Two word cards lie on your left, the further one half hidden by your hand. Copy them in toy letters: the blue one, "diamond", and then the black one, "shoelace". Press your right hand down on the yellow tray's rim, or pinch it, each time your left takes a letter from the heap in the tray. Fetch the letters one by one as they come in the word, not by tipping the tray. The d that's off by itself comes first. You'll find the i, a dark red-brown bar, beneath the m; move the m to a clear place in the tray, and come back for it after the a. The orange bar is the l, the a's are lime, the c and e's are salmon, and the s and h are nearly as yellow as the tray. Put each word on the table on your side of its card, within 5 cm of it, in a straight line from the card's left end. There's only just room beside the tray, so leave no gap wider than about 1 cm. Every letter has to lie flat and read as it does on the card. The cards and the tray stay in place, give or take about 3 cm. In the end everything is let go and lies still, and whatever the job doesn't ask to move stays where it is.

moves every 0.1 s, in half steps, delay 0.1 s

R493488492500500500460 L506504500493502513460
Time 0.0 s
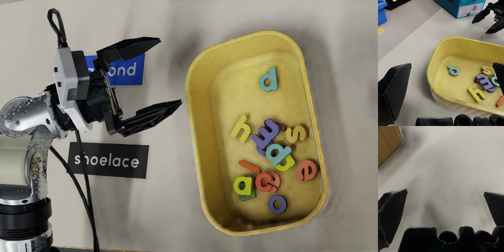C562 R494665295439544566577513563083e513643219 L423643296590528534538491408084e377637239

R487478487500500500460 L512508501486504525460
R468466468504496502460 L518514499481506536462
R456460455510492501460 L518520497479504538481
R457464457512490501462 L514522495482502529492
R453464457514490503478 L514522497484502529500
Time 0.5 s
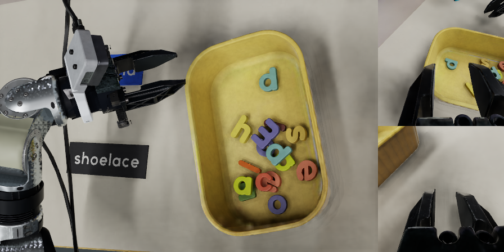C562 R489661289437543565575511565013e513643214 L426643296584547527536489407033e377632245

R448468454514490503500 L516522499486502529500
R444470446512488505500 L516522501486502531500
R440468446514488505500 L516528499486502531500
R440468444514488505500 L520530498486504531500
R440470444514488505500 L522530500488502531500
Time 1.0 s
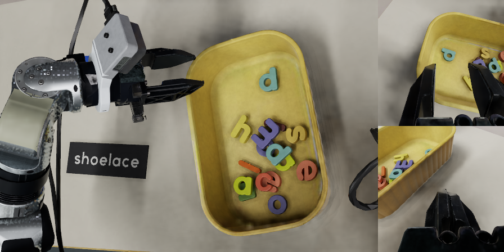C562 R479656278432536564570507571000e511643204 L431647296573565520535488407033e380627253

R437474443514486505500 L522532502487502535500
R435476441515484507500 L524532502487502537500
R448482452512486505500 L516528503488502531500
R452484455513486507500 L514530501489502535500
R455488457513484509500 L514528503489504541500
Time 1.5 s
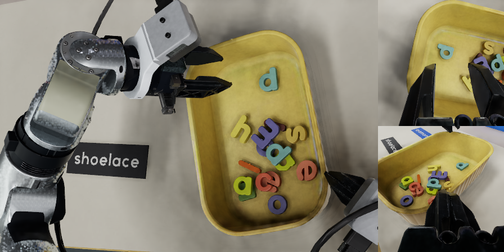C562 R468651268425527561564502577000e507643194 L438652296557582511534489406033e389621263

R457494459513484511500 L518528503490506547500
R463500465511486511500 L508530503490504549500
R476514478505490508500 L504530504492504549500
R485520485500494504500e500496494 L502524506494506549500
R491516491e504496498 L499522508496506548500
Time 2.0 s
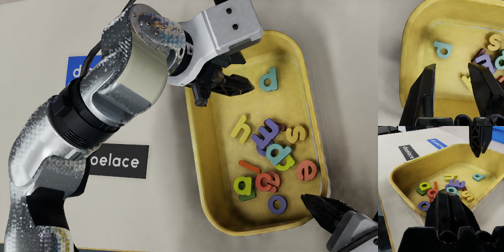C562 R462651262420518557557498582000e504642190 L443657295528596501529492405033e404614269

R493510490 L495518510498506548500
R494504494 L491518511500506548500
R494504494 L489516513500506548500
R493504492 L485516513502502532500
R495504492 L483514517505498518500e528494494
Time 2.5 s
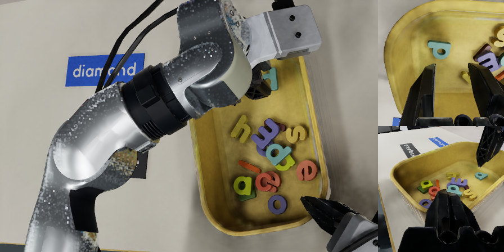C562 R461652262419518556556497583000e504642190 L446662294496600495522496403033e421610270

R496502494 L485506515506496506500e504492500
L494502506
L498496506
L497492508
R500502500 L497492508
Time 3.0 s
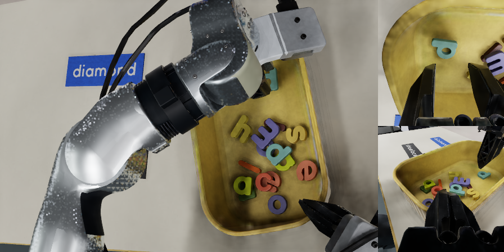C562 R461652261419518555556499583000e504642189 L444665295492600496523498403033e424610269

R500506500 L497492508
R500510500 L497494508
R500514500 L496496506
R500516502 L498498504
R498518502
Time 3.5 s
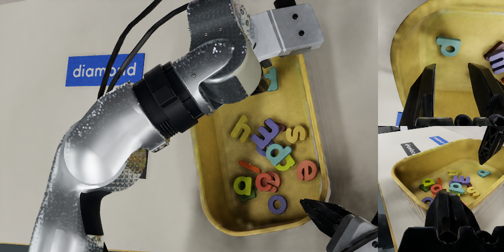C562 R461654261419518556557499582000e503642189 L444664296491600497523499403033e424609269

R498512500
R498510498
R500512498
R502512498 Le504488500
R502514498 Le504488500
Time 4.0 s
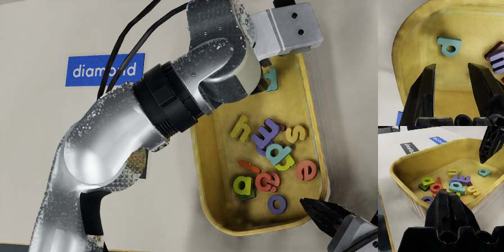C562 R460655261419516556557498582000e503643189 L444664297491600498523500403033e424609269

R502514498 L500502496
R502514498 L498504496
R504514498494500498500
R502514498494500498500
R502514498494500498500
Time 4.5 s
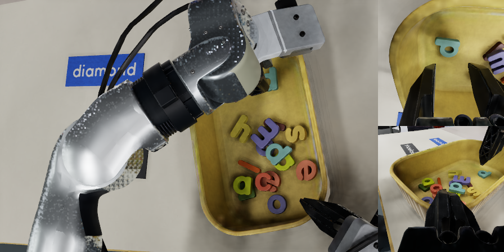C562 R460655261419515556556498583000e502643189 L444664296491600497523499403033e424608269

R502512498
R504512498
R504512498
R504512498
R502512498
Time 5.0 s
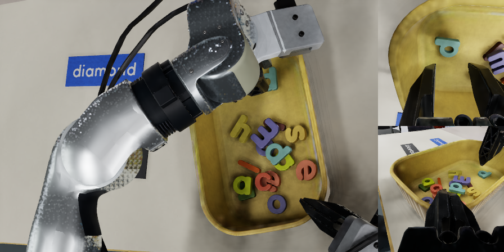C562 R460655261418515556556498583000e502643189 L444664296492600497523499403033e424608269

R502512498
R502512498
R502512498
R504512498
R504512498
R502512498 L500510502
R502512498 L498522502500498500500
R502512498 L498532500
R504512498 L502536498
R504512498 L504530498
R502512498 L504526500
R502512498 L502520500
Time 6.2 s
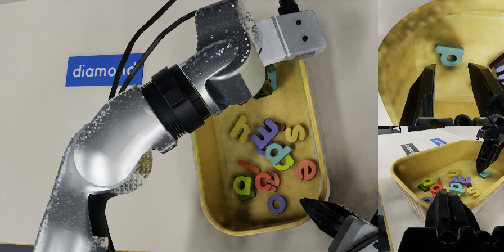C562 R460655261418515556556498583000e502643189 L443670296491600497524499403033e425611269

R502512498 L502516500
R502512498 L502510500
R504512498 L502508500
R504512498 L504506500
R502512498 L502506500
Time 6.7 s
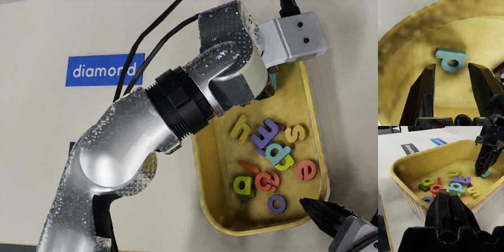C562 R460655261418515556556498583000e502643189 L443672296492600497525499403033e426613268

R502512498 L502504500
R502512498 L502504498
R504512498 L500502500500500500485
R504512498 L502502498500500500485
R502512498 L502502498500500500491
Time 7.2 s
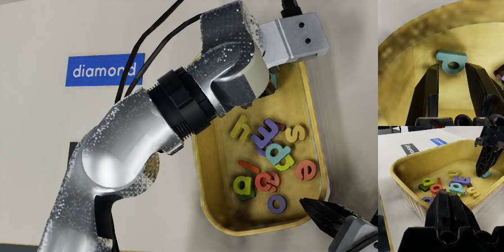C562 R460655261418515556556498583000e502643189 L444672297492600497524499403024e426613268

R502512498 L500502498500500500495
R502512498
R502512498
R504512498 L498478500498500500506
R504512498 L498454500
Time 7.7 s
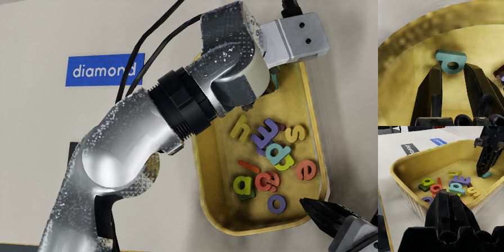C562 R460655261418515556556498583000e502643190 L444672296492600497524500403022e425612268

R502512498 L488430501
R502512498 L480422500
R504512498 L477420494
R504512498 L459436493
R502512498 L439452493498502500500
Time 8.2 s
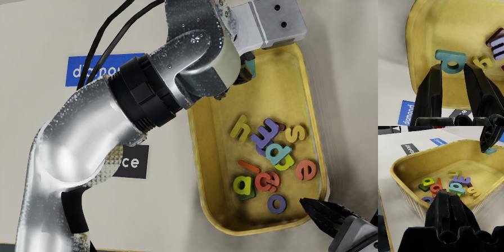C562 R460655261418515556556498583000e502643190 L440657297492600498524500403022e420603270

R504512498 L433468493
R502512498 L435482493498506500500
R502512498 L431494495498506500500e437476489
R504512498 L423502496498508500500e431480485
R504512498 L447504494498506498500
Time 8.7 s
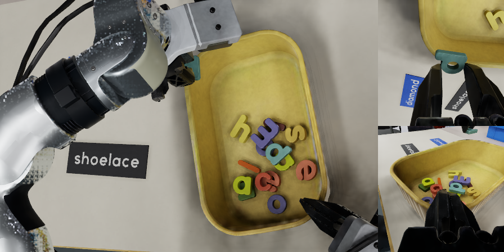C562 R460655261418515556556498583000e502643190 L424652297490600497523500403022e405597269

R502512498 L446506496500506498500
R502512498 L440510497500506498500
R502512498494500498500 L421514496500506498500
R504512498 L446510500500508500500
R504512498494502498500 L444510502500508500500
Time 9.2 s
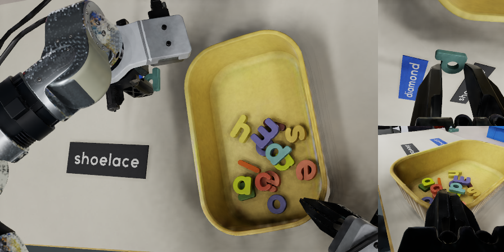C562 R460655261418515556556497583000e502643190 L409654296491600497521499402022e393596265

R504512498494502498500 L438512503500506500500
R504512498494502498500 L420514502502506500500
R502512498 L442510502
R502512498 L442510502
R502512498494500498500 L436514503500506500500
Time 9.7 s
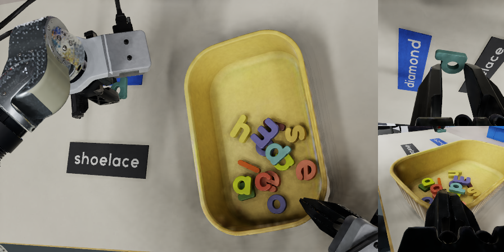C562 R460655261418515556556498583000e502643190 L395657296491600497516498401022e384597261

R504512498 L418516504
R504512498 L440512505
R504512498 L440512505502504500500
R504512498494500498500 L432514503502506498500
R504512498494500498500 L420518502
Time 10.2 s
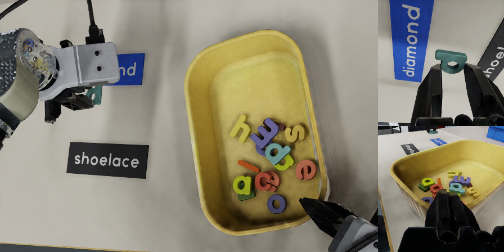C562 R460655261418515556556498583000e502643190 L381661295491600497513498401022e380599257

R504512498494502498500 L442510504
R504512498494502498500 L452510506504504500500
R504512498494502498500 L454510503
R504512498494500498500 L450512502
R504512496494500498500 L462508503502500500500
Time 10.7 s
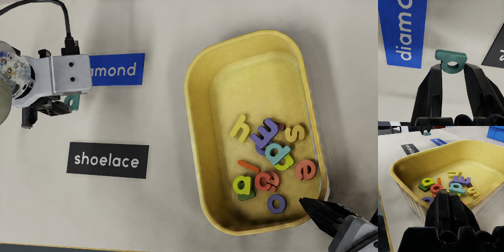C562 R460655261418515556556498583000e502643190 L369664295491600498509498400022e378602256

R504512498494500498500 L470508504
R504512498494502498500 L478510504
R504512498494502498500 L480510504
R504512498494502498500 L484508503
R504512496494500498500 L490504503
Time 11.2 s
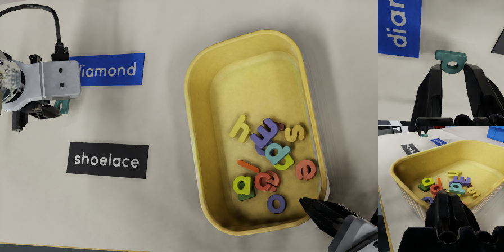C562 R460655261418515556556498583000e502643190 L363667295490599497508498400022e378605256

R504512496494500498500 L496506504
R504512498494502498500 L500512504
R504512498494502498500 L500514504
R504512498494502496500 L500508502
R504512496494500496500 L502502504
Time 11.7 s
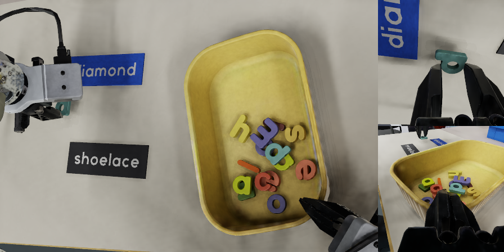C562 R460655261418515556556498583000e502643190 L362669295490599497507498400022e379607257

R504512496494500498500
R504512496
R504512498
R504512498494502498500
R504512498
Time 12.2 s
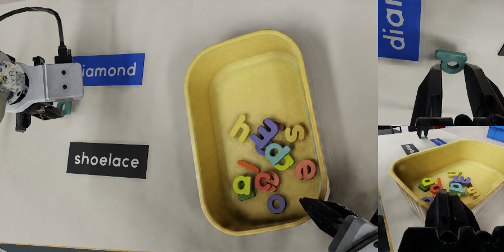C562 R460655261418515556556498583000e502643190 L362670296491600498508499400022e379607257

R504512498
R502512498
R504512496
R504512496
R502512496
R502512498
R502512498
R502512498 L496502502
R504512498 L494504502
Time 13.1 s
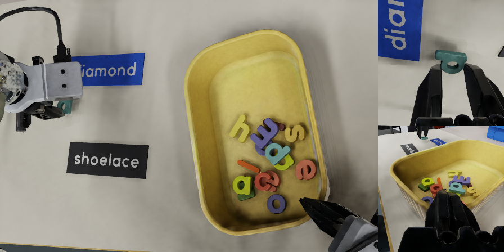C562 R460655261418515556556498583000e502643190 L362669296491600498509499400022e379608257

R504512498 L494506506
R502512498 L501510508
R502512498 L502512506
R502512498 L500512504
R502512498 L504510504
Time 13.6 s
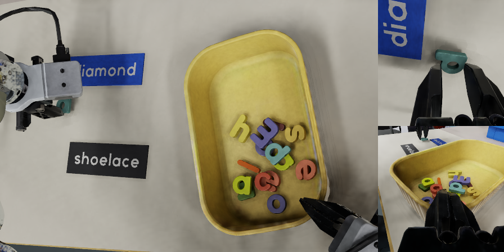C562 R460655261418515556556498583000e502643190 L361671297491600499510499400022e380610259

R502512498 L504508504
R504512498 L502504502
R504512498 L504504500
R502512498 L504502500
R502512498 L506502500
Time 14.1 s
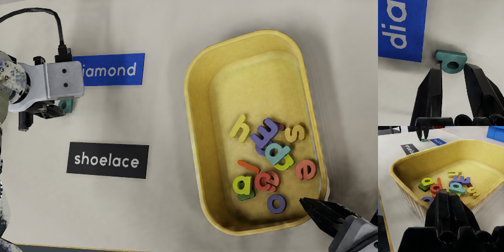C562 R460655261418515556556498583000e502643190 L361672297491600499510500400022e381612259

R502512498 L504502500498502500514
R502512496 L504502500498502500509
R504512498
R504512498
R502512498
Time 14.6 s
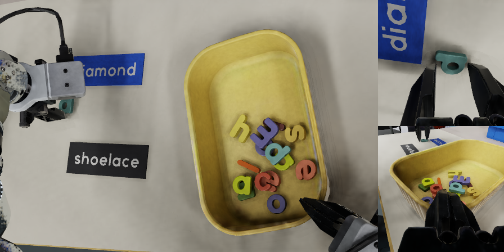C562 R460655261418515556556498583000e502643190 L361673297491600498510499400031e381611259

R502512498
R502512498 L504480500
R502512498 L508458499
R504512498 L526440494500504500500
R504512498 L537438485498506502500
R502512496 L547444480496508502500
R502512498 L561458481496516500500
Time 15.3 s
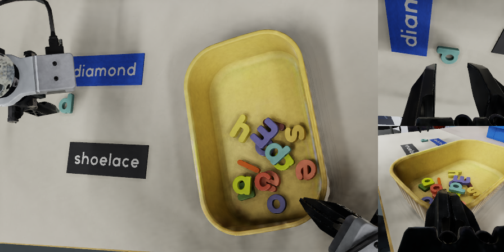C562 R460655261418515556556498583000e502643190 L366662297493600500507500400031e378603256

R502512498 L567466481498520500500
R502512498 L575468482500524498500
R504512498 L555476488500518500500
R504512498 L557482490500518500513
R502512498 L566482491502520498513
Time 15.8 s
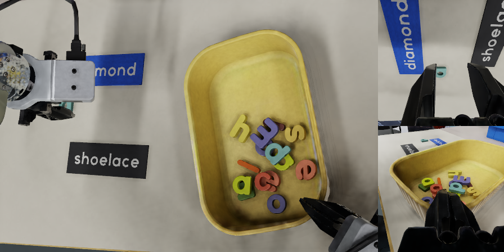C562 R460655261418515556556498583000e502643190 L379655293494600498494498400034e376596252

R502512498 L581478490504524498508
R502512498 L564482493504518498500
R502512498 L566484493504518498500
R504512498 L574486492504520496500
R504512498 L589484489504524496500
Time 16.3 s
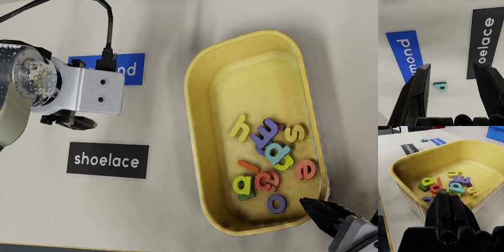C562 R460655261418515556556498583000e502643190 L392653289494600498481497402043e377594253

R502512498 L568488493504518496500
R502512498 L568490493504518496500
R502512498 L574492492504520496500
R502512498 L591492489504526494500
R502512498 L568490493504518494500
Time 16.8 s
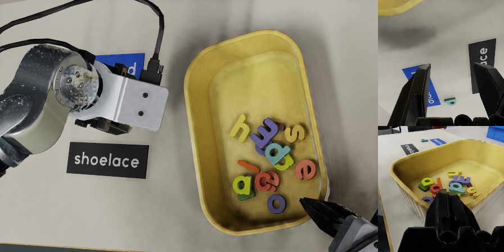C562 R460655261418515556556498583000e502643190 L407652286496600498466497406043e382593257

R504512498 L566494493504516494500
R504512498 L574496492504520494500
R502512498 L589500489504524494500
R502512498 L566496491502518496500
R502512498 L566502493502516494500
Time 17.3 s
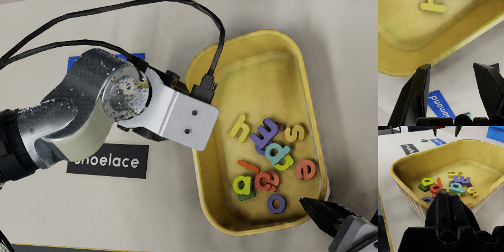C562 R460655261418515556556498583000e502643190 L421654283497600498452497412043e389593263

R502512498 L571508491502520494500
R504512498 L583512490503524492500
R504512498 L558506496504514494500
R502512496 L546510498502516494500
R502512498 L540516499502518494500
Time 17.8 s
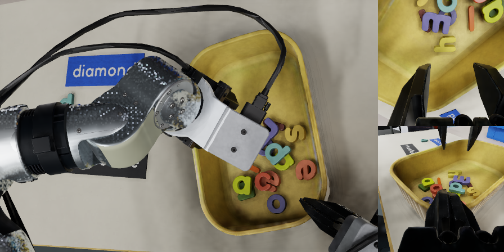C562 R460655261418515556556498583000e502643190 L433657281499600497441497420043e398595267

R502512498 L542518499502522494500
R502512496 L532510504504516496500
R504512498 L522512504504514496500
R504512498 L514514505504514496500
R502512498 L512514505504514496500
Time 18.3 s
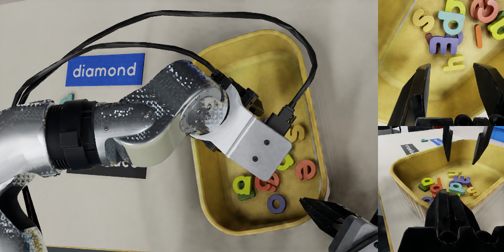C562 R460655261418515556556498583000e502643190 L438661279500600495432496427043e402598269

R502512498 L512512505504512496500
R502512498 L512506505504510496500
R502512498 L508506505504506496500
R502512498 L508508505504504498500
R504512498 L508510505
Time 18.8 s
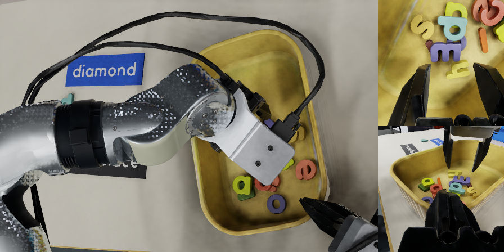C562 R460655261418515556556498583000e502643190 L439664279501600494428497431043e402600269

R504512498 L509504507
R502512498 L507498508506502498500
R502512498 L506496506504502496500
R502512498 L506496504
R502512498 L506496504
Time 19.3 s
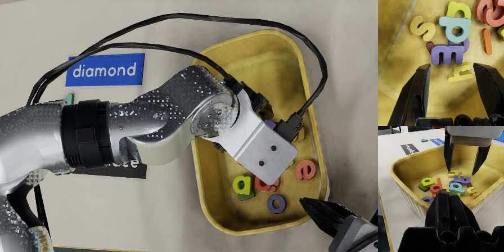C562 R460655261418515556556498583000e502643190 L439666280501600495428497431043e403601270

R502512498 L506494506
R504512498 L506494504
R504512498 L506494502
R502512496 L504496502
R502512498
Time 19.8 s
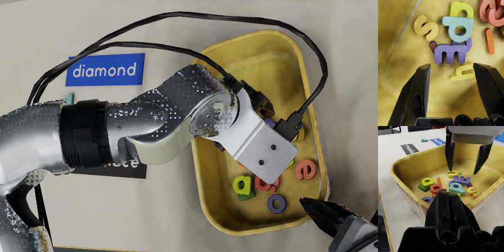C562 R460655261418515556556498583000e502643190 L440666280502600496428499431043e403601270

R502512498
R502512496
R504512498
R504512498 L500510500
R502512498 L500518500
R502512498 L500524500
R502512498 L498524500
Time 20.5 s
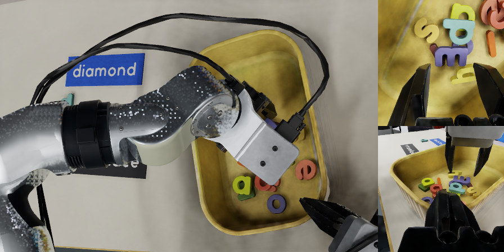C562 R460655261418515556556498583000e502643190 L440667280503600496428499431043e403602270

R502512498 L498518500
R502512496 L498514500
R504512498 L500510500
R504512498 L498508498
R502512498 L498506498
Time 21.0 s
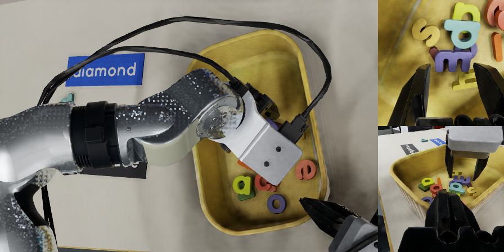C562 R460655261418515556556498583000e502643190 L440670280503600496428499431043e403604270

R502512498 L498506498
R502512498 L498506498
R502512496 L498504498
R504512498 L500502500500502502486
R504512498 L500502500500502502486
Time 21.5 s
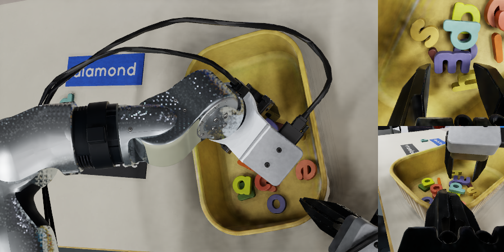C562 R460655261418515556556498583000e502643190 L440670280502600496427499431041e403604270

R502512496 L500500500500500502491
R504512498 L500500500500500500495
R502512498 L500500500500500500495
R502512498 L500500500500500500495
R504512498 L498482500500494500505
R502512498 L498464500500488500500
R502512498 L500448502500472500500
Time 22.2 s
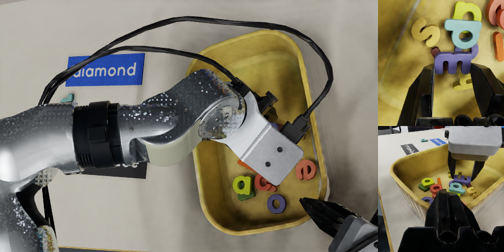C562 R460655261418515556556498583000e502643190 L440669281501600497428499430034e404603270

R502512498 L504444502498462498500
R502512496 L503452508498452498500
R502512496 L501458514498452498500
R504512498 L500474520498450498500
R504512498 L502486528500450498500
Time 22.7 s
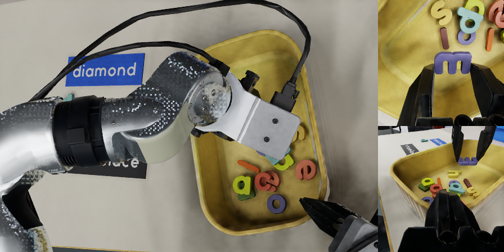C562 R460655261418515556556498583000e502643190 L440660283501600498450499413034e404599270

R502512498 L500502532500450496500
R504512498 L499514534500450496500
R504512498 L498520532500450498500
R502512498 L500520530500450498500
R504512498 L500518526500450498500
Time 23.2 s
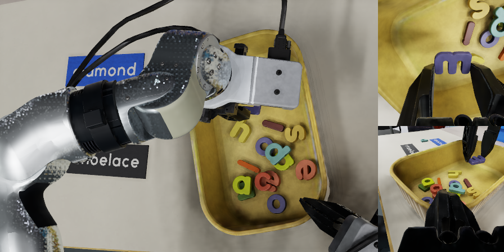C562 R460655261418515556556498583000e502643190 L441662289502600499483499401034e408602270

R502512498 L498514522500450498500
R502512498 L499508512500466498500
R502512498 L499508508500468498500
R502512496 L500510506500470498500
R504512498 L502510506500470498500
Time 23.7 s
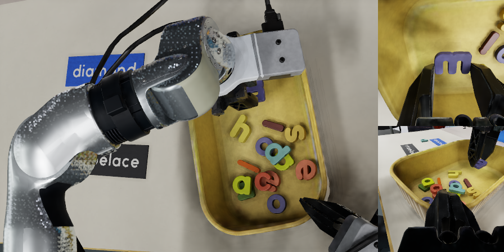C562 R460655261418515556556498583000e502643190 L441665293502600500512500401034e412607271

R504512498 L502510504500480498500
R502512496 L502512500500490498500
R502512498 L502514500
R504512498 L502508500
R502512496
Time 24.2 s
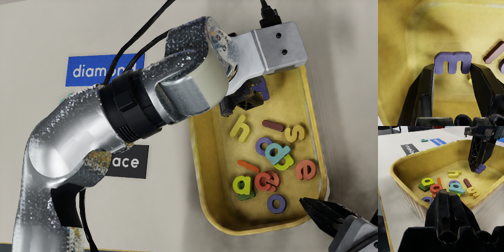C562 R460655261418515556556498583000e502643190 L441668294502600500523500403034e414610271

R502512498
R502512498
R502512496
R504512498
R504512498
R502512496
R504512498
R504512498
R502512498
R504512498
R502512498
R502512498 L502506500
R502512498 L502512500
R502512496 L502516500
R502512496 L504514500
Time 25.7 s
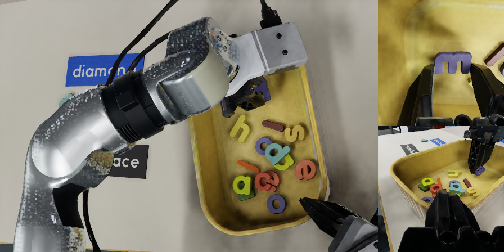C562 R460655261418515556556498583000e502643190 L441670293503600500524499403034e414611271

R504512498 L504510500
R504512498 L504508500
R502512496 L504506500
R504512498 L504504502
R502512498 L502500502
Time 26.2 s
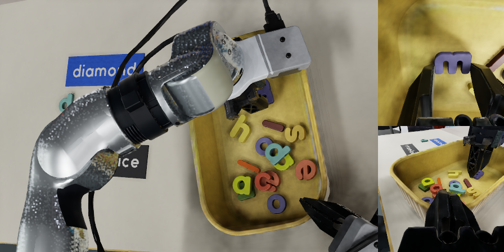C562 R460655261418515556556498583000e502643190 L442672293503600499524499403034e414612271

R502512498
R502512498 L500500500500502500514
R502512498 L500500502500502500509
R504512496
R504512498
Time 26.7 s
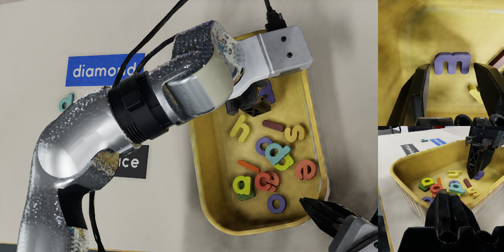C562 R460655261418515556556498583000e502643190 L442672293504600499523498403044e414612271

R502512498
R504512498
R504512498 L500478500500506502500
R502512498 L500458498500512502500
R502512498 L501434492500526506500
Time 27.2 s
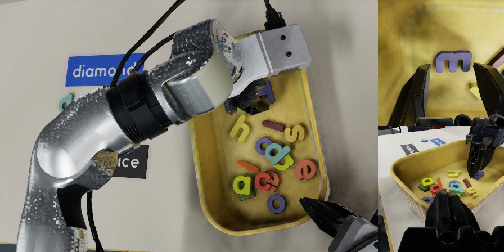C562 R460655261418515556556498583000e502643190 L442670294503600500522499402044e414611271

R504512498 L505428482499536508500
R502512498 L505450482496530506500
R502512498 L506480473496532506500
R502512498 L509500465499536508500
R502512496 L513508461501542508473
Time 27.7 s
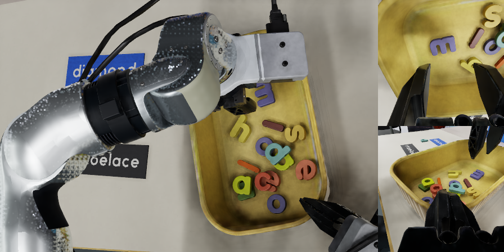C562 R460655261418515556556498583000e502643190 L443659290498600499500499400044e413601271

R502512496 L511518465501540508473
R504512498 L512520473500534506484
R504512498 L510520477502530506500
R502512498 L509518481502526504500
R504512498 L507518483500524504500
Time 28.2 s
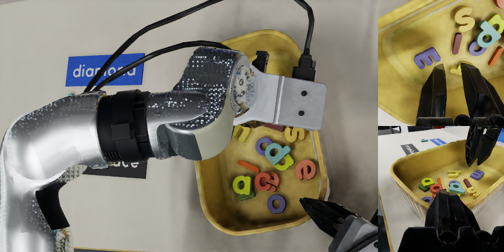C562 R460655261418515556556498583000e502643190 L444662284493600501474499403017e414601271

R504512498 L505514488500520504500
R502512498 L503516492500512502500
R504512498 L502518496500506500500
R504512498 L502518496
R504512498 L502512498
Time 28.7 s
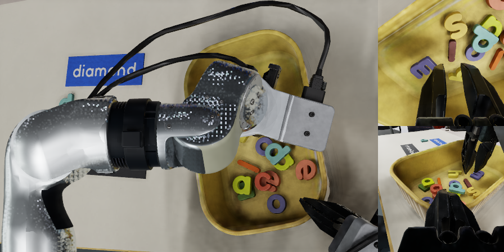C562 R460655261418515556556498583000e502643190 L444665282491600503464499407017e415603271

R504512498 L502506498
R504512498 L502504498
R504512498 L502504498
R504512498 L502502498
R502512498 L502502496
R504512498
R504512498
R502512498
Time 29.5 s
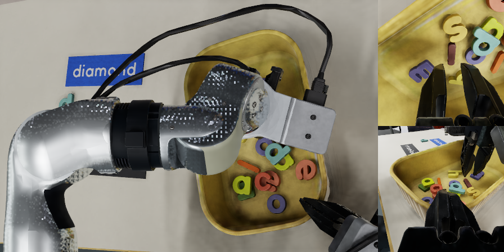C562 R460655261418514556556498583000e502643190 L444667282492600503463499407017e415604271

R504512498
R504512498
R502512498
R504512498
R504512498
R502512498 L502500500498500500506
R504512498 L502500500498500500506
R504512498 L500510500500500500495
R502512498 L496520500500498500492
R504512498 L496526500500498500495
R504512498 L496524502
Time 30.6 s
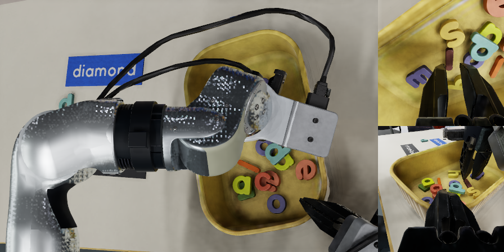C562 R460655261418514556556498583000e502643190 L445669281492600501463498407015e415605271

R502512498 L496518504
R502512498 L498514506
R504512498 L498508506
R504512496 L498506504
R502512498 L498504504
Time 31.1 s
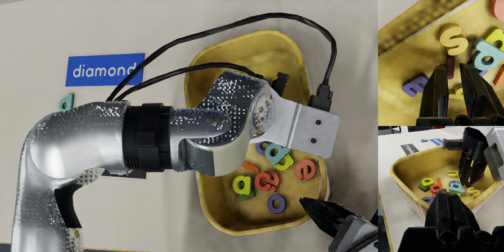C562 R460655261418514556556498583000e502643190 L445672281492600501464498407015e415607271

R504512498 L496502504
R504512498 L496502502
R504512498 L496500502
R504512498 L496500502502500502492
R504512498 L498500502502500502492
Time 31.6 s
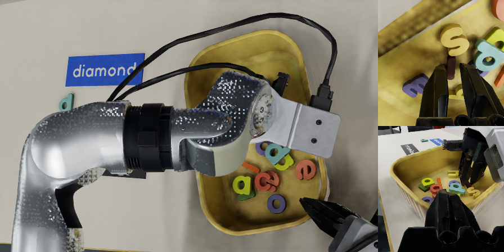C562 R460655261418514556556498583000e502643190 L445672281492600501464499407013e415608271

R502512498
R502512498
R504512498
R504512498
R504512498 L498478500
R504512498 L498456500
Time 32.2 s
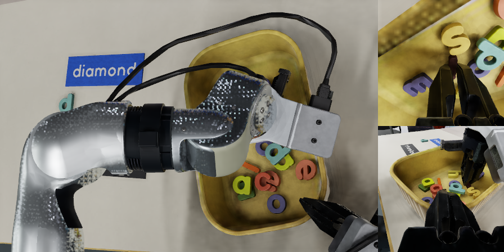C562 R460655261418514556556498583000e502643190 L444672282491600502464499407007e415607271

R504512498 L490432501498506500500
R504512498 L486422497496508498500
R504512498 L482424495494512496500
R504512498 L465440495494522498500
R504512498 L450452498494532498500
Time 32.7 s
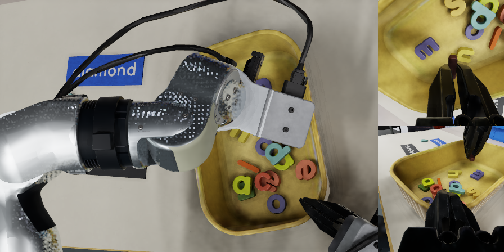C562 R460655261418514556556498583000e502643190 L440657284491599505460501409007e410597269

R504512498 L448466502496532500500
R504512498 L444484504498534500500
R504512498 L436498507498536500500
R504512498 L431502511498534500500
R504512498 L431508511498538500500
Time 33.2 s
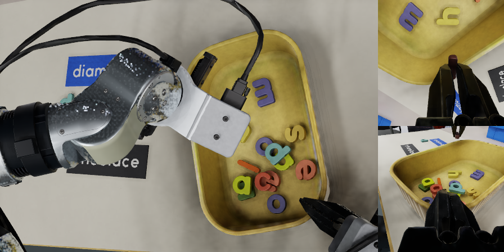C562 R460655261418514556556498583000e502643190 L426652286493600505442500419007e395591265

R504512498 L429512511498538500500
R504512498 L427512512498536500500
R504512498 L429512511498536502500
R504512498 L427514514498536502500
R504512498 L429514513498534500500
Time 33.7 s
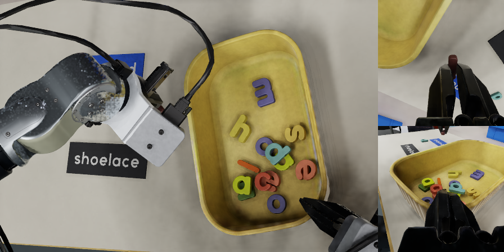C562 R460655261418514556556498583000e502643190 L409654289494600506424499436007e382592257

R504512498 L425514514498534500500
R504512498 L423516514498534500500
R504512498 L425516514498532500500
R504512498 L425516514498532500500
R504512498 L421514514500534500500
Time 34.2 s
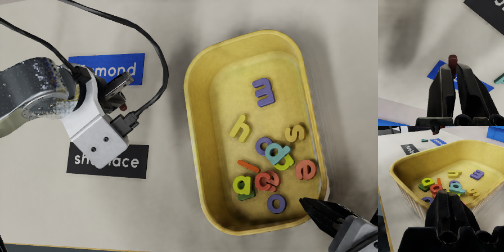C562 R460655261418514556556498583000e502643190 L392658293496600507410500456007e378595254

R504512498 L421514512498532500500
R504512498 L421516510498534500500
R504512498 L425516514498534500500
R504512498 L431514509498528502500
R504512498 L436512507498526504500
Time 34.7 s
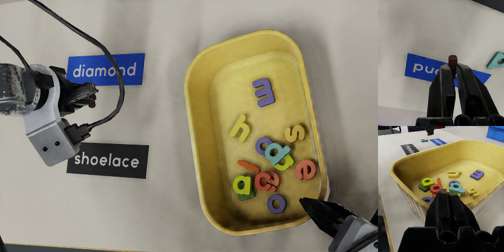C562 R460655261418514556556498583000e502643190 L377662297499600508402501481007e379598256

R504512498 L444512504500526502500
R504512498 L450514502498526504500
R504512498 L462510499498516506500
R504512498 L470510500498514504500
R504512498 L474512500500512502500
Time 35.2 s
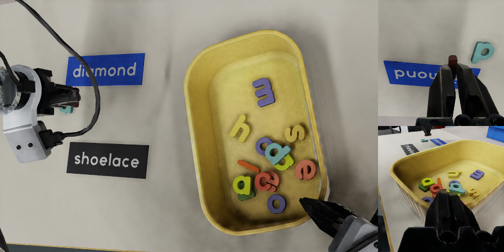C562 R460655261418514556556498583000e502643190 L369665298501600508400501500007e382601260

R504512498 L472514500500512504500
R504512498 L476512500500512504500
R504512498 L480514500500506504500
R504512498 L484516499
R504512498 L488514499
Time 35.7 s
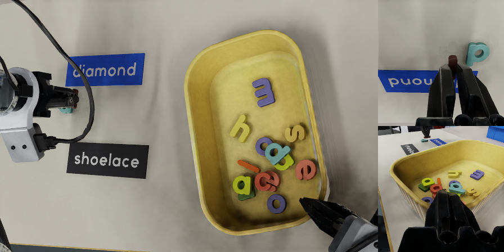C562 R460655261418514556556498583000e502643190 L366668299502600508400501509007e382603260

R504512498 L492508501
R504512498 L492502499
R504512498 L492500499
R504512498 L492500499
R504512498 L492500499
R504512498 L494502498
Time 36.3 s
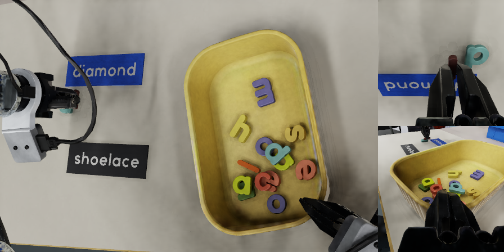C562 R460655261418514556556498583000e502643190 L365669299501600508400500509007e383604261

R504512498
R504512498
R504512498
R504512498
R504512498
R504512498
R504512498
R504512498 L498506500
R504512498 L496510502
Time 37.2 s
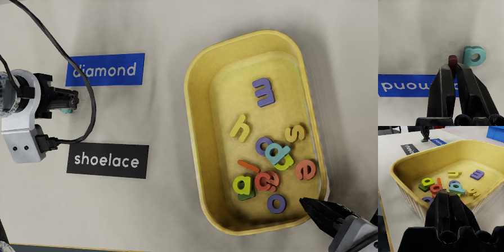C562 R460655261418514556556498583000e502643190 L364669299500600508400500508007e383604261

R504512498 L496512504
R504512498 L496512504
R504512498 L496508502
R504512498 L498506502
R504512498
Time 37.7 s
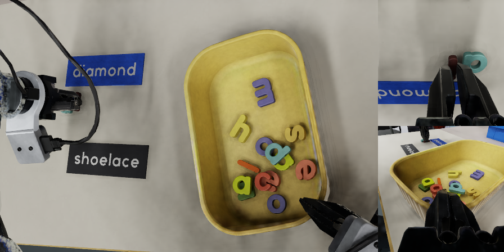C562 R460655261418514556556498583000e502643190 L364672299500600507400499508007e384606261

R504512498
R504512498
R504512498
R504512498
R504512498
R504512498
R504512498
R504512498
R504512498 L502478498
R504512498 L506456498
R504512498 L523440486
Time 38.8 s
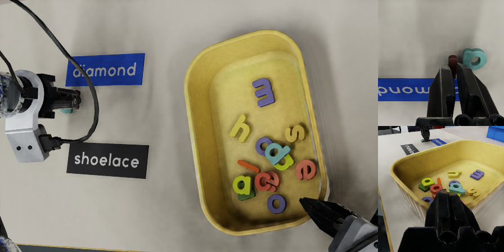C562 R460655261418514556556498583000e502643190 L364670300501600509400500508007e383605261

R504512498 L534440473
R504512498 L546444468
R504512498 L566456467494502498500
R504512498 L574464464
R504512498 L583468460496500496500
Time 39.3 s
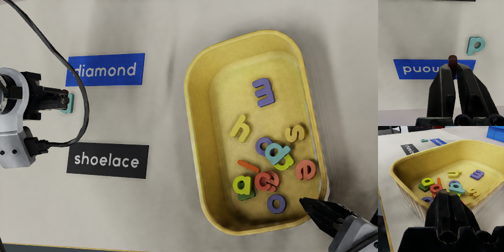C562 R460655261418514556556498583000e502643190 L370657295498600509400497506007e379594255

R504512498 L566476473498502494500
R504512498 L572482472498490494526
R504512498 L574484470498476496526
R504512498 L578486470497474492516
R504512498 L577492464495470492500
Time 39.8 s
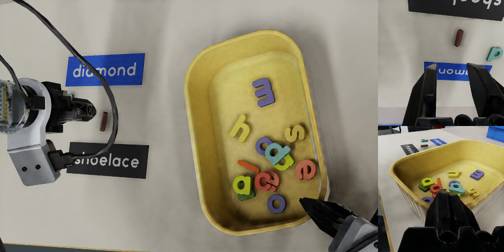C562 R460655261418514556556498583000e502643190 L383653289497600508400497497030e376591250

R504512498 L579494462496466494500
R504512498 L568494467496472494500
R504512498 L568494465496470496500
R504512498 L572492464496466496500
R504512498 L564492469498472496500
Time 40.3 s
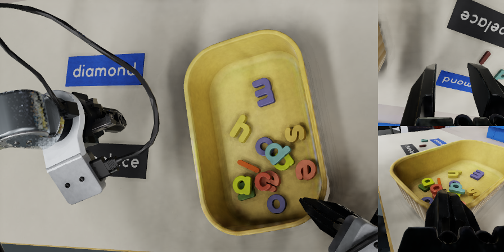C562 R460655261418514556556498583000e502643190 L396651282497600505404499474031e375589247

R504512498 L564494467496470496500
R504512498 L572492464498468496500
R504512498 L564490471498472496500
R504512498 L564490469498470496500
R504512498 L568488467498466496500e535492533
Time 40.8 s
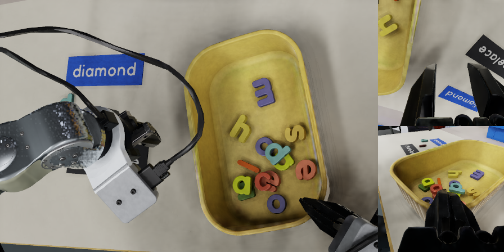C562 R460655261418514556556498583000e502643190 L409651275497600502413499451031e378587250

R504512498 L562490469500474498500e531494532
R504512498 L562488469500470496500
R504512498 L568484467500466496500
R504512498 L556488472500472496500
R504512498 L544500475500468496500
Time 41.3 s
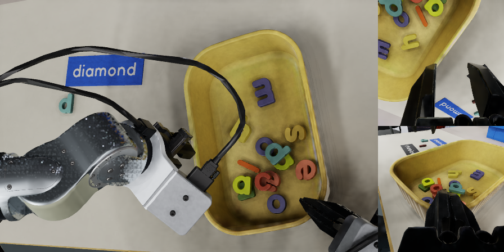C562 R460655261418514556556498583000e502643190 L423649268497600499426498432031e387586258

R504512498 L543512479500462494500
R504512498 L540534477498458496500
R504512498 L529542484500456496500
R504512498 L516530495502468496500
R504512498 L512524499502470496500
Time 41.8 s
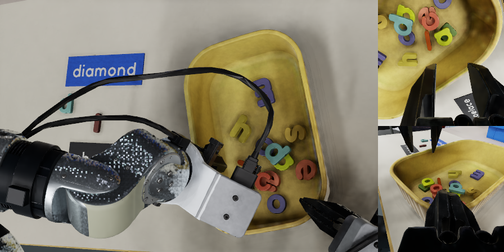C562 R460655261418514556556498583000e502643190 L431655263499600497448497414031e398590265

R504512498 L510524501502470494500
R504512498 L510522499500474494500
R504512498 L510516501502478494500
R504512498 L510512501504482496500
R504512498 L510514499502482496500e508502503
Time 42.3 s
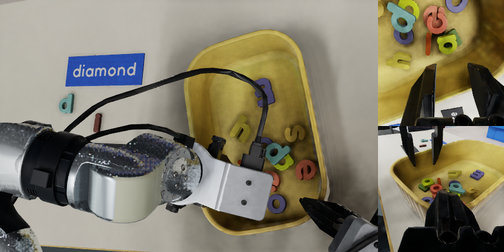C562 R460655261418514556556498583000e502643190 L432661263501600497468498405031e399597268

R504512498 L510510499502486496500e508492501
R504512498 L508512497500492496500
R504512498 L506516494
R504512498 L506514496
R504512498 L508508495
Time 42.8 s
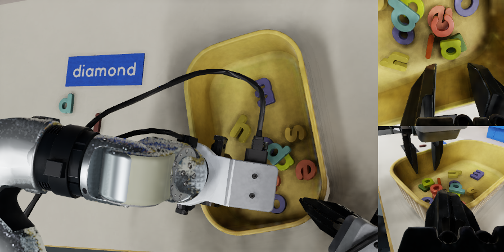C562 R460655261418514556556498583000e502643190 L432665263502600498477499403031e400598269

R504512498 L510502499
R504512498 L508498499
R504512498 L508498497
R504512498 L508498497
R504512498 L508498499
R504512498 L508498499
R504512498 L506498500
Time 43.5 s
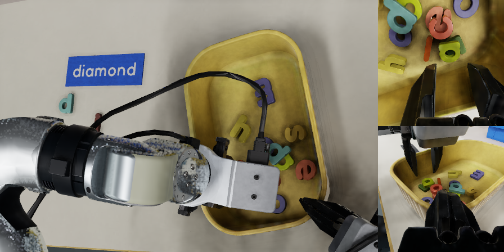C562 R460655261418514556556498583000e502643190 L433666263502600498477498403031e400599269

R504512498 L504498500
R504512498
R504512498
R504512498
R504512498
R504512498 L502510500500504500500
R504512498 L502518502500508500500
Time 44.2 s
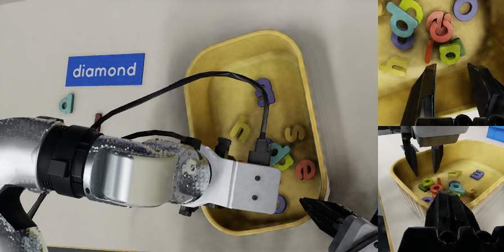C562 R460655261418514556556498583000e502643190 L433665263503600498476499403031e401600269

R504512498 L502524502500506500500
R504512498 L498524502
R504512498 L498518500
R504512498 L496512502
R504512498 L498508504
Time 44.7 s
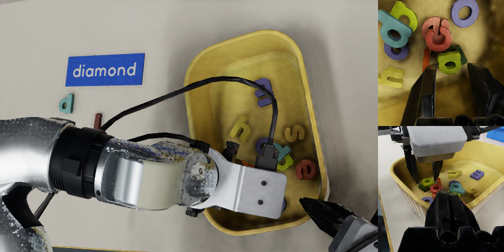C562 R460655261418514556556498583000e502643190 L434669263504600497472498404031e401602269

R504512498 L498508502
R504512498 L498506502e504492500
R504512498 L496504502e504490500
R504512498 L496502500
R504512498 L496502496
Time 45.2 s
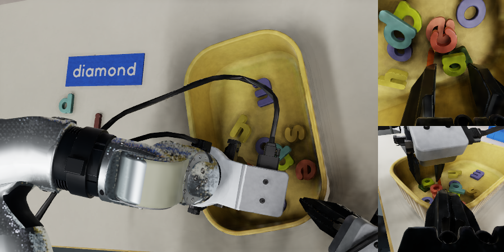C562 R460655261418514556556498583000e502643190 L434670263504600499472500404031e402602269

R504512498 L496500498498500502486
R504512498 L496500498498500502486
R504512498 L498500500500500502491
R504512498 L500500502500500500495
R504512498 L500500500500500500495
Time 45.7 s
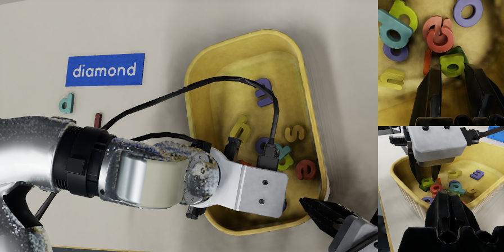C562 R460655261418514556556498583000e502643190 L434670263503600498472499404023e402601269

R504512498 L500500500500500500495
R504512498 L498478500500500500505
R504512498 L498454502
R504512498 L496430500
R504512498 L496422496
R504512498 L494422496
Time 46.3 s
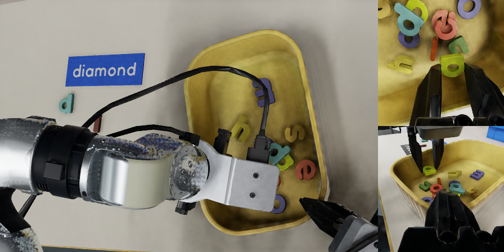C562 R460655261418514556556498583000e502643190 L433662265503600499473500404023e400595268

R504512498 L478432504
R504512498 L465442513
R504512498 L448474530
R504512498 L436504535
R504512498 L429524540502502502500
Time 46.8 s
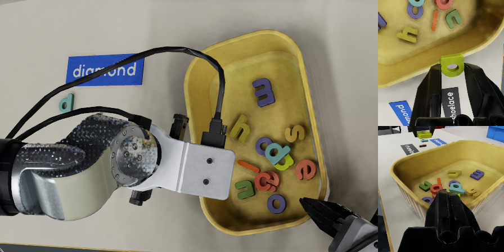C562 R460655261418514556556498583000e502643190 L426650267504600497474498403023e391586261

R504512498 L427526540
R504512498 L427524540
R504512498 L425520544
R504512498 L448514532
R504512498 L448514532
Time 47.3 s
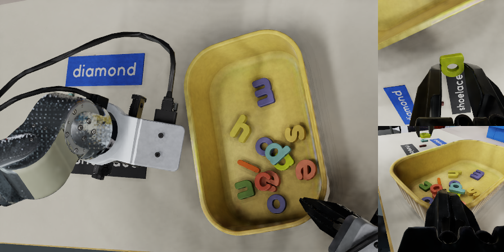C562 R460655261418514556556498583000e502643190 L410654275504600498475499403023e380589254

R504512498 L442516532
R504512498 L427518542500500500500
R504512498 L448512530
R504512498 L446512532
R504512498 L440512533
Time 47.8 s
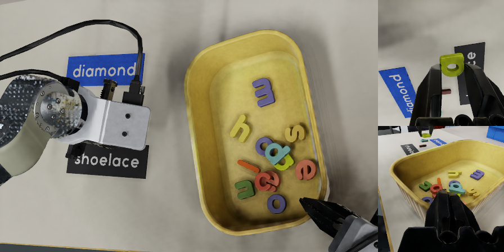C562 R460655261418514556556498583000e502643190 L399658281504600497474498403023e376592250

R504512498 L423516542
R504512498 L446510530
R504512498 L446510532502500502500
R504512498 L442514534
R504512498 L431518537
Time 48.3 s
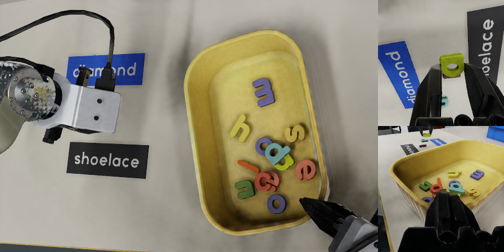C562 R460655261418514556556498583000e502643190 L387661288504600497474498403023e375595251

R504512498 L452508528e501524510
R504512498 L462506523
R504512498 L468506527
R504512498 L464506529
R504512498 L473504520
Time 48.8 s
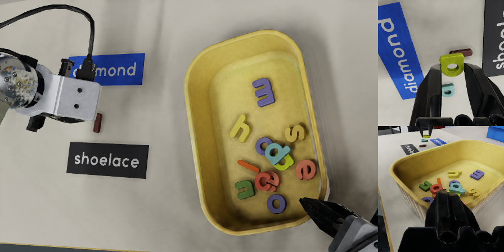C562 R460655261418514556556498583000e502643190 L376665293503600497474497404023e376600254

R504512498 L479504516
R504512498 L485508513
R504512498 L487510511
R504512498 L489508511
R504512498 L493508509
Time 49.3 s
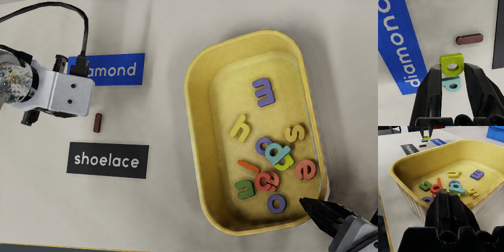C562 R460655261418514556556498583000e502643190 L372667295502600497473498404023e378604257

R504512498 L496512506
R504512498 L498512504
R504512498 L500506504
R504512498
R504512498
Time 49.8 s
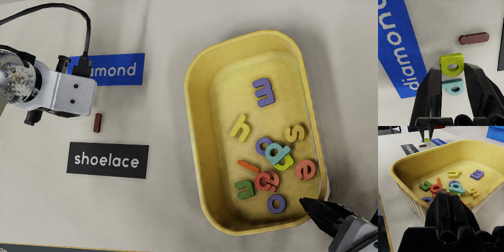C562 R460655261418514556556498583000e502643190 L372669296502600497473498404023e379606258

R504512498
R504512498
R504512498
R504512498
R504512498
R504512498
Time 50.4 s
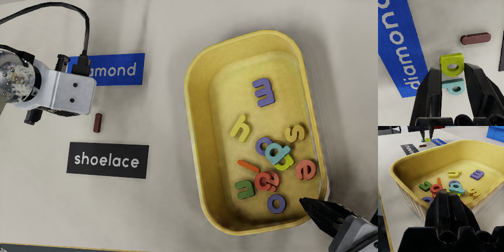C562 R460655261418514556556498583000e502643190 L372669296503600498474498404023e379606258

R504512498
R504512498
R504512498
R504512498
R504512498 L500506498500494500500
R504512498 L500514498500492500500
R504512498 L500516498500492500500
R504512498 L502516498
R504512498 L504512502
R504512498 L504510500
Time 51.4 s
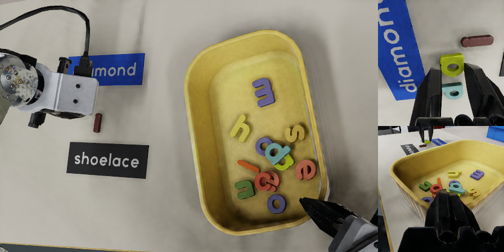C562 R460655261418514556556498583000e502643190 L371671295503600498478499403023e379607258

R504512498 L502506502
R504512498
R504512498
R504512498
R504512498 L504502500500502500514
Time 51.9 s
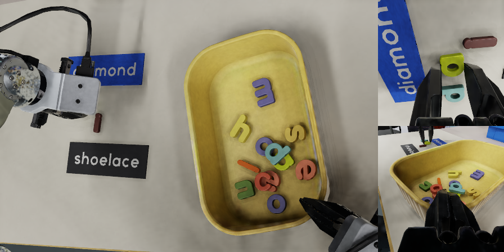C562 R460655261418514556556498583000e502643190 L371672296503600498478499402023e379608258

R504512498 L502502500500502500509
R504512498 L502502498500502500505
R504512498
R504512498
R504512498
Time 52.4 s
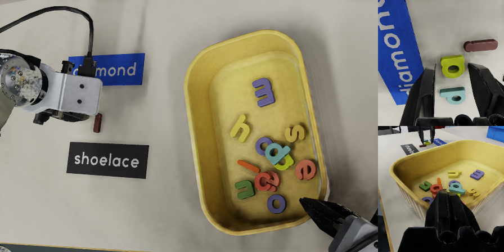C562 R460655261418514556556498583000e502643190 L372673296504600499478500403032e379608258

R504512498 L502480498
R504512498 L504462500
R504512498 L522444498500504502500
R504512498 L538440495498510502500
R504512498 L544446493498512502500
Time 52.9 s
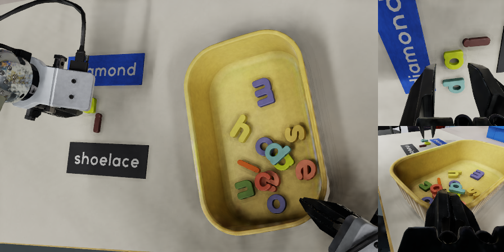C562 R460655261418514556556498583000e502643190 L374665296504600500476501403032e378603256

R504512498 L556460492496520502500
R504512498 L566466493498526500500
R504512498 L572470495498530500500
R504512498 L576474496500530500500
R504512498 L582476500500530500500
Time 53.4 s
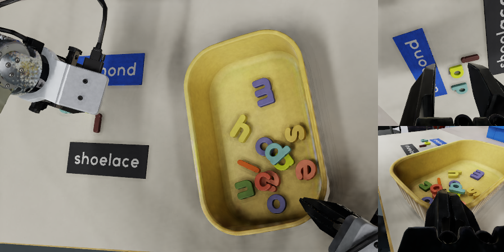C562 R460655261418514556556498583000e502643190 L386656295503600497461499408032e378596255

R504512498 L584478500502530500500
R504512498 L584482500502532500500
R504512498 L586484499502532500500
R504512498 L586486501502532500500
R504512498 L586486501504530498500
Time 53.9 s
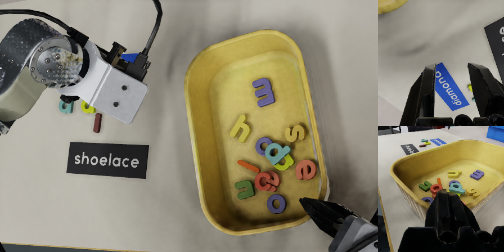C562 R460655261418514556556498583000e502643190 L403653294502600496441498419032e383594258

R504512498 L588490501504530498500
R504512498 L586492501502530498500
R504512498 L588498501502530498500
R504512498 L589502503504530496500
R504512498 L585504504504530496500
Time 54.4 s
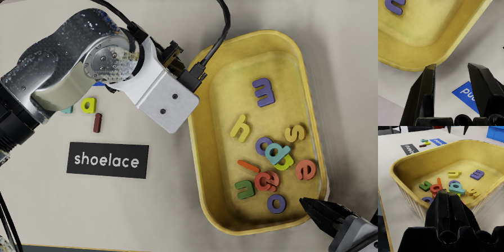C562 R460655261418514556556498583000e502643190 L419654293500600495425496434032e392594264

R504512498 L581514504504532496500
R504512498 L576522502502532496500
R504512498 L566522503504528496500
R504512498 L551520506504528496500
R504512498 L540520505504530496500
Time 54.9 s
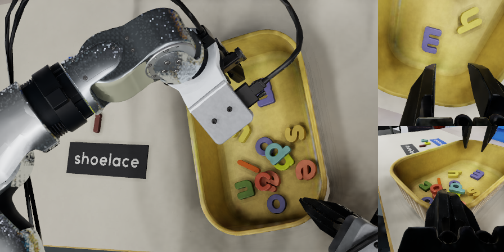C562 R460655261418514556556498583000e502643190 L434659293500600494412497453032e402597269

R504512498 L534520503502528498500
R504512498 L524510504502520498500
R504512498 L516510505502516498500
R504512498 L512510505504514496500
R504512498 L512514503502514496500
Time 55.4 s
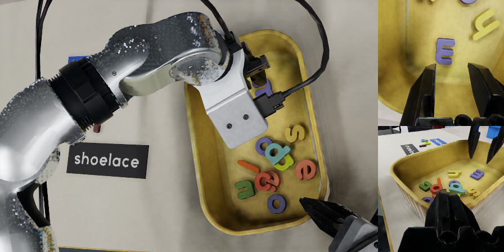C562 R460655261418514556556498583000e502643190 L438663294499600495405498468032e407601270

R504512498 L510512503502514498500
R504512498 L508512501502510498500
R504512498 L506512502
R504512498 L504512502
R504512498 L504508502
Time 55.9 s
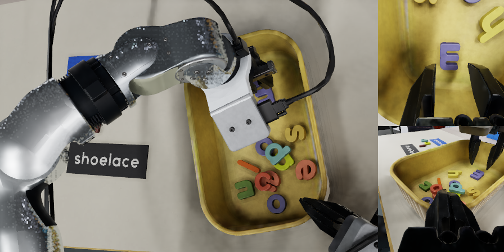C562 R460655261418514556556498583000e502643190 L439666294500600495404499474032e408603270

R504512498 L506502502
R504512498 L506498502
R504512498 L506498502
R504512498 L506498502
R504512498 L506498502
R504512498 L504498500
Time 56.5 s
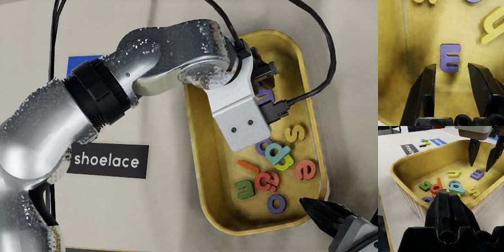C562 R460655261418514556556498583000e502643190 L439667294500600495403499474032e408603271

R504512498 L504498500
R504512498 L504498500
R504512498
R504512498
R504512498
R504512498
R504512498 L494482500500500502511
R504512498 L488464499500500502511
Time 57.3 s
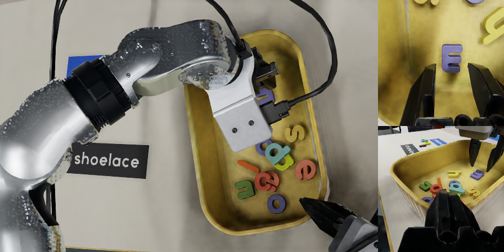C562 R460655261418514556556498583000e502643190 L439667294501600496403500475034e407603270

R504512498 L470446498500490500500
R504512498 L457438493500480498496
R504512498 L459446491498478498495
R504512498 L453462488498474500500
R504512498 L439474489500466500500
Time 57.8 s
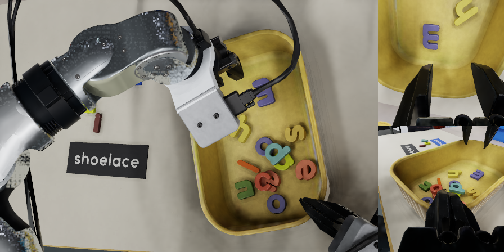C562 R460655261418514556556498583000e502643190 L432656294500600498406499465038e400596268

R504512498 L443482490500470500500
R504512498 L439496489500470502500
R504512498 L433506487498468502500
R504512498 L433506491500468502500
R504512498 L435512491500468502500
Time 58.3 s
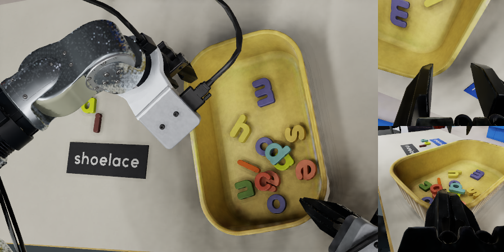C562 R460655261418514556556498583000e502643190 L418653292500600500417499444038e389593263

R504512498 L429516491500466502500
R504512498 L433514493500470502500
R504512498 L431520491500470504500
R504512498 L425524492500468504500
R504512498 L431524491500470504500
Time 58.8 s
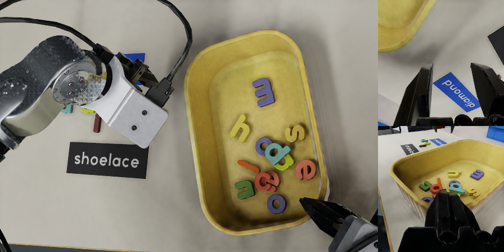C562 R460655261418514556556498583000e502643190 L405655291499600501432500426038e382593257

R504512498 L431524491500470504500
R504512498 L425526492500466506500
R504512498 L431524491498468504500
R504512498 L431524493500466506500
R504512498 L433524493500464504500
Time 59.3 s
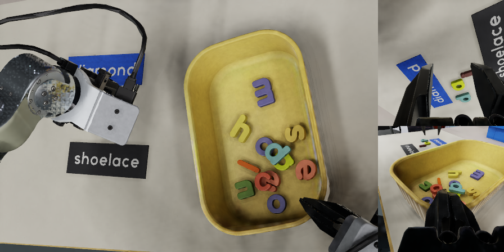C562 R460655261418514556556498583000e502643190 L391659289497600502451500413038e376595252

R504512498 L441522492500468504500
R504512498 L451520494498466504500
R504512498 L459518493498466502500
R504512498 L461516493498466502500
R504512498 L469516492498472502500
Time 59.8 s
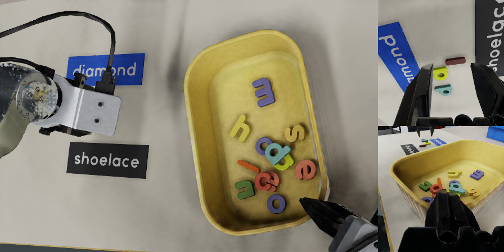C562 R460655261418514556556498583000e502643190 L382663289493600502472500404038e375596251

R504512498 L471516492498474502500
R504512498 L475516492498476502500
R504512498 L481516493498480502500
R504512498 L487518493498486502500
R504512498 L491522493496492500500
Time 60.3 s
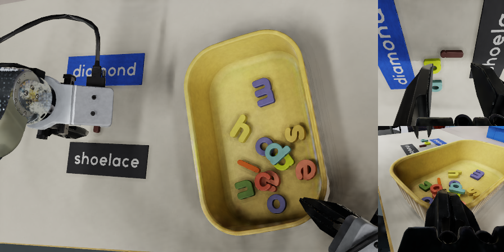C562 R460655261418514556556498583000e502643190 L378665289491600501488500401038e375597251

R504512498 L493522492
R504512498 L496516494
R504512498 L498508494
R504512498 L496506494e496510496
R504512498 L496506494e496510496
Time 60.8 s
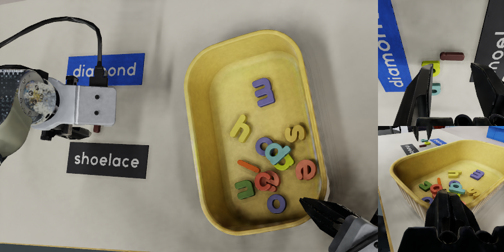C562 R460655261418514556556498583000e502643190 L378667289491600500490500401038e375598252

R504512498 L496502498
R504512498 L496496502
R504512498 L496500498
R504512498 L496502496
R504512498 L498504496
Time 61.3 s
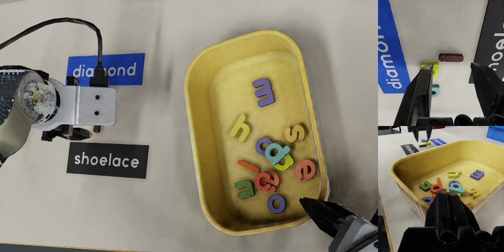C562 R460655261418514556556498583000e502643190 L377667289492600500490499400038e375599251

R504512498
R504512498
R504512498
R504512498
R504512498 L498508500500504500500
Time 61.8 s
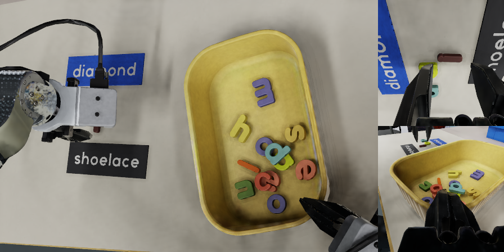C562 R460655261418514556556498583000e502643190 L377668288492600500490499400038e374600251

R504512498 L496516502500508500500
R504512498 L496520502502506500500
R504512498 L500520504
R504512498 L500516502
R504512498 L500514502
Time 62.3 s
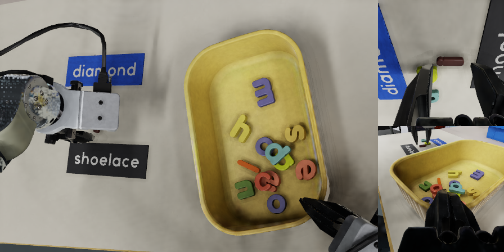C562 R460655261418514556556498583000e502643190 L376671288492600500488499401038e375601252

R504512498 L500510500
R504512498 L502508500
R504512498 L502504498
R504512498 L502504498
R504512498 L502504498
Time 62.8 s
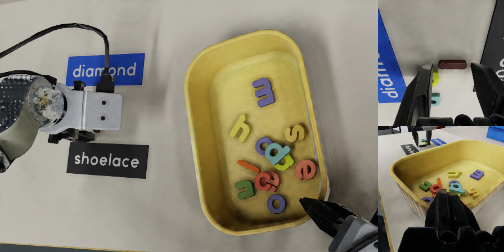C562 R460655261418514556556498583000e502643190 L376672289491600501488500401038e375601252

R504512498 L502504498
R504512498 L502502498498502500485
R504512498 L500502498498502500485
R504512498 L500500500498500500491
R504512498
R502512498
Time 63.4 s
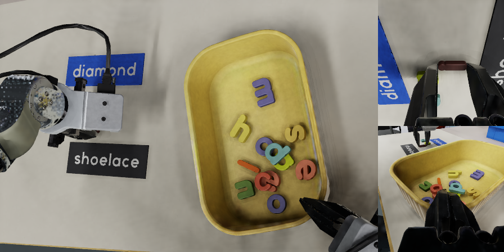C562 R460655261418514556556498583000e502643190 L376672289491600500487499401028e375601252

R504512498
R504512498 L500484500500500500506
R502512498 L500468500
R502512498 L494444506
R504512498 L485430511500498500500
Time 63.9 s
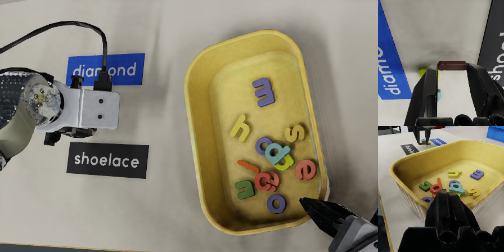C562 R460655261418514556556498583000e502643190 L376669289492600500487499401028e375600252

R504512498 L470450526502496500500
R502512498 L461476535
R504512498 L470494530
R504512498 L476502526502498500500
R502512498 L482510521502496498500
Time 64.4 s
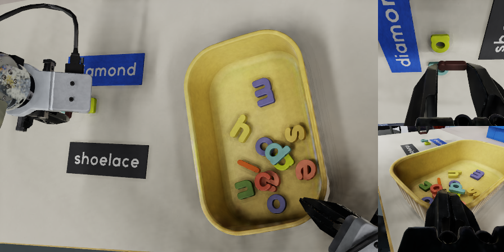C562 R460655261418514556556498583000e502643190 L370663293490600500489499401028e376599253

R504512498 L482514521
R504512498 L487506517
R502512498 L491506513
R504512498 L495508510502496498500
R504512498 L497512508
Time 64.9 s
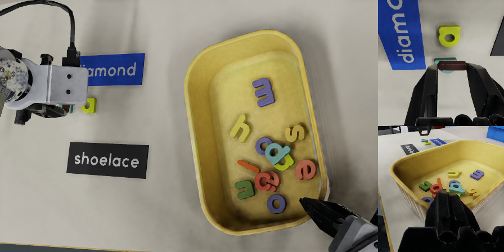C562 R460655261418514556556498583000e502643190 L367666296491600499491498400028e378603256

R504512498 L497508508
R504512498 L496508506
R504512498 L500510506
R504512498 L500510504
R504512498 L500504504
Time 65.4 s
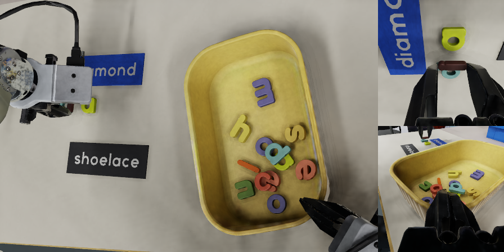C562 R460655261418514556556498583000e502643190 L367669297491600498491498400028e379605257

R504512498
R504512498 L500498504
R504512498
R504512498
R504512498
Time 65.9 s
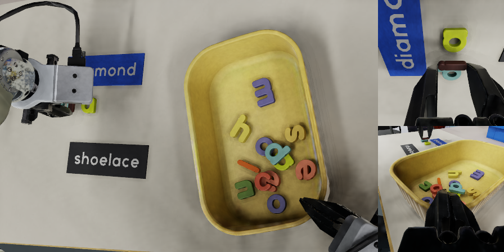C562 R460655261418514556556498583000e502643190 L367669297491600499492498400028e379606258

R504512498
R504512498
R504512498
R504512498
R504512498
R504512498
R502512498
R504512498 L500506500
R504512498 L500512502
R504512498 L500514502
R504512498 L500512504
R504512498 L500508502
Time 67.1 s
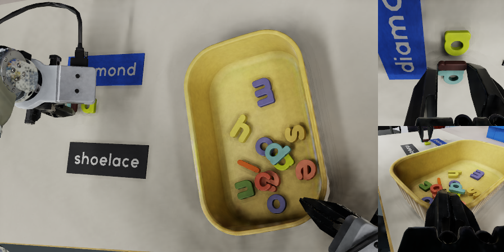C562 R460655261418514556556498583000e502643190 L367671297491600499492498400028e380607258

R504512498 L500508502
R504512498 L500504500
R502512498 L502504500
R504512498
R504512498
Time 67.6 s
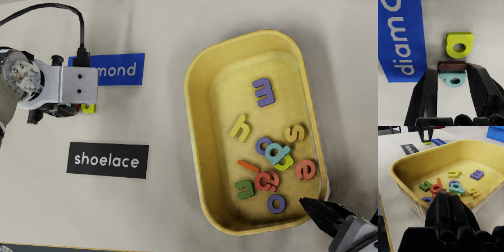C562 R460655261418514556556498583000e502643190 L367672297492600500492499400028e380608258

R504512498 L502500500500500500514
R502512498 L500500500500500502509
R504512498 L500500500
R504512498
R504512498
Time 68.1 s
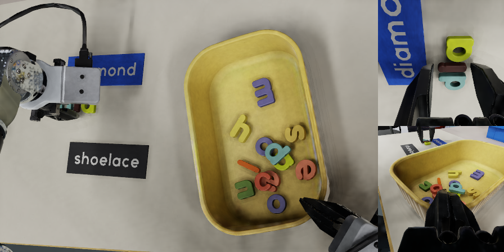C562 R460655261418514556556498583000e502643190 L368672297492600500492499400037e380608258

R504512498 L496498498
R504512498 L500482498
R504512498 L506464500
R504512498 L526450498500506500500
R504512498 L546446493498512500500
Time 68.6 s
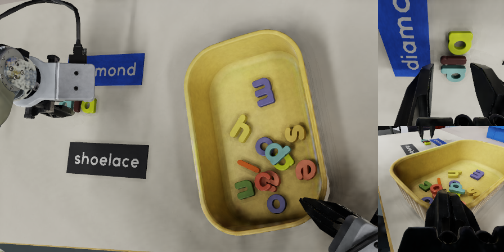C562 R460655261418514556556498583000e502643190 L368668298492600501492501400037e379605257

R504512498 L549454490496514500500
R502512498 L561464489496522502500
R504512498 L569470491496528502500
R504512498 L568474493498530502500
R504512498 L570480493498532500505
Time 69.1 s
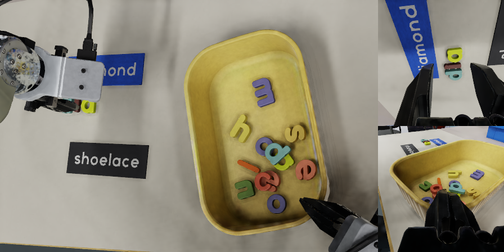C562 R460655261418514556556498583000e502643190 L380658297492600502478500402037e378597255

R504512498 L576482494500532500505
R502512498 L574482496500530500500
R504512498 L580486498500532500490
R504512498 L584488498502534500490
R502512498 L580490500502532500494
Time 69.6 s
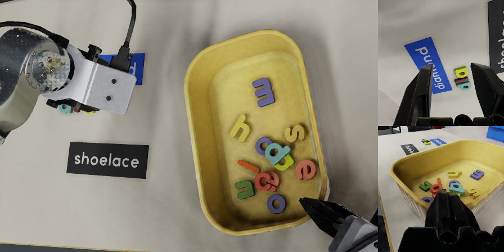C562 R460655261418514556556498583000e502643190 L393655295492600502458498409035e380594256

R504512498 L582492500502534500500
R504512498 L586492499502534500500
R502512498 L578492498502532498500
R504512498 L580494498502532498500
R504512498 L584498498502534498500
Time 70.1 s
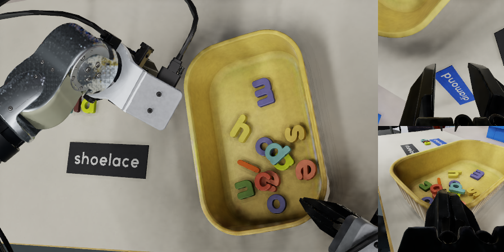C562 R460655261418514556556498583000e502643190 L409654294492600503439498421032e386593261

R502512498 L582498500502532498500
R504512498 L582500500504532498500
R504512498 L584502502504534498500
R504512498 L578502502504530498500
R504512498 L576510502504532496500
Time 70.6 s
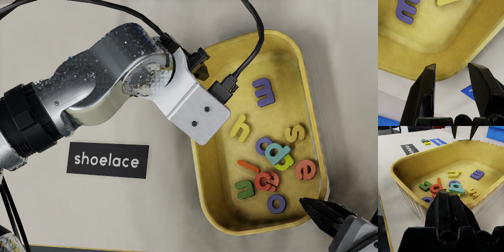C562 R460655261418514556556498583000e502643190 L425655293493600504422497438032e395594266

R504512498 L572516501502534496500
R504512498 L560516499502530498500
R504512498 L548518500502530498500
R504512498 L538522501502532498500
R504512498 L534524499502532496500
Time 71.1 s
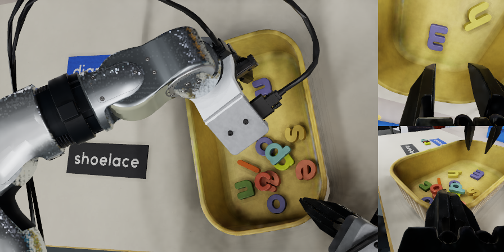C562 R460655261418514556556498583000e502643190 L436659293495600506410498456032e403597269

R504512498 L522522500502526498500
R504512498 L514520499500522498500
R504512498 L512518499500518500500
R504512498 L510516499500516500500
R504512498 L508516499502510500500
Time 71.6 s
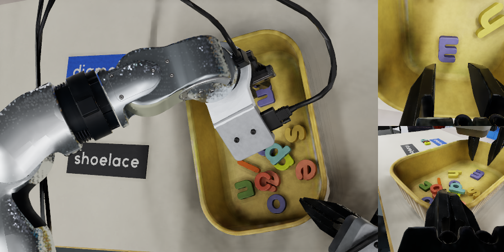C562 R460655261418514556556498583000e502643190 L439664294497600507404499471032e406600270

R504512498 L506516500502506498500
R504512498 L508516499
R504512498 L508510497
R504512498 L508504497
R504512498 L506500498
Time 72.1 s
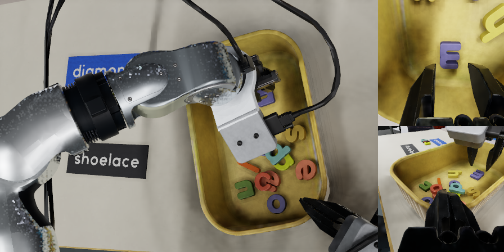C562 R460655261418514556556498583000e502643190 L439667294497600508403499474032e406601270

R504512498 L506500500
R504512498 L506500498
R504512498 L506500498
R504512498 L506500498
R504512498 L506500498
R504512498 L506498498
R504512498 L504498498
R504512498
R504512498
R504512498
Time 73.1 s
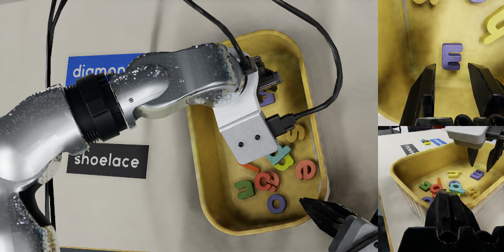C562 R460655261418514556556498583000e502643190 L440667294498600508403500475032e406602270

R504512498
R504512498 L498508502500502500500
R504512498 L496518502
R504512498 L496524504
R504512498 L494524502
R504512498 L494518502
R504512498 L496514502
R504512498 L496510502
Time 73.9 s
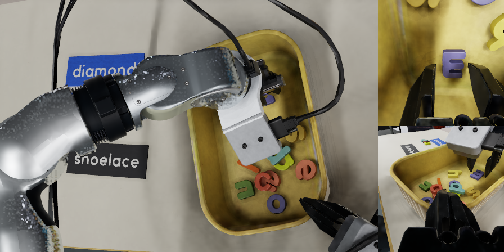C562 R460655261418514556556498583000e502643190 L440671294499600508403500476032e407604270

R504512498 L496508502
R504512498 L494506502
R504512498 L494504500
R504512498 L496504500
R504512498 L496504500
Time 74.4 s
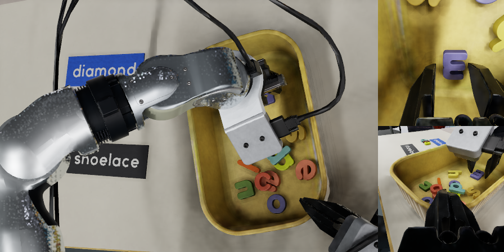C562 R460655261418514556556498583000e502643190 L440672294498600508403500476032e407604271

R504512498 L496504500498502502485
R504512498 L498502500498500502485
R504512498 L500500500500500502491
R504512498 L500500500500500500495
R504512498 L500500498500500500495
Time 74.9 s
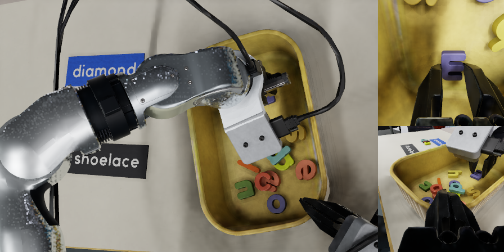C562 R460655261418514556556498583000e502643190 L439672294498600508403500476022e407604271

R504512498 L500500498500500500495
R504512498 L498480498500500500505
R504512498 L496458500
R504512498 L490434501500494500500
R504512498 L488420499498486498500
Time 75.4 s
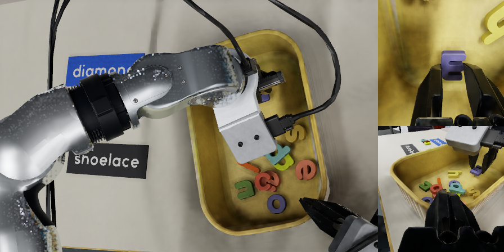C562 R460655261418514556556498583000e502643190 L438668295496600509403498476022e406602270

R504512498 L490430497498484496500
R504512498 L474438496498474496500
R504512498 L458444495498466496500
R502512498 L464458499498472496500
R504512498 L458476497498472496500
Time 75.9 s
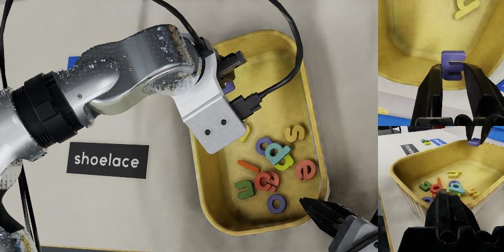C562 R460655261418514556556498583000e502643190 L431654295495600508409498459022e399594267

R504512498 L444486500500470496500
R504512498 L446488502502472498500
R504512498 L444498498500472500500
R504512498 L438504501500468500500
R504512498 L442504502500470498500
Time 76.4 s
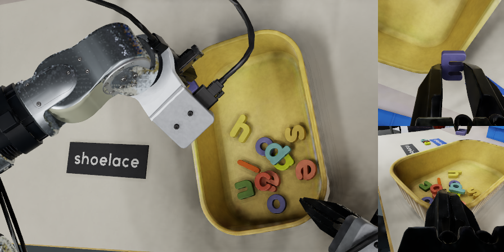C562 R460655261418514556556498583000e502643190 L419652294494600506419499441022e391592264

R504512498 L442512500498472498500
R504512498 L434516499498468498500
R504512498 L442512500500472498500
R504512498 L440514503500470498500
R504512498 L434518505500468498500
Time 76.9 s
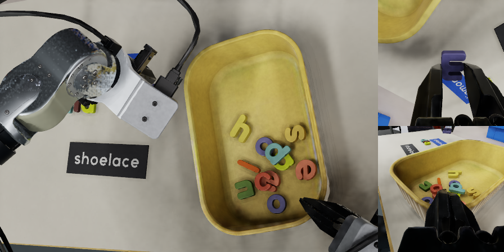C562 R460655261418514556556498583000e502643190 L406654294492600504434498425022e384593259

R504512498 L440518505500470498500
R504512498 L440520505502468500500
R502512498 L436524503502466500500
R504512498 L442520502500470500500
R504512498 L446520504500468498500
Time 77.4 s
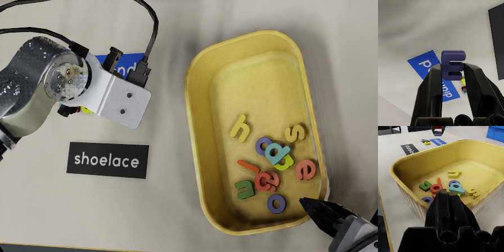C562 R460655261418514556556498583000e502643190 L393659294491600503452498412022e380596256

R504512498 L450520504502466498500
R504512498 L458518503502470498500
R504512498 L464514503502468498500
R504512498 L470516502500468498500
R504512498 L474514502500468498500
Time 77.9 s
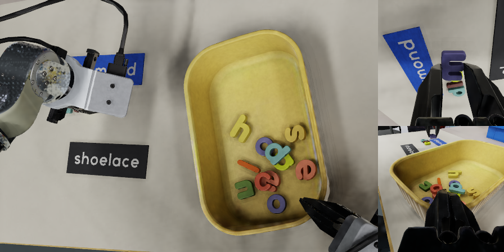C562 R460655261418514556556498583000e502643190 L385663295491600501472498404022e378598256

R504512498 L480514504502474500500
R504512498 L486514503502478500500
R504512498 L488516503502482500500
R504512498 L490512503500484498500
R502512498 L494512502500490498500
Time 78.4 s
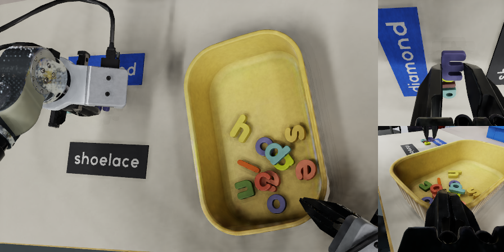C562 R460655261418514556556498583000e502643190 L381666295490600499488498401022e379600257

R502512498 L498514504502494498500
R504512498 L502514504
R502512496 L502508504
R504512498 L502502504
R504512498
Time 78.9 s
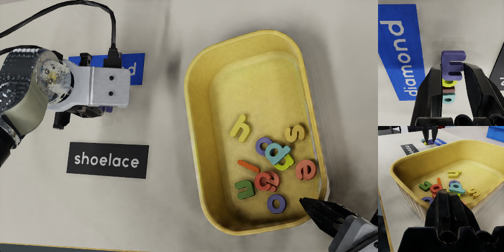C562 R460655261418514556556498583000e502643190 L381669295491600499491498400022e379601257

R504512498
R504512498
R504512498
R504512498
R504512498
R504512498
R504512498
R504512498
R504512498
R504512498
R504512498 L500506500
R504512498 L498512502
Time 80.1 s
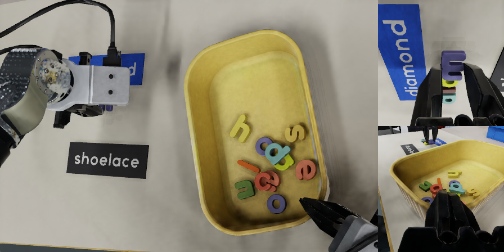C562 R460655261418514556556498583000e502643190 L381669295491600500492499400022e379602257

R504512498 L500514502
R504512498 L500512502
R504512498 L500510502
R504512498 L500508502
R504512498 L500504500
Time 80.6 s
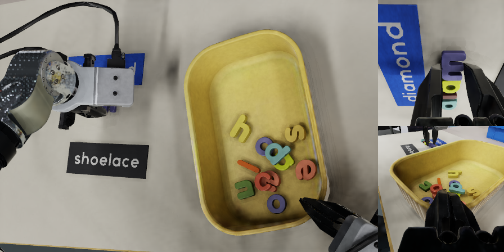C562 R460655261418514556556498583000e502643190 L381672295491600500492499400022e380603258

R504512498
R504512498
R504512498
R504512498 L502500498498500500514
R504512498 L500500500498500500509
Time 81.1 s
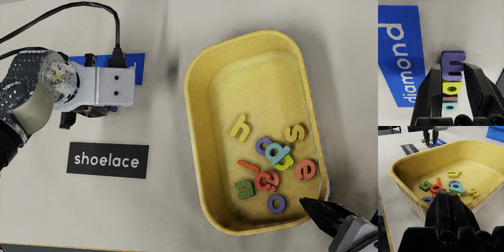C562 R460655261418514556556498583000e502643190 L381672295491600500492499400024e380603258

R504512498
R504512498
R504512498
R504512498
R504512498 L502482498
R504512498 L506464496
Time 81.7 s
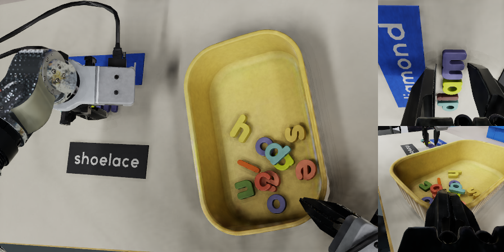C562 R460655261418514556556498583000e502643190 L381672295491600500492499400031e380603258

R504512498 L525446486500504498500
R504512498 L536442475500508498500
R504512498 L540448471500510498500
R504512498 L548462466498518496500
R504512498 L557470464498524494500
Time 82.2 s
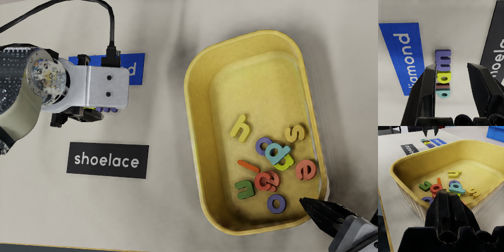C562 R460655261418514556556498583000e502643190 L387661292494600500488499401031e378597255

R504512498 L565472461499528492500
R504512498 L571476458499528490507
R504512498 L573482456497528490507
R504512498 L575486456497528488505
R504512498 L577488456497528488495
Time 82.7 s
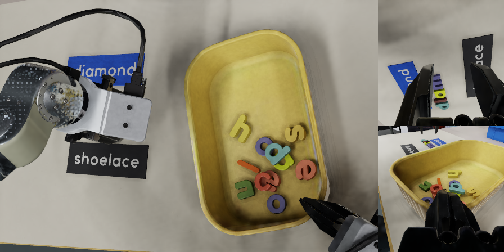C562 R460655261418514556556498583000e502643190 L400656283500600498470498405037e377593252

R504512498 L579488456497528488495
R504512498 L577490456497528490500
R504512498 L577490456495528490500e515506519
R504512498 L577492454495528490500e520508525
R504512498 L577492456495526488500
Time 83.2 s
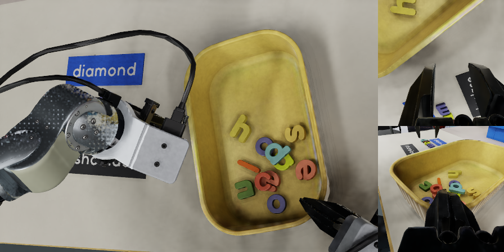C562 R460655261418514556556498583000e502643190 L415654274507600494451498413033e380592255

R504512498 L577492456495528488500
R504512498 L575498456495528488500
R504512498 L573500456495526490500
R504512498 L571508454493526490500
R504512498 L567516457491528491500
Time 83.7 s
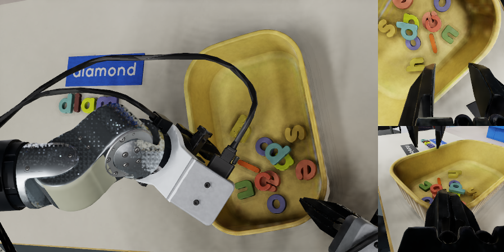C562 R460655261418514556556498583000e502643190 L431654265513598487435499424033e387594261

R504512498 L559518463493526490500
R504512498 L544524473493526490500
R504512498 L533528483493524490500
R504512498 L523530490493524492500
R504512498 L514520497498518496500
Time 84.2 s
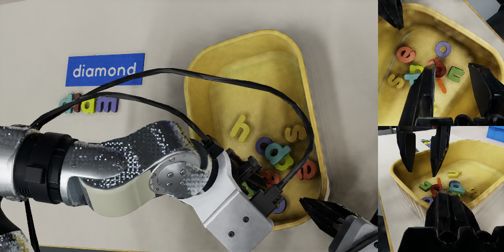C562 R460655261418514556556498583000e502643190 L441659258515596477421498438033e395598267

R504512498 L508518499498516496500
R504512498 L504518500498514496500
R504512498 L502520498498514496500
R504512498 L502518498500512498500
R504512498 L502518498500508498500
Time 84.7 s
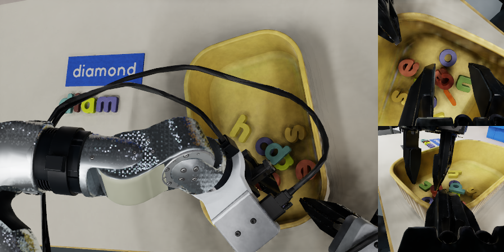C562 R460655261418514556556498583000e502643190 L442663258516595473416498446033e396601268

R504512498 L502518500
R504512498 L500516500
R504512498 L500510500
R504512498 L500504500
R504512498
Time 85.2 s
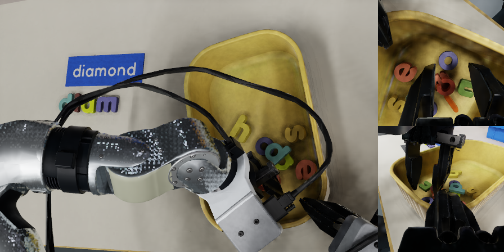C562 R460655261418514556556498583000e502643190 L442665258515595472415498448033e396603268

R504512498
R504512498
R504512498
R504512498
R504512498
R504512498
R504512498
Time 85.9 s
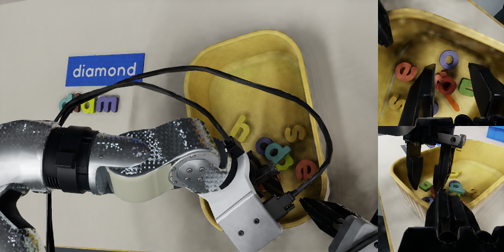C562 R460655261418514556556498583000e502643190 L442666258515595472414499448033e396604268

R504512498
R504512498
R504512498
R504512498 L502512498
R504512498 L504522498
R504512498 L502526500
R504512498 L500526504
R504512498 L500520504
R504512498 L500514502
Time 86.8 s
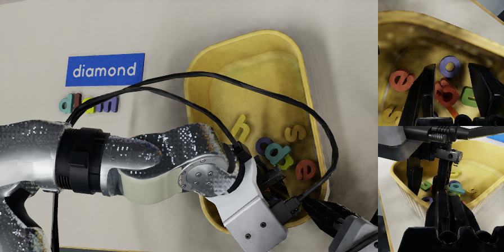C562 R460655261418514556556498583000e502643190 L443670257515595472414499449033e397606269

R504512498 L500508502
R504512498 L500506502
R504512498 L500502502
R504512498
R504512498
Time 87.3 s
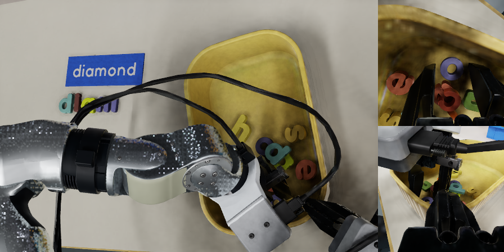C562 R460655261418514556556498583000e502643190 L443672257515595472414499449033e398607269

R504512498
R504512498 L498500500502500502485
R504512498 L498500500500500502485
R504512498 L498500502500500502491
R504512498
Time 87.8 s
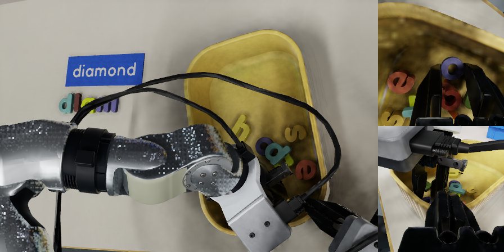C562 R460655261418514556556498583000e502643190 L443672258515595473414499449023e398607269

R504512498
R504512498
R504512498 L500480500500500500506
R504512498 L498462500
R504512498 L494436506500490498500
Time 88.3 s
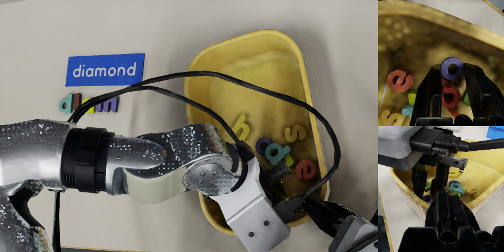C562 R460655261418514556556498583000e502643190 L442670258514595473414498449022e397606268

R504512498 L490422505498482498500
R504512498 L490426505498480498500
R504512498 L479434510498478498500
R504512498 L467438519498472498500
R504512498 L464442523498472496500
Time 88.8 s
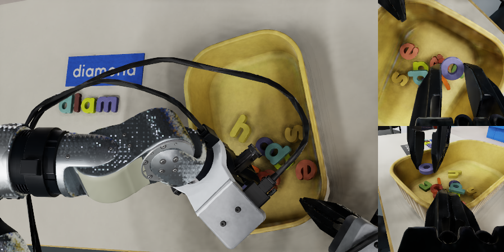C562 R460655261418514556556498583000e502643190 L439656261517596476422499438022e391598265

R504512498 L456462527498472496500
R504512498 L446480534498472498500
R504512498 L441490541498472498500
R504512498 L437502545500472498500
R504512498 L434510549500472498500
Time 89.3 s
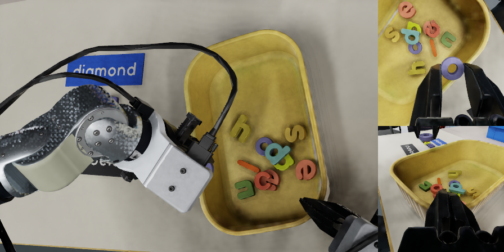C562 R460655261418514556556498583000e502643190 L428650267523595479437498423022e381595257

R504512498 L435514547502472500500
R504512498 L436518549502472500500
R504512498 L434520549502470500500
R504512498 L432522549500470500500
R504512498 L432522549502470500500
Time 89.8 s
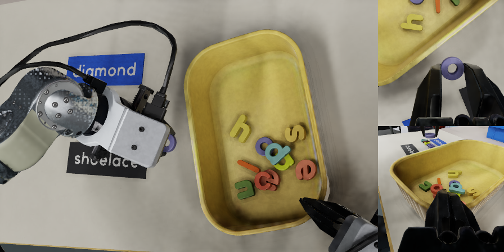C562 R460655261418514556556498583000e502643190 L414654277527595484455498411022e375597252

R504512498 L432524549502470500500
R504512498 L432522549502470500500
R504512498 L432524551502478500500
R504512498 L436524549502486498500
R504512498 L443522542504492498500
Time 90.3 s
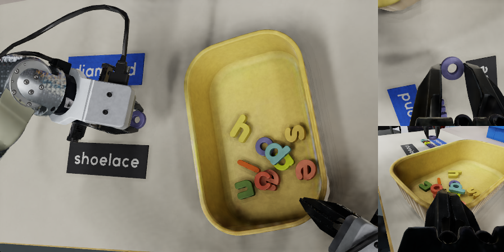C562 R460655261418514556556498583000e502643190 L401659286529595489472497404022e375600251

R504512498 L449518536504494500500
R504512498 L458516531
R504512498 L466514527
R504512498 L475508520
R504512498 L481506515
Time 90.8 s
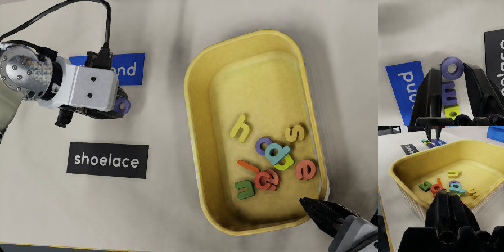C562 R460655261418514556556498583000e502643190 L392664292528595490474497403022e377605255

R504512498 L485508513
R504512498 L487510511
R504512498 L489506511
R504512498 L493506509
R504512498 L497510508
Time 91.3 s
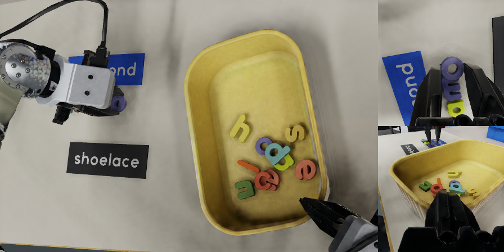C562 R460655261418514556556498583000e502643190 L389667294528596490474497404022e379608257

R504512498 L500510506
R504512498 L500504506
R504512498 L500498506
R504512498 L500498504
R504512498 L500498504
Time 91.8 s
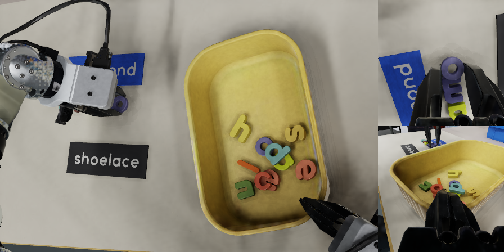C562 R460655261418514556556498583000e502643190 L388669294528596490474497404022e379609258

R504512498 L500498504
R504512498 L500496502
R504512498 L500496502
R504512498
R502512498
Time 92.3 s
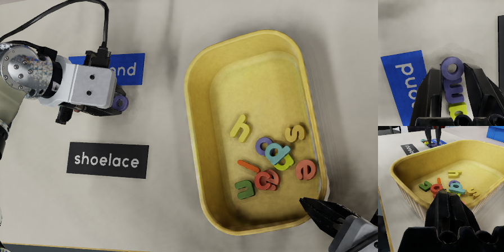C562 R460655261418514556556498583000e502643190 L389669294529595491475498403022e379609257

R504512498
R504512498
R502512498
R504512498
R502512498 L502506504
R502512498 L504512504
R504512498 L502516504
R504512498 L502518500
R502512498 L500514500
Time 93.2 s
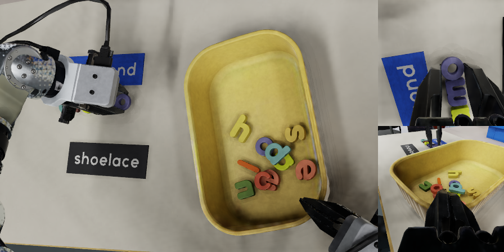C562 R460655261418514556556498583000e502643190 L389670295529595491475499403022e380610258

R504512498 L500510498
R504512498 L500508498
R504512498 L500508498
R504512498 L500508496
R504512498 L500506498
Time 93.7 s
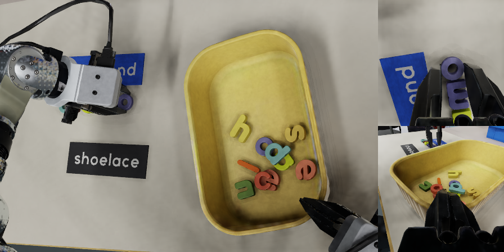C562 R460655261418514556556498583000e502643190 L389671295529595492475499403022e380611258

R504512498 L500504498500500500514
R504512498 L500504496498500500509
R504512498 L500504498
R504512498
R504512498
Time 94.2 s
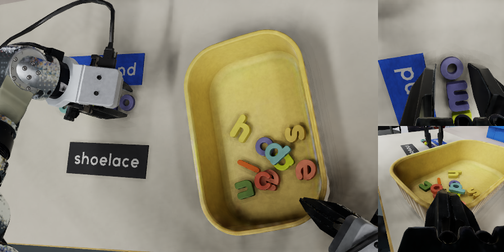C562 R460655261418514556556498583000e502643190 L389672295529595491475499403032e380611258

R504512498
R504512498 L504480496
R504512498 L508458495
R502512498 L519442487502516502500
R504512498 L530444478500530506500
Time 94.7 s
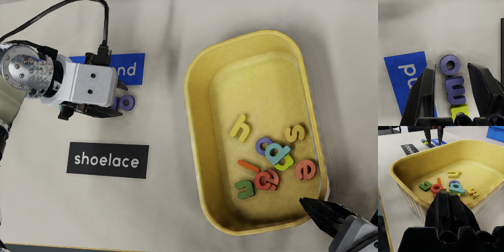C562 R460655261418514556556498583000e502643190 L390667295530595492475500403032e379609257

R504512498 L532458469501542510500
R502512498 L528472470501546512500
R504512498 L528482472503548512500
R504512498 L528482472505550510500
R502512498 L530486472505548510500
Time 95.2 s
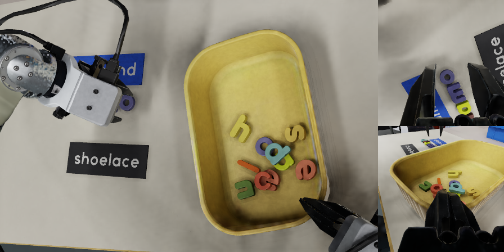C562 R460655261418514556556498583000e502643190 L396659290522596486448500415032e377602255

R504512498 L530486474507548510500
R504512498 L532490473507548510500
R502512498 L532490473509548509500
R504512498 L532492473509548507500e506478502
R504512498 L532492475509550507500e508478503
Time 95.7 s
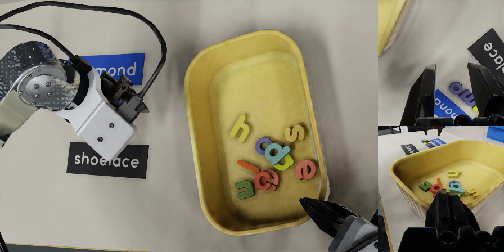C562 R460655261418514556556498583000e502643190 L403656284512598485422500437032e377599254

R502512498 L532496471507550508500
R504512498 L534502467506548506500
R504512498 L536496471508550503500
R504512498 L536496475510550503500
R504512498 L538494477510550503500
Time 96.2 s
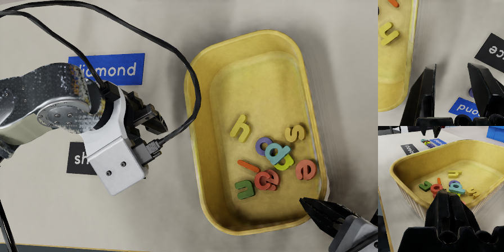C562 R460655261418514556556498583000e502643190 L409655279504599486406500467032e378596255

R504512498 L540494477510550503500
R502512498 L540494477510550501500
R504512498 L540494477510550501500
R502512498 L538494477510550499500
R502512498 L540494475510550499500
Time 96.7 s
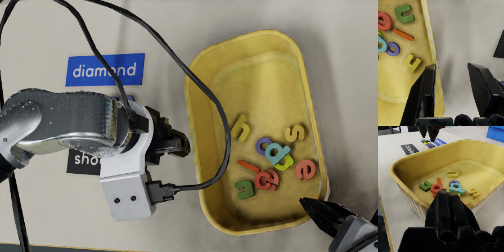C562 R460655261418514556556498583000e502643190 L417654274500600491400500501032e381595257

R504512498 L538496475508550499500
R502512498 L540496475508550499500
R502512498 L538498477508550497500
R502512498 L538500477508550497500
R502512496 L533504481508550497500
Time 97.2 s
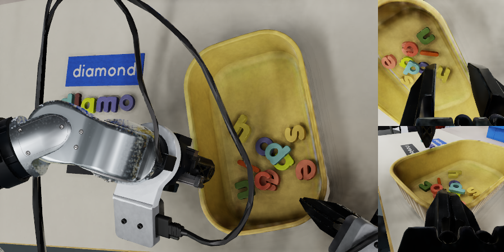C562 R460655261418514556556498583000e502643190 L425653269499600495407500536032e386595261

R502512496 L529508484508550497500
R504512498 L521514488506550498500
R504512498 L519520489504550498500
R502512498 L514522493502550500500
R504512498 L510522497504550500500
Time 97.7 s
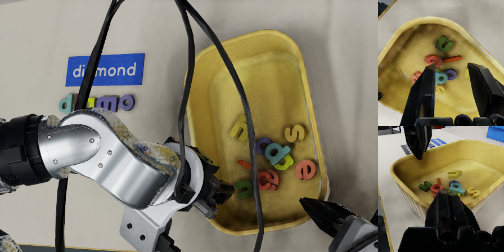C562 R460655261418514556556498583000e502643190 L430656266499600497426501567032e391597265

R502512498 L506522500502550502500
R502512498 L504520502502550502500
R504512498 L504518504502548502500
R502512496 L502518504502548502500
R502512498 L500518506502544502500
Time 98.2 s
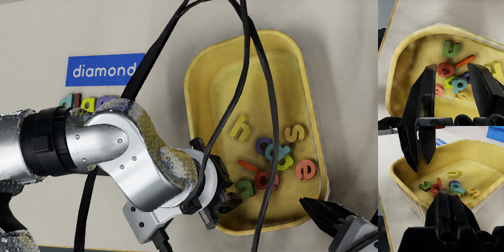C562 R460655261418514556556498583000e502643190 L432661266498600497454502589032e395601267

R504512498 L500516506502540502500
R502512496 L501514508504530502500
R502512498 L500514506504518502500
R504512498 L500514506504508500500
R502512496 L502514504
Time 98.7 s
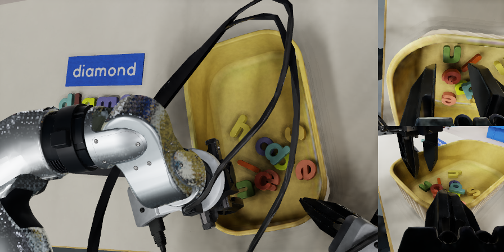C562 R460655261418514556556498583000e502643190 L432664266496600497474502597032e398606269

R502512498 L504510504e506494502
R504512498 L504504504e506490502
R502512496 L500504504
R504512498
R504512498
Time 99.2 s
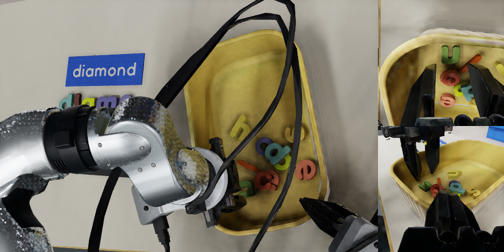C562 R460655261418514556556498583000e502643190 L433666267497600498474501597032e398606269

R502512498
R504512498
R504512498
R502512498
R504512498
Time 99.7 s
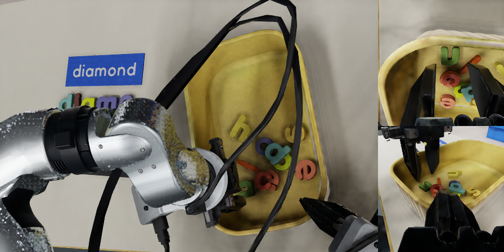C562 R460655261418514556556498583000e502643190 L433666267496600498475501597032e398606269

R504512498
R502512498
R504512498
R504512498 L500510500500502502500
R502512498 L500520498500504502500
R504512498 L500526500
R504512498 L500524504
R502512498 L502518506
R504512498 L502512506e504494502
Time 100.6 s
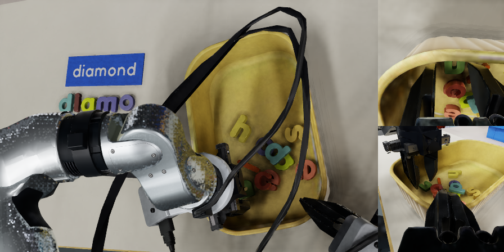C562 R460655261418514556556498583000e502643190 L432670266495600498477501597032e399609269

R504512498 L502506504e504486502
R502512498 L500504504
R504512498
R504512498
R502512498
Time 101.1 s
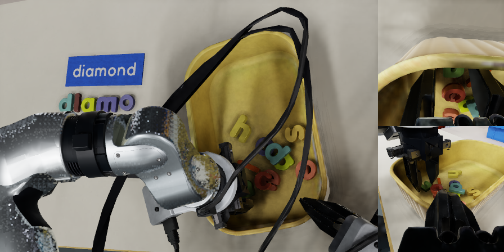C562 R460655261418514556556498583000e502643190 L433672267496600498476501597032e399609269

R504512498
R504512498 L500500502500500500487
R502512498 L500500502500500500487
R504512498 L500500502500500500492
R504512498
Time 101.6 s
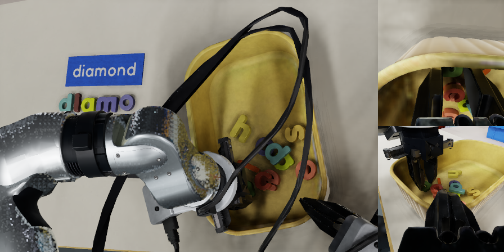C562 R460655261418514556556498583000e502643190 L433672267496600498477501597021e399608269

R504512498
R504512498
R504512498 L500476500
R504512498 L500450500
R504512498 L496428500498488498500
R504512498 L492422497496480498500
R504512498 L490430495494476498500
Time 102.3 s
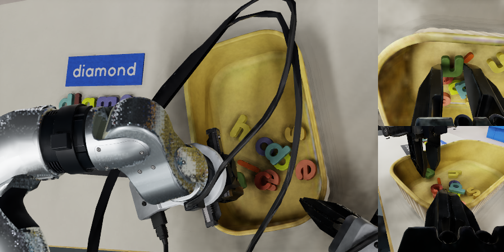C562 R460655261418514556556498583000e502643190 L432663269496600501474498596021e398601268

R504512498 L480438500492468499500
R504512498 L471440510492458499500
R504512498 L475460510494468498500e480458477
R504512498 L467482519494468498500
R504512498 L454498530494462500500
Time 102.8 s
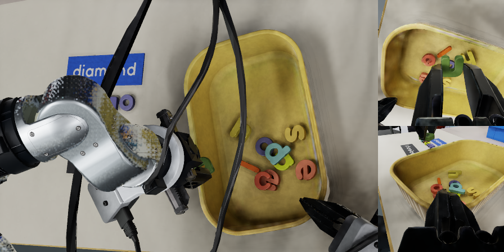C562 R460655261418514556556498583000e502643190 L427650271497600499453499588021e393590263

R504512498 L438508551498454500500
R504512498 L436518553498456500500
R504512498 L449518542500466500500
R504512498 L453516546504468500500
R504512498 L449520548502464500500
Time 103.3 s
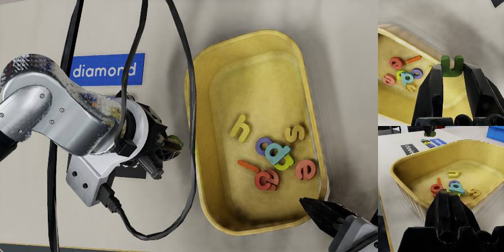C562 R460655261418514556556498583000e502643190 L415652279498600497430501571021e387592261

R504512498 L453520544502468500500
R504512498 L451520548502466500500
R504512498 L448524550502464500500e498508500
R504512498 L453522544502468500500e502502502
R504512498 L451526542502466502500
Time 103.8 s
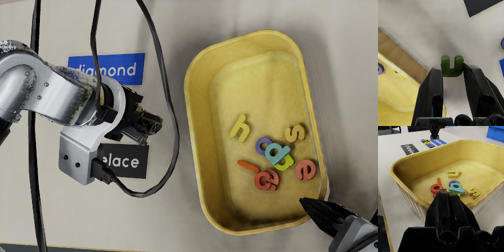C562 R460655261418514556556498583000e502643190 L405657288499600496415501552021e385596261

R504512498 L455528538502464502500
R504512498 L462524533502468502500
R504512498 L468522527500466502500
R504512498 L472522524500466502500
R504512498 L477520520500468500500
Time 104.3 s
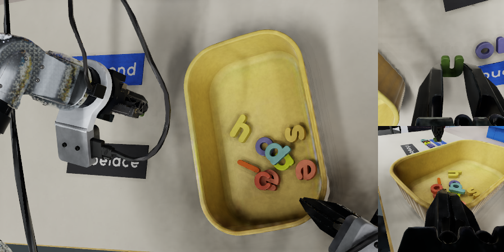C562 R460655261418514556556498583000e502643190 L397662294498600496405500531021e386598262

R504512498 L485518513500472498500
R504512498 L489516511500474498500
R504512498 L491518509498476500500e511504507
R504512498 L492514507498480500500e511502507
R504512498 L492516505500486500500
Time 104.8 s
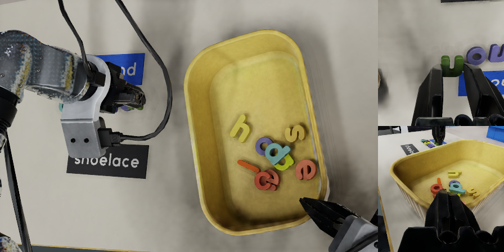C562 R460655261418514556556498583000e502643190 L394666295499600495401500513021e387601263

R502512498 L496514504502492500500
R504512498 L498518502
R504512498 L498512500
R502512498 L500508500
R504512498
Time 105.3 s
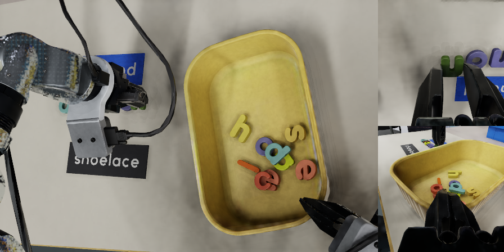C562 R460655261418514556556498583000e502643190 L393668296499600496400500509021e388601264

R504512498
R504512498 L496502498
R504512498 L496502498
R504512498
R504512498
R504512498
R504512498
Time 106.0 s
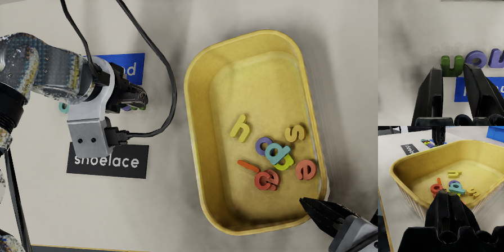C562 R460655261418514556556498583000e502643190 L393668296499600496400499509021e388602264

R504512498
R504512498
R504512498
R504512498 L500506500
R502512498 L500514500
R504512498 L500516502
R504512498 L500514502
R502512498 L498510504
R504512498 L496508504
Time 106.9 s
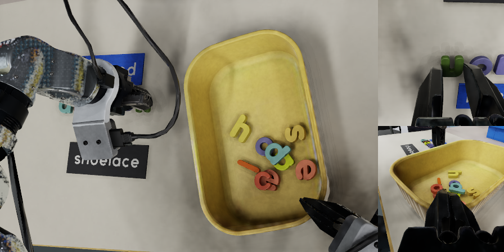C562 R460655261418514556556498583000e502643190 L394671295500600495400500508021e388603264

R504512498 L496506502
R502512498 L496504504
R504512498 L496502502
R504512498
R504512498 L498500502500502500504
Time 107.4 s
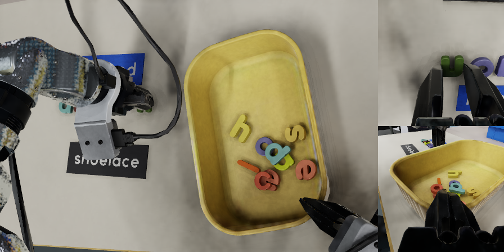C562 R460655261418514556556498583000e502643190 L394672296500600496400500508021e388604264

R504512498
R504512498
R504512498
R504512498
R504512498
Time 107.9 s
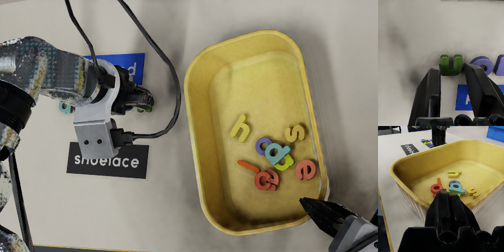C562 R460655261418514556556498583000e502643190 L393672296500600496400500509024e388603264

R504512498 L504482498
R504512498 L508464497
R504512498 L527444490498492500500
R504512498 L547438482496484496500
R504512498 L550444476496482494500
R504512498 L558454472494478494500
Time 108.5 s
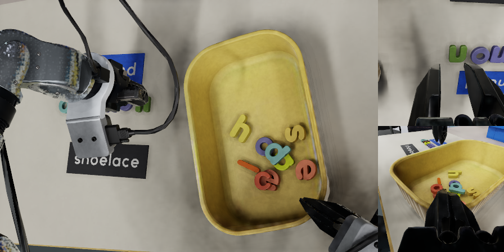C562 R460655261418514556556498583000e502643190 L396663295498600496400498504024e388598263

R504512498 L566458469494476496500
R504512498 L574460466492472495500
R504512498 L575468462492470495510
R504512498 L579476460492468495510
R504512498 L581480462492468497506
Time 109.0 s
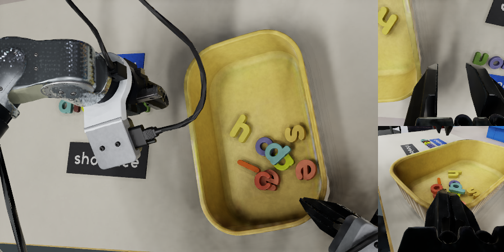C562 R460655261418514556556498583000e502643190 L410654289500600493401499488030e388591261

R504512498 L583492462492470497495
R504512498 L583502462492470497494
R504512498 L581508462492470497500
R502512498 L580514466494468494500
R504512498 L578518468495468492500e536512519
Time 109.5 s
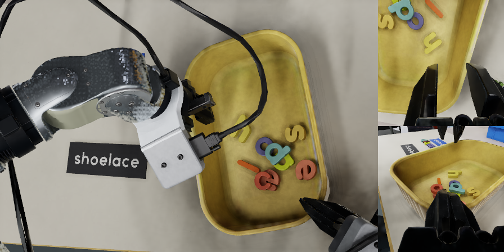C562 R460655261418514556556498583000e502643190 L427654281501599488406497467028e394588263

R504512498 L568520473496470494500e533516518
R504512498 L558520475496470494500
R504512498 L547518482496472494500
R504512498 L537518485496474494500
R502512498 L527512488496480496500
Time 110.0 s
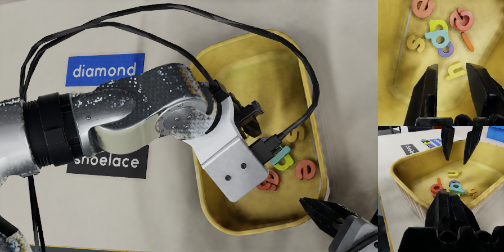C562 R460655261418514556556498583000e502643190 L439659276506599487414498448028e402590267

R504512498 L519510491498484496500
R504512498 L515512493498486496500
R502512498 L513514491496486496500
R504512498 L514512493496488496500
R504512498 L510510495498492496500
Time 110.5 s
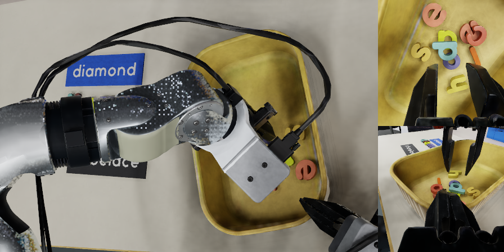C562 R460655261418514556556498583000e502643190 L442663274509599486421498439028e404593268

R502512498 L508512497
R504512498 L506510498
R504512498 L506506498
R502512498
R504512498
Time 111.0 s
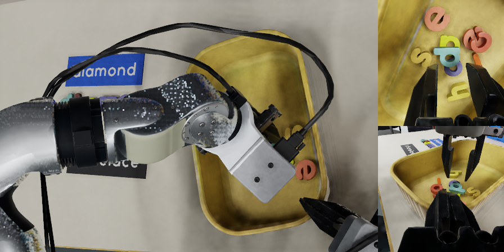C562 R460655261418514556556498583000e502643190 L443665274510598485422499437028e405594269

R504512498
R502512498
R504512498
R504512498
R502512498
R504512498
R504512498
R502512498
R504512498
R504512498
R502512498 L500508500
R504512498 L500518500
R504512498 L498522502
R502512498 L496522504
R504512498 L494518504
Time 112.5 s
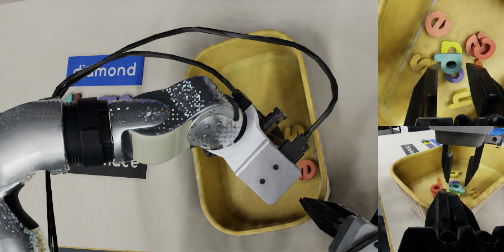C562 R460655261418514556556498583000e502643190 L444668273511598484423499437028e405596269

R504512498 L496514504
R502512498 L494508504
R504512498 L494508502
R504512498 L494506502
R502512498 L496504502
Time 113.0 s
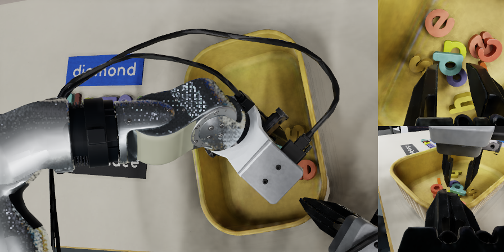C562 R460655261418514556556498583000e502643190 L444670273512598485423499436028e406597270

R504512498 L494502504
R502512498 L494502502
R502512498 L496502502500502502489
R504512498 L496502502500500502489
R502512496 L498500502500500500493
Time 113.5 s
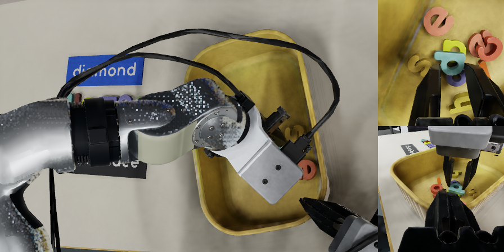C562 R460655261418514556556498583000e502643190 L443670274511598485422499437023e406597270

R502512498 L500500500500500500495
R504512498 L500500500500500500495
R502512496 L500500500500500500495
R504512498 L498482500500500500505
R504512498 L496464502
R504512498 L483440507500492500500
R504512498 L475430508500484498500
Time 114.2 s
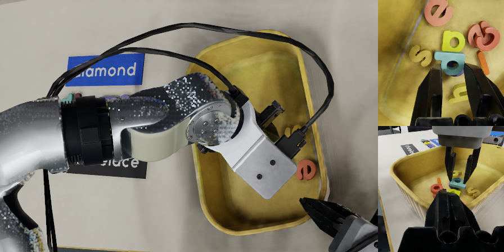C562 R460655261418514556556498583000e502643190 L442667275510599487423499436022e404595269

R504512498 L473436508498482498500
R504512498 L461450511496480498500
R504512498 L449458518496478498500
R504512498 L440460525498474498500
R504512498 L436472525498474500500
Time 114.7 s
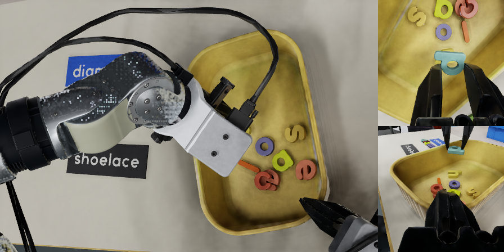C562 R460655261418514556556498583000e502643190 L433655279512599488434500425022e395589264

R504512498 L432480531498472498500e450508476
R504512498 L428484534500472498500e454512475
R504512498 L429492540502474500500
R504512498 L431496539504476500500
R504512498 L429506538502474500500
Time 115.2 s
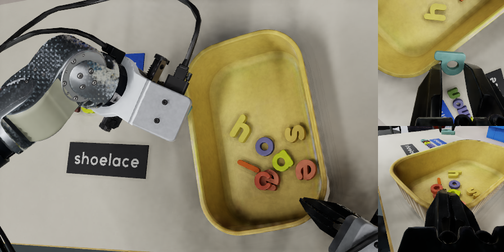C562 R460655261418514556556498583000e502643190 L418651285515598490451499413022e385590259

R504512498 L430522535500470500500
R504512498 L438536533500470500500
R504512498 L448538528502472500500
R504512498 L466536523504472500500
R504512498 L479534518504472500500
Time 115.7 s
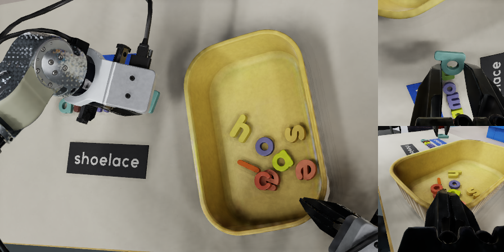C562 R460655261418514556556498583000e502643190 L405658291516598493470498405022e382594258

R504512498 L487534511502474500500
R504512498 L496522506500482498500
R504512498 L498518506500484498500
R504512498 L502516506500484498500
R504512498 L502518504500484498500
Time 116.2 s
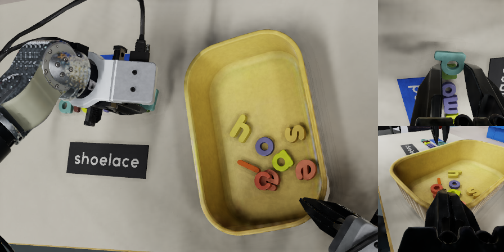C562 R460655261418514556556498583000e502643190 L402664293516599496484499401022e382597258

R504512498 L502514502500484498500
R504512498 L502514502502490498500
R504512498 L504514502502494498500
R504512498 L508514501
R504512498 L508508501
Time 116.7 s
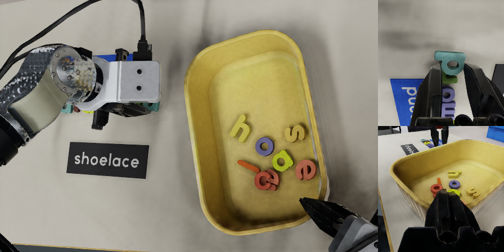C562 R460655261418514556556498583000e502643190 L402668293516599498492499400022e382598259

R504512498 L506502502
R504512498 L504498504
R504512498 L506498502
R504512498 L506498502
R504512498 L506498502e496508498
R504512498 L504498502e496508498
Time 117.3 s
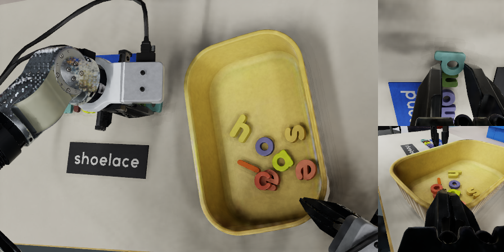C562 R460655261418514556556498583000e502643190 L402669293516599498492499400022e382599259

R504512498 L502496504
R504512498 L498496504
R502512498
R504512498
R504512498
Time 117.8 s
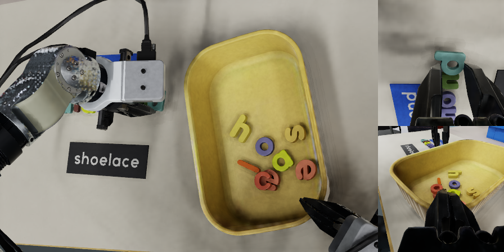C562 R460655261418514556556498583000e502643190 L403669293517599498492500400022e382600259

R502512498
R504512498
R504512498
R504512498
R504512498
R504512498
R504504498 L498506500498496498500
R504496498 L496512500498492498500
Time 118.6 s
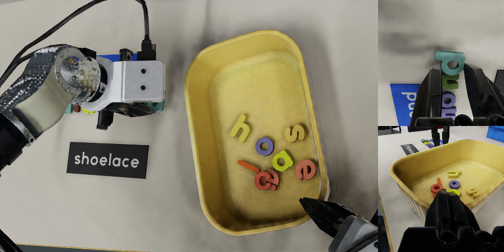C562 R460655261418515556556498583000e503643190 L403669293517599498492499400022e382600259

R502484498 L498514502500492498500
R502472498 L504512504
R499466512498494494530 L506510504
R494458527497490492530 L504508502
R486462551495486490522 L504504502
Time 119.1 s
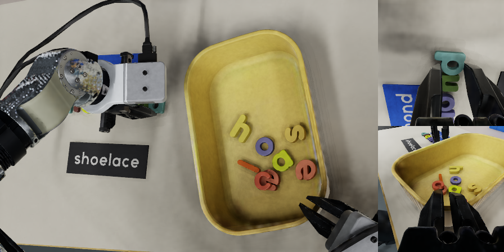C562 R460653262418522553555500584017e505642192 L402671293517599498495499400022e382602260

R481472566491484489500 L506502502
R481480566491486491500 L504502502
R481492564487486491500 L504502502
R483498569485488489500 L506500502
R482496578487486487500 L504500502
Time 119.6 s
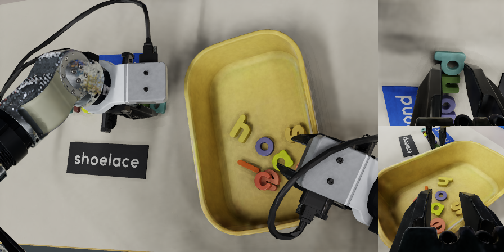C562 R456649277416533543545500589030e511645216 L402672293517598498495499400022e382602260

R488498549491490493500
R488500551492492495500 L500500502500500500514
R485494563493488492500 L502500500500500500509
R480486586495486488500 L500500500500500500505
R490492557495492492500
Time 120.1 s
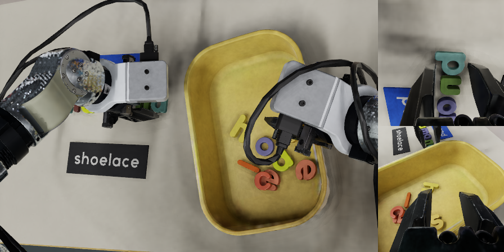C562 R453649290416544531537505593030e509641236 L402672293518598498496499400032e382602260

R488494557495492492500 L500484498
R485488567495488492500 L500470498
R482484580497486490500 L502464498
R487492571495486488500 L504448496498512496500
R489492563493484486500 L508432495497522492500
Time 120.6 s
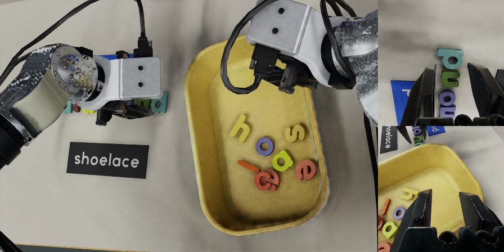C562 R449650304418553520530510595030e502632252 L403667293518598498495499400031e381599259

R490488553497486488500 L508434497499524492500
R493492545497486488500 L521444492499530490500
R493492541497486490500 L535448489497536488500
R492492531502490494500 L557460484497540486500
R501500518504496498500 L571474481499536488500
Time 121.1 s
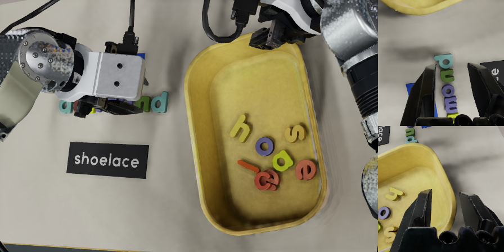C562 R446652313422562508522516596030e490621262 L407654292526596491475498403031e381595257

R503496510508498499500 L571486481499530490500
R493484509508496501500 L575490478497530490500
R491478509510494503500 L579492478495530488500
R489476511510496503500 L573492478495528488500
R487472509510494503500 L575490478495528488500
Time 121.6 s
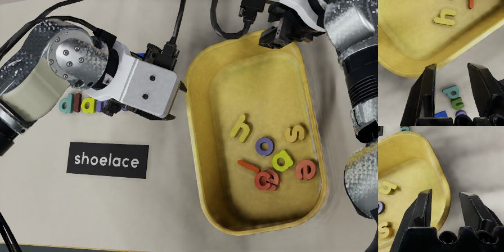C562 R448656314424564507523517596030e487620263 L421652287529594482453498412031e385595260

R487472509508496503500 L578492476495528488500
R488476507508496503500 L573492478495526488500
R492484505506498504500 L571494481495522490500
R494490504 L575496480493520490500
R500494504 L567498483495518492500
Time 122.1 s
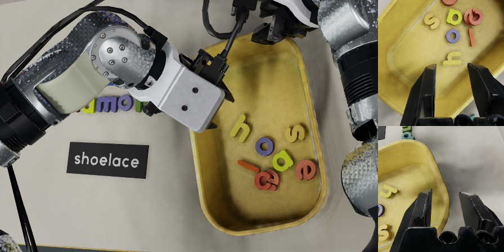C562 R447653314423563508520513597030e487619264 L436652283531591473437498423031e392595265

L559500485498508494500
L553502488
L541502491
L532506494
L526512496
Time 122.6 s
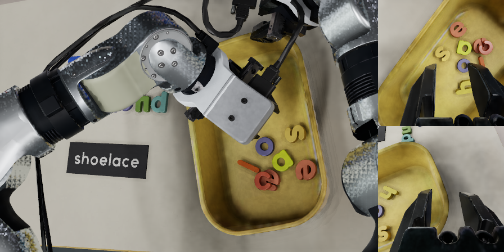C562 R447652315422563508521513597030e487619264 L447653279531590468432498427031e400597268

L520510496
R500510498 L508512499
R500518498 L502514502
R500522496e496502500 L502512502
R498522496 L500506502e498512502
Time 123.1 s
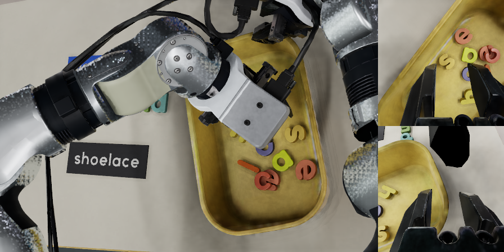C562 R447653315422562509521512597030e487619264 L450656278532589468432498426031e402598269

R500520494
R500522496 L500498504
R500520496 L500496504
R502518498 L500496504
R502516496
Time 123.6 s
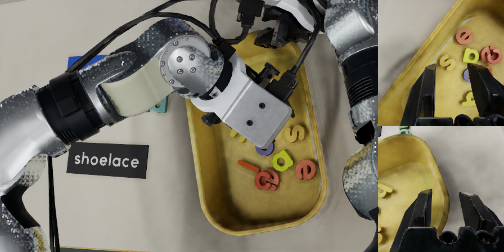C562 R446656314422562509521512597030e486620263 L450657279532589468432498426031e402600269

R502514496
R500508496
R500504498500498498476
R500506498498498498476
R502506498498498498487
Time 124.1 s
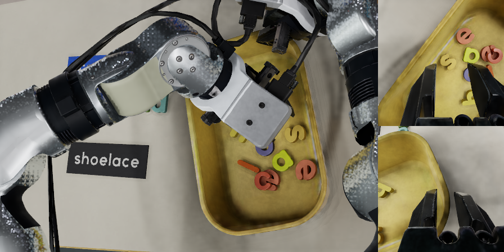C562 R446658314422562509521513597012e486620263 L450656279532589469432499427031e402600269

R502504500
R502504498
R502504498
hold
hold
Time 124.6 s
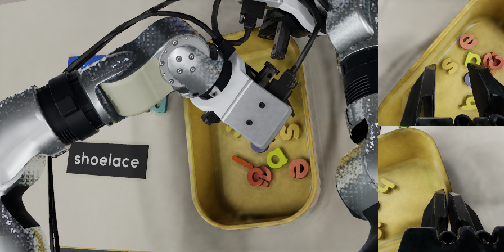C562 R446658314422562508521513597004e485620264 L450656279532589469432499427031e402600269

hold
hold
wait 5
L496510500500504500500
L492520503500506500500
L490530503500510500500
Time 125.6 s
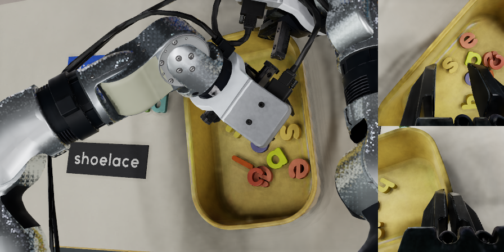C562 R446658314422562508520513597004e485620264 L450657279532590469432499427031e402600269

L488534501500512502500
L492544499498510502500
L496554496498506502500
L498554496
L498548498
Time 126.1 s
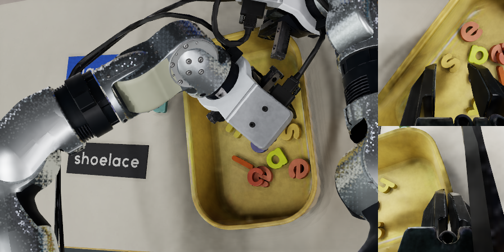C562 R446658314422562508520513597004e485620264 L449665280530589467428499431031e403605270

L498536498
L498528496
L498520494
L500516494
L499512492
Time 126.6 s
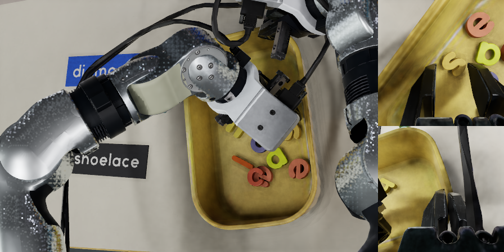C562 R446658314422562508520513597004e485620264 L448670280530590468428499431031e404609270

L499508492
L499508492
L497508492
L497508492498502500488
L500506494498502500488
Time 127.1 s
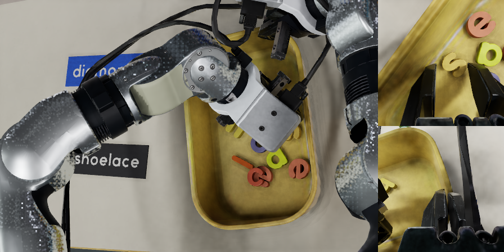C562 R446658314422562508520513597004e485620264 L448671280530590468428499431029e404609270

L500502496500502500492
L500502496500500500495
hold
hold
L498480500500500502506
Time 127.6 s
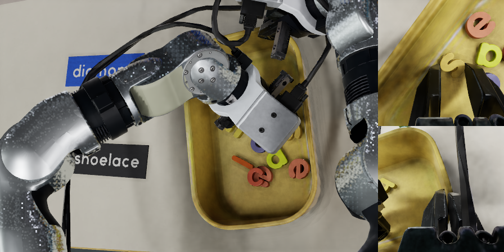C562 R446658314422562508520513597004e485620264 L448671280530590468428499431024e404609270

L496458500
L488434499500498500500
L486418495498492496500
L485420491498492496500
L471432486498484496500
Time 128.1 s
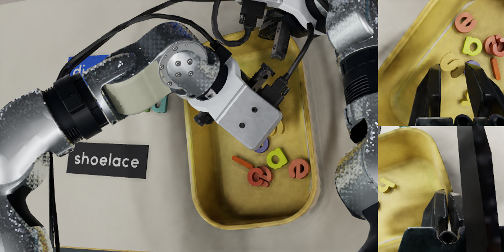C562 R446658314422562508520513597004e485620264 L445661280529591469429499429024e399603269

L453444484498476496500e433472469
L451454484498474496500e433480465
L448472482500474496500
L440488480500472498500
L437494483500472496500
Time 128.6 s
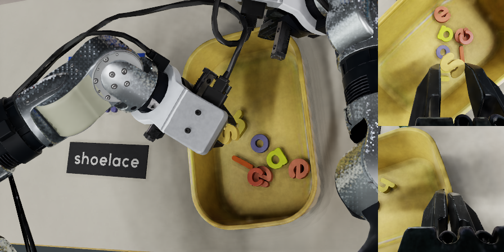C562 R446658314422562508520513597004e485620264 L434652277534590474443498418024e386597262

L434502481498472498500
L430506479498472498500
L432508481498472498500
L430510481498472498500
L428512481500472500500
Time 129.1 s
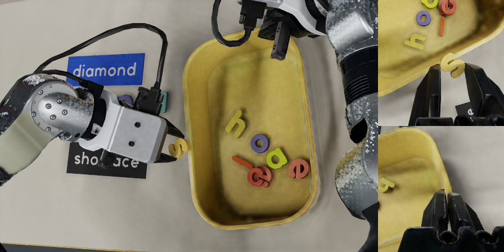C562 R446658314422562508520513597004e485620264 L418653274541590483464498407024e374596249

L431512483500474500500
L431514483500474500500
L427514484500472500500
L429514485500472500500
L427514486500472500500
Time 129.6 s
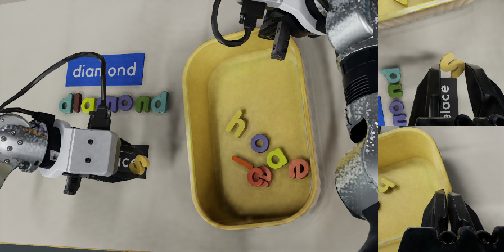C562 R446658314422562508520513597004e485620264 L403655269543590492485498401024e368596236

L425516486500472500500
L425516486502472500500
L425518486500472500500
L421518486500470500500
L423518486500470500500
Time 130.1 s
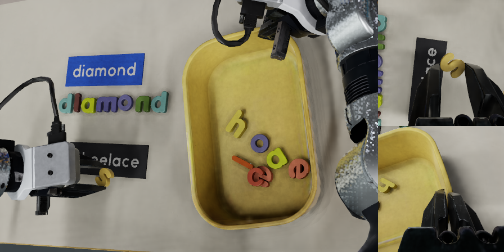C562 R446658314422562508520513597004e485620264 L388659266544590501506498400024e366596227

L423518486500466500500
L427518486500464498500
L435516487500466498500
L445514490502466498500
L453512492502466500500
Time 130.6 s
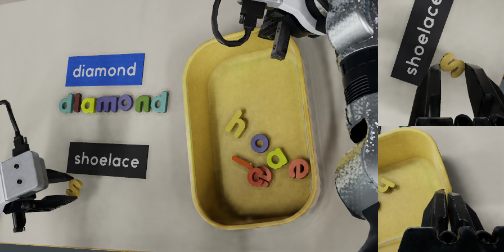C562 R446658314422562508520513597004e485620264 L373663264542590511528498404024e366596225

L459512491500468500500
L471508492500478500500
L475510492500482500500
L479512494500484498500
L479514494498482498500
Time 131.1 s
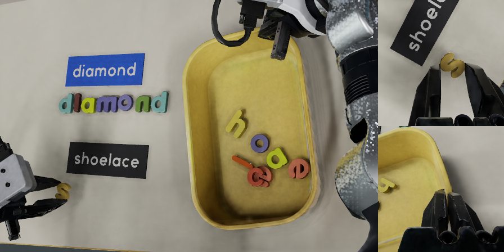C562 R446658314422562508520513597004e485620264 L368665263540590518542499409024e366596224

L482512495498484498500
L486514495500488500500
L492516495500492500500
L494516496
L494510496
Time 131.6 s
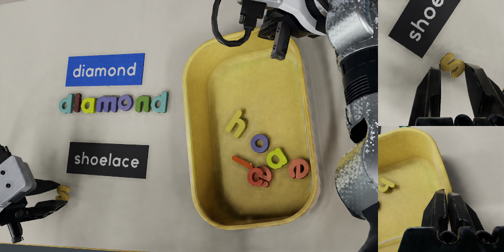C562 R446658314422562508520513597004e485620264 L366668263539590521548499412024e366597226

L494506496
L494502494
L494502494
L494502494
L494502494
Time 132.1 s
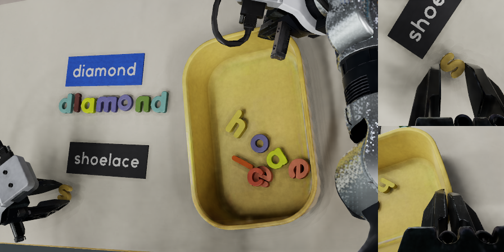C562 R446658314422562508520513597004e485620264 L366668263539590521548499412024e366597227

L494500496
L496500498
hold
hold
hold
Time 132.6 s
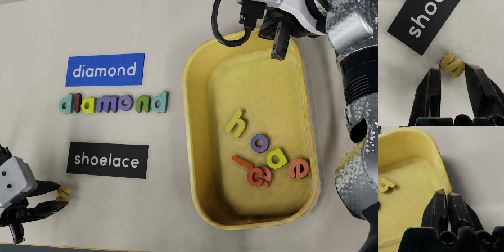C562 R446658314422562508520513597004e485620264 L365669263539590521550499413024e366597227

hold
L496506500
L494512502
L494516504
L498514506
L498510504
L500508502
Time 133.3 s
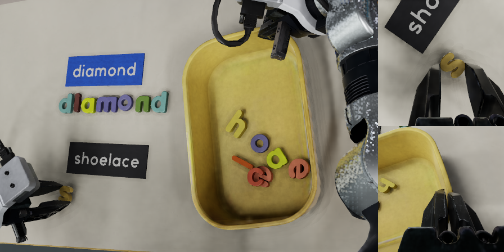C562 R446658314422562508520513597004e485620264 L364671263539590521550499413024e366598229

L500506500
L502504500
hold
hold
L502502500498500502514
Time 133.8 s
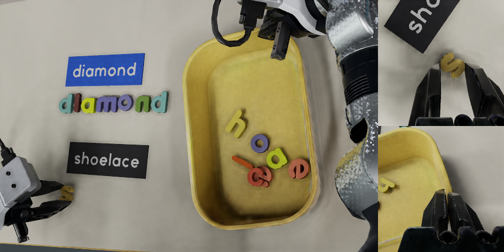C562 R446658314422562508520513597004e485620264 L364672263539590521550499413024e366599230

L502502500498500502509
hold
hold
hold
hold
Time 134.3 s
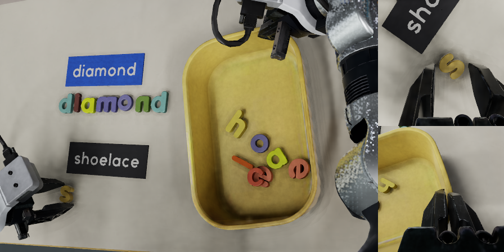C562 R446658314422562508520513597004e485620264 L365672263538590521550498414033e366598229

L502478502
L506458504
L527444506498506500500
L547444510496512502500
L553444514496514504500
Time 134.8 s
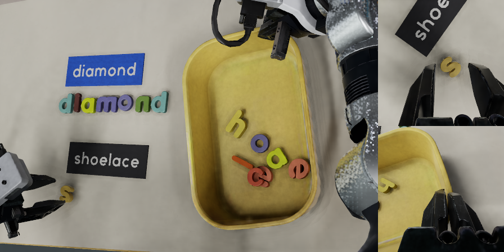C562 R446658314422562508520513597004e485620264 L367665264538590521550500413033e366596224

L562452519495522508500
L570460523493528513500
L570468523495530514500
L574472522497530514509
L576476524497532514509
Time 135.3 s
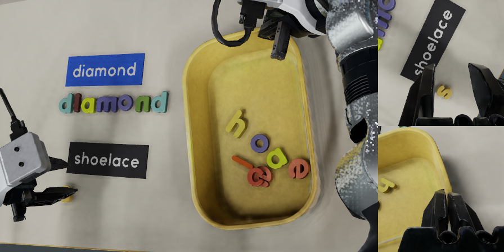C562 R446658314422562508520513597004e485620264 L380656268535593512536499407034e367595223

L570480525497530514505
L570482525499530514500
L572482525499530514500
L570482523501528514500
L570482525501528514500
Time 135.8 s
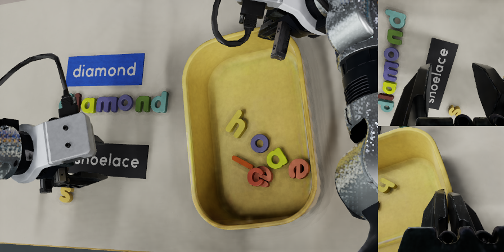C562 R446658314422562508520513597004e485620264 L395652272527596502513498401041e368595234

L572482525501528514500
L570482527503528514500
L568482525503526514500e538510571
L572482527505528514500e548512573
L573480531507528512500
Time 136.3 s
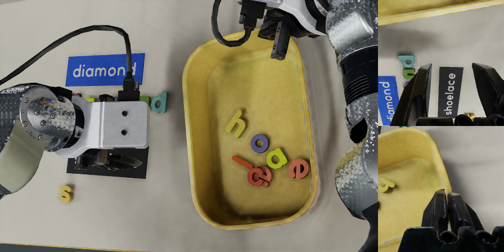C562 R446658314422562508520513597004e485620264 L410651276517598494491496400041e375595250

L571480537511528511500
L573492535509528511500
L563498531509524511500
L550520526509528513500
L542536525511530513500
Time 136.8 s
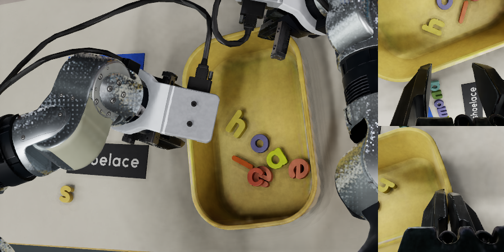C562 R446658314422562508520513597004e485620264 L425650281507600494470497405041e388597263

L534536520509528511500
L519536517511526511500
L513534513511528511500
L511532509511530509500
L509526509509526507500
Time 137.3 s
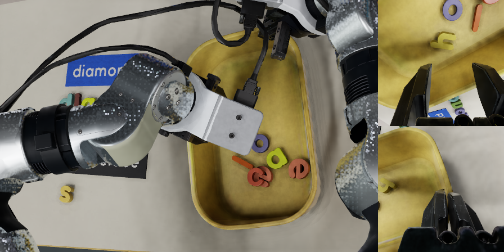C562 R446658314422562508520513597004e485620264 L430660283497600498452497413041e396600267

L507520510508522505500
L507518508506518506500
L507514508508516505500
L506506506506512504500
L506506506504508502500
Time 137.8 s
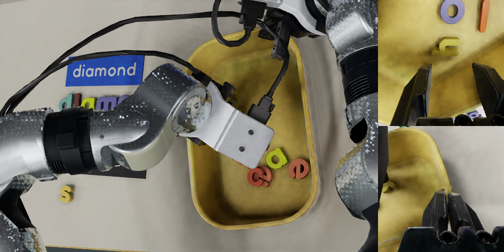C562 R446658314422562508520513597004e485620264 L430665283492600502441497419041e398602268

L506508504
L506512504
L506506506
L508500505
L506496506
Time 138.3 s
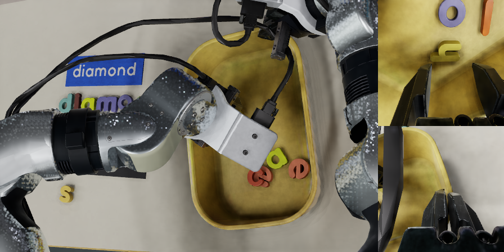C562 R446658314422562508520513597004e485620264 L429667283492600502440497420041e398604269

L506494506
L506494506
L506494506
L506494504
L504496504
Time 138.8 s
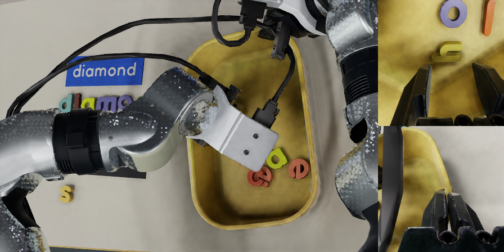C562 R446658314422562508520513597004e485620264 L430667283492600503439497421041e398604269

L504496502
L504498500
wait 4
L502508502502498498500
L502516502
L500522502
L498524500
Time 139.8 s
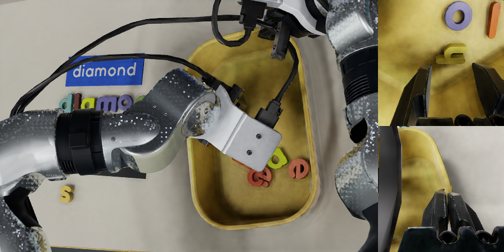C562 R446658314422562508520513597004e485620264 L431668284493600504439499421041e399605269

L496520500
L496516498
L494512500
L494510498
L494508498
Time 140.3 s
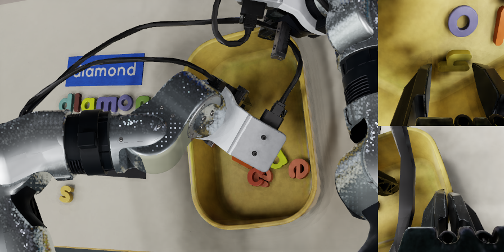C562 R446658314422562508520513597004e485620264 L431671284494600505439500421041e399606269

L494506498
L496506498
L496506498
L496506498498498502486
L498502498500498502486
L498502498500500500491
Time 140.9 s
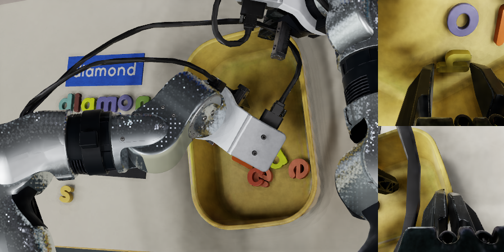C562 R446658314422562508520513597004e485620264 L431672284493600505440499420034e399607269

L500500498500500500495
L498500500500500500495
L498500500500500500495
L498478500500500500505
L498458500
L496432496498498500500
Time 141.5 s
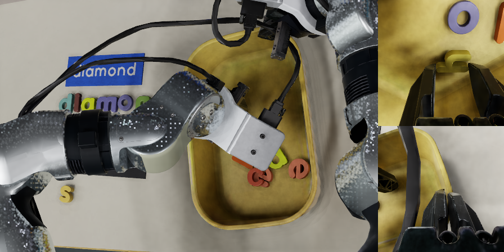C562 R446658314422562508520513597004e485620264 L430670285493600506440500420032e399606269

L495420492498494498500
L493422490498494498500
L481428483498490498500
L468432480496486498500
L466442480496486498500
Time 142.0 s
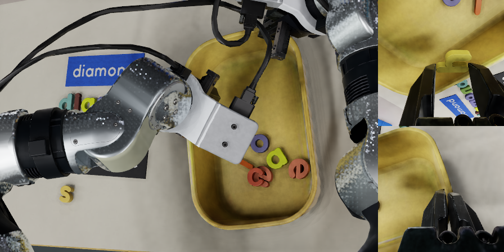C562 R446658314422562508520513597004e485620264 L427654284492599506444500417032e394596266

L454468475496488498500
L440488471498486498500
L436498471498486498500
L435510469496488500500e453490457
L433518469496488500500e454494453
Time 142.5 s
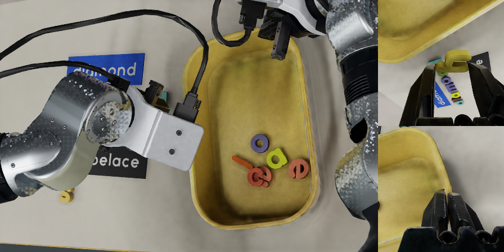C562 R446658314422562508520513597004e485620264 L415649280492600505454501411032e383592258

L425522466496488500500
L425526466496488500500
L425526470498490500500
L428526471498490500500
L428528471498488502500
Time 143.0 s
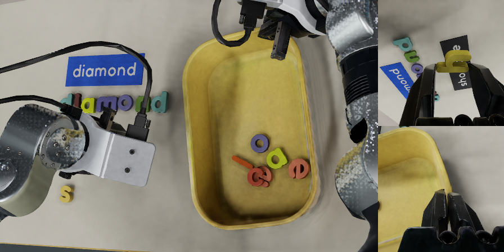C562 R446658314422562508520513597004e485620264 L398653274492600503466500406032e373593245

L428530471498490502500
L428530471498488502500
L426532472498488500500
L428532475498488500500
L434530477498488500500
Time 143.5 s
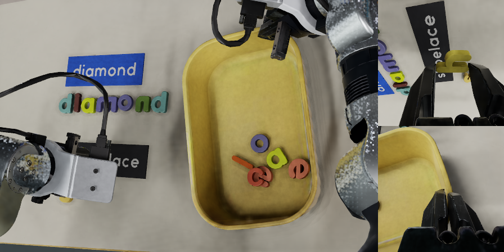C562 R446658314422562508520513597004e485620264 L382659268492600503476501403032e367595232

L444526480496488500500
L455524483496486500500
L463522485498486500500
L475516488498490500500
L481516489498492500500
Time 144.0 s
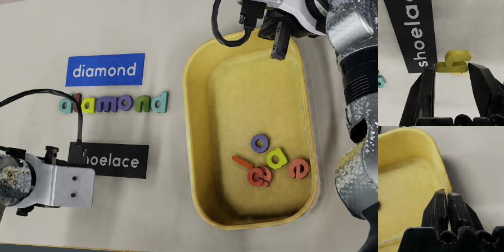C562 R446658314422562508520513597004e485620264 L372663265492600502485500401032e366596227

L485516491498492500500
L487518489496492500500
L491516491496494498500
L493518492496496498500
L499520492
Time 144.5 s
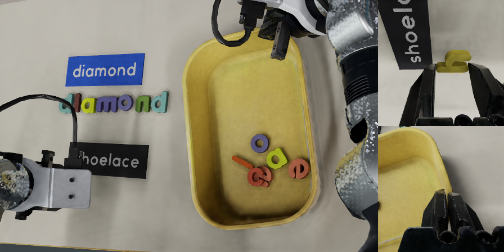C562 R446658314422562508520513597004e485620264 L369666264490600502489501401032e366596227

L501520492
L502514494
L502508494
L499504492
L501504492
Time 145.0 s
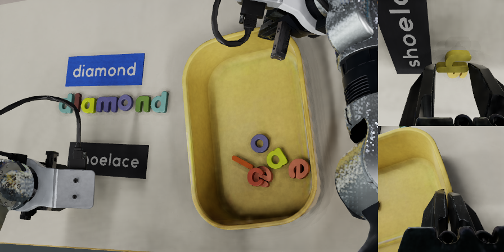C562 R446658314422562508520513597004e485620264 L369668264491600502489501401032e366596229

L501504492
L501504492
L502504494
L500502496
hold
hold
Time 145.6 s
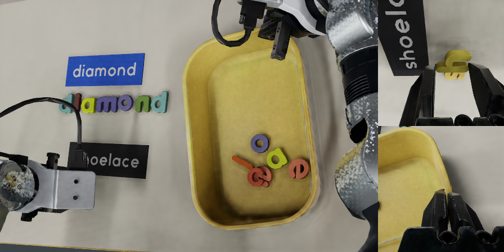C562 R446658314422562508520513597004e485620264 L369669263491600500490500401032e366596229

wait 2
L498506500
L494514500
L494516502
L496514502
L500510502
L500508500
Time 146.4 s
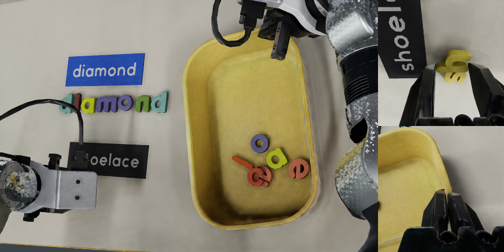C562 R446658314422562508520513597004e485620264 L368671263491600500490499400032e366597230

L500506500
L500504500
hold
hold
L502502502500500500514
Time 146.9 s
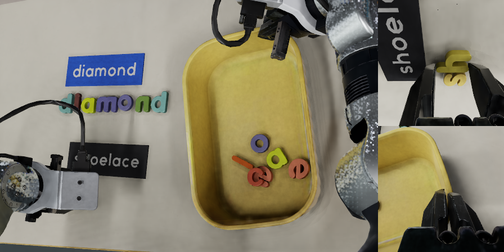C562 R446658314422562508520513597004e485620264 L368672263491600500490499400032e366597231

L502502502500500500509
L500500500500500500505
hold
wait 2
L502482500
L506464502
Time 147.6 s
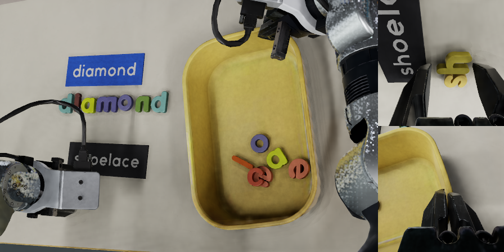C562 R446658314422562508520513597004e485620264 L368672263492600500491499400042e366597231

L527444508
L543436515502506500500
L545442515502508500500
L553448514502508500500
L563452515502510498500
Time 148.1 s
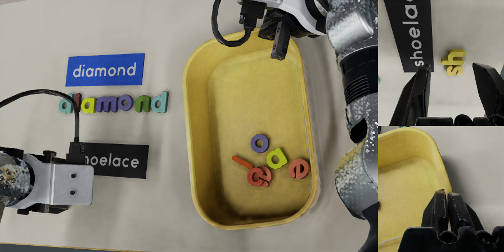C562 R446658314422562508520513597004e485620264 L374662264492600500490499401042e366596228

L571454515502508498500
L579462514500510496491
L583470514500508496491
L583474516500508496494
L583480514502508496500
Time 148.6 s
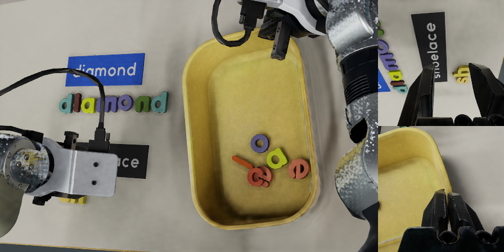C562 R446658314422562508520513597004e485620264 L389654267494600500483499401034e368594236

L583486516502506496500
L583488516502506496500
L584492518502506496500
L584494518502506496500e551508568
L582496520502506494500e555514564
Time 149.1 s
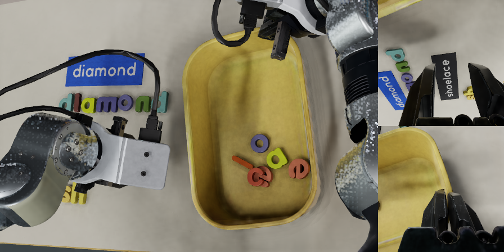C562 R446658314422562508520513597004e485620264 L407652270496600498476497403033e377592252

L584498524506504494500
L584498526506504494500
L584504522504506494500
L580510522504504494500
L578514522504506494500
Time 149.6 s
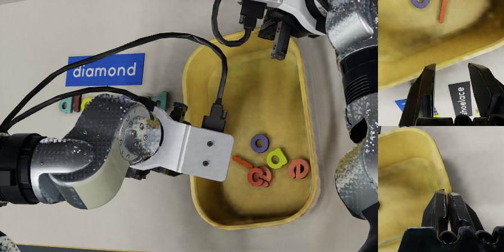C562 R446658314422562508520513597004e485620264 L425654272498600497469497405033e391596264

L568514521504504494500
L554516520504506494500
L541518517504506494500
L535518517506508496500
L523512514506506498500
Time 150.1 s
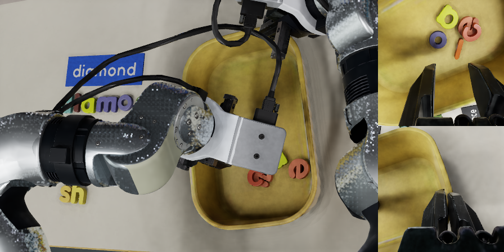C562 R446658314422562508520513597004e485620264 L437660274501600495466496406033e401601269

L517510513506506498500
L511510513506504496500
L511512511506506496500
L511508511506506498500
L509508509506506498500
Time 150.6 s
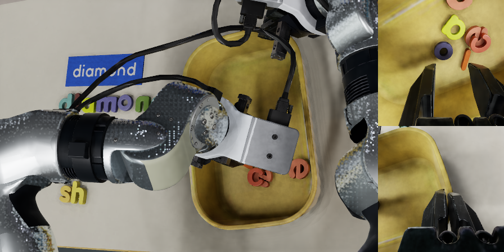C562 R446658314422562508520513597004e485620264 L438664275502600495463496407033e402604270

L509510509504504498500
L507508508
L507502510506502498500
L507496508506502498500
L507494508506502500500
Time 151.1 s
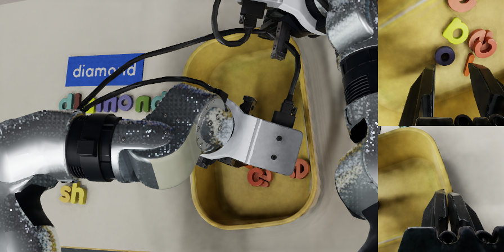C562 R446658314422562508520513597004e485620264 L439667275502600495463496407033e403606270

L507492510506502500500
L507492510506502498500
L507492508506504498500
L505492508
L504494506
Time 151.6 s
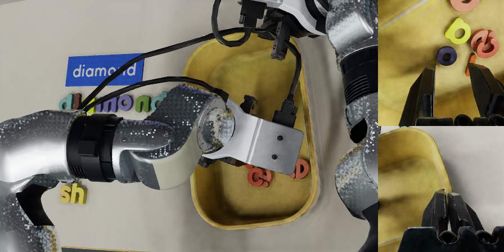C562 R446658314422562508520513597004e485620264 L439667276502600497462498407033e403606270

L502496504
hold
hold
hold
hold
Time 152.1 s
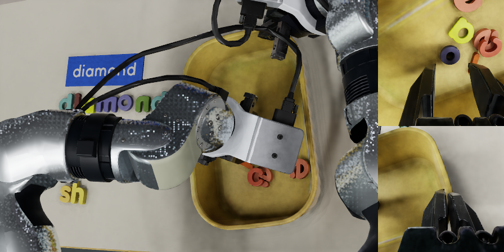C562 R446658314422562508520513597004e485620264 L439666276503600498462499408033e403606270

L502510500
L502522500
L502530500
L500530498
L498524498
L498520498
L498514498
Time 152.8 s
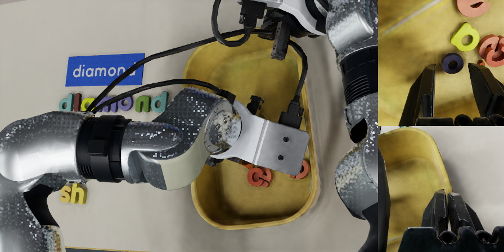C562 R446658314422562508520513597004e485620264 L440670276504600499461500408033e403608270

L498512496
L498510496
L498508496
L498506496
L498506496
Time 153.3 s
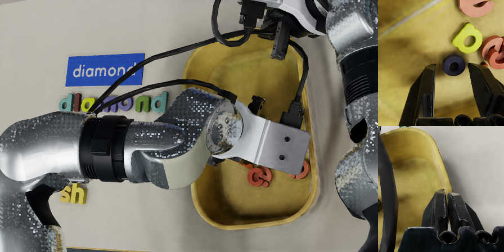C562 R446658314422562508520513597004e485620264 L440671276504600499461500408033e404609270

L498506496498500502485
L498504496498500500485
L500502498498500500491
hold
hold
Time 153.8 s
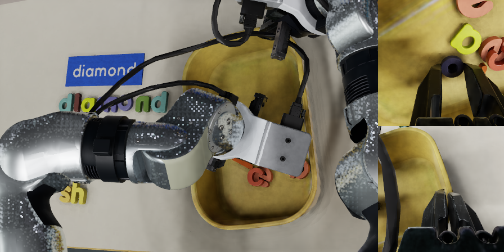C562 R446658314422562508520513597004e485620264 L440672276503600498461499408022e404609270

hold
L498478498500500500506
L498456498
L492430499
L490418495
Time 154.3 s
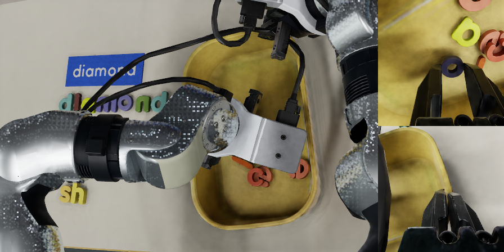C562 R446658314422562508520513597004e485620264 L439668277503600499461500408022e402607270

L485416491
L467432484
L446446480
L448462480
L446482476
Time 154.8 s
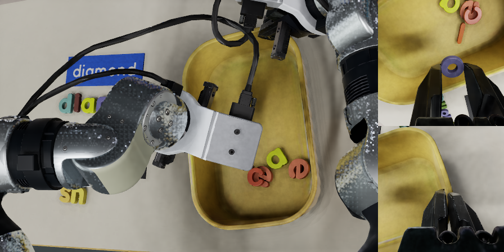C562 R446658314422562508520513597004e485620264 L431653276503600499463500407022e394596266

L438498477
L422506476
L446508482
L446512482
L440516482
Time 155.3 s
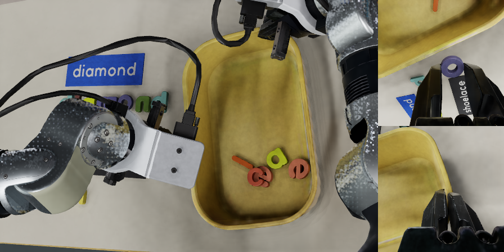C562 R446658314422562508520513597004e485620264 L418652271504600498463500407022e380594256

L422520480
L447516484
L447518484
L440520482
L422524480
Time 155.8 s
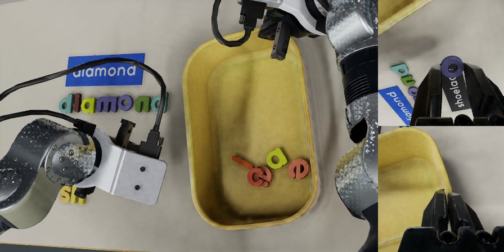C562 R446658314422562508520513597004e485620264 L404655268504600498462500407022e372595245

L447518486
L445518486
L439522483
L424526480
L451520486
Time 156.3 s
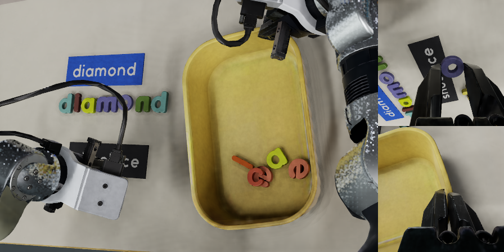C562 R446658314422562508520513597004e485620264 L390660265504600498462500407022e367596232

L459518489
L463520489
L457520487
L469516490
L475516492
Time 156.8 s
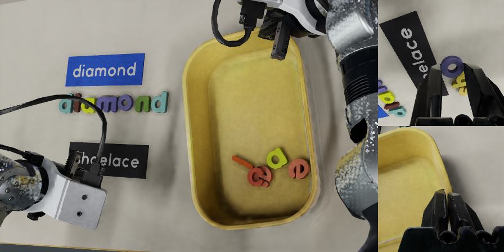C562 R446658314422562508520513597004e485620264 L381663263504600498461500408022e366596227

L481516491
L481516491
L483514491
L487510493
L494512494
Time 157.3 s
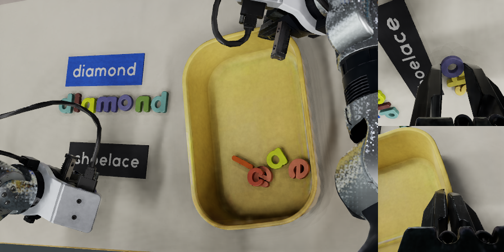C562 R446658314422562508520513597004e485620264 L377666262504600499460500408022e366596227

L496516494
L498520494
L498514496
L498508496
L496504496
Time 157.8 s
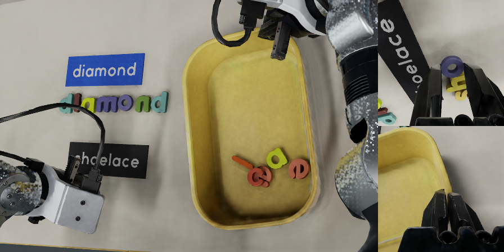C562 R446658314422562508520513597004e485620264 L377669262504600498460500408022e366596228

L498502496
L498502496
L500502496
hold
hold
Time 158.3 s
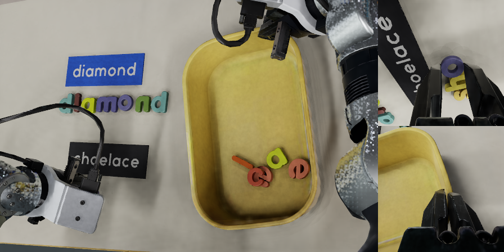C562 R446658314422562508520513597004e485620264 L376669261504600498461500408022e366596228

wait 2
L496508498
L494514496
L492516499
L494514500
L496510500
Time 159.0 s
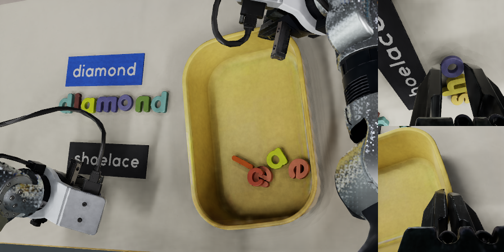C562 R446658314422562508520513597004e485620264 L376671261504600497462499408022e366596229

L496508500
L496504502
L496504502
hold
hold
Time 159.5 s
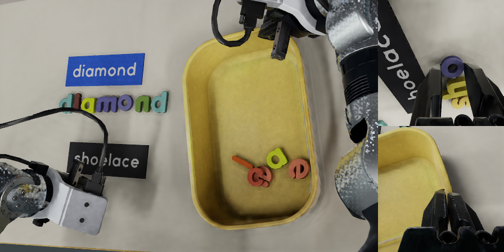C562 R446658314422562508520513597004e485620264 L376672261504600497461499408022e366597230

L498502500500500502514
L498502500500500502509
hold
hold
hold
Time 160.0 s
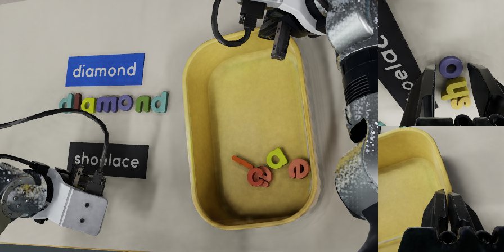C562 R446658314422562508520513597004e485620264 L375672260504600497461499408031e366597229

hold
L504478502
L508458503
L528438504502510500500
L549432506500522498500
L548446504500522498500
L546458502500530498500
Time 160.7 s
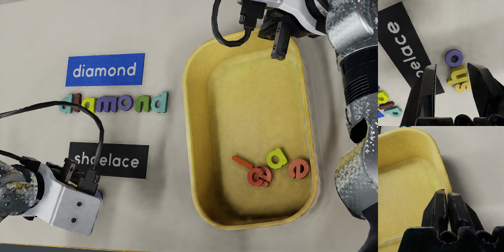C562 R446658314422562508520513597004e485620264 L379663262502600498456499410031e366595226

L548466500500538500500
L554468504502546500508
L557472506502548502508
L555476506504550502496
L555478506504550502495
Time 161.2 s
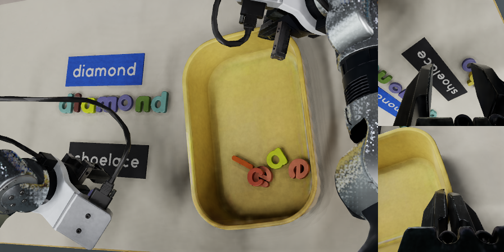C562 R446658314422562508520513597004e485620264 L389657262501600497432499426037e367595228

L555480506504550502500
L557482506504550502500
L557484506504548502500
L557484506504548502500
L557486506504548500500
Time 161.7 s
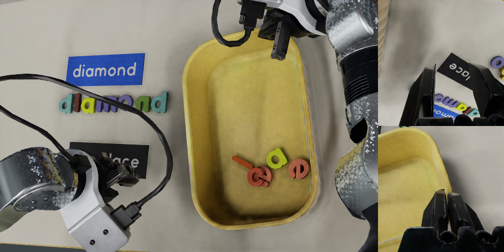C562 R446658314422562508520513597004e485620264 L400654264500600498411499455032e368595237

L555488506504548500500
L555490506504548500500
L555490508504548502500
L555490508506548500500
L555490510506546500500
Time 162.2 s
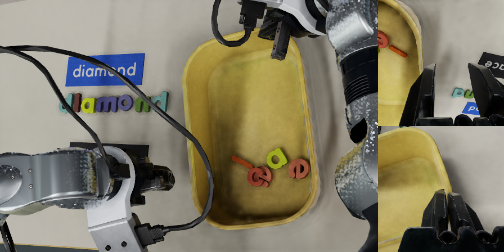C562 R446658314422562508520513597004e485620264 L412653265500600499400500491032e373595248

L555494512506546500500
L557496512506548500500
L555498512508546497500
L555498512508546497500
L555502514506546498500
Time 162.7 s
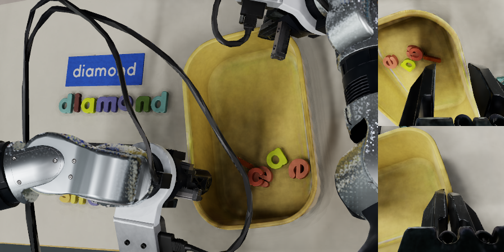C562 R446658314422562508520513597004e485620264 L424654266500600500403500526032e383596259

L555506514506548498500
L553510514506548498500
L551512512508546497500
L547514512506546498500
L545514513506546498500
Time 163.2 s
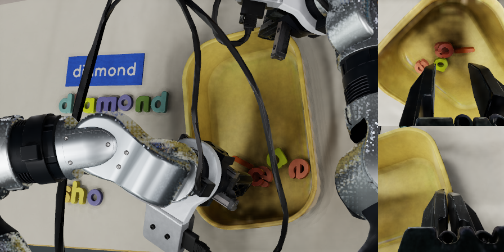C562 R446658314422562508520513597004e485620264 L435658268502600501419501559032e394599266

L539512513506546496500
L535510511506548496500
L531508512506548496500
L529506512506548498500
L525504512506546498500
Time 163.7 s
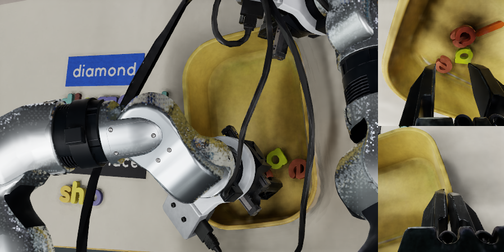C562 R446658314422562508520513597004e485620264 L444663270505600501444502583032e403603270

L523504512506548498500e524526504
L519504513506542496500e520526502
L517500513506534496500
L515498515508528497500
L513496511506518498500
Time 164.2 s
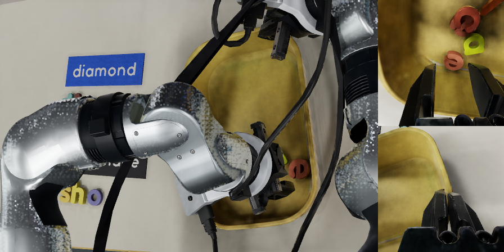C562 R446658314422562508520513597004e485620264 L448666271507600499472503596033e408608271

L507500512506510498500
L505502510e502488500
L505506508e504484500
L503502508
L500498506
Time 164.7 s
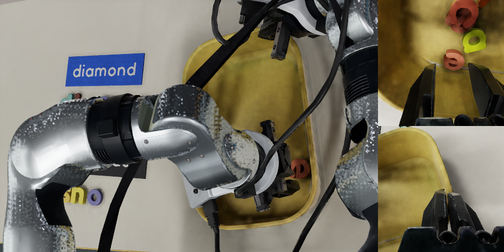C562 R446658314422562508520513597004e485620264 L449668271507600500478502597033e409608271

L503492508
L503490508
L503490508
L503490508
L500494504
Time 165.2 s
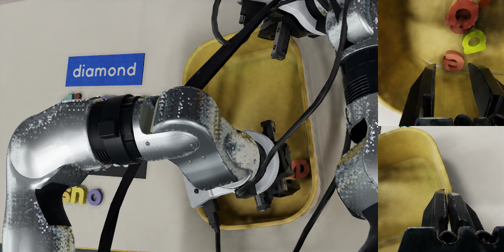C562 R446658314422562508520513597004e485620264 L450668272507600500478501597033e409608271

L500496502
hold
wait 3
L502508500498496500500
L504516502
L504522502
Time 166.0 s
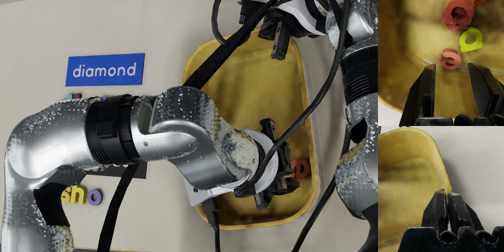C562 R446658314422562508520513597004e485620264 L450668272508600501478500597033e409608271

L502526502
L498522502
L498518500
L498512500e502496500
L498510500e502494500
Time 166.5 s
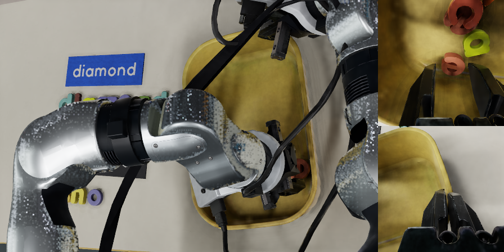C562 R446658314422562508520513597004e485620264 L450671272508600501477501597033e410610271

L498508500
L498506500
L498504502
L498504500
L498502500502500500488
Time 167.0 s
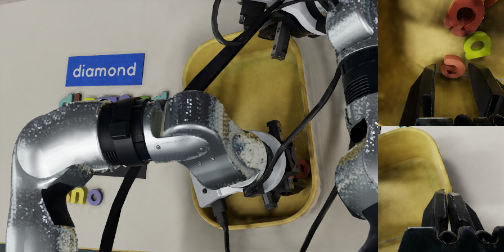C562 R446658314422562508520513597004e485620264 L450672272508600501476501597033e410609271

L498502500500498500488
L500502500500498500493
hold
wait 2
L498480498
L498460496
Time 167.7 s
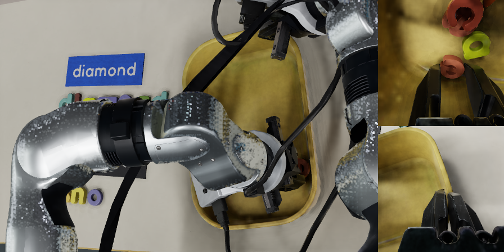C562 R446658314422562508520513597004e485620264 L450672273508600502476500597024e410608271

L490434497498494500500
L485422493498486498500
L483426491498484498500
L473432486496474498500
L461438487496464498500
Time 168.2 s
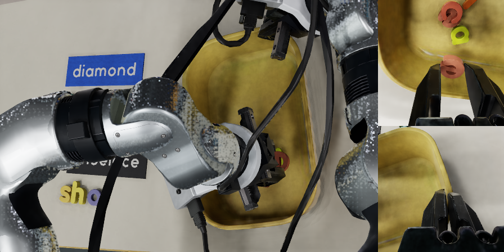C562 R446658314422562508520513597004e485620264 L447658273507600504468499595024e405599269

L443450484496456498500
L434468481494454498500
L426488480494456498500
L422498482496456500500
L449502486498472500500
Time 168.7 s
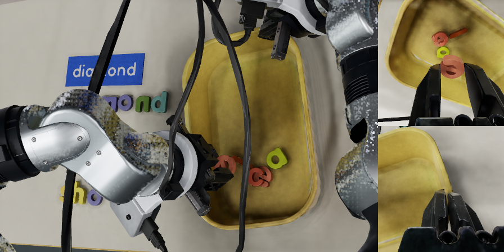C562 R446658314422562508520513597004e485620264 L432650271506600505439500579024e391590263

L449508486498472500500
L441514486498468500500
L449512490498472500500
L449514488498472500500
L439518491500468500500
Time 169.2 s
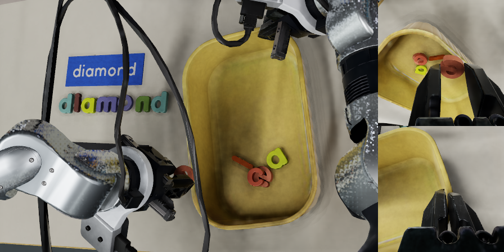C562 R446658314422562508520513597004e485620264 L419651268505600506422500563024e379591254

L449516494500472500500
L449520494500474500500
L441522492500468500500
L449518494500472500500
L449520494500474502500
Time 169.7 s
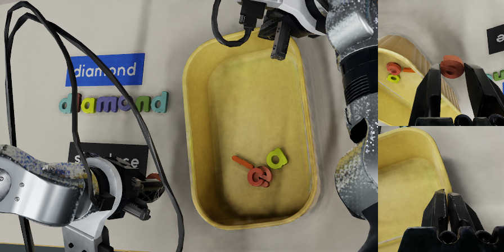C562 R446658314422562508520513597004e485620264 L407655266504600507409501541024e371594243

L439524493500468500500
L447520494500474500500
L447522494500472502500
L443526494498468502500
L449522494498472502500
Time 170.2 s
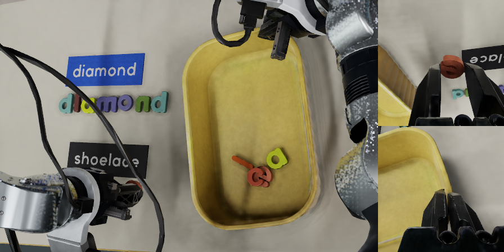C562 R446658314422562508520513597004e485620264 L396659263502600508402501522024e368595234

L456520497500470500500
L458520495500468500500
L462518495500470500500
L468516496500470502500
L470516496500468500500
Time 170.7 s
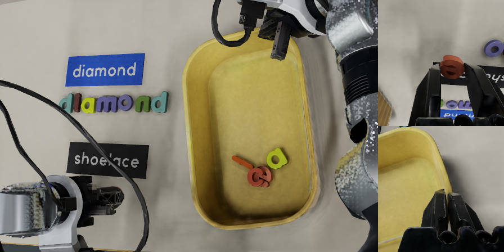C562 R446658314422562508520513597004e485620264 L387663262501600508400501499024e366595228

L474516496498470500500
L480516496498474500500
L486516495498478500500
L486516495498478500500
L488514495498482500500
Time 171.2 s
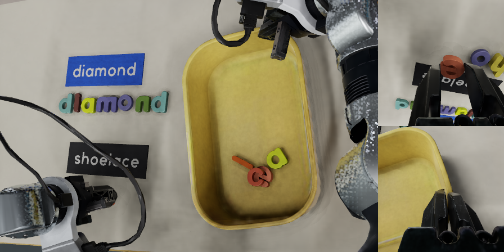C562 R446658314422562508520513597004e485620264 L383666261498600508402500481024e366596227

L492516495498488498500
L496518496
L498518496
L496512498
L496508496
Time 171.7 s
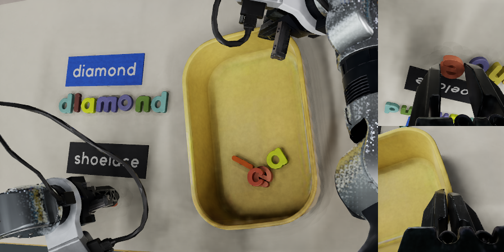C562 R446658314422562508520513597004e485620264 L382668261499600507403501474024e366596227

L496504496
L496504496
L498504496
L498504496
L498502496
hold
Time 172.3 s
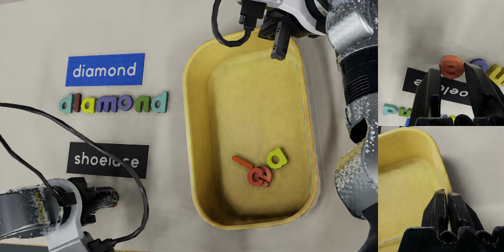C562 R446658314422562508520513597004e485620264 L382669261498600507403500474024e366596228

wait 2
L498508502
L498514504
L498516504
L498514502
L498510502
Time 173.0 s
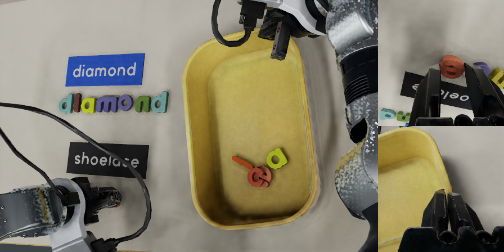C562 R446658314422562508520513597004e485620264 L382671261498600507403500474024e366596229

L500508502
L500506502
L500504500
hold
hold
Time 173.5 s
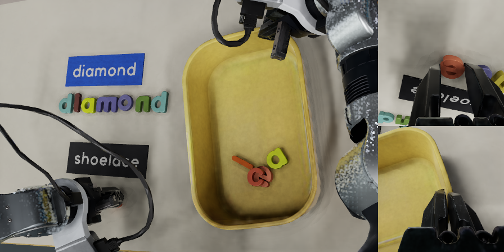C562 R446658314422562508520513597004e485620264 L382672261498600507403500474024e366597230

L500502500500500502504
hold
hold
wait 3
L504478502
L508458501
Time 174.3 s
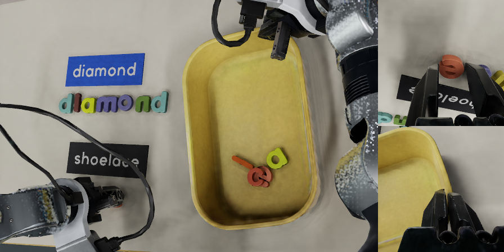C562 R446658314422562508520513597004e485620264 L381672261497600507403499474027e366597230

L529438508500486496500
L547434508498476496500
L551442508496474494500
L559454512496470494500
L569462517496468494500
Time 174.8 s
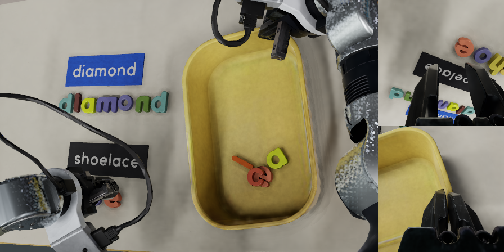C562 R446658314422562508520513597004e485620264 L387661263496600506407498463027e367595229

L573468516496468494500
L573472516496464494488
L576478518496462494488
L572482519498464496492
L570480521498464496500
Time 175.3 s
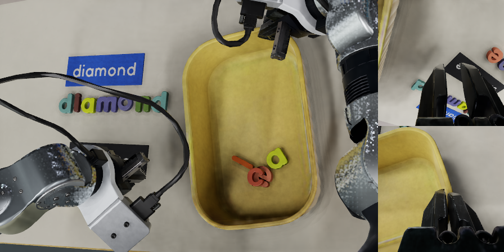C562 R446658314422562508520513597004e485620264 L404656266497600501417499444016e371595242

L572478523500462496500
L570478523500464496500
L568474523500460494500
L572468527500458494500
L566468525500464494500
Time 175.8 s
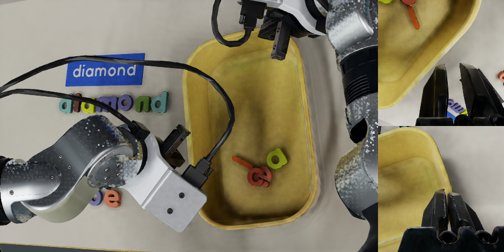C562 R446658314422562508520513597004e485620264 L420653269498600497432497427015e382594258

L552492522502464494500
L542516521501462492500
L529536516502474494500
L517538517504486496500
L509534515506494498500
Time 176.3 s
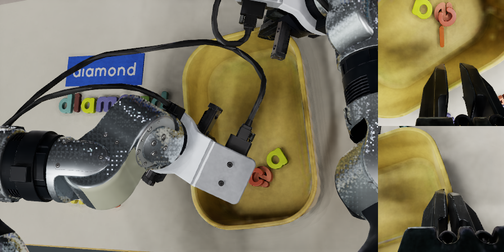C562 R446658314422562508520513597004e485620264 L430656270501600494449496414015e392598266

L507522512506498498500
L505516514508498497500
L505512514506498498500
L505514512
L505512514506500500500
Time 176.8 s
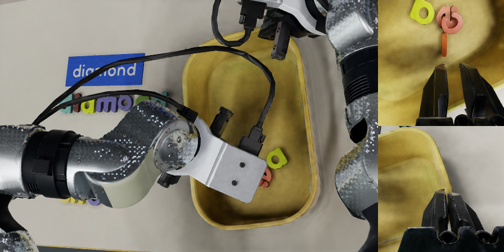C562 R446658314422562508520513597004e485620264 L431663270502600494451496413015e394602267

L503506512506500500500
L503504512506500500500
L503506512506500498500
L505508512506500498500
L505504512506500498500
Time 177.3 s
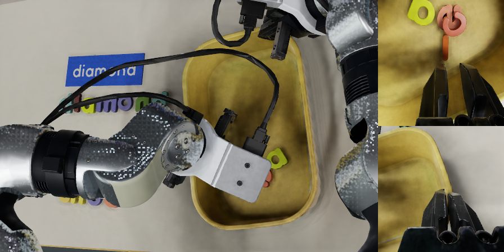C562 R446658314422562508520513597004e485620264 L430666271501600495451496413015e394604267

L505498512
L505494512
L505494512
L505494512
L505494510
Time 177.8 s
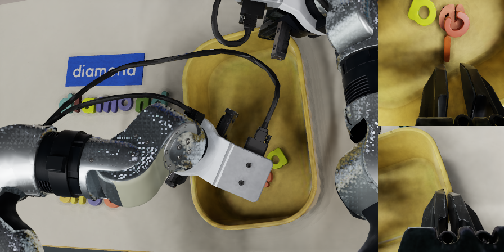C562 R446658314422562508520513597004e485620264 L431667271502600495451497413015e394605267

L504494506
L502496504
L502498502
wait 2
L500510500
L500520502
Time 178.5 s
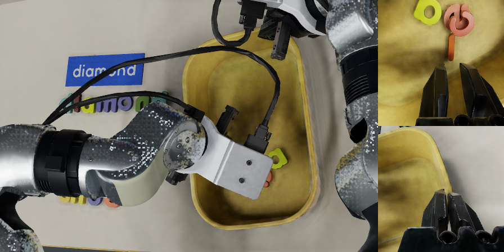C562 R446658314422562508520513597004e485620264 L431666272503600497451499413015e394605267

L498528500
L496530498
L496524496
L496518496
L496514496
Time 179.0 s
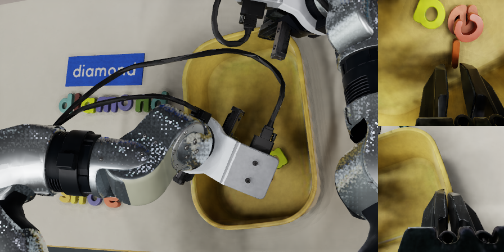C562 R446658314422562508520513597004e485620264 L431670273503600498451500413015e395607268

L496512496
L498508496
L496506494
L498506494
L496506494
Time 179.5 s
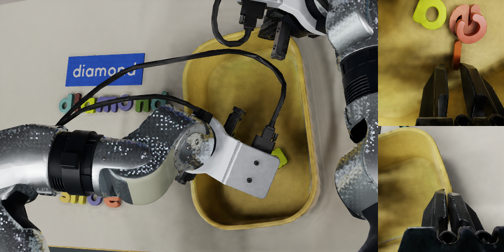C562 R446658314422562508520513597004e485620264 L431671273503600498451500413015e395608268

L496504496498498500491
L498502496498500500491
hold
hold
hold
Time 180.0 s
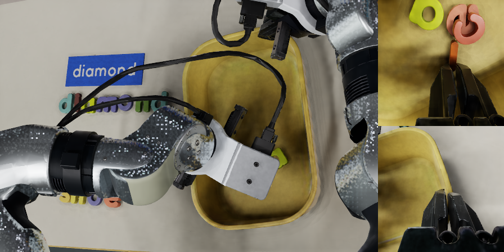C562 R446658314422562508520513597004e485620264 L431672272503600497451499413005e394608267

hold
L498480502500500500507
L496460504
L496434502500510500500
L498420496498522498500
L497434492498522498500
L491442489498530498500
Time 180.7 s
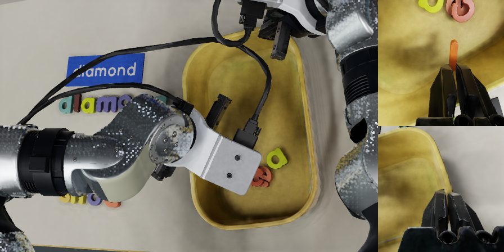C562 R446658314422562508520513597004e485620264 L429661274502600499446500416005e391600265

L483442487498538500500
L461452489500546500500
L447476484500550500500
L432502481498548500500
L430516479500550500500
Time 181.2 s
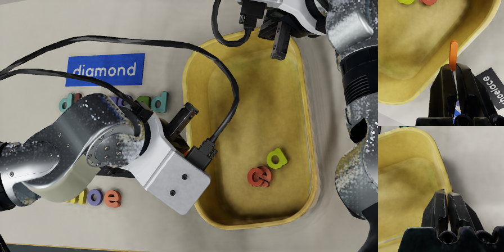C562 R446658314422562508520513597004e485620264 L420651272503600497426500432005e381594257

L448518482498536502500
L449522484500536502500
L443526484498538502500
L447524488498530500500
L447526486498534500500
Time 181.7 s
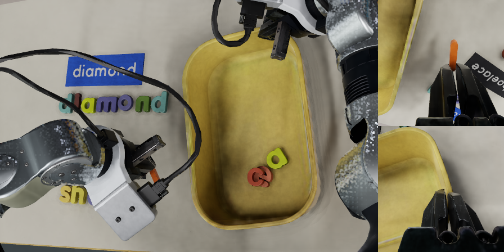C562 R446658314422562508520513597004e485620264 L406655269502600496411500455005e372595246

L441530484500538500500
L449526486498530500500
L455526487498534500500
L459526489498534500500
L463522489498528502500
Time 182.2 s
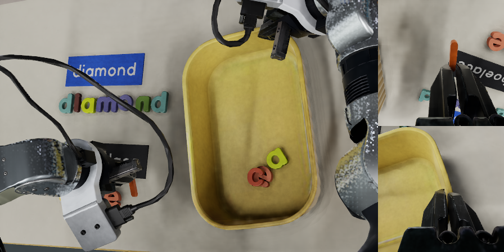C562 R446658314422562508520513597004e485620264 L395660267501600497403501477005e369596240

L471520490498528502500
L475520490498530500500
L475518490498526500500
L479518492498524500500
L486518495498520500500
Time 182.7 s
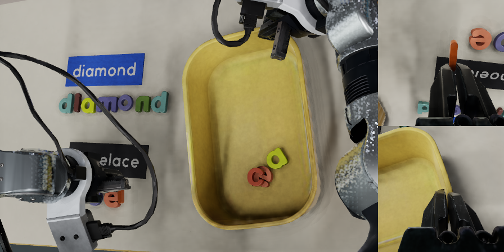C562 R446658314422562508520513597004e485620264 L389664266500600496400500499005e368597239

L488518497498518500500
L494514498498514500500
L496514498498508500500
L500516498
L502516500
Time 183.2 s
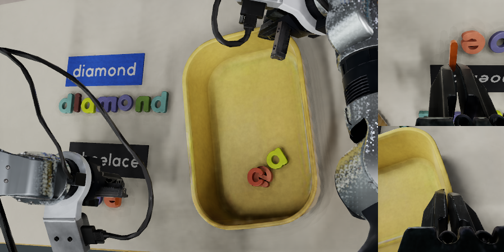C562 R446658314422562508520513597004e485620264 L387667266499600496400500509005e369597239

L502510500
L502506500
L500504496
L500504496
L500504496
L500504496
hold
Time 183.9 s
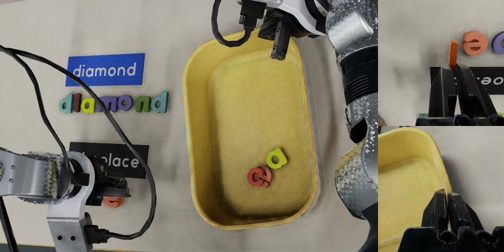C562 R446658314422562508520513597004e485620264 L387669266500600496400500510005e369598240

hold
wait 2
L500506498
L498514496
L496516496
L498514498
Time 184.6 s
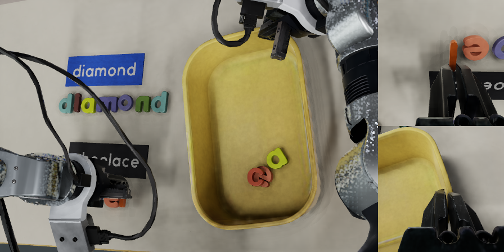C562 R446658314422562508520513597004e485620264 L387670266500600495400500509005e369598240

L500510500
L500508500
L500506500
hold
hold
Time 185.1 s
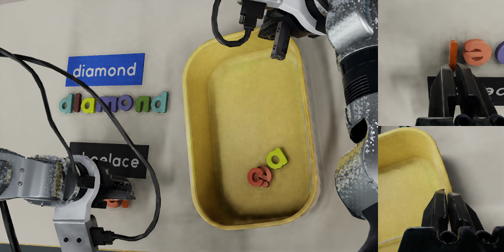C562 R446658314422562508520513597004e485620264 L387672266500600495400500509005e369599241

hold
L500500498502500500514
L500500498502500500506
hold
hold
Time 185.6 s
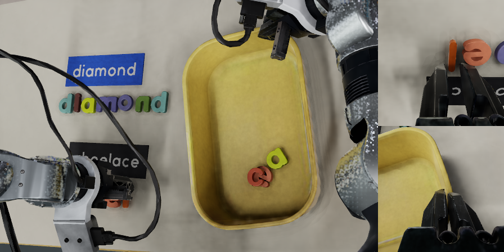C562 R446658314422562508520513597004e485620264 L386673266500600496400500509013e369599241

hold
hold
hold
L502480502
L506462502
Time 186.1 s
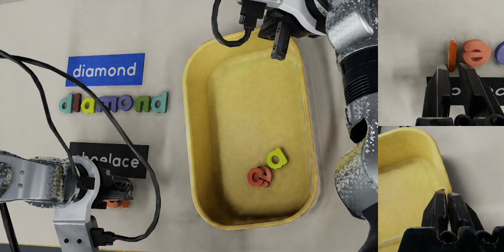C562 R446658314422562508520513597004e485620264 L386672266499600496400500509012e369599240

L528442502500508500500
L548434504500514498500
L556436504500518496500
L566448503498520496500
L577458504498524496500
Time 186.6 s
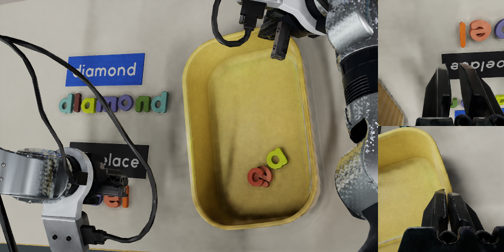C562 R446658314422562508520513597004e485620264 L392661267498600498401498516012e369596241

L585460508498526496500
L559470508500516496500
L561480505498516498520
L569484507496518498520
L591484511496524498512
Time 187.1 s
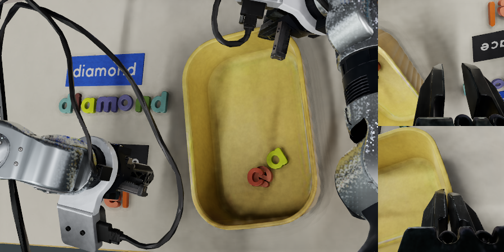C562 R446658314422562508520513597004e485620264 L406655269497600496405499532024e374595249

L563486509498514498500
L561490511496512500500e544508545
L569492513494516500500e556508548
L591494513490524501500
L561490515496514500500
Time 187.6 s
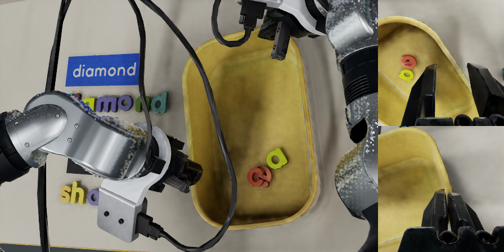C562 R446658314422562508520513597004e485620264 L421655271495600492412499548031e386596261

L559498514494514502500
L565506513490518505500
L579510512488524505500
L547502512494512502500
L533508512492512505500
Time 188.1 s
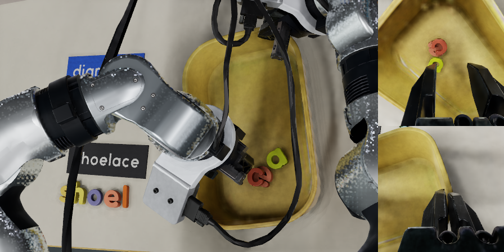C562 R446658314422562508520513597004e485620264 L436657273489598487421499561031e403599269

L529516508488516507500
L533520506487520509500
L519510509492512505500
L513508507494510504500
L508510503494512504500e538508497
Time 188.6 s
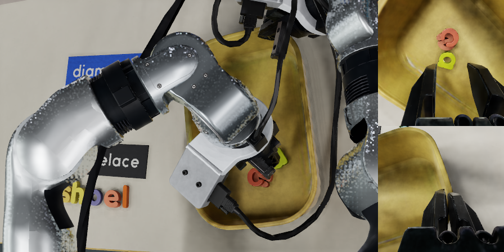C562 R446658314422562508520513597004e485620264 L441661275481596482428499570031e416603271

L508512501494512504500
L502510506496512506500
L503504510498506504500
L502506506
L500508506
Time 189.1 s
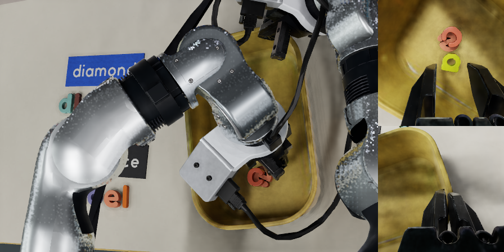C562 R446658314422562508520513597004e485620264 L442664275476595479434500575031e422607270

L502510504
L506502506
L506496506
L506494506
L506494506
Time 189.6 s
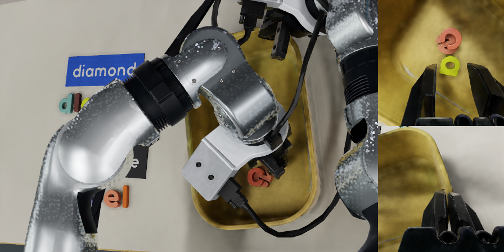C562 R446658314422562508520513597004e485620264 L442666274476594478434501575031e422609270

L506494504
L506494504
L504496504
L504496504
hold
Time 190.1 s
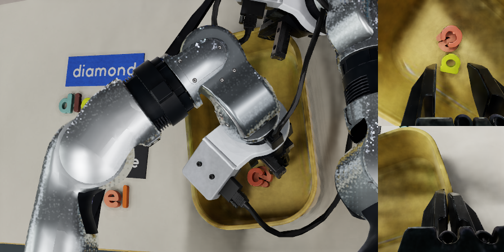C562 R446658314422562508520513597004e485620264 L442666275476595478434501575031e422608270

hold
hold
hold
L496512498502494500500
L494524496502486500500
L496530496500488500500
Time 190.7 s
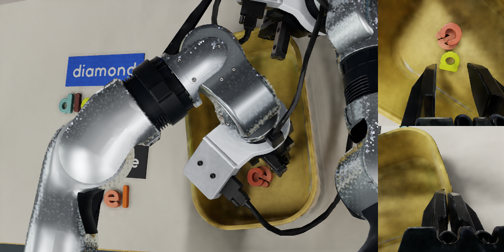C562 R446658314422562508520513597004e485620264 L442666275477595479432500573031e422609270

L500526498500492500500
L500520500
L500514500
L502510500
L502508498
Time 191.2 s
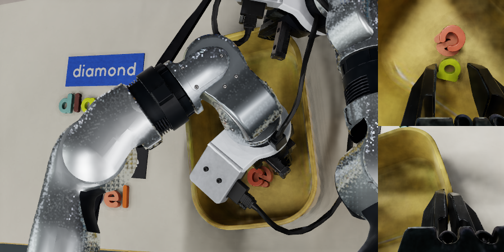C562 R446658314422562508520513597004e485620264 L441671275477595478429499571031e421612270

L502506496
L502504496
hold
L502502496
L502502496498500500486
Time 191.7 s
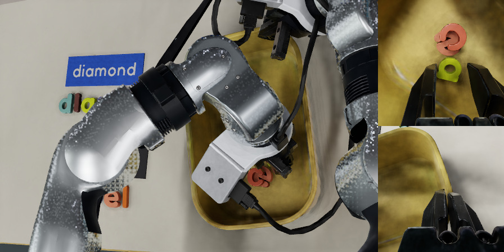C562 R446658314422562508520513597004e485620264 L442671275477595479429499571031e421613270

L502502498498500500486
L500502498498500500492
hold
hold
hold
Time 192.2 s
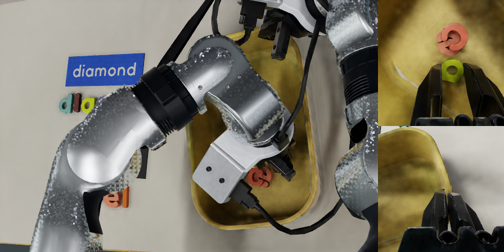C562 R446658314422562508520513597004e485620264 L442672275477595478429499571022e421612270

L498478498500500500506
L496454498
L490430495500506500500
L485422491498510500500
L479422490496514500500
L461436483496518500500
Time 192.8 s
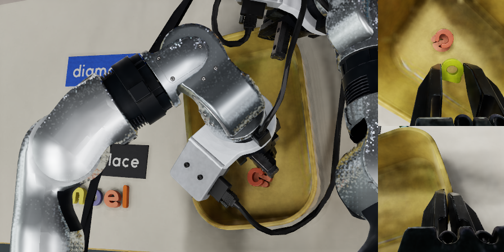C562 R446658314422562508520513597004e485620264 L440660275477595480432498573022e418603270

L442446480496520500500
L434456481498522500500
L432474479498526500500
L426490482500526500500
L422500482502526500500
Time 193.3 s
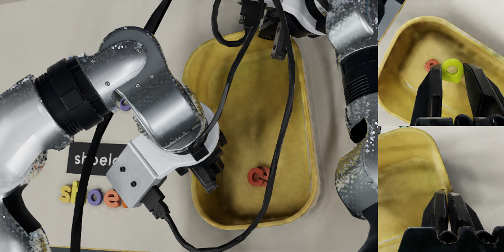C562 R446658314422562508520513597004e485620264 L427651272475595481441501581022e407594269

L447500488502520500500
L447508490502520500500
L441516488502522500500
L425522488504524500500
L449514494504520500500e472472478
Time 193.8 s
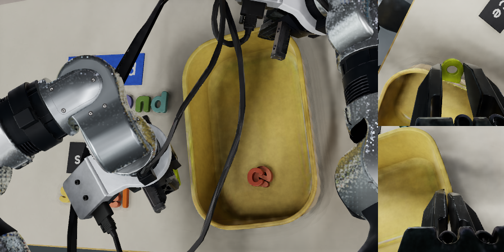C562 R446658314422562508520513597004e485620264 L413653268473595483451502587022e393596266

L442522504506522502500
L437534493500520502500
L429538493504522502500
L456524501506520502500
L464522505506520502500
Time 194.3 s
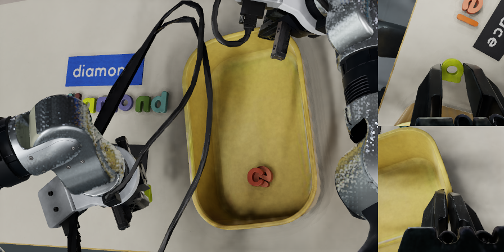C562 R446658314422562508520513597004e485620264 L400659265471595486463502593022e384595260

L468522504504522502500
L464524503504522502500
L477514508506518502500
L485514509506514500500e495486490
L488516505504512500500e500482494
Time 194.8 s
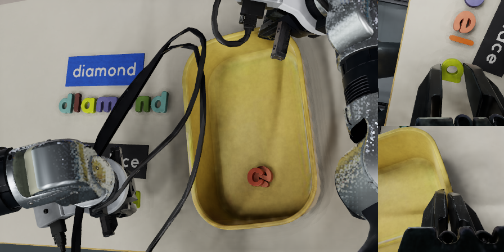C562 R446658314422562508520513597004e485620264 L394663265470595491476501597022e379598257

L486520499500512500500
L485522491498510502500
L490512499500508502500
L492512499e506490504
L494514502e511488507
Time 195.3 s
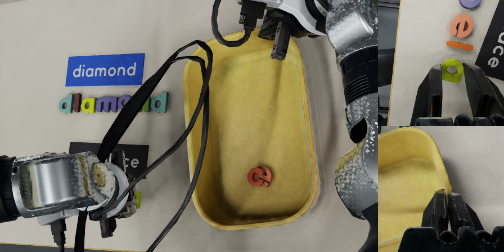C562 R446658314422562508520513597004e485620264 L393667265470595494482501598022e379597256

L496518498
L495514492
L498506496
hold
hold
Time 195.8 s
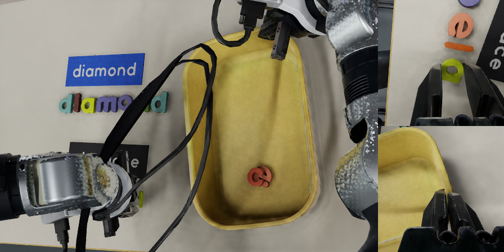C562 R446658314422562508520513597004e485620264 L393669265470595495483500599022e380596257

hold
hold
hold
L496508498
L494514498
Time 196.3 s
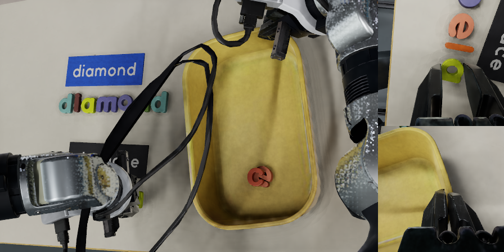C562 R446658314422562508520513597004e485620264 L392669265469595494483501599022e381596257

L496516500
L496514506
L498510506e511492507
L498508506e513488507
L498506502
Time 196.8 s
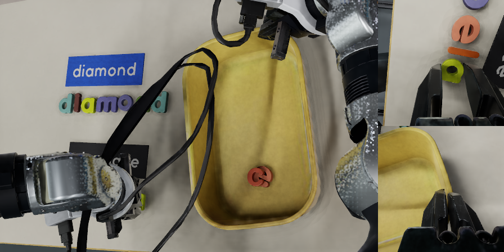C562 R446658314422562508520513597004e485620264 L392671265469595495484500599022e381597258

L498506494
hold
hold
L500500498500500500514
L500500498500500500509
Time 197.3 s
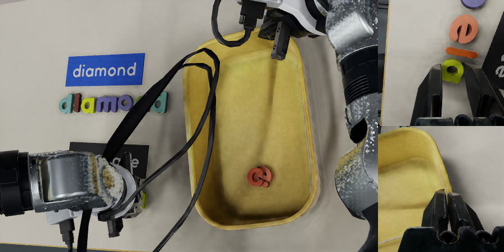C562 R446658314422562508520513597004e485620264 L392672265469595494483500599024e382596258

hold
hold
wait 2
L502480500
L506458502
L520438502
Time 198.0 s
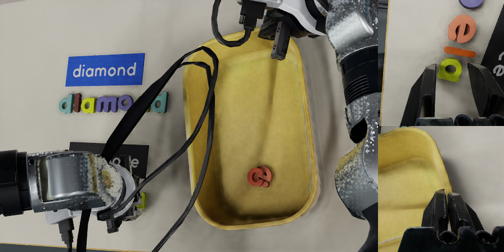C562 R446658314422562508520513597004e485620264 L392670265469595495483500599031e383594258

L536432501
L542432499e534446499
L556444500e551448510
L566458499
L574470500496496498500
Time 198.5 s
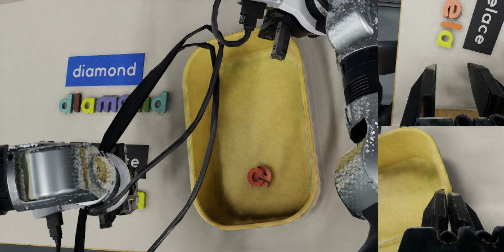C562 R446658314422562508520513597004e485620264 L400656266468595496485499599031e389584258

L558476504500496496500
L563482507502494494506
L571486511501490492506
L589486513503490490500
L565490511503490490500e550482498
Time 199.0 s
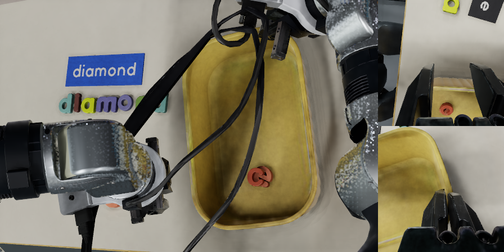C562 R446658314422562508520513597004e485620264 L414652267469595494483500598036e402580261

L567502509501490490495
L569516511501490490495
L579522512501488490500
L553514512503490492500
L543518511503488492500
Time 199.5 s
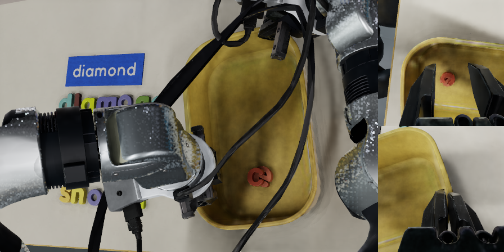C562 R446658314422562508520513597004e485620264 L428654269474596493478501597032e414579263

L537524509503490492500
L539528509503490492500
L529518510503492492500
L521516508503492492500
L515516507504492494500
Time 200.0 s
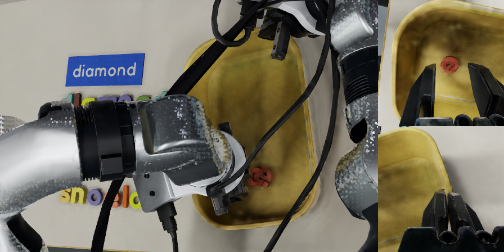C562 R446658314422562508520513597004e485620264 L435659269479598493472501596032e419583264

L512518505504492494500
L510516505504492494500
L508510505502494496500
L504510504
L502512504
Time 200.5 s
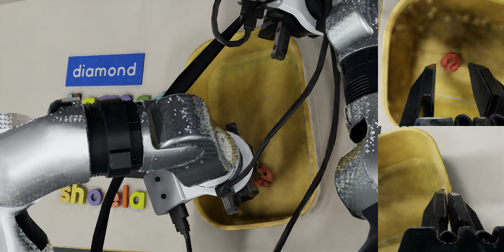C562 R446658314422562508520513597004e485620264 L436663270482598494468501595032e419585265

L502514506
L503508508
L503502508
L503498508
L503498508
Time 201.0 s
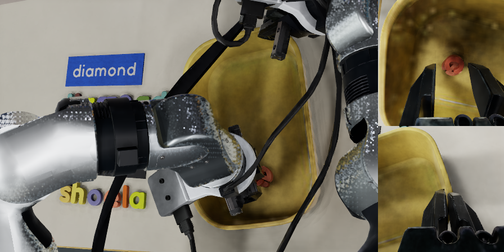C562 R446658314422562508520513597004e485620264 L436665269482598492467501594032e420586266

L502498506
L503498508
L502498506
L502498506
hold
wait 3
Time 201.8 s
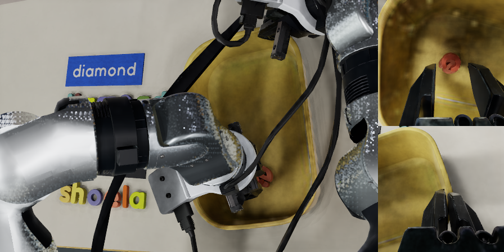C562 R446658314422562508520513597004e485620264 L437665270483598494467500594032e420587266

hold
L502510502500504500500
L504518504502506498500
L504524502
L502522500
L500518498
L498514500
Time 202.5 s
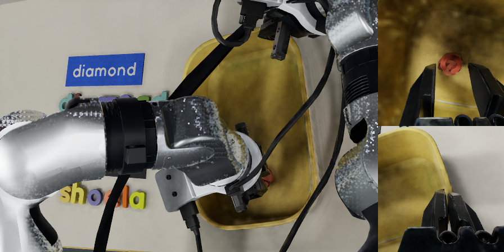C562 R446658314422562508520513597004e485620264 L437668271484599495470500595032e420589267

L498510498
L498508500
L498506498
L498504498
L498504498
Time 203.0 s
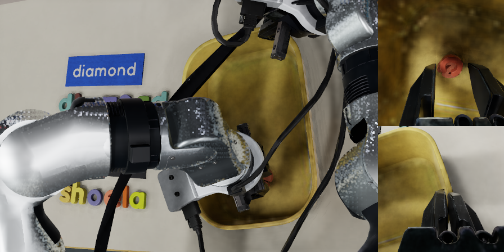C562 R446658314422562508520513597004e485620264 L437669271484599495470500595032e420590267

L498504498
L498502498498500502485
L500500498498500500485
L498500500500500500491
L498500500500500500495
L498500498500500500495
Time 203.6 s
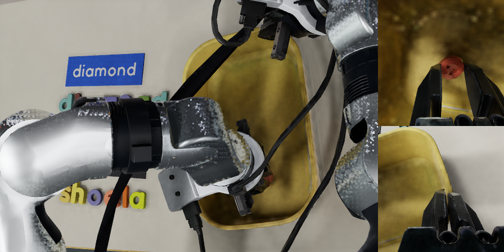C562 R446658314422562508520513597004e485620264 L437670271483598495470500595022e420590267

L500500498498500500495
L498480498500500500505
L496462500
L484438495
L475430486
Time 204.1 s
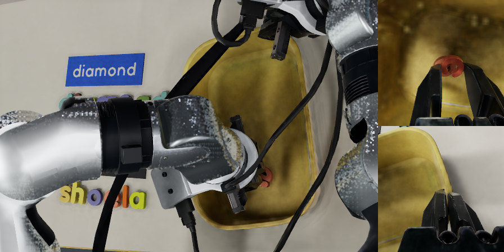C562 R446658314422562508520513597004e485620264 L436666272483598497470498595022e419587266

L469432484
L456444479494504500500
L444452478496504500500
L433454483498506502500
L455470487498506502500
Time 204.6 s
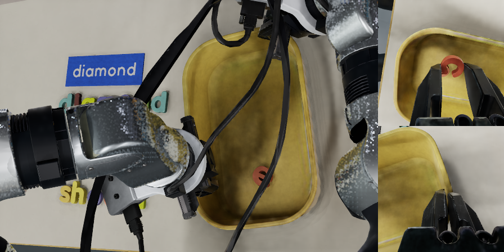C562 R446658314422562508520513597004e485620264 L427652269484599495469500595022e407578261

L451494488498506502500e447508490
L441510486500506502500
L425514486
L429530487502508502500
L433546487500508502500
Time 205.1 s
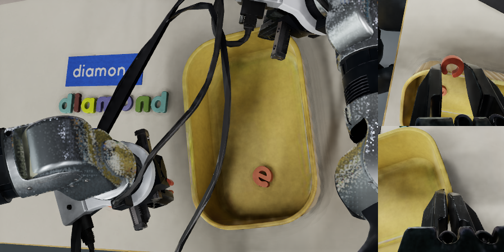C562 R446658314422562508520513597004e485620264 L413652267484599495470501595022e393579258

L441552488500508502500
L468530496502506502500
L476526498502506502500
L478528498500506502500
L476532496
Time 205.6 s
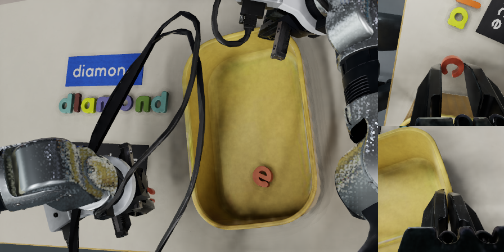C562 R446658314422562508520513597004e485620264 L404660265483598495472500596022e384585256

L484522497
L490520499
L492520499
L494520498
L494516498
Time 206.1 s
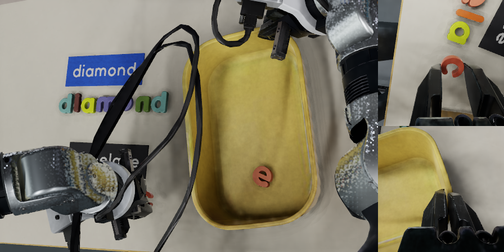C562 R446658314422562508520513597004e485620264 L400665264483598495474500596022e382589256

L498516500
L500518500
L500516500
L500510502
L500504500
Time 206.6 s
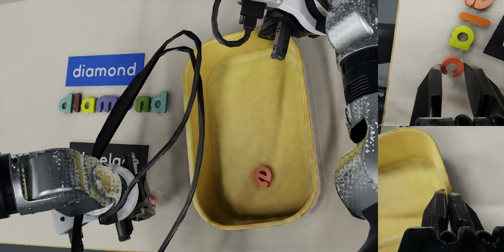C562 R446658314422562508520513597004e485620264 L399668264483598495473501596022e382591256

hold
hold
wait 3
L500508500
L498514500
L498516502
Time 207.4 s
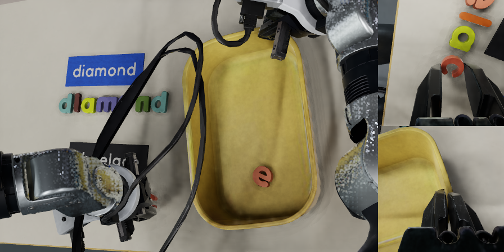C562 R446658314422562508520513597004e485620264 L399669263483598494474501597022e382591257

L498514506
L498510504
L498508504
L500506502
L500504502
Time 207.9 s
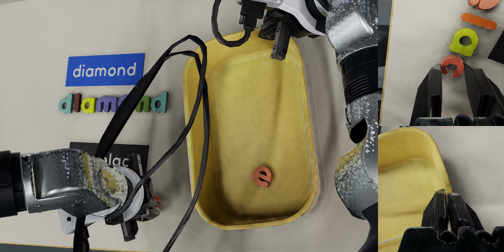C562 R446658314422562508520513597004e485620264 L399672264483598495474501597022e382593258

hold
hold
L500500502500500500514
L500500502500500500509
hold
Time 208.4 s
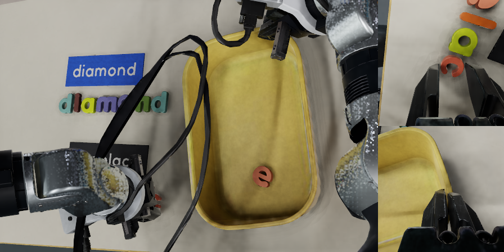C562 R446658314422562508520513597004e485620264 L399672264483598495474500597029e382593258

hold
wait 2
L504480500
L508462501
L524442502500506500500
L540436497496510498500
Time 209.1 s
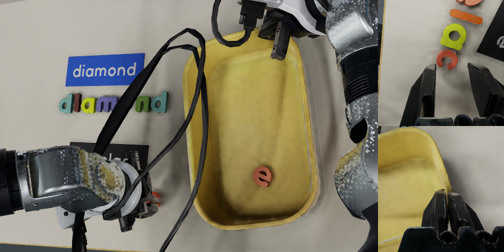C562 R446658314422562508520513597004e485620264 L400668266482598498475498597032e383591257

L544438497496514498500
L554444498496516500500
L562448499496516500500
L570450503496516500500
L548464504498508498500
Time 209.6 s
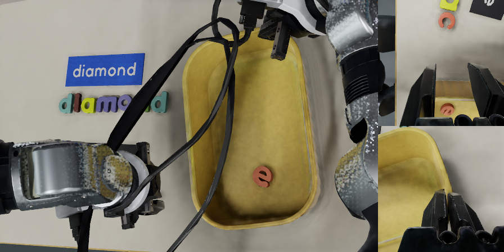C562 R446658314422562508520513597004e485620264 L411656267482598499488499599032e391582259

L555476506498510496507
L567482509498512496507
L583480512500518498505
L581502514502516496496
L573526512502518496495
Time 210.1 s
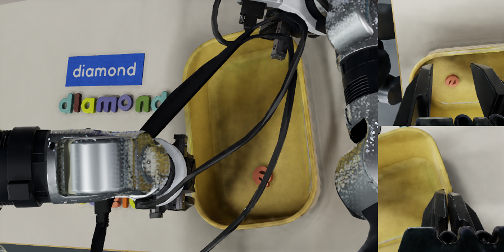C562 R446658314422562508520513597004e485620264 L425652269480598500501500600037e404579262

L565538511500516494500
L553536514502516496500
L541532517504516496500
L533528514504516496500
L523518512504510496500
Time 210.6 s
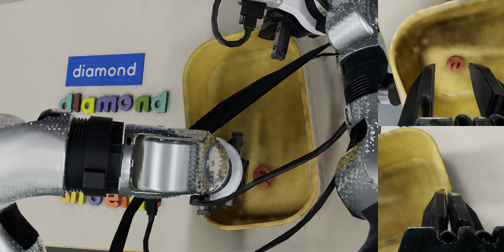C562 R446658314422562508520513597004e485620264 L436660270481598501514502599034e416585266

L519514511504510496500
L515514509502508498500
L513514507502510498500
L511514507502508500500
L509508507
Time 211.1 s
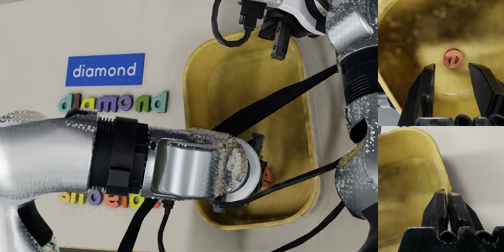C562 R446658314422562508520513597004e485620264 L440664271482598503522501597034e419588267

L506508506
L502510506
L502512506
L502506506
L503502508
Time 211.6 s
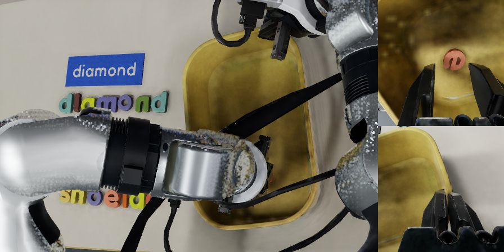C562 R446658314422562508520513597004e485620264 L440667270482598502524502597034e420590267

L502498506
L502498506
L502498504
L502498506
L502498504
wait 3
L500506502502502498500
L500514504
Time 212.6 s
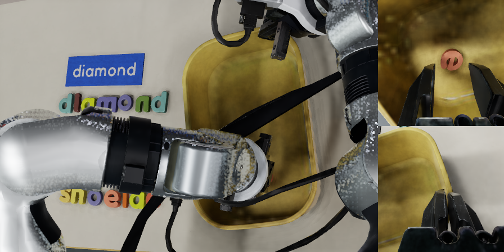C562 R446658314422562508520513597004e485620264 L440667271482598503524501597034e420591268

L500520502
L496522500498502502500
L498518500
L498516500
L498510498
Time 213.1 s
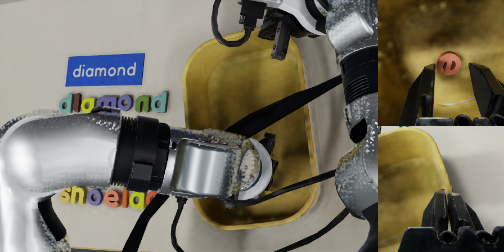C562 R446658314422562508520513597004e485620264 L441670272483598504525500597034e420593268

L498508498
L498504498
L498504496
L498504496
L498504496
L498502496500500500485
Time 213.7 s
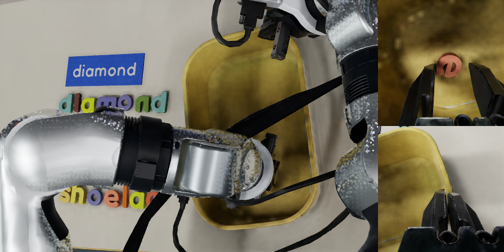C562 R446658314422562508520513597004e485620264 L441671272483598504525500597034e421594268

L500502498500500500485
L500500496498500500491
L500500496498500500495
L498500496498500500495
L500500498498500500495
L498482498500500500505
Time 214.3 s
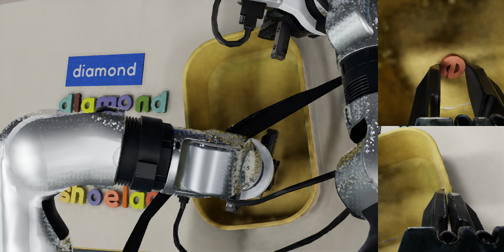C562 R446658314422562508520513597004e485620264 L441672272483598505525499597024e420593268

L496462498
L484438497502494500500
L475428492500488500500
L469430488498486500500
L459440483498488500500
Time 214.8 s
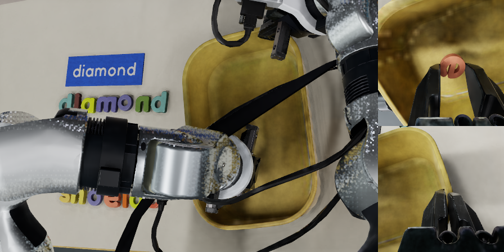C562 R446658314422562508520513597004e485620264 L437661272483598505521499598024e416586266

L444446482498486500500
L434448481498486500500
L457468485498492502500
L451486484500492502500
L439496483500488502500
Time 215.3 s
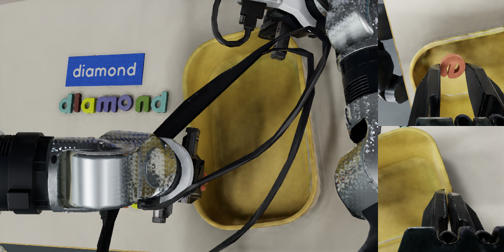C562 R446658314422562508520513597004e485620264 L426651269483599502511500599024e403578260

L418496480500484500500
L443498486500492504500
L449520492502492504500
L451540494502488504500
L451546494502486502500
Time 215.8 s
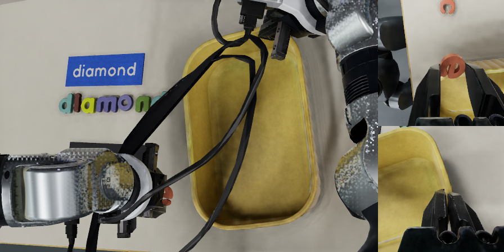C562 R446658314422562508520513597004e485620264 L414652265483599498501502600024e392579257

L466548499502486502500
L480546502504486502500
L488542503504486502500
L492528503502490500500
L496524500500490500500
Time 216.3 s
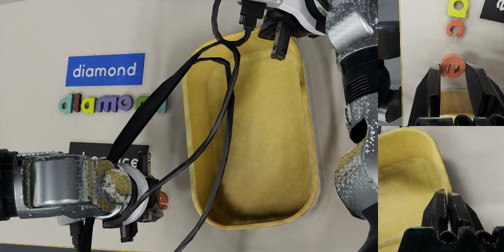C562 R446658314422562508520513597004e485620264 L407662264483598498490501600024e387586258

L498522502502490500500
L498520504502490502500
L498518500500492500500
L498512500
L498514500
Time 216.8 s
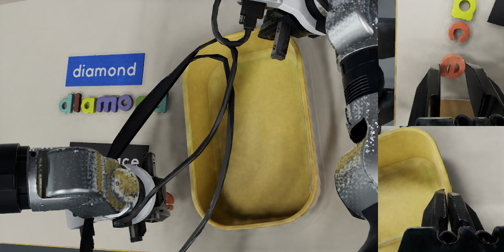C562 R446658314422562508520513597004e485620264 L407666263483599497485501599024e388589260

L498514502
L498516502
L498510504
L498506506
L498502504
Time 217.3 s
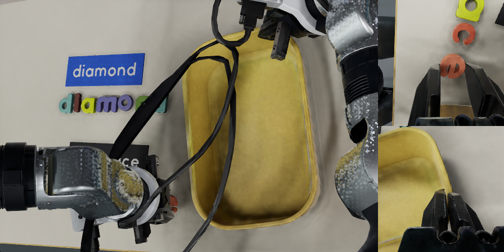C562 R446658314422562508520513597004e485620264 L407668263484599496483501599024e388591261

L498502502
L498502502
hold
hold
hold
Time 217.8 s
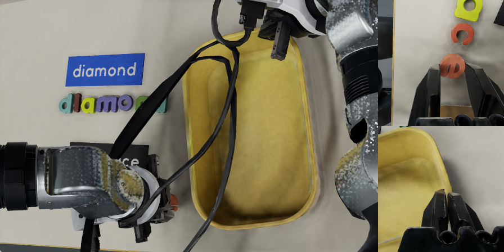C562 R446658314422562508520513597004e485620264 L407669263483599496483501599024e388591261

hold
R500500500500502500526 L494508502
R500500500500502500526 L492514503
R498494504504500500517 L494516502
R493478511508498501500 L496514502
R495476510506498502500 L498510502
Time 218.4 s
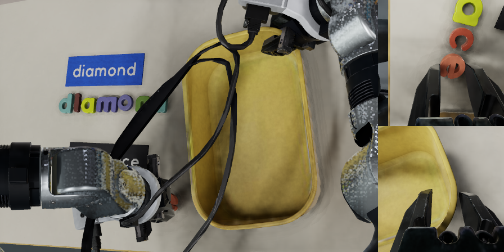C562 R447660313423564507521515597030e486621263 L406671264483599497484501599024e388592262

R497476508 L500506502
R500470506 L500504502
R500466504
R504460504
R506460502
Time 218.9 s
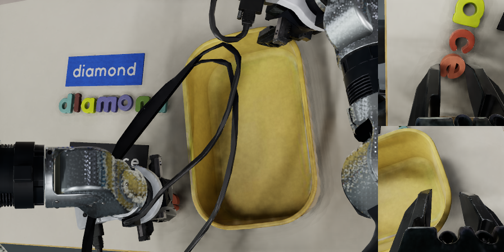C562 R447655315424564508521513597030e487619264 L406672264483599497484501599024e388593262

R522464494 L500500500500500502514
R529468490 L500500500500500502509
R537474483 L498480500500496500505
R537482481 L494460498498492500500
R535484481 L490452501500478496500
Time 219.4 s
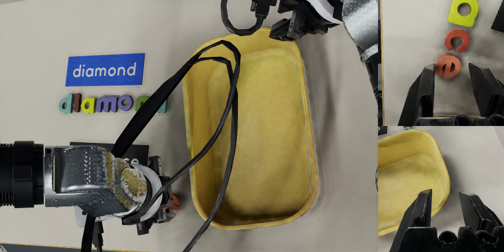C562 R454650313424564509522513597030e494618262 L405671265483598498483499599034e387592261

R531486484 L488458499497466492500
R523490488 L484464501499456490500
R517492491 L482466505501456490500
R508492495 L477470508501454492500
R504492498e512490497 L473472508501454492500
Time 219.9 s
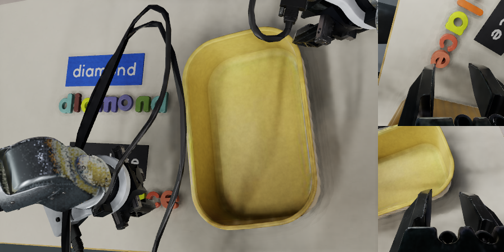C562 R461649310424564508521513597030e500619260 L401662266489599496457499590034e380588253

R500492500e510490499 L471476510502454494500
R500494500 L469478512502452494500
R498496500 L467482515502452496500
R500494502 L465482517504452496500
R500494502 L465484517504454496500
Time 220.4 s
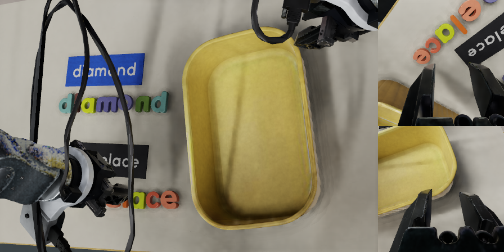C562 R461649310423564507520513597030e501618259 L393657268496600496428499569034e374588244

R500496502 L465486519504454496500
L465488519502452496500
L465488521502452496500
L465488521502452498500
L465488521502452498500
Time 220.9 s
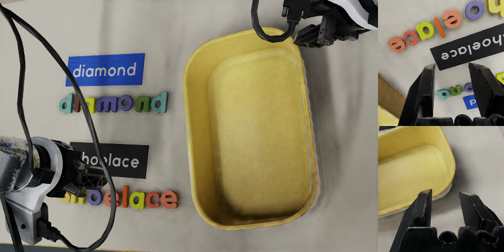C562 R461648310423563508520513597030e501618259 L385655271498600498408499540034e371589240

L467490519502452498500
L467490521502452498500
L471490518502452498500
Re506490500 L473490520502450498500
Re506488500 L479492520502450496500
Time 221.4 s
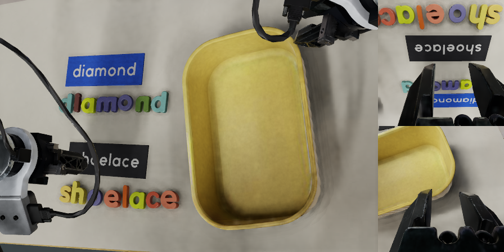C562 R461648310423563508521513597030e501618259 L376654273498600498400498506034e371590240

L479494518502452498500e496512502
R498506496 L483492519502452498500e496514500
L490488523504452496500
L494484529508452495500
L492490521504452496500
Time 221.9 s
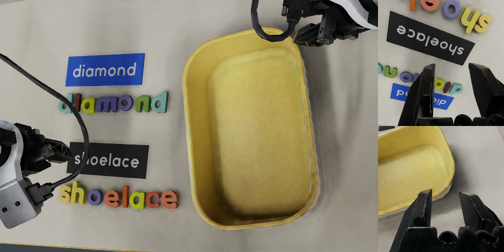C562 R461648310423563508521513597030e502616260 L371653274498600496405497470034e370591240

L491496515502452496500
L491496515500450496500
L495500514502452496500
L493502515502454496500e494514496
L497502512502468496500e494514496
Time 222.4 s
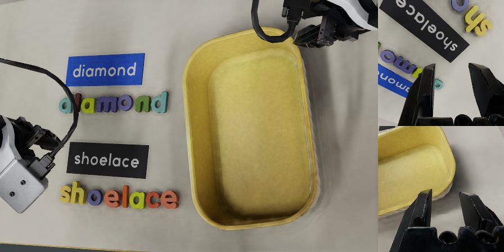C562 R461648310423563508520513597030e502616259 L369654275500600495421497439034e370592239

L505500516506486496500
L512496523510496495500
L507504514506498496500
L505504510
L505498510
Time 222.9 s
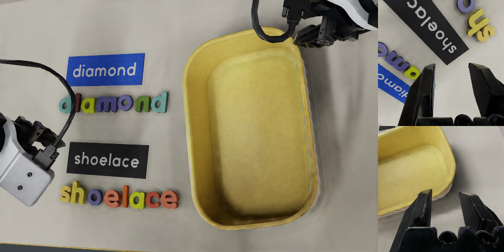C562 R461648310423563508520513597030e502616259 L369656276502600495428498431034e369594239

L503496508
L503496508
L503496508
L503496508
L502496506
L502498504
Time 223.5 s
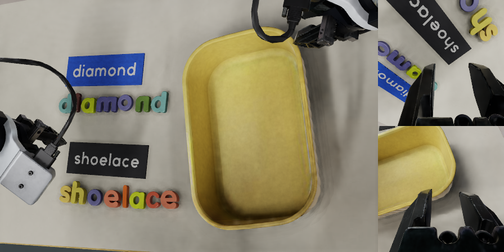C562 R461648310423563508520513597030e502616259 L369656276503600496428499431034e369594240

hold
hold
hold
hold
hold
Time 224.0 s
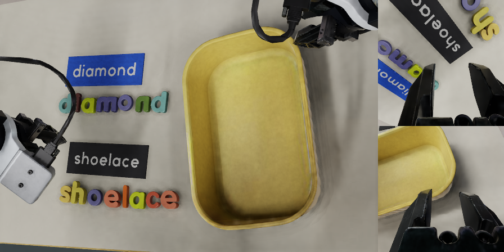C562 R461648310423563508520513597030e502616259 L369656277503600496428499431034e370594240

hold
hold
hold
hold
hold
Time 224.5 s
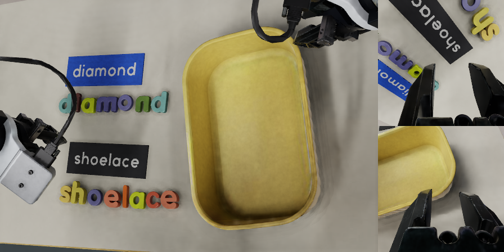C562 R461648310423563508520513597030e502616259 L369656277503600496428499431034e370594240

hold
hold
hold
hold
hold
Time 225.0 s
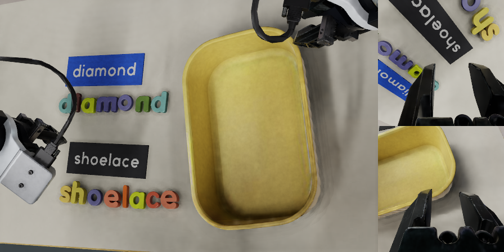C562 R461648310423563508520513597030e502616259 L369656277503600496428499431034e370594240

done
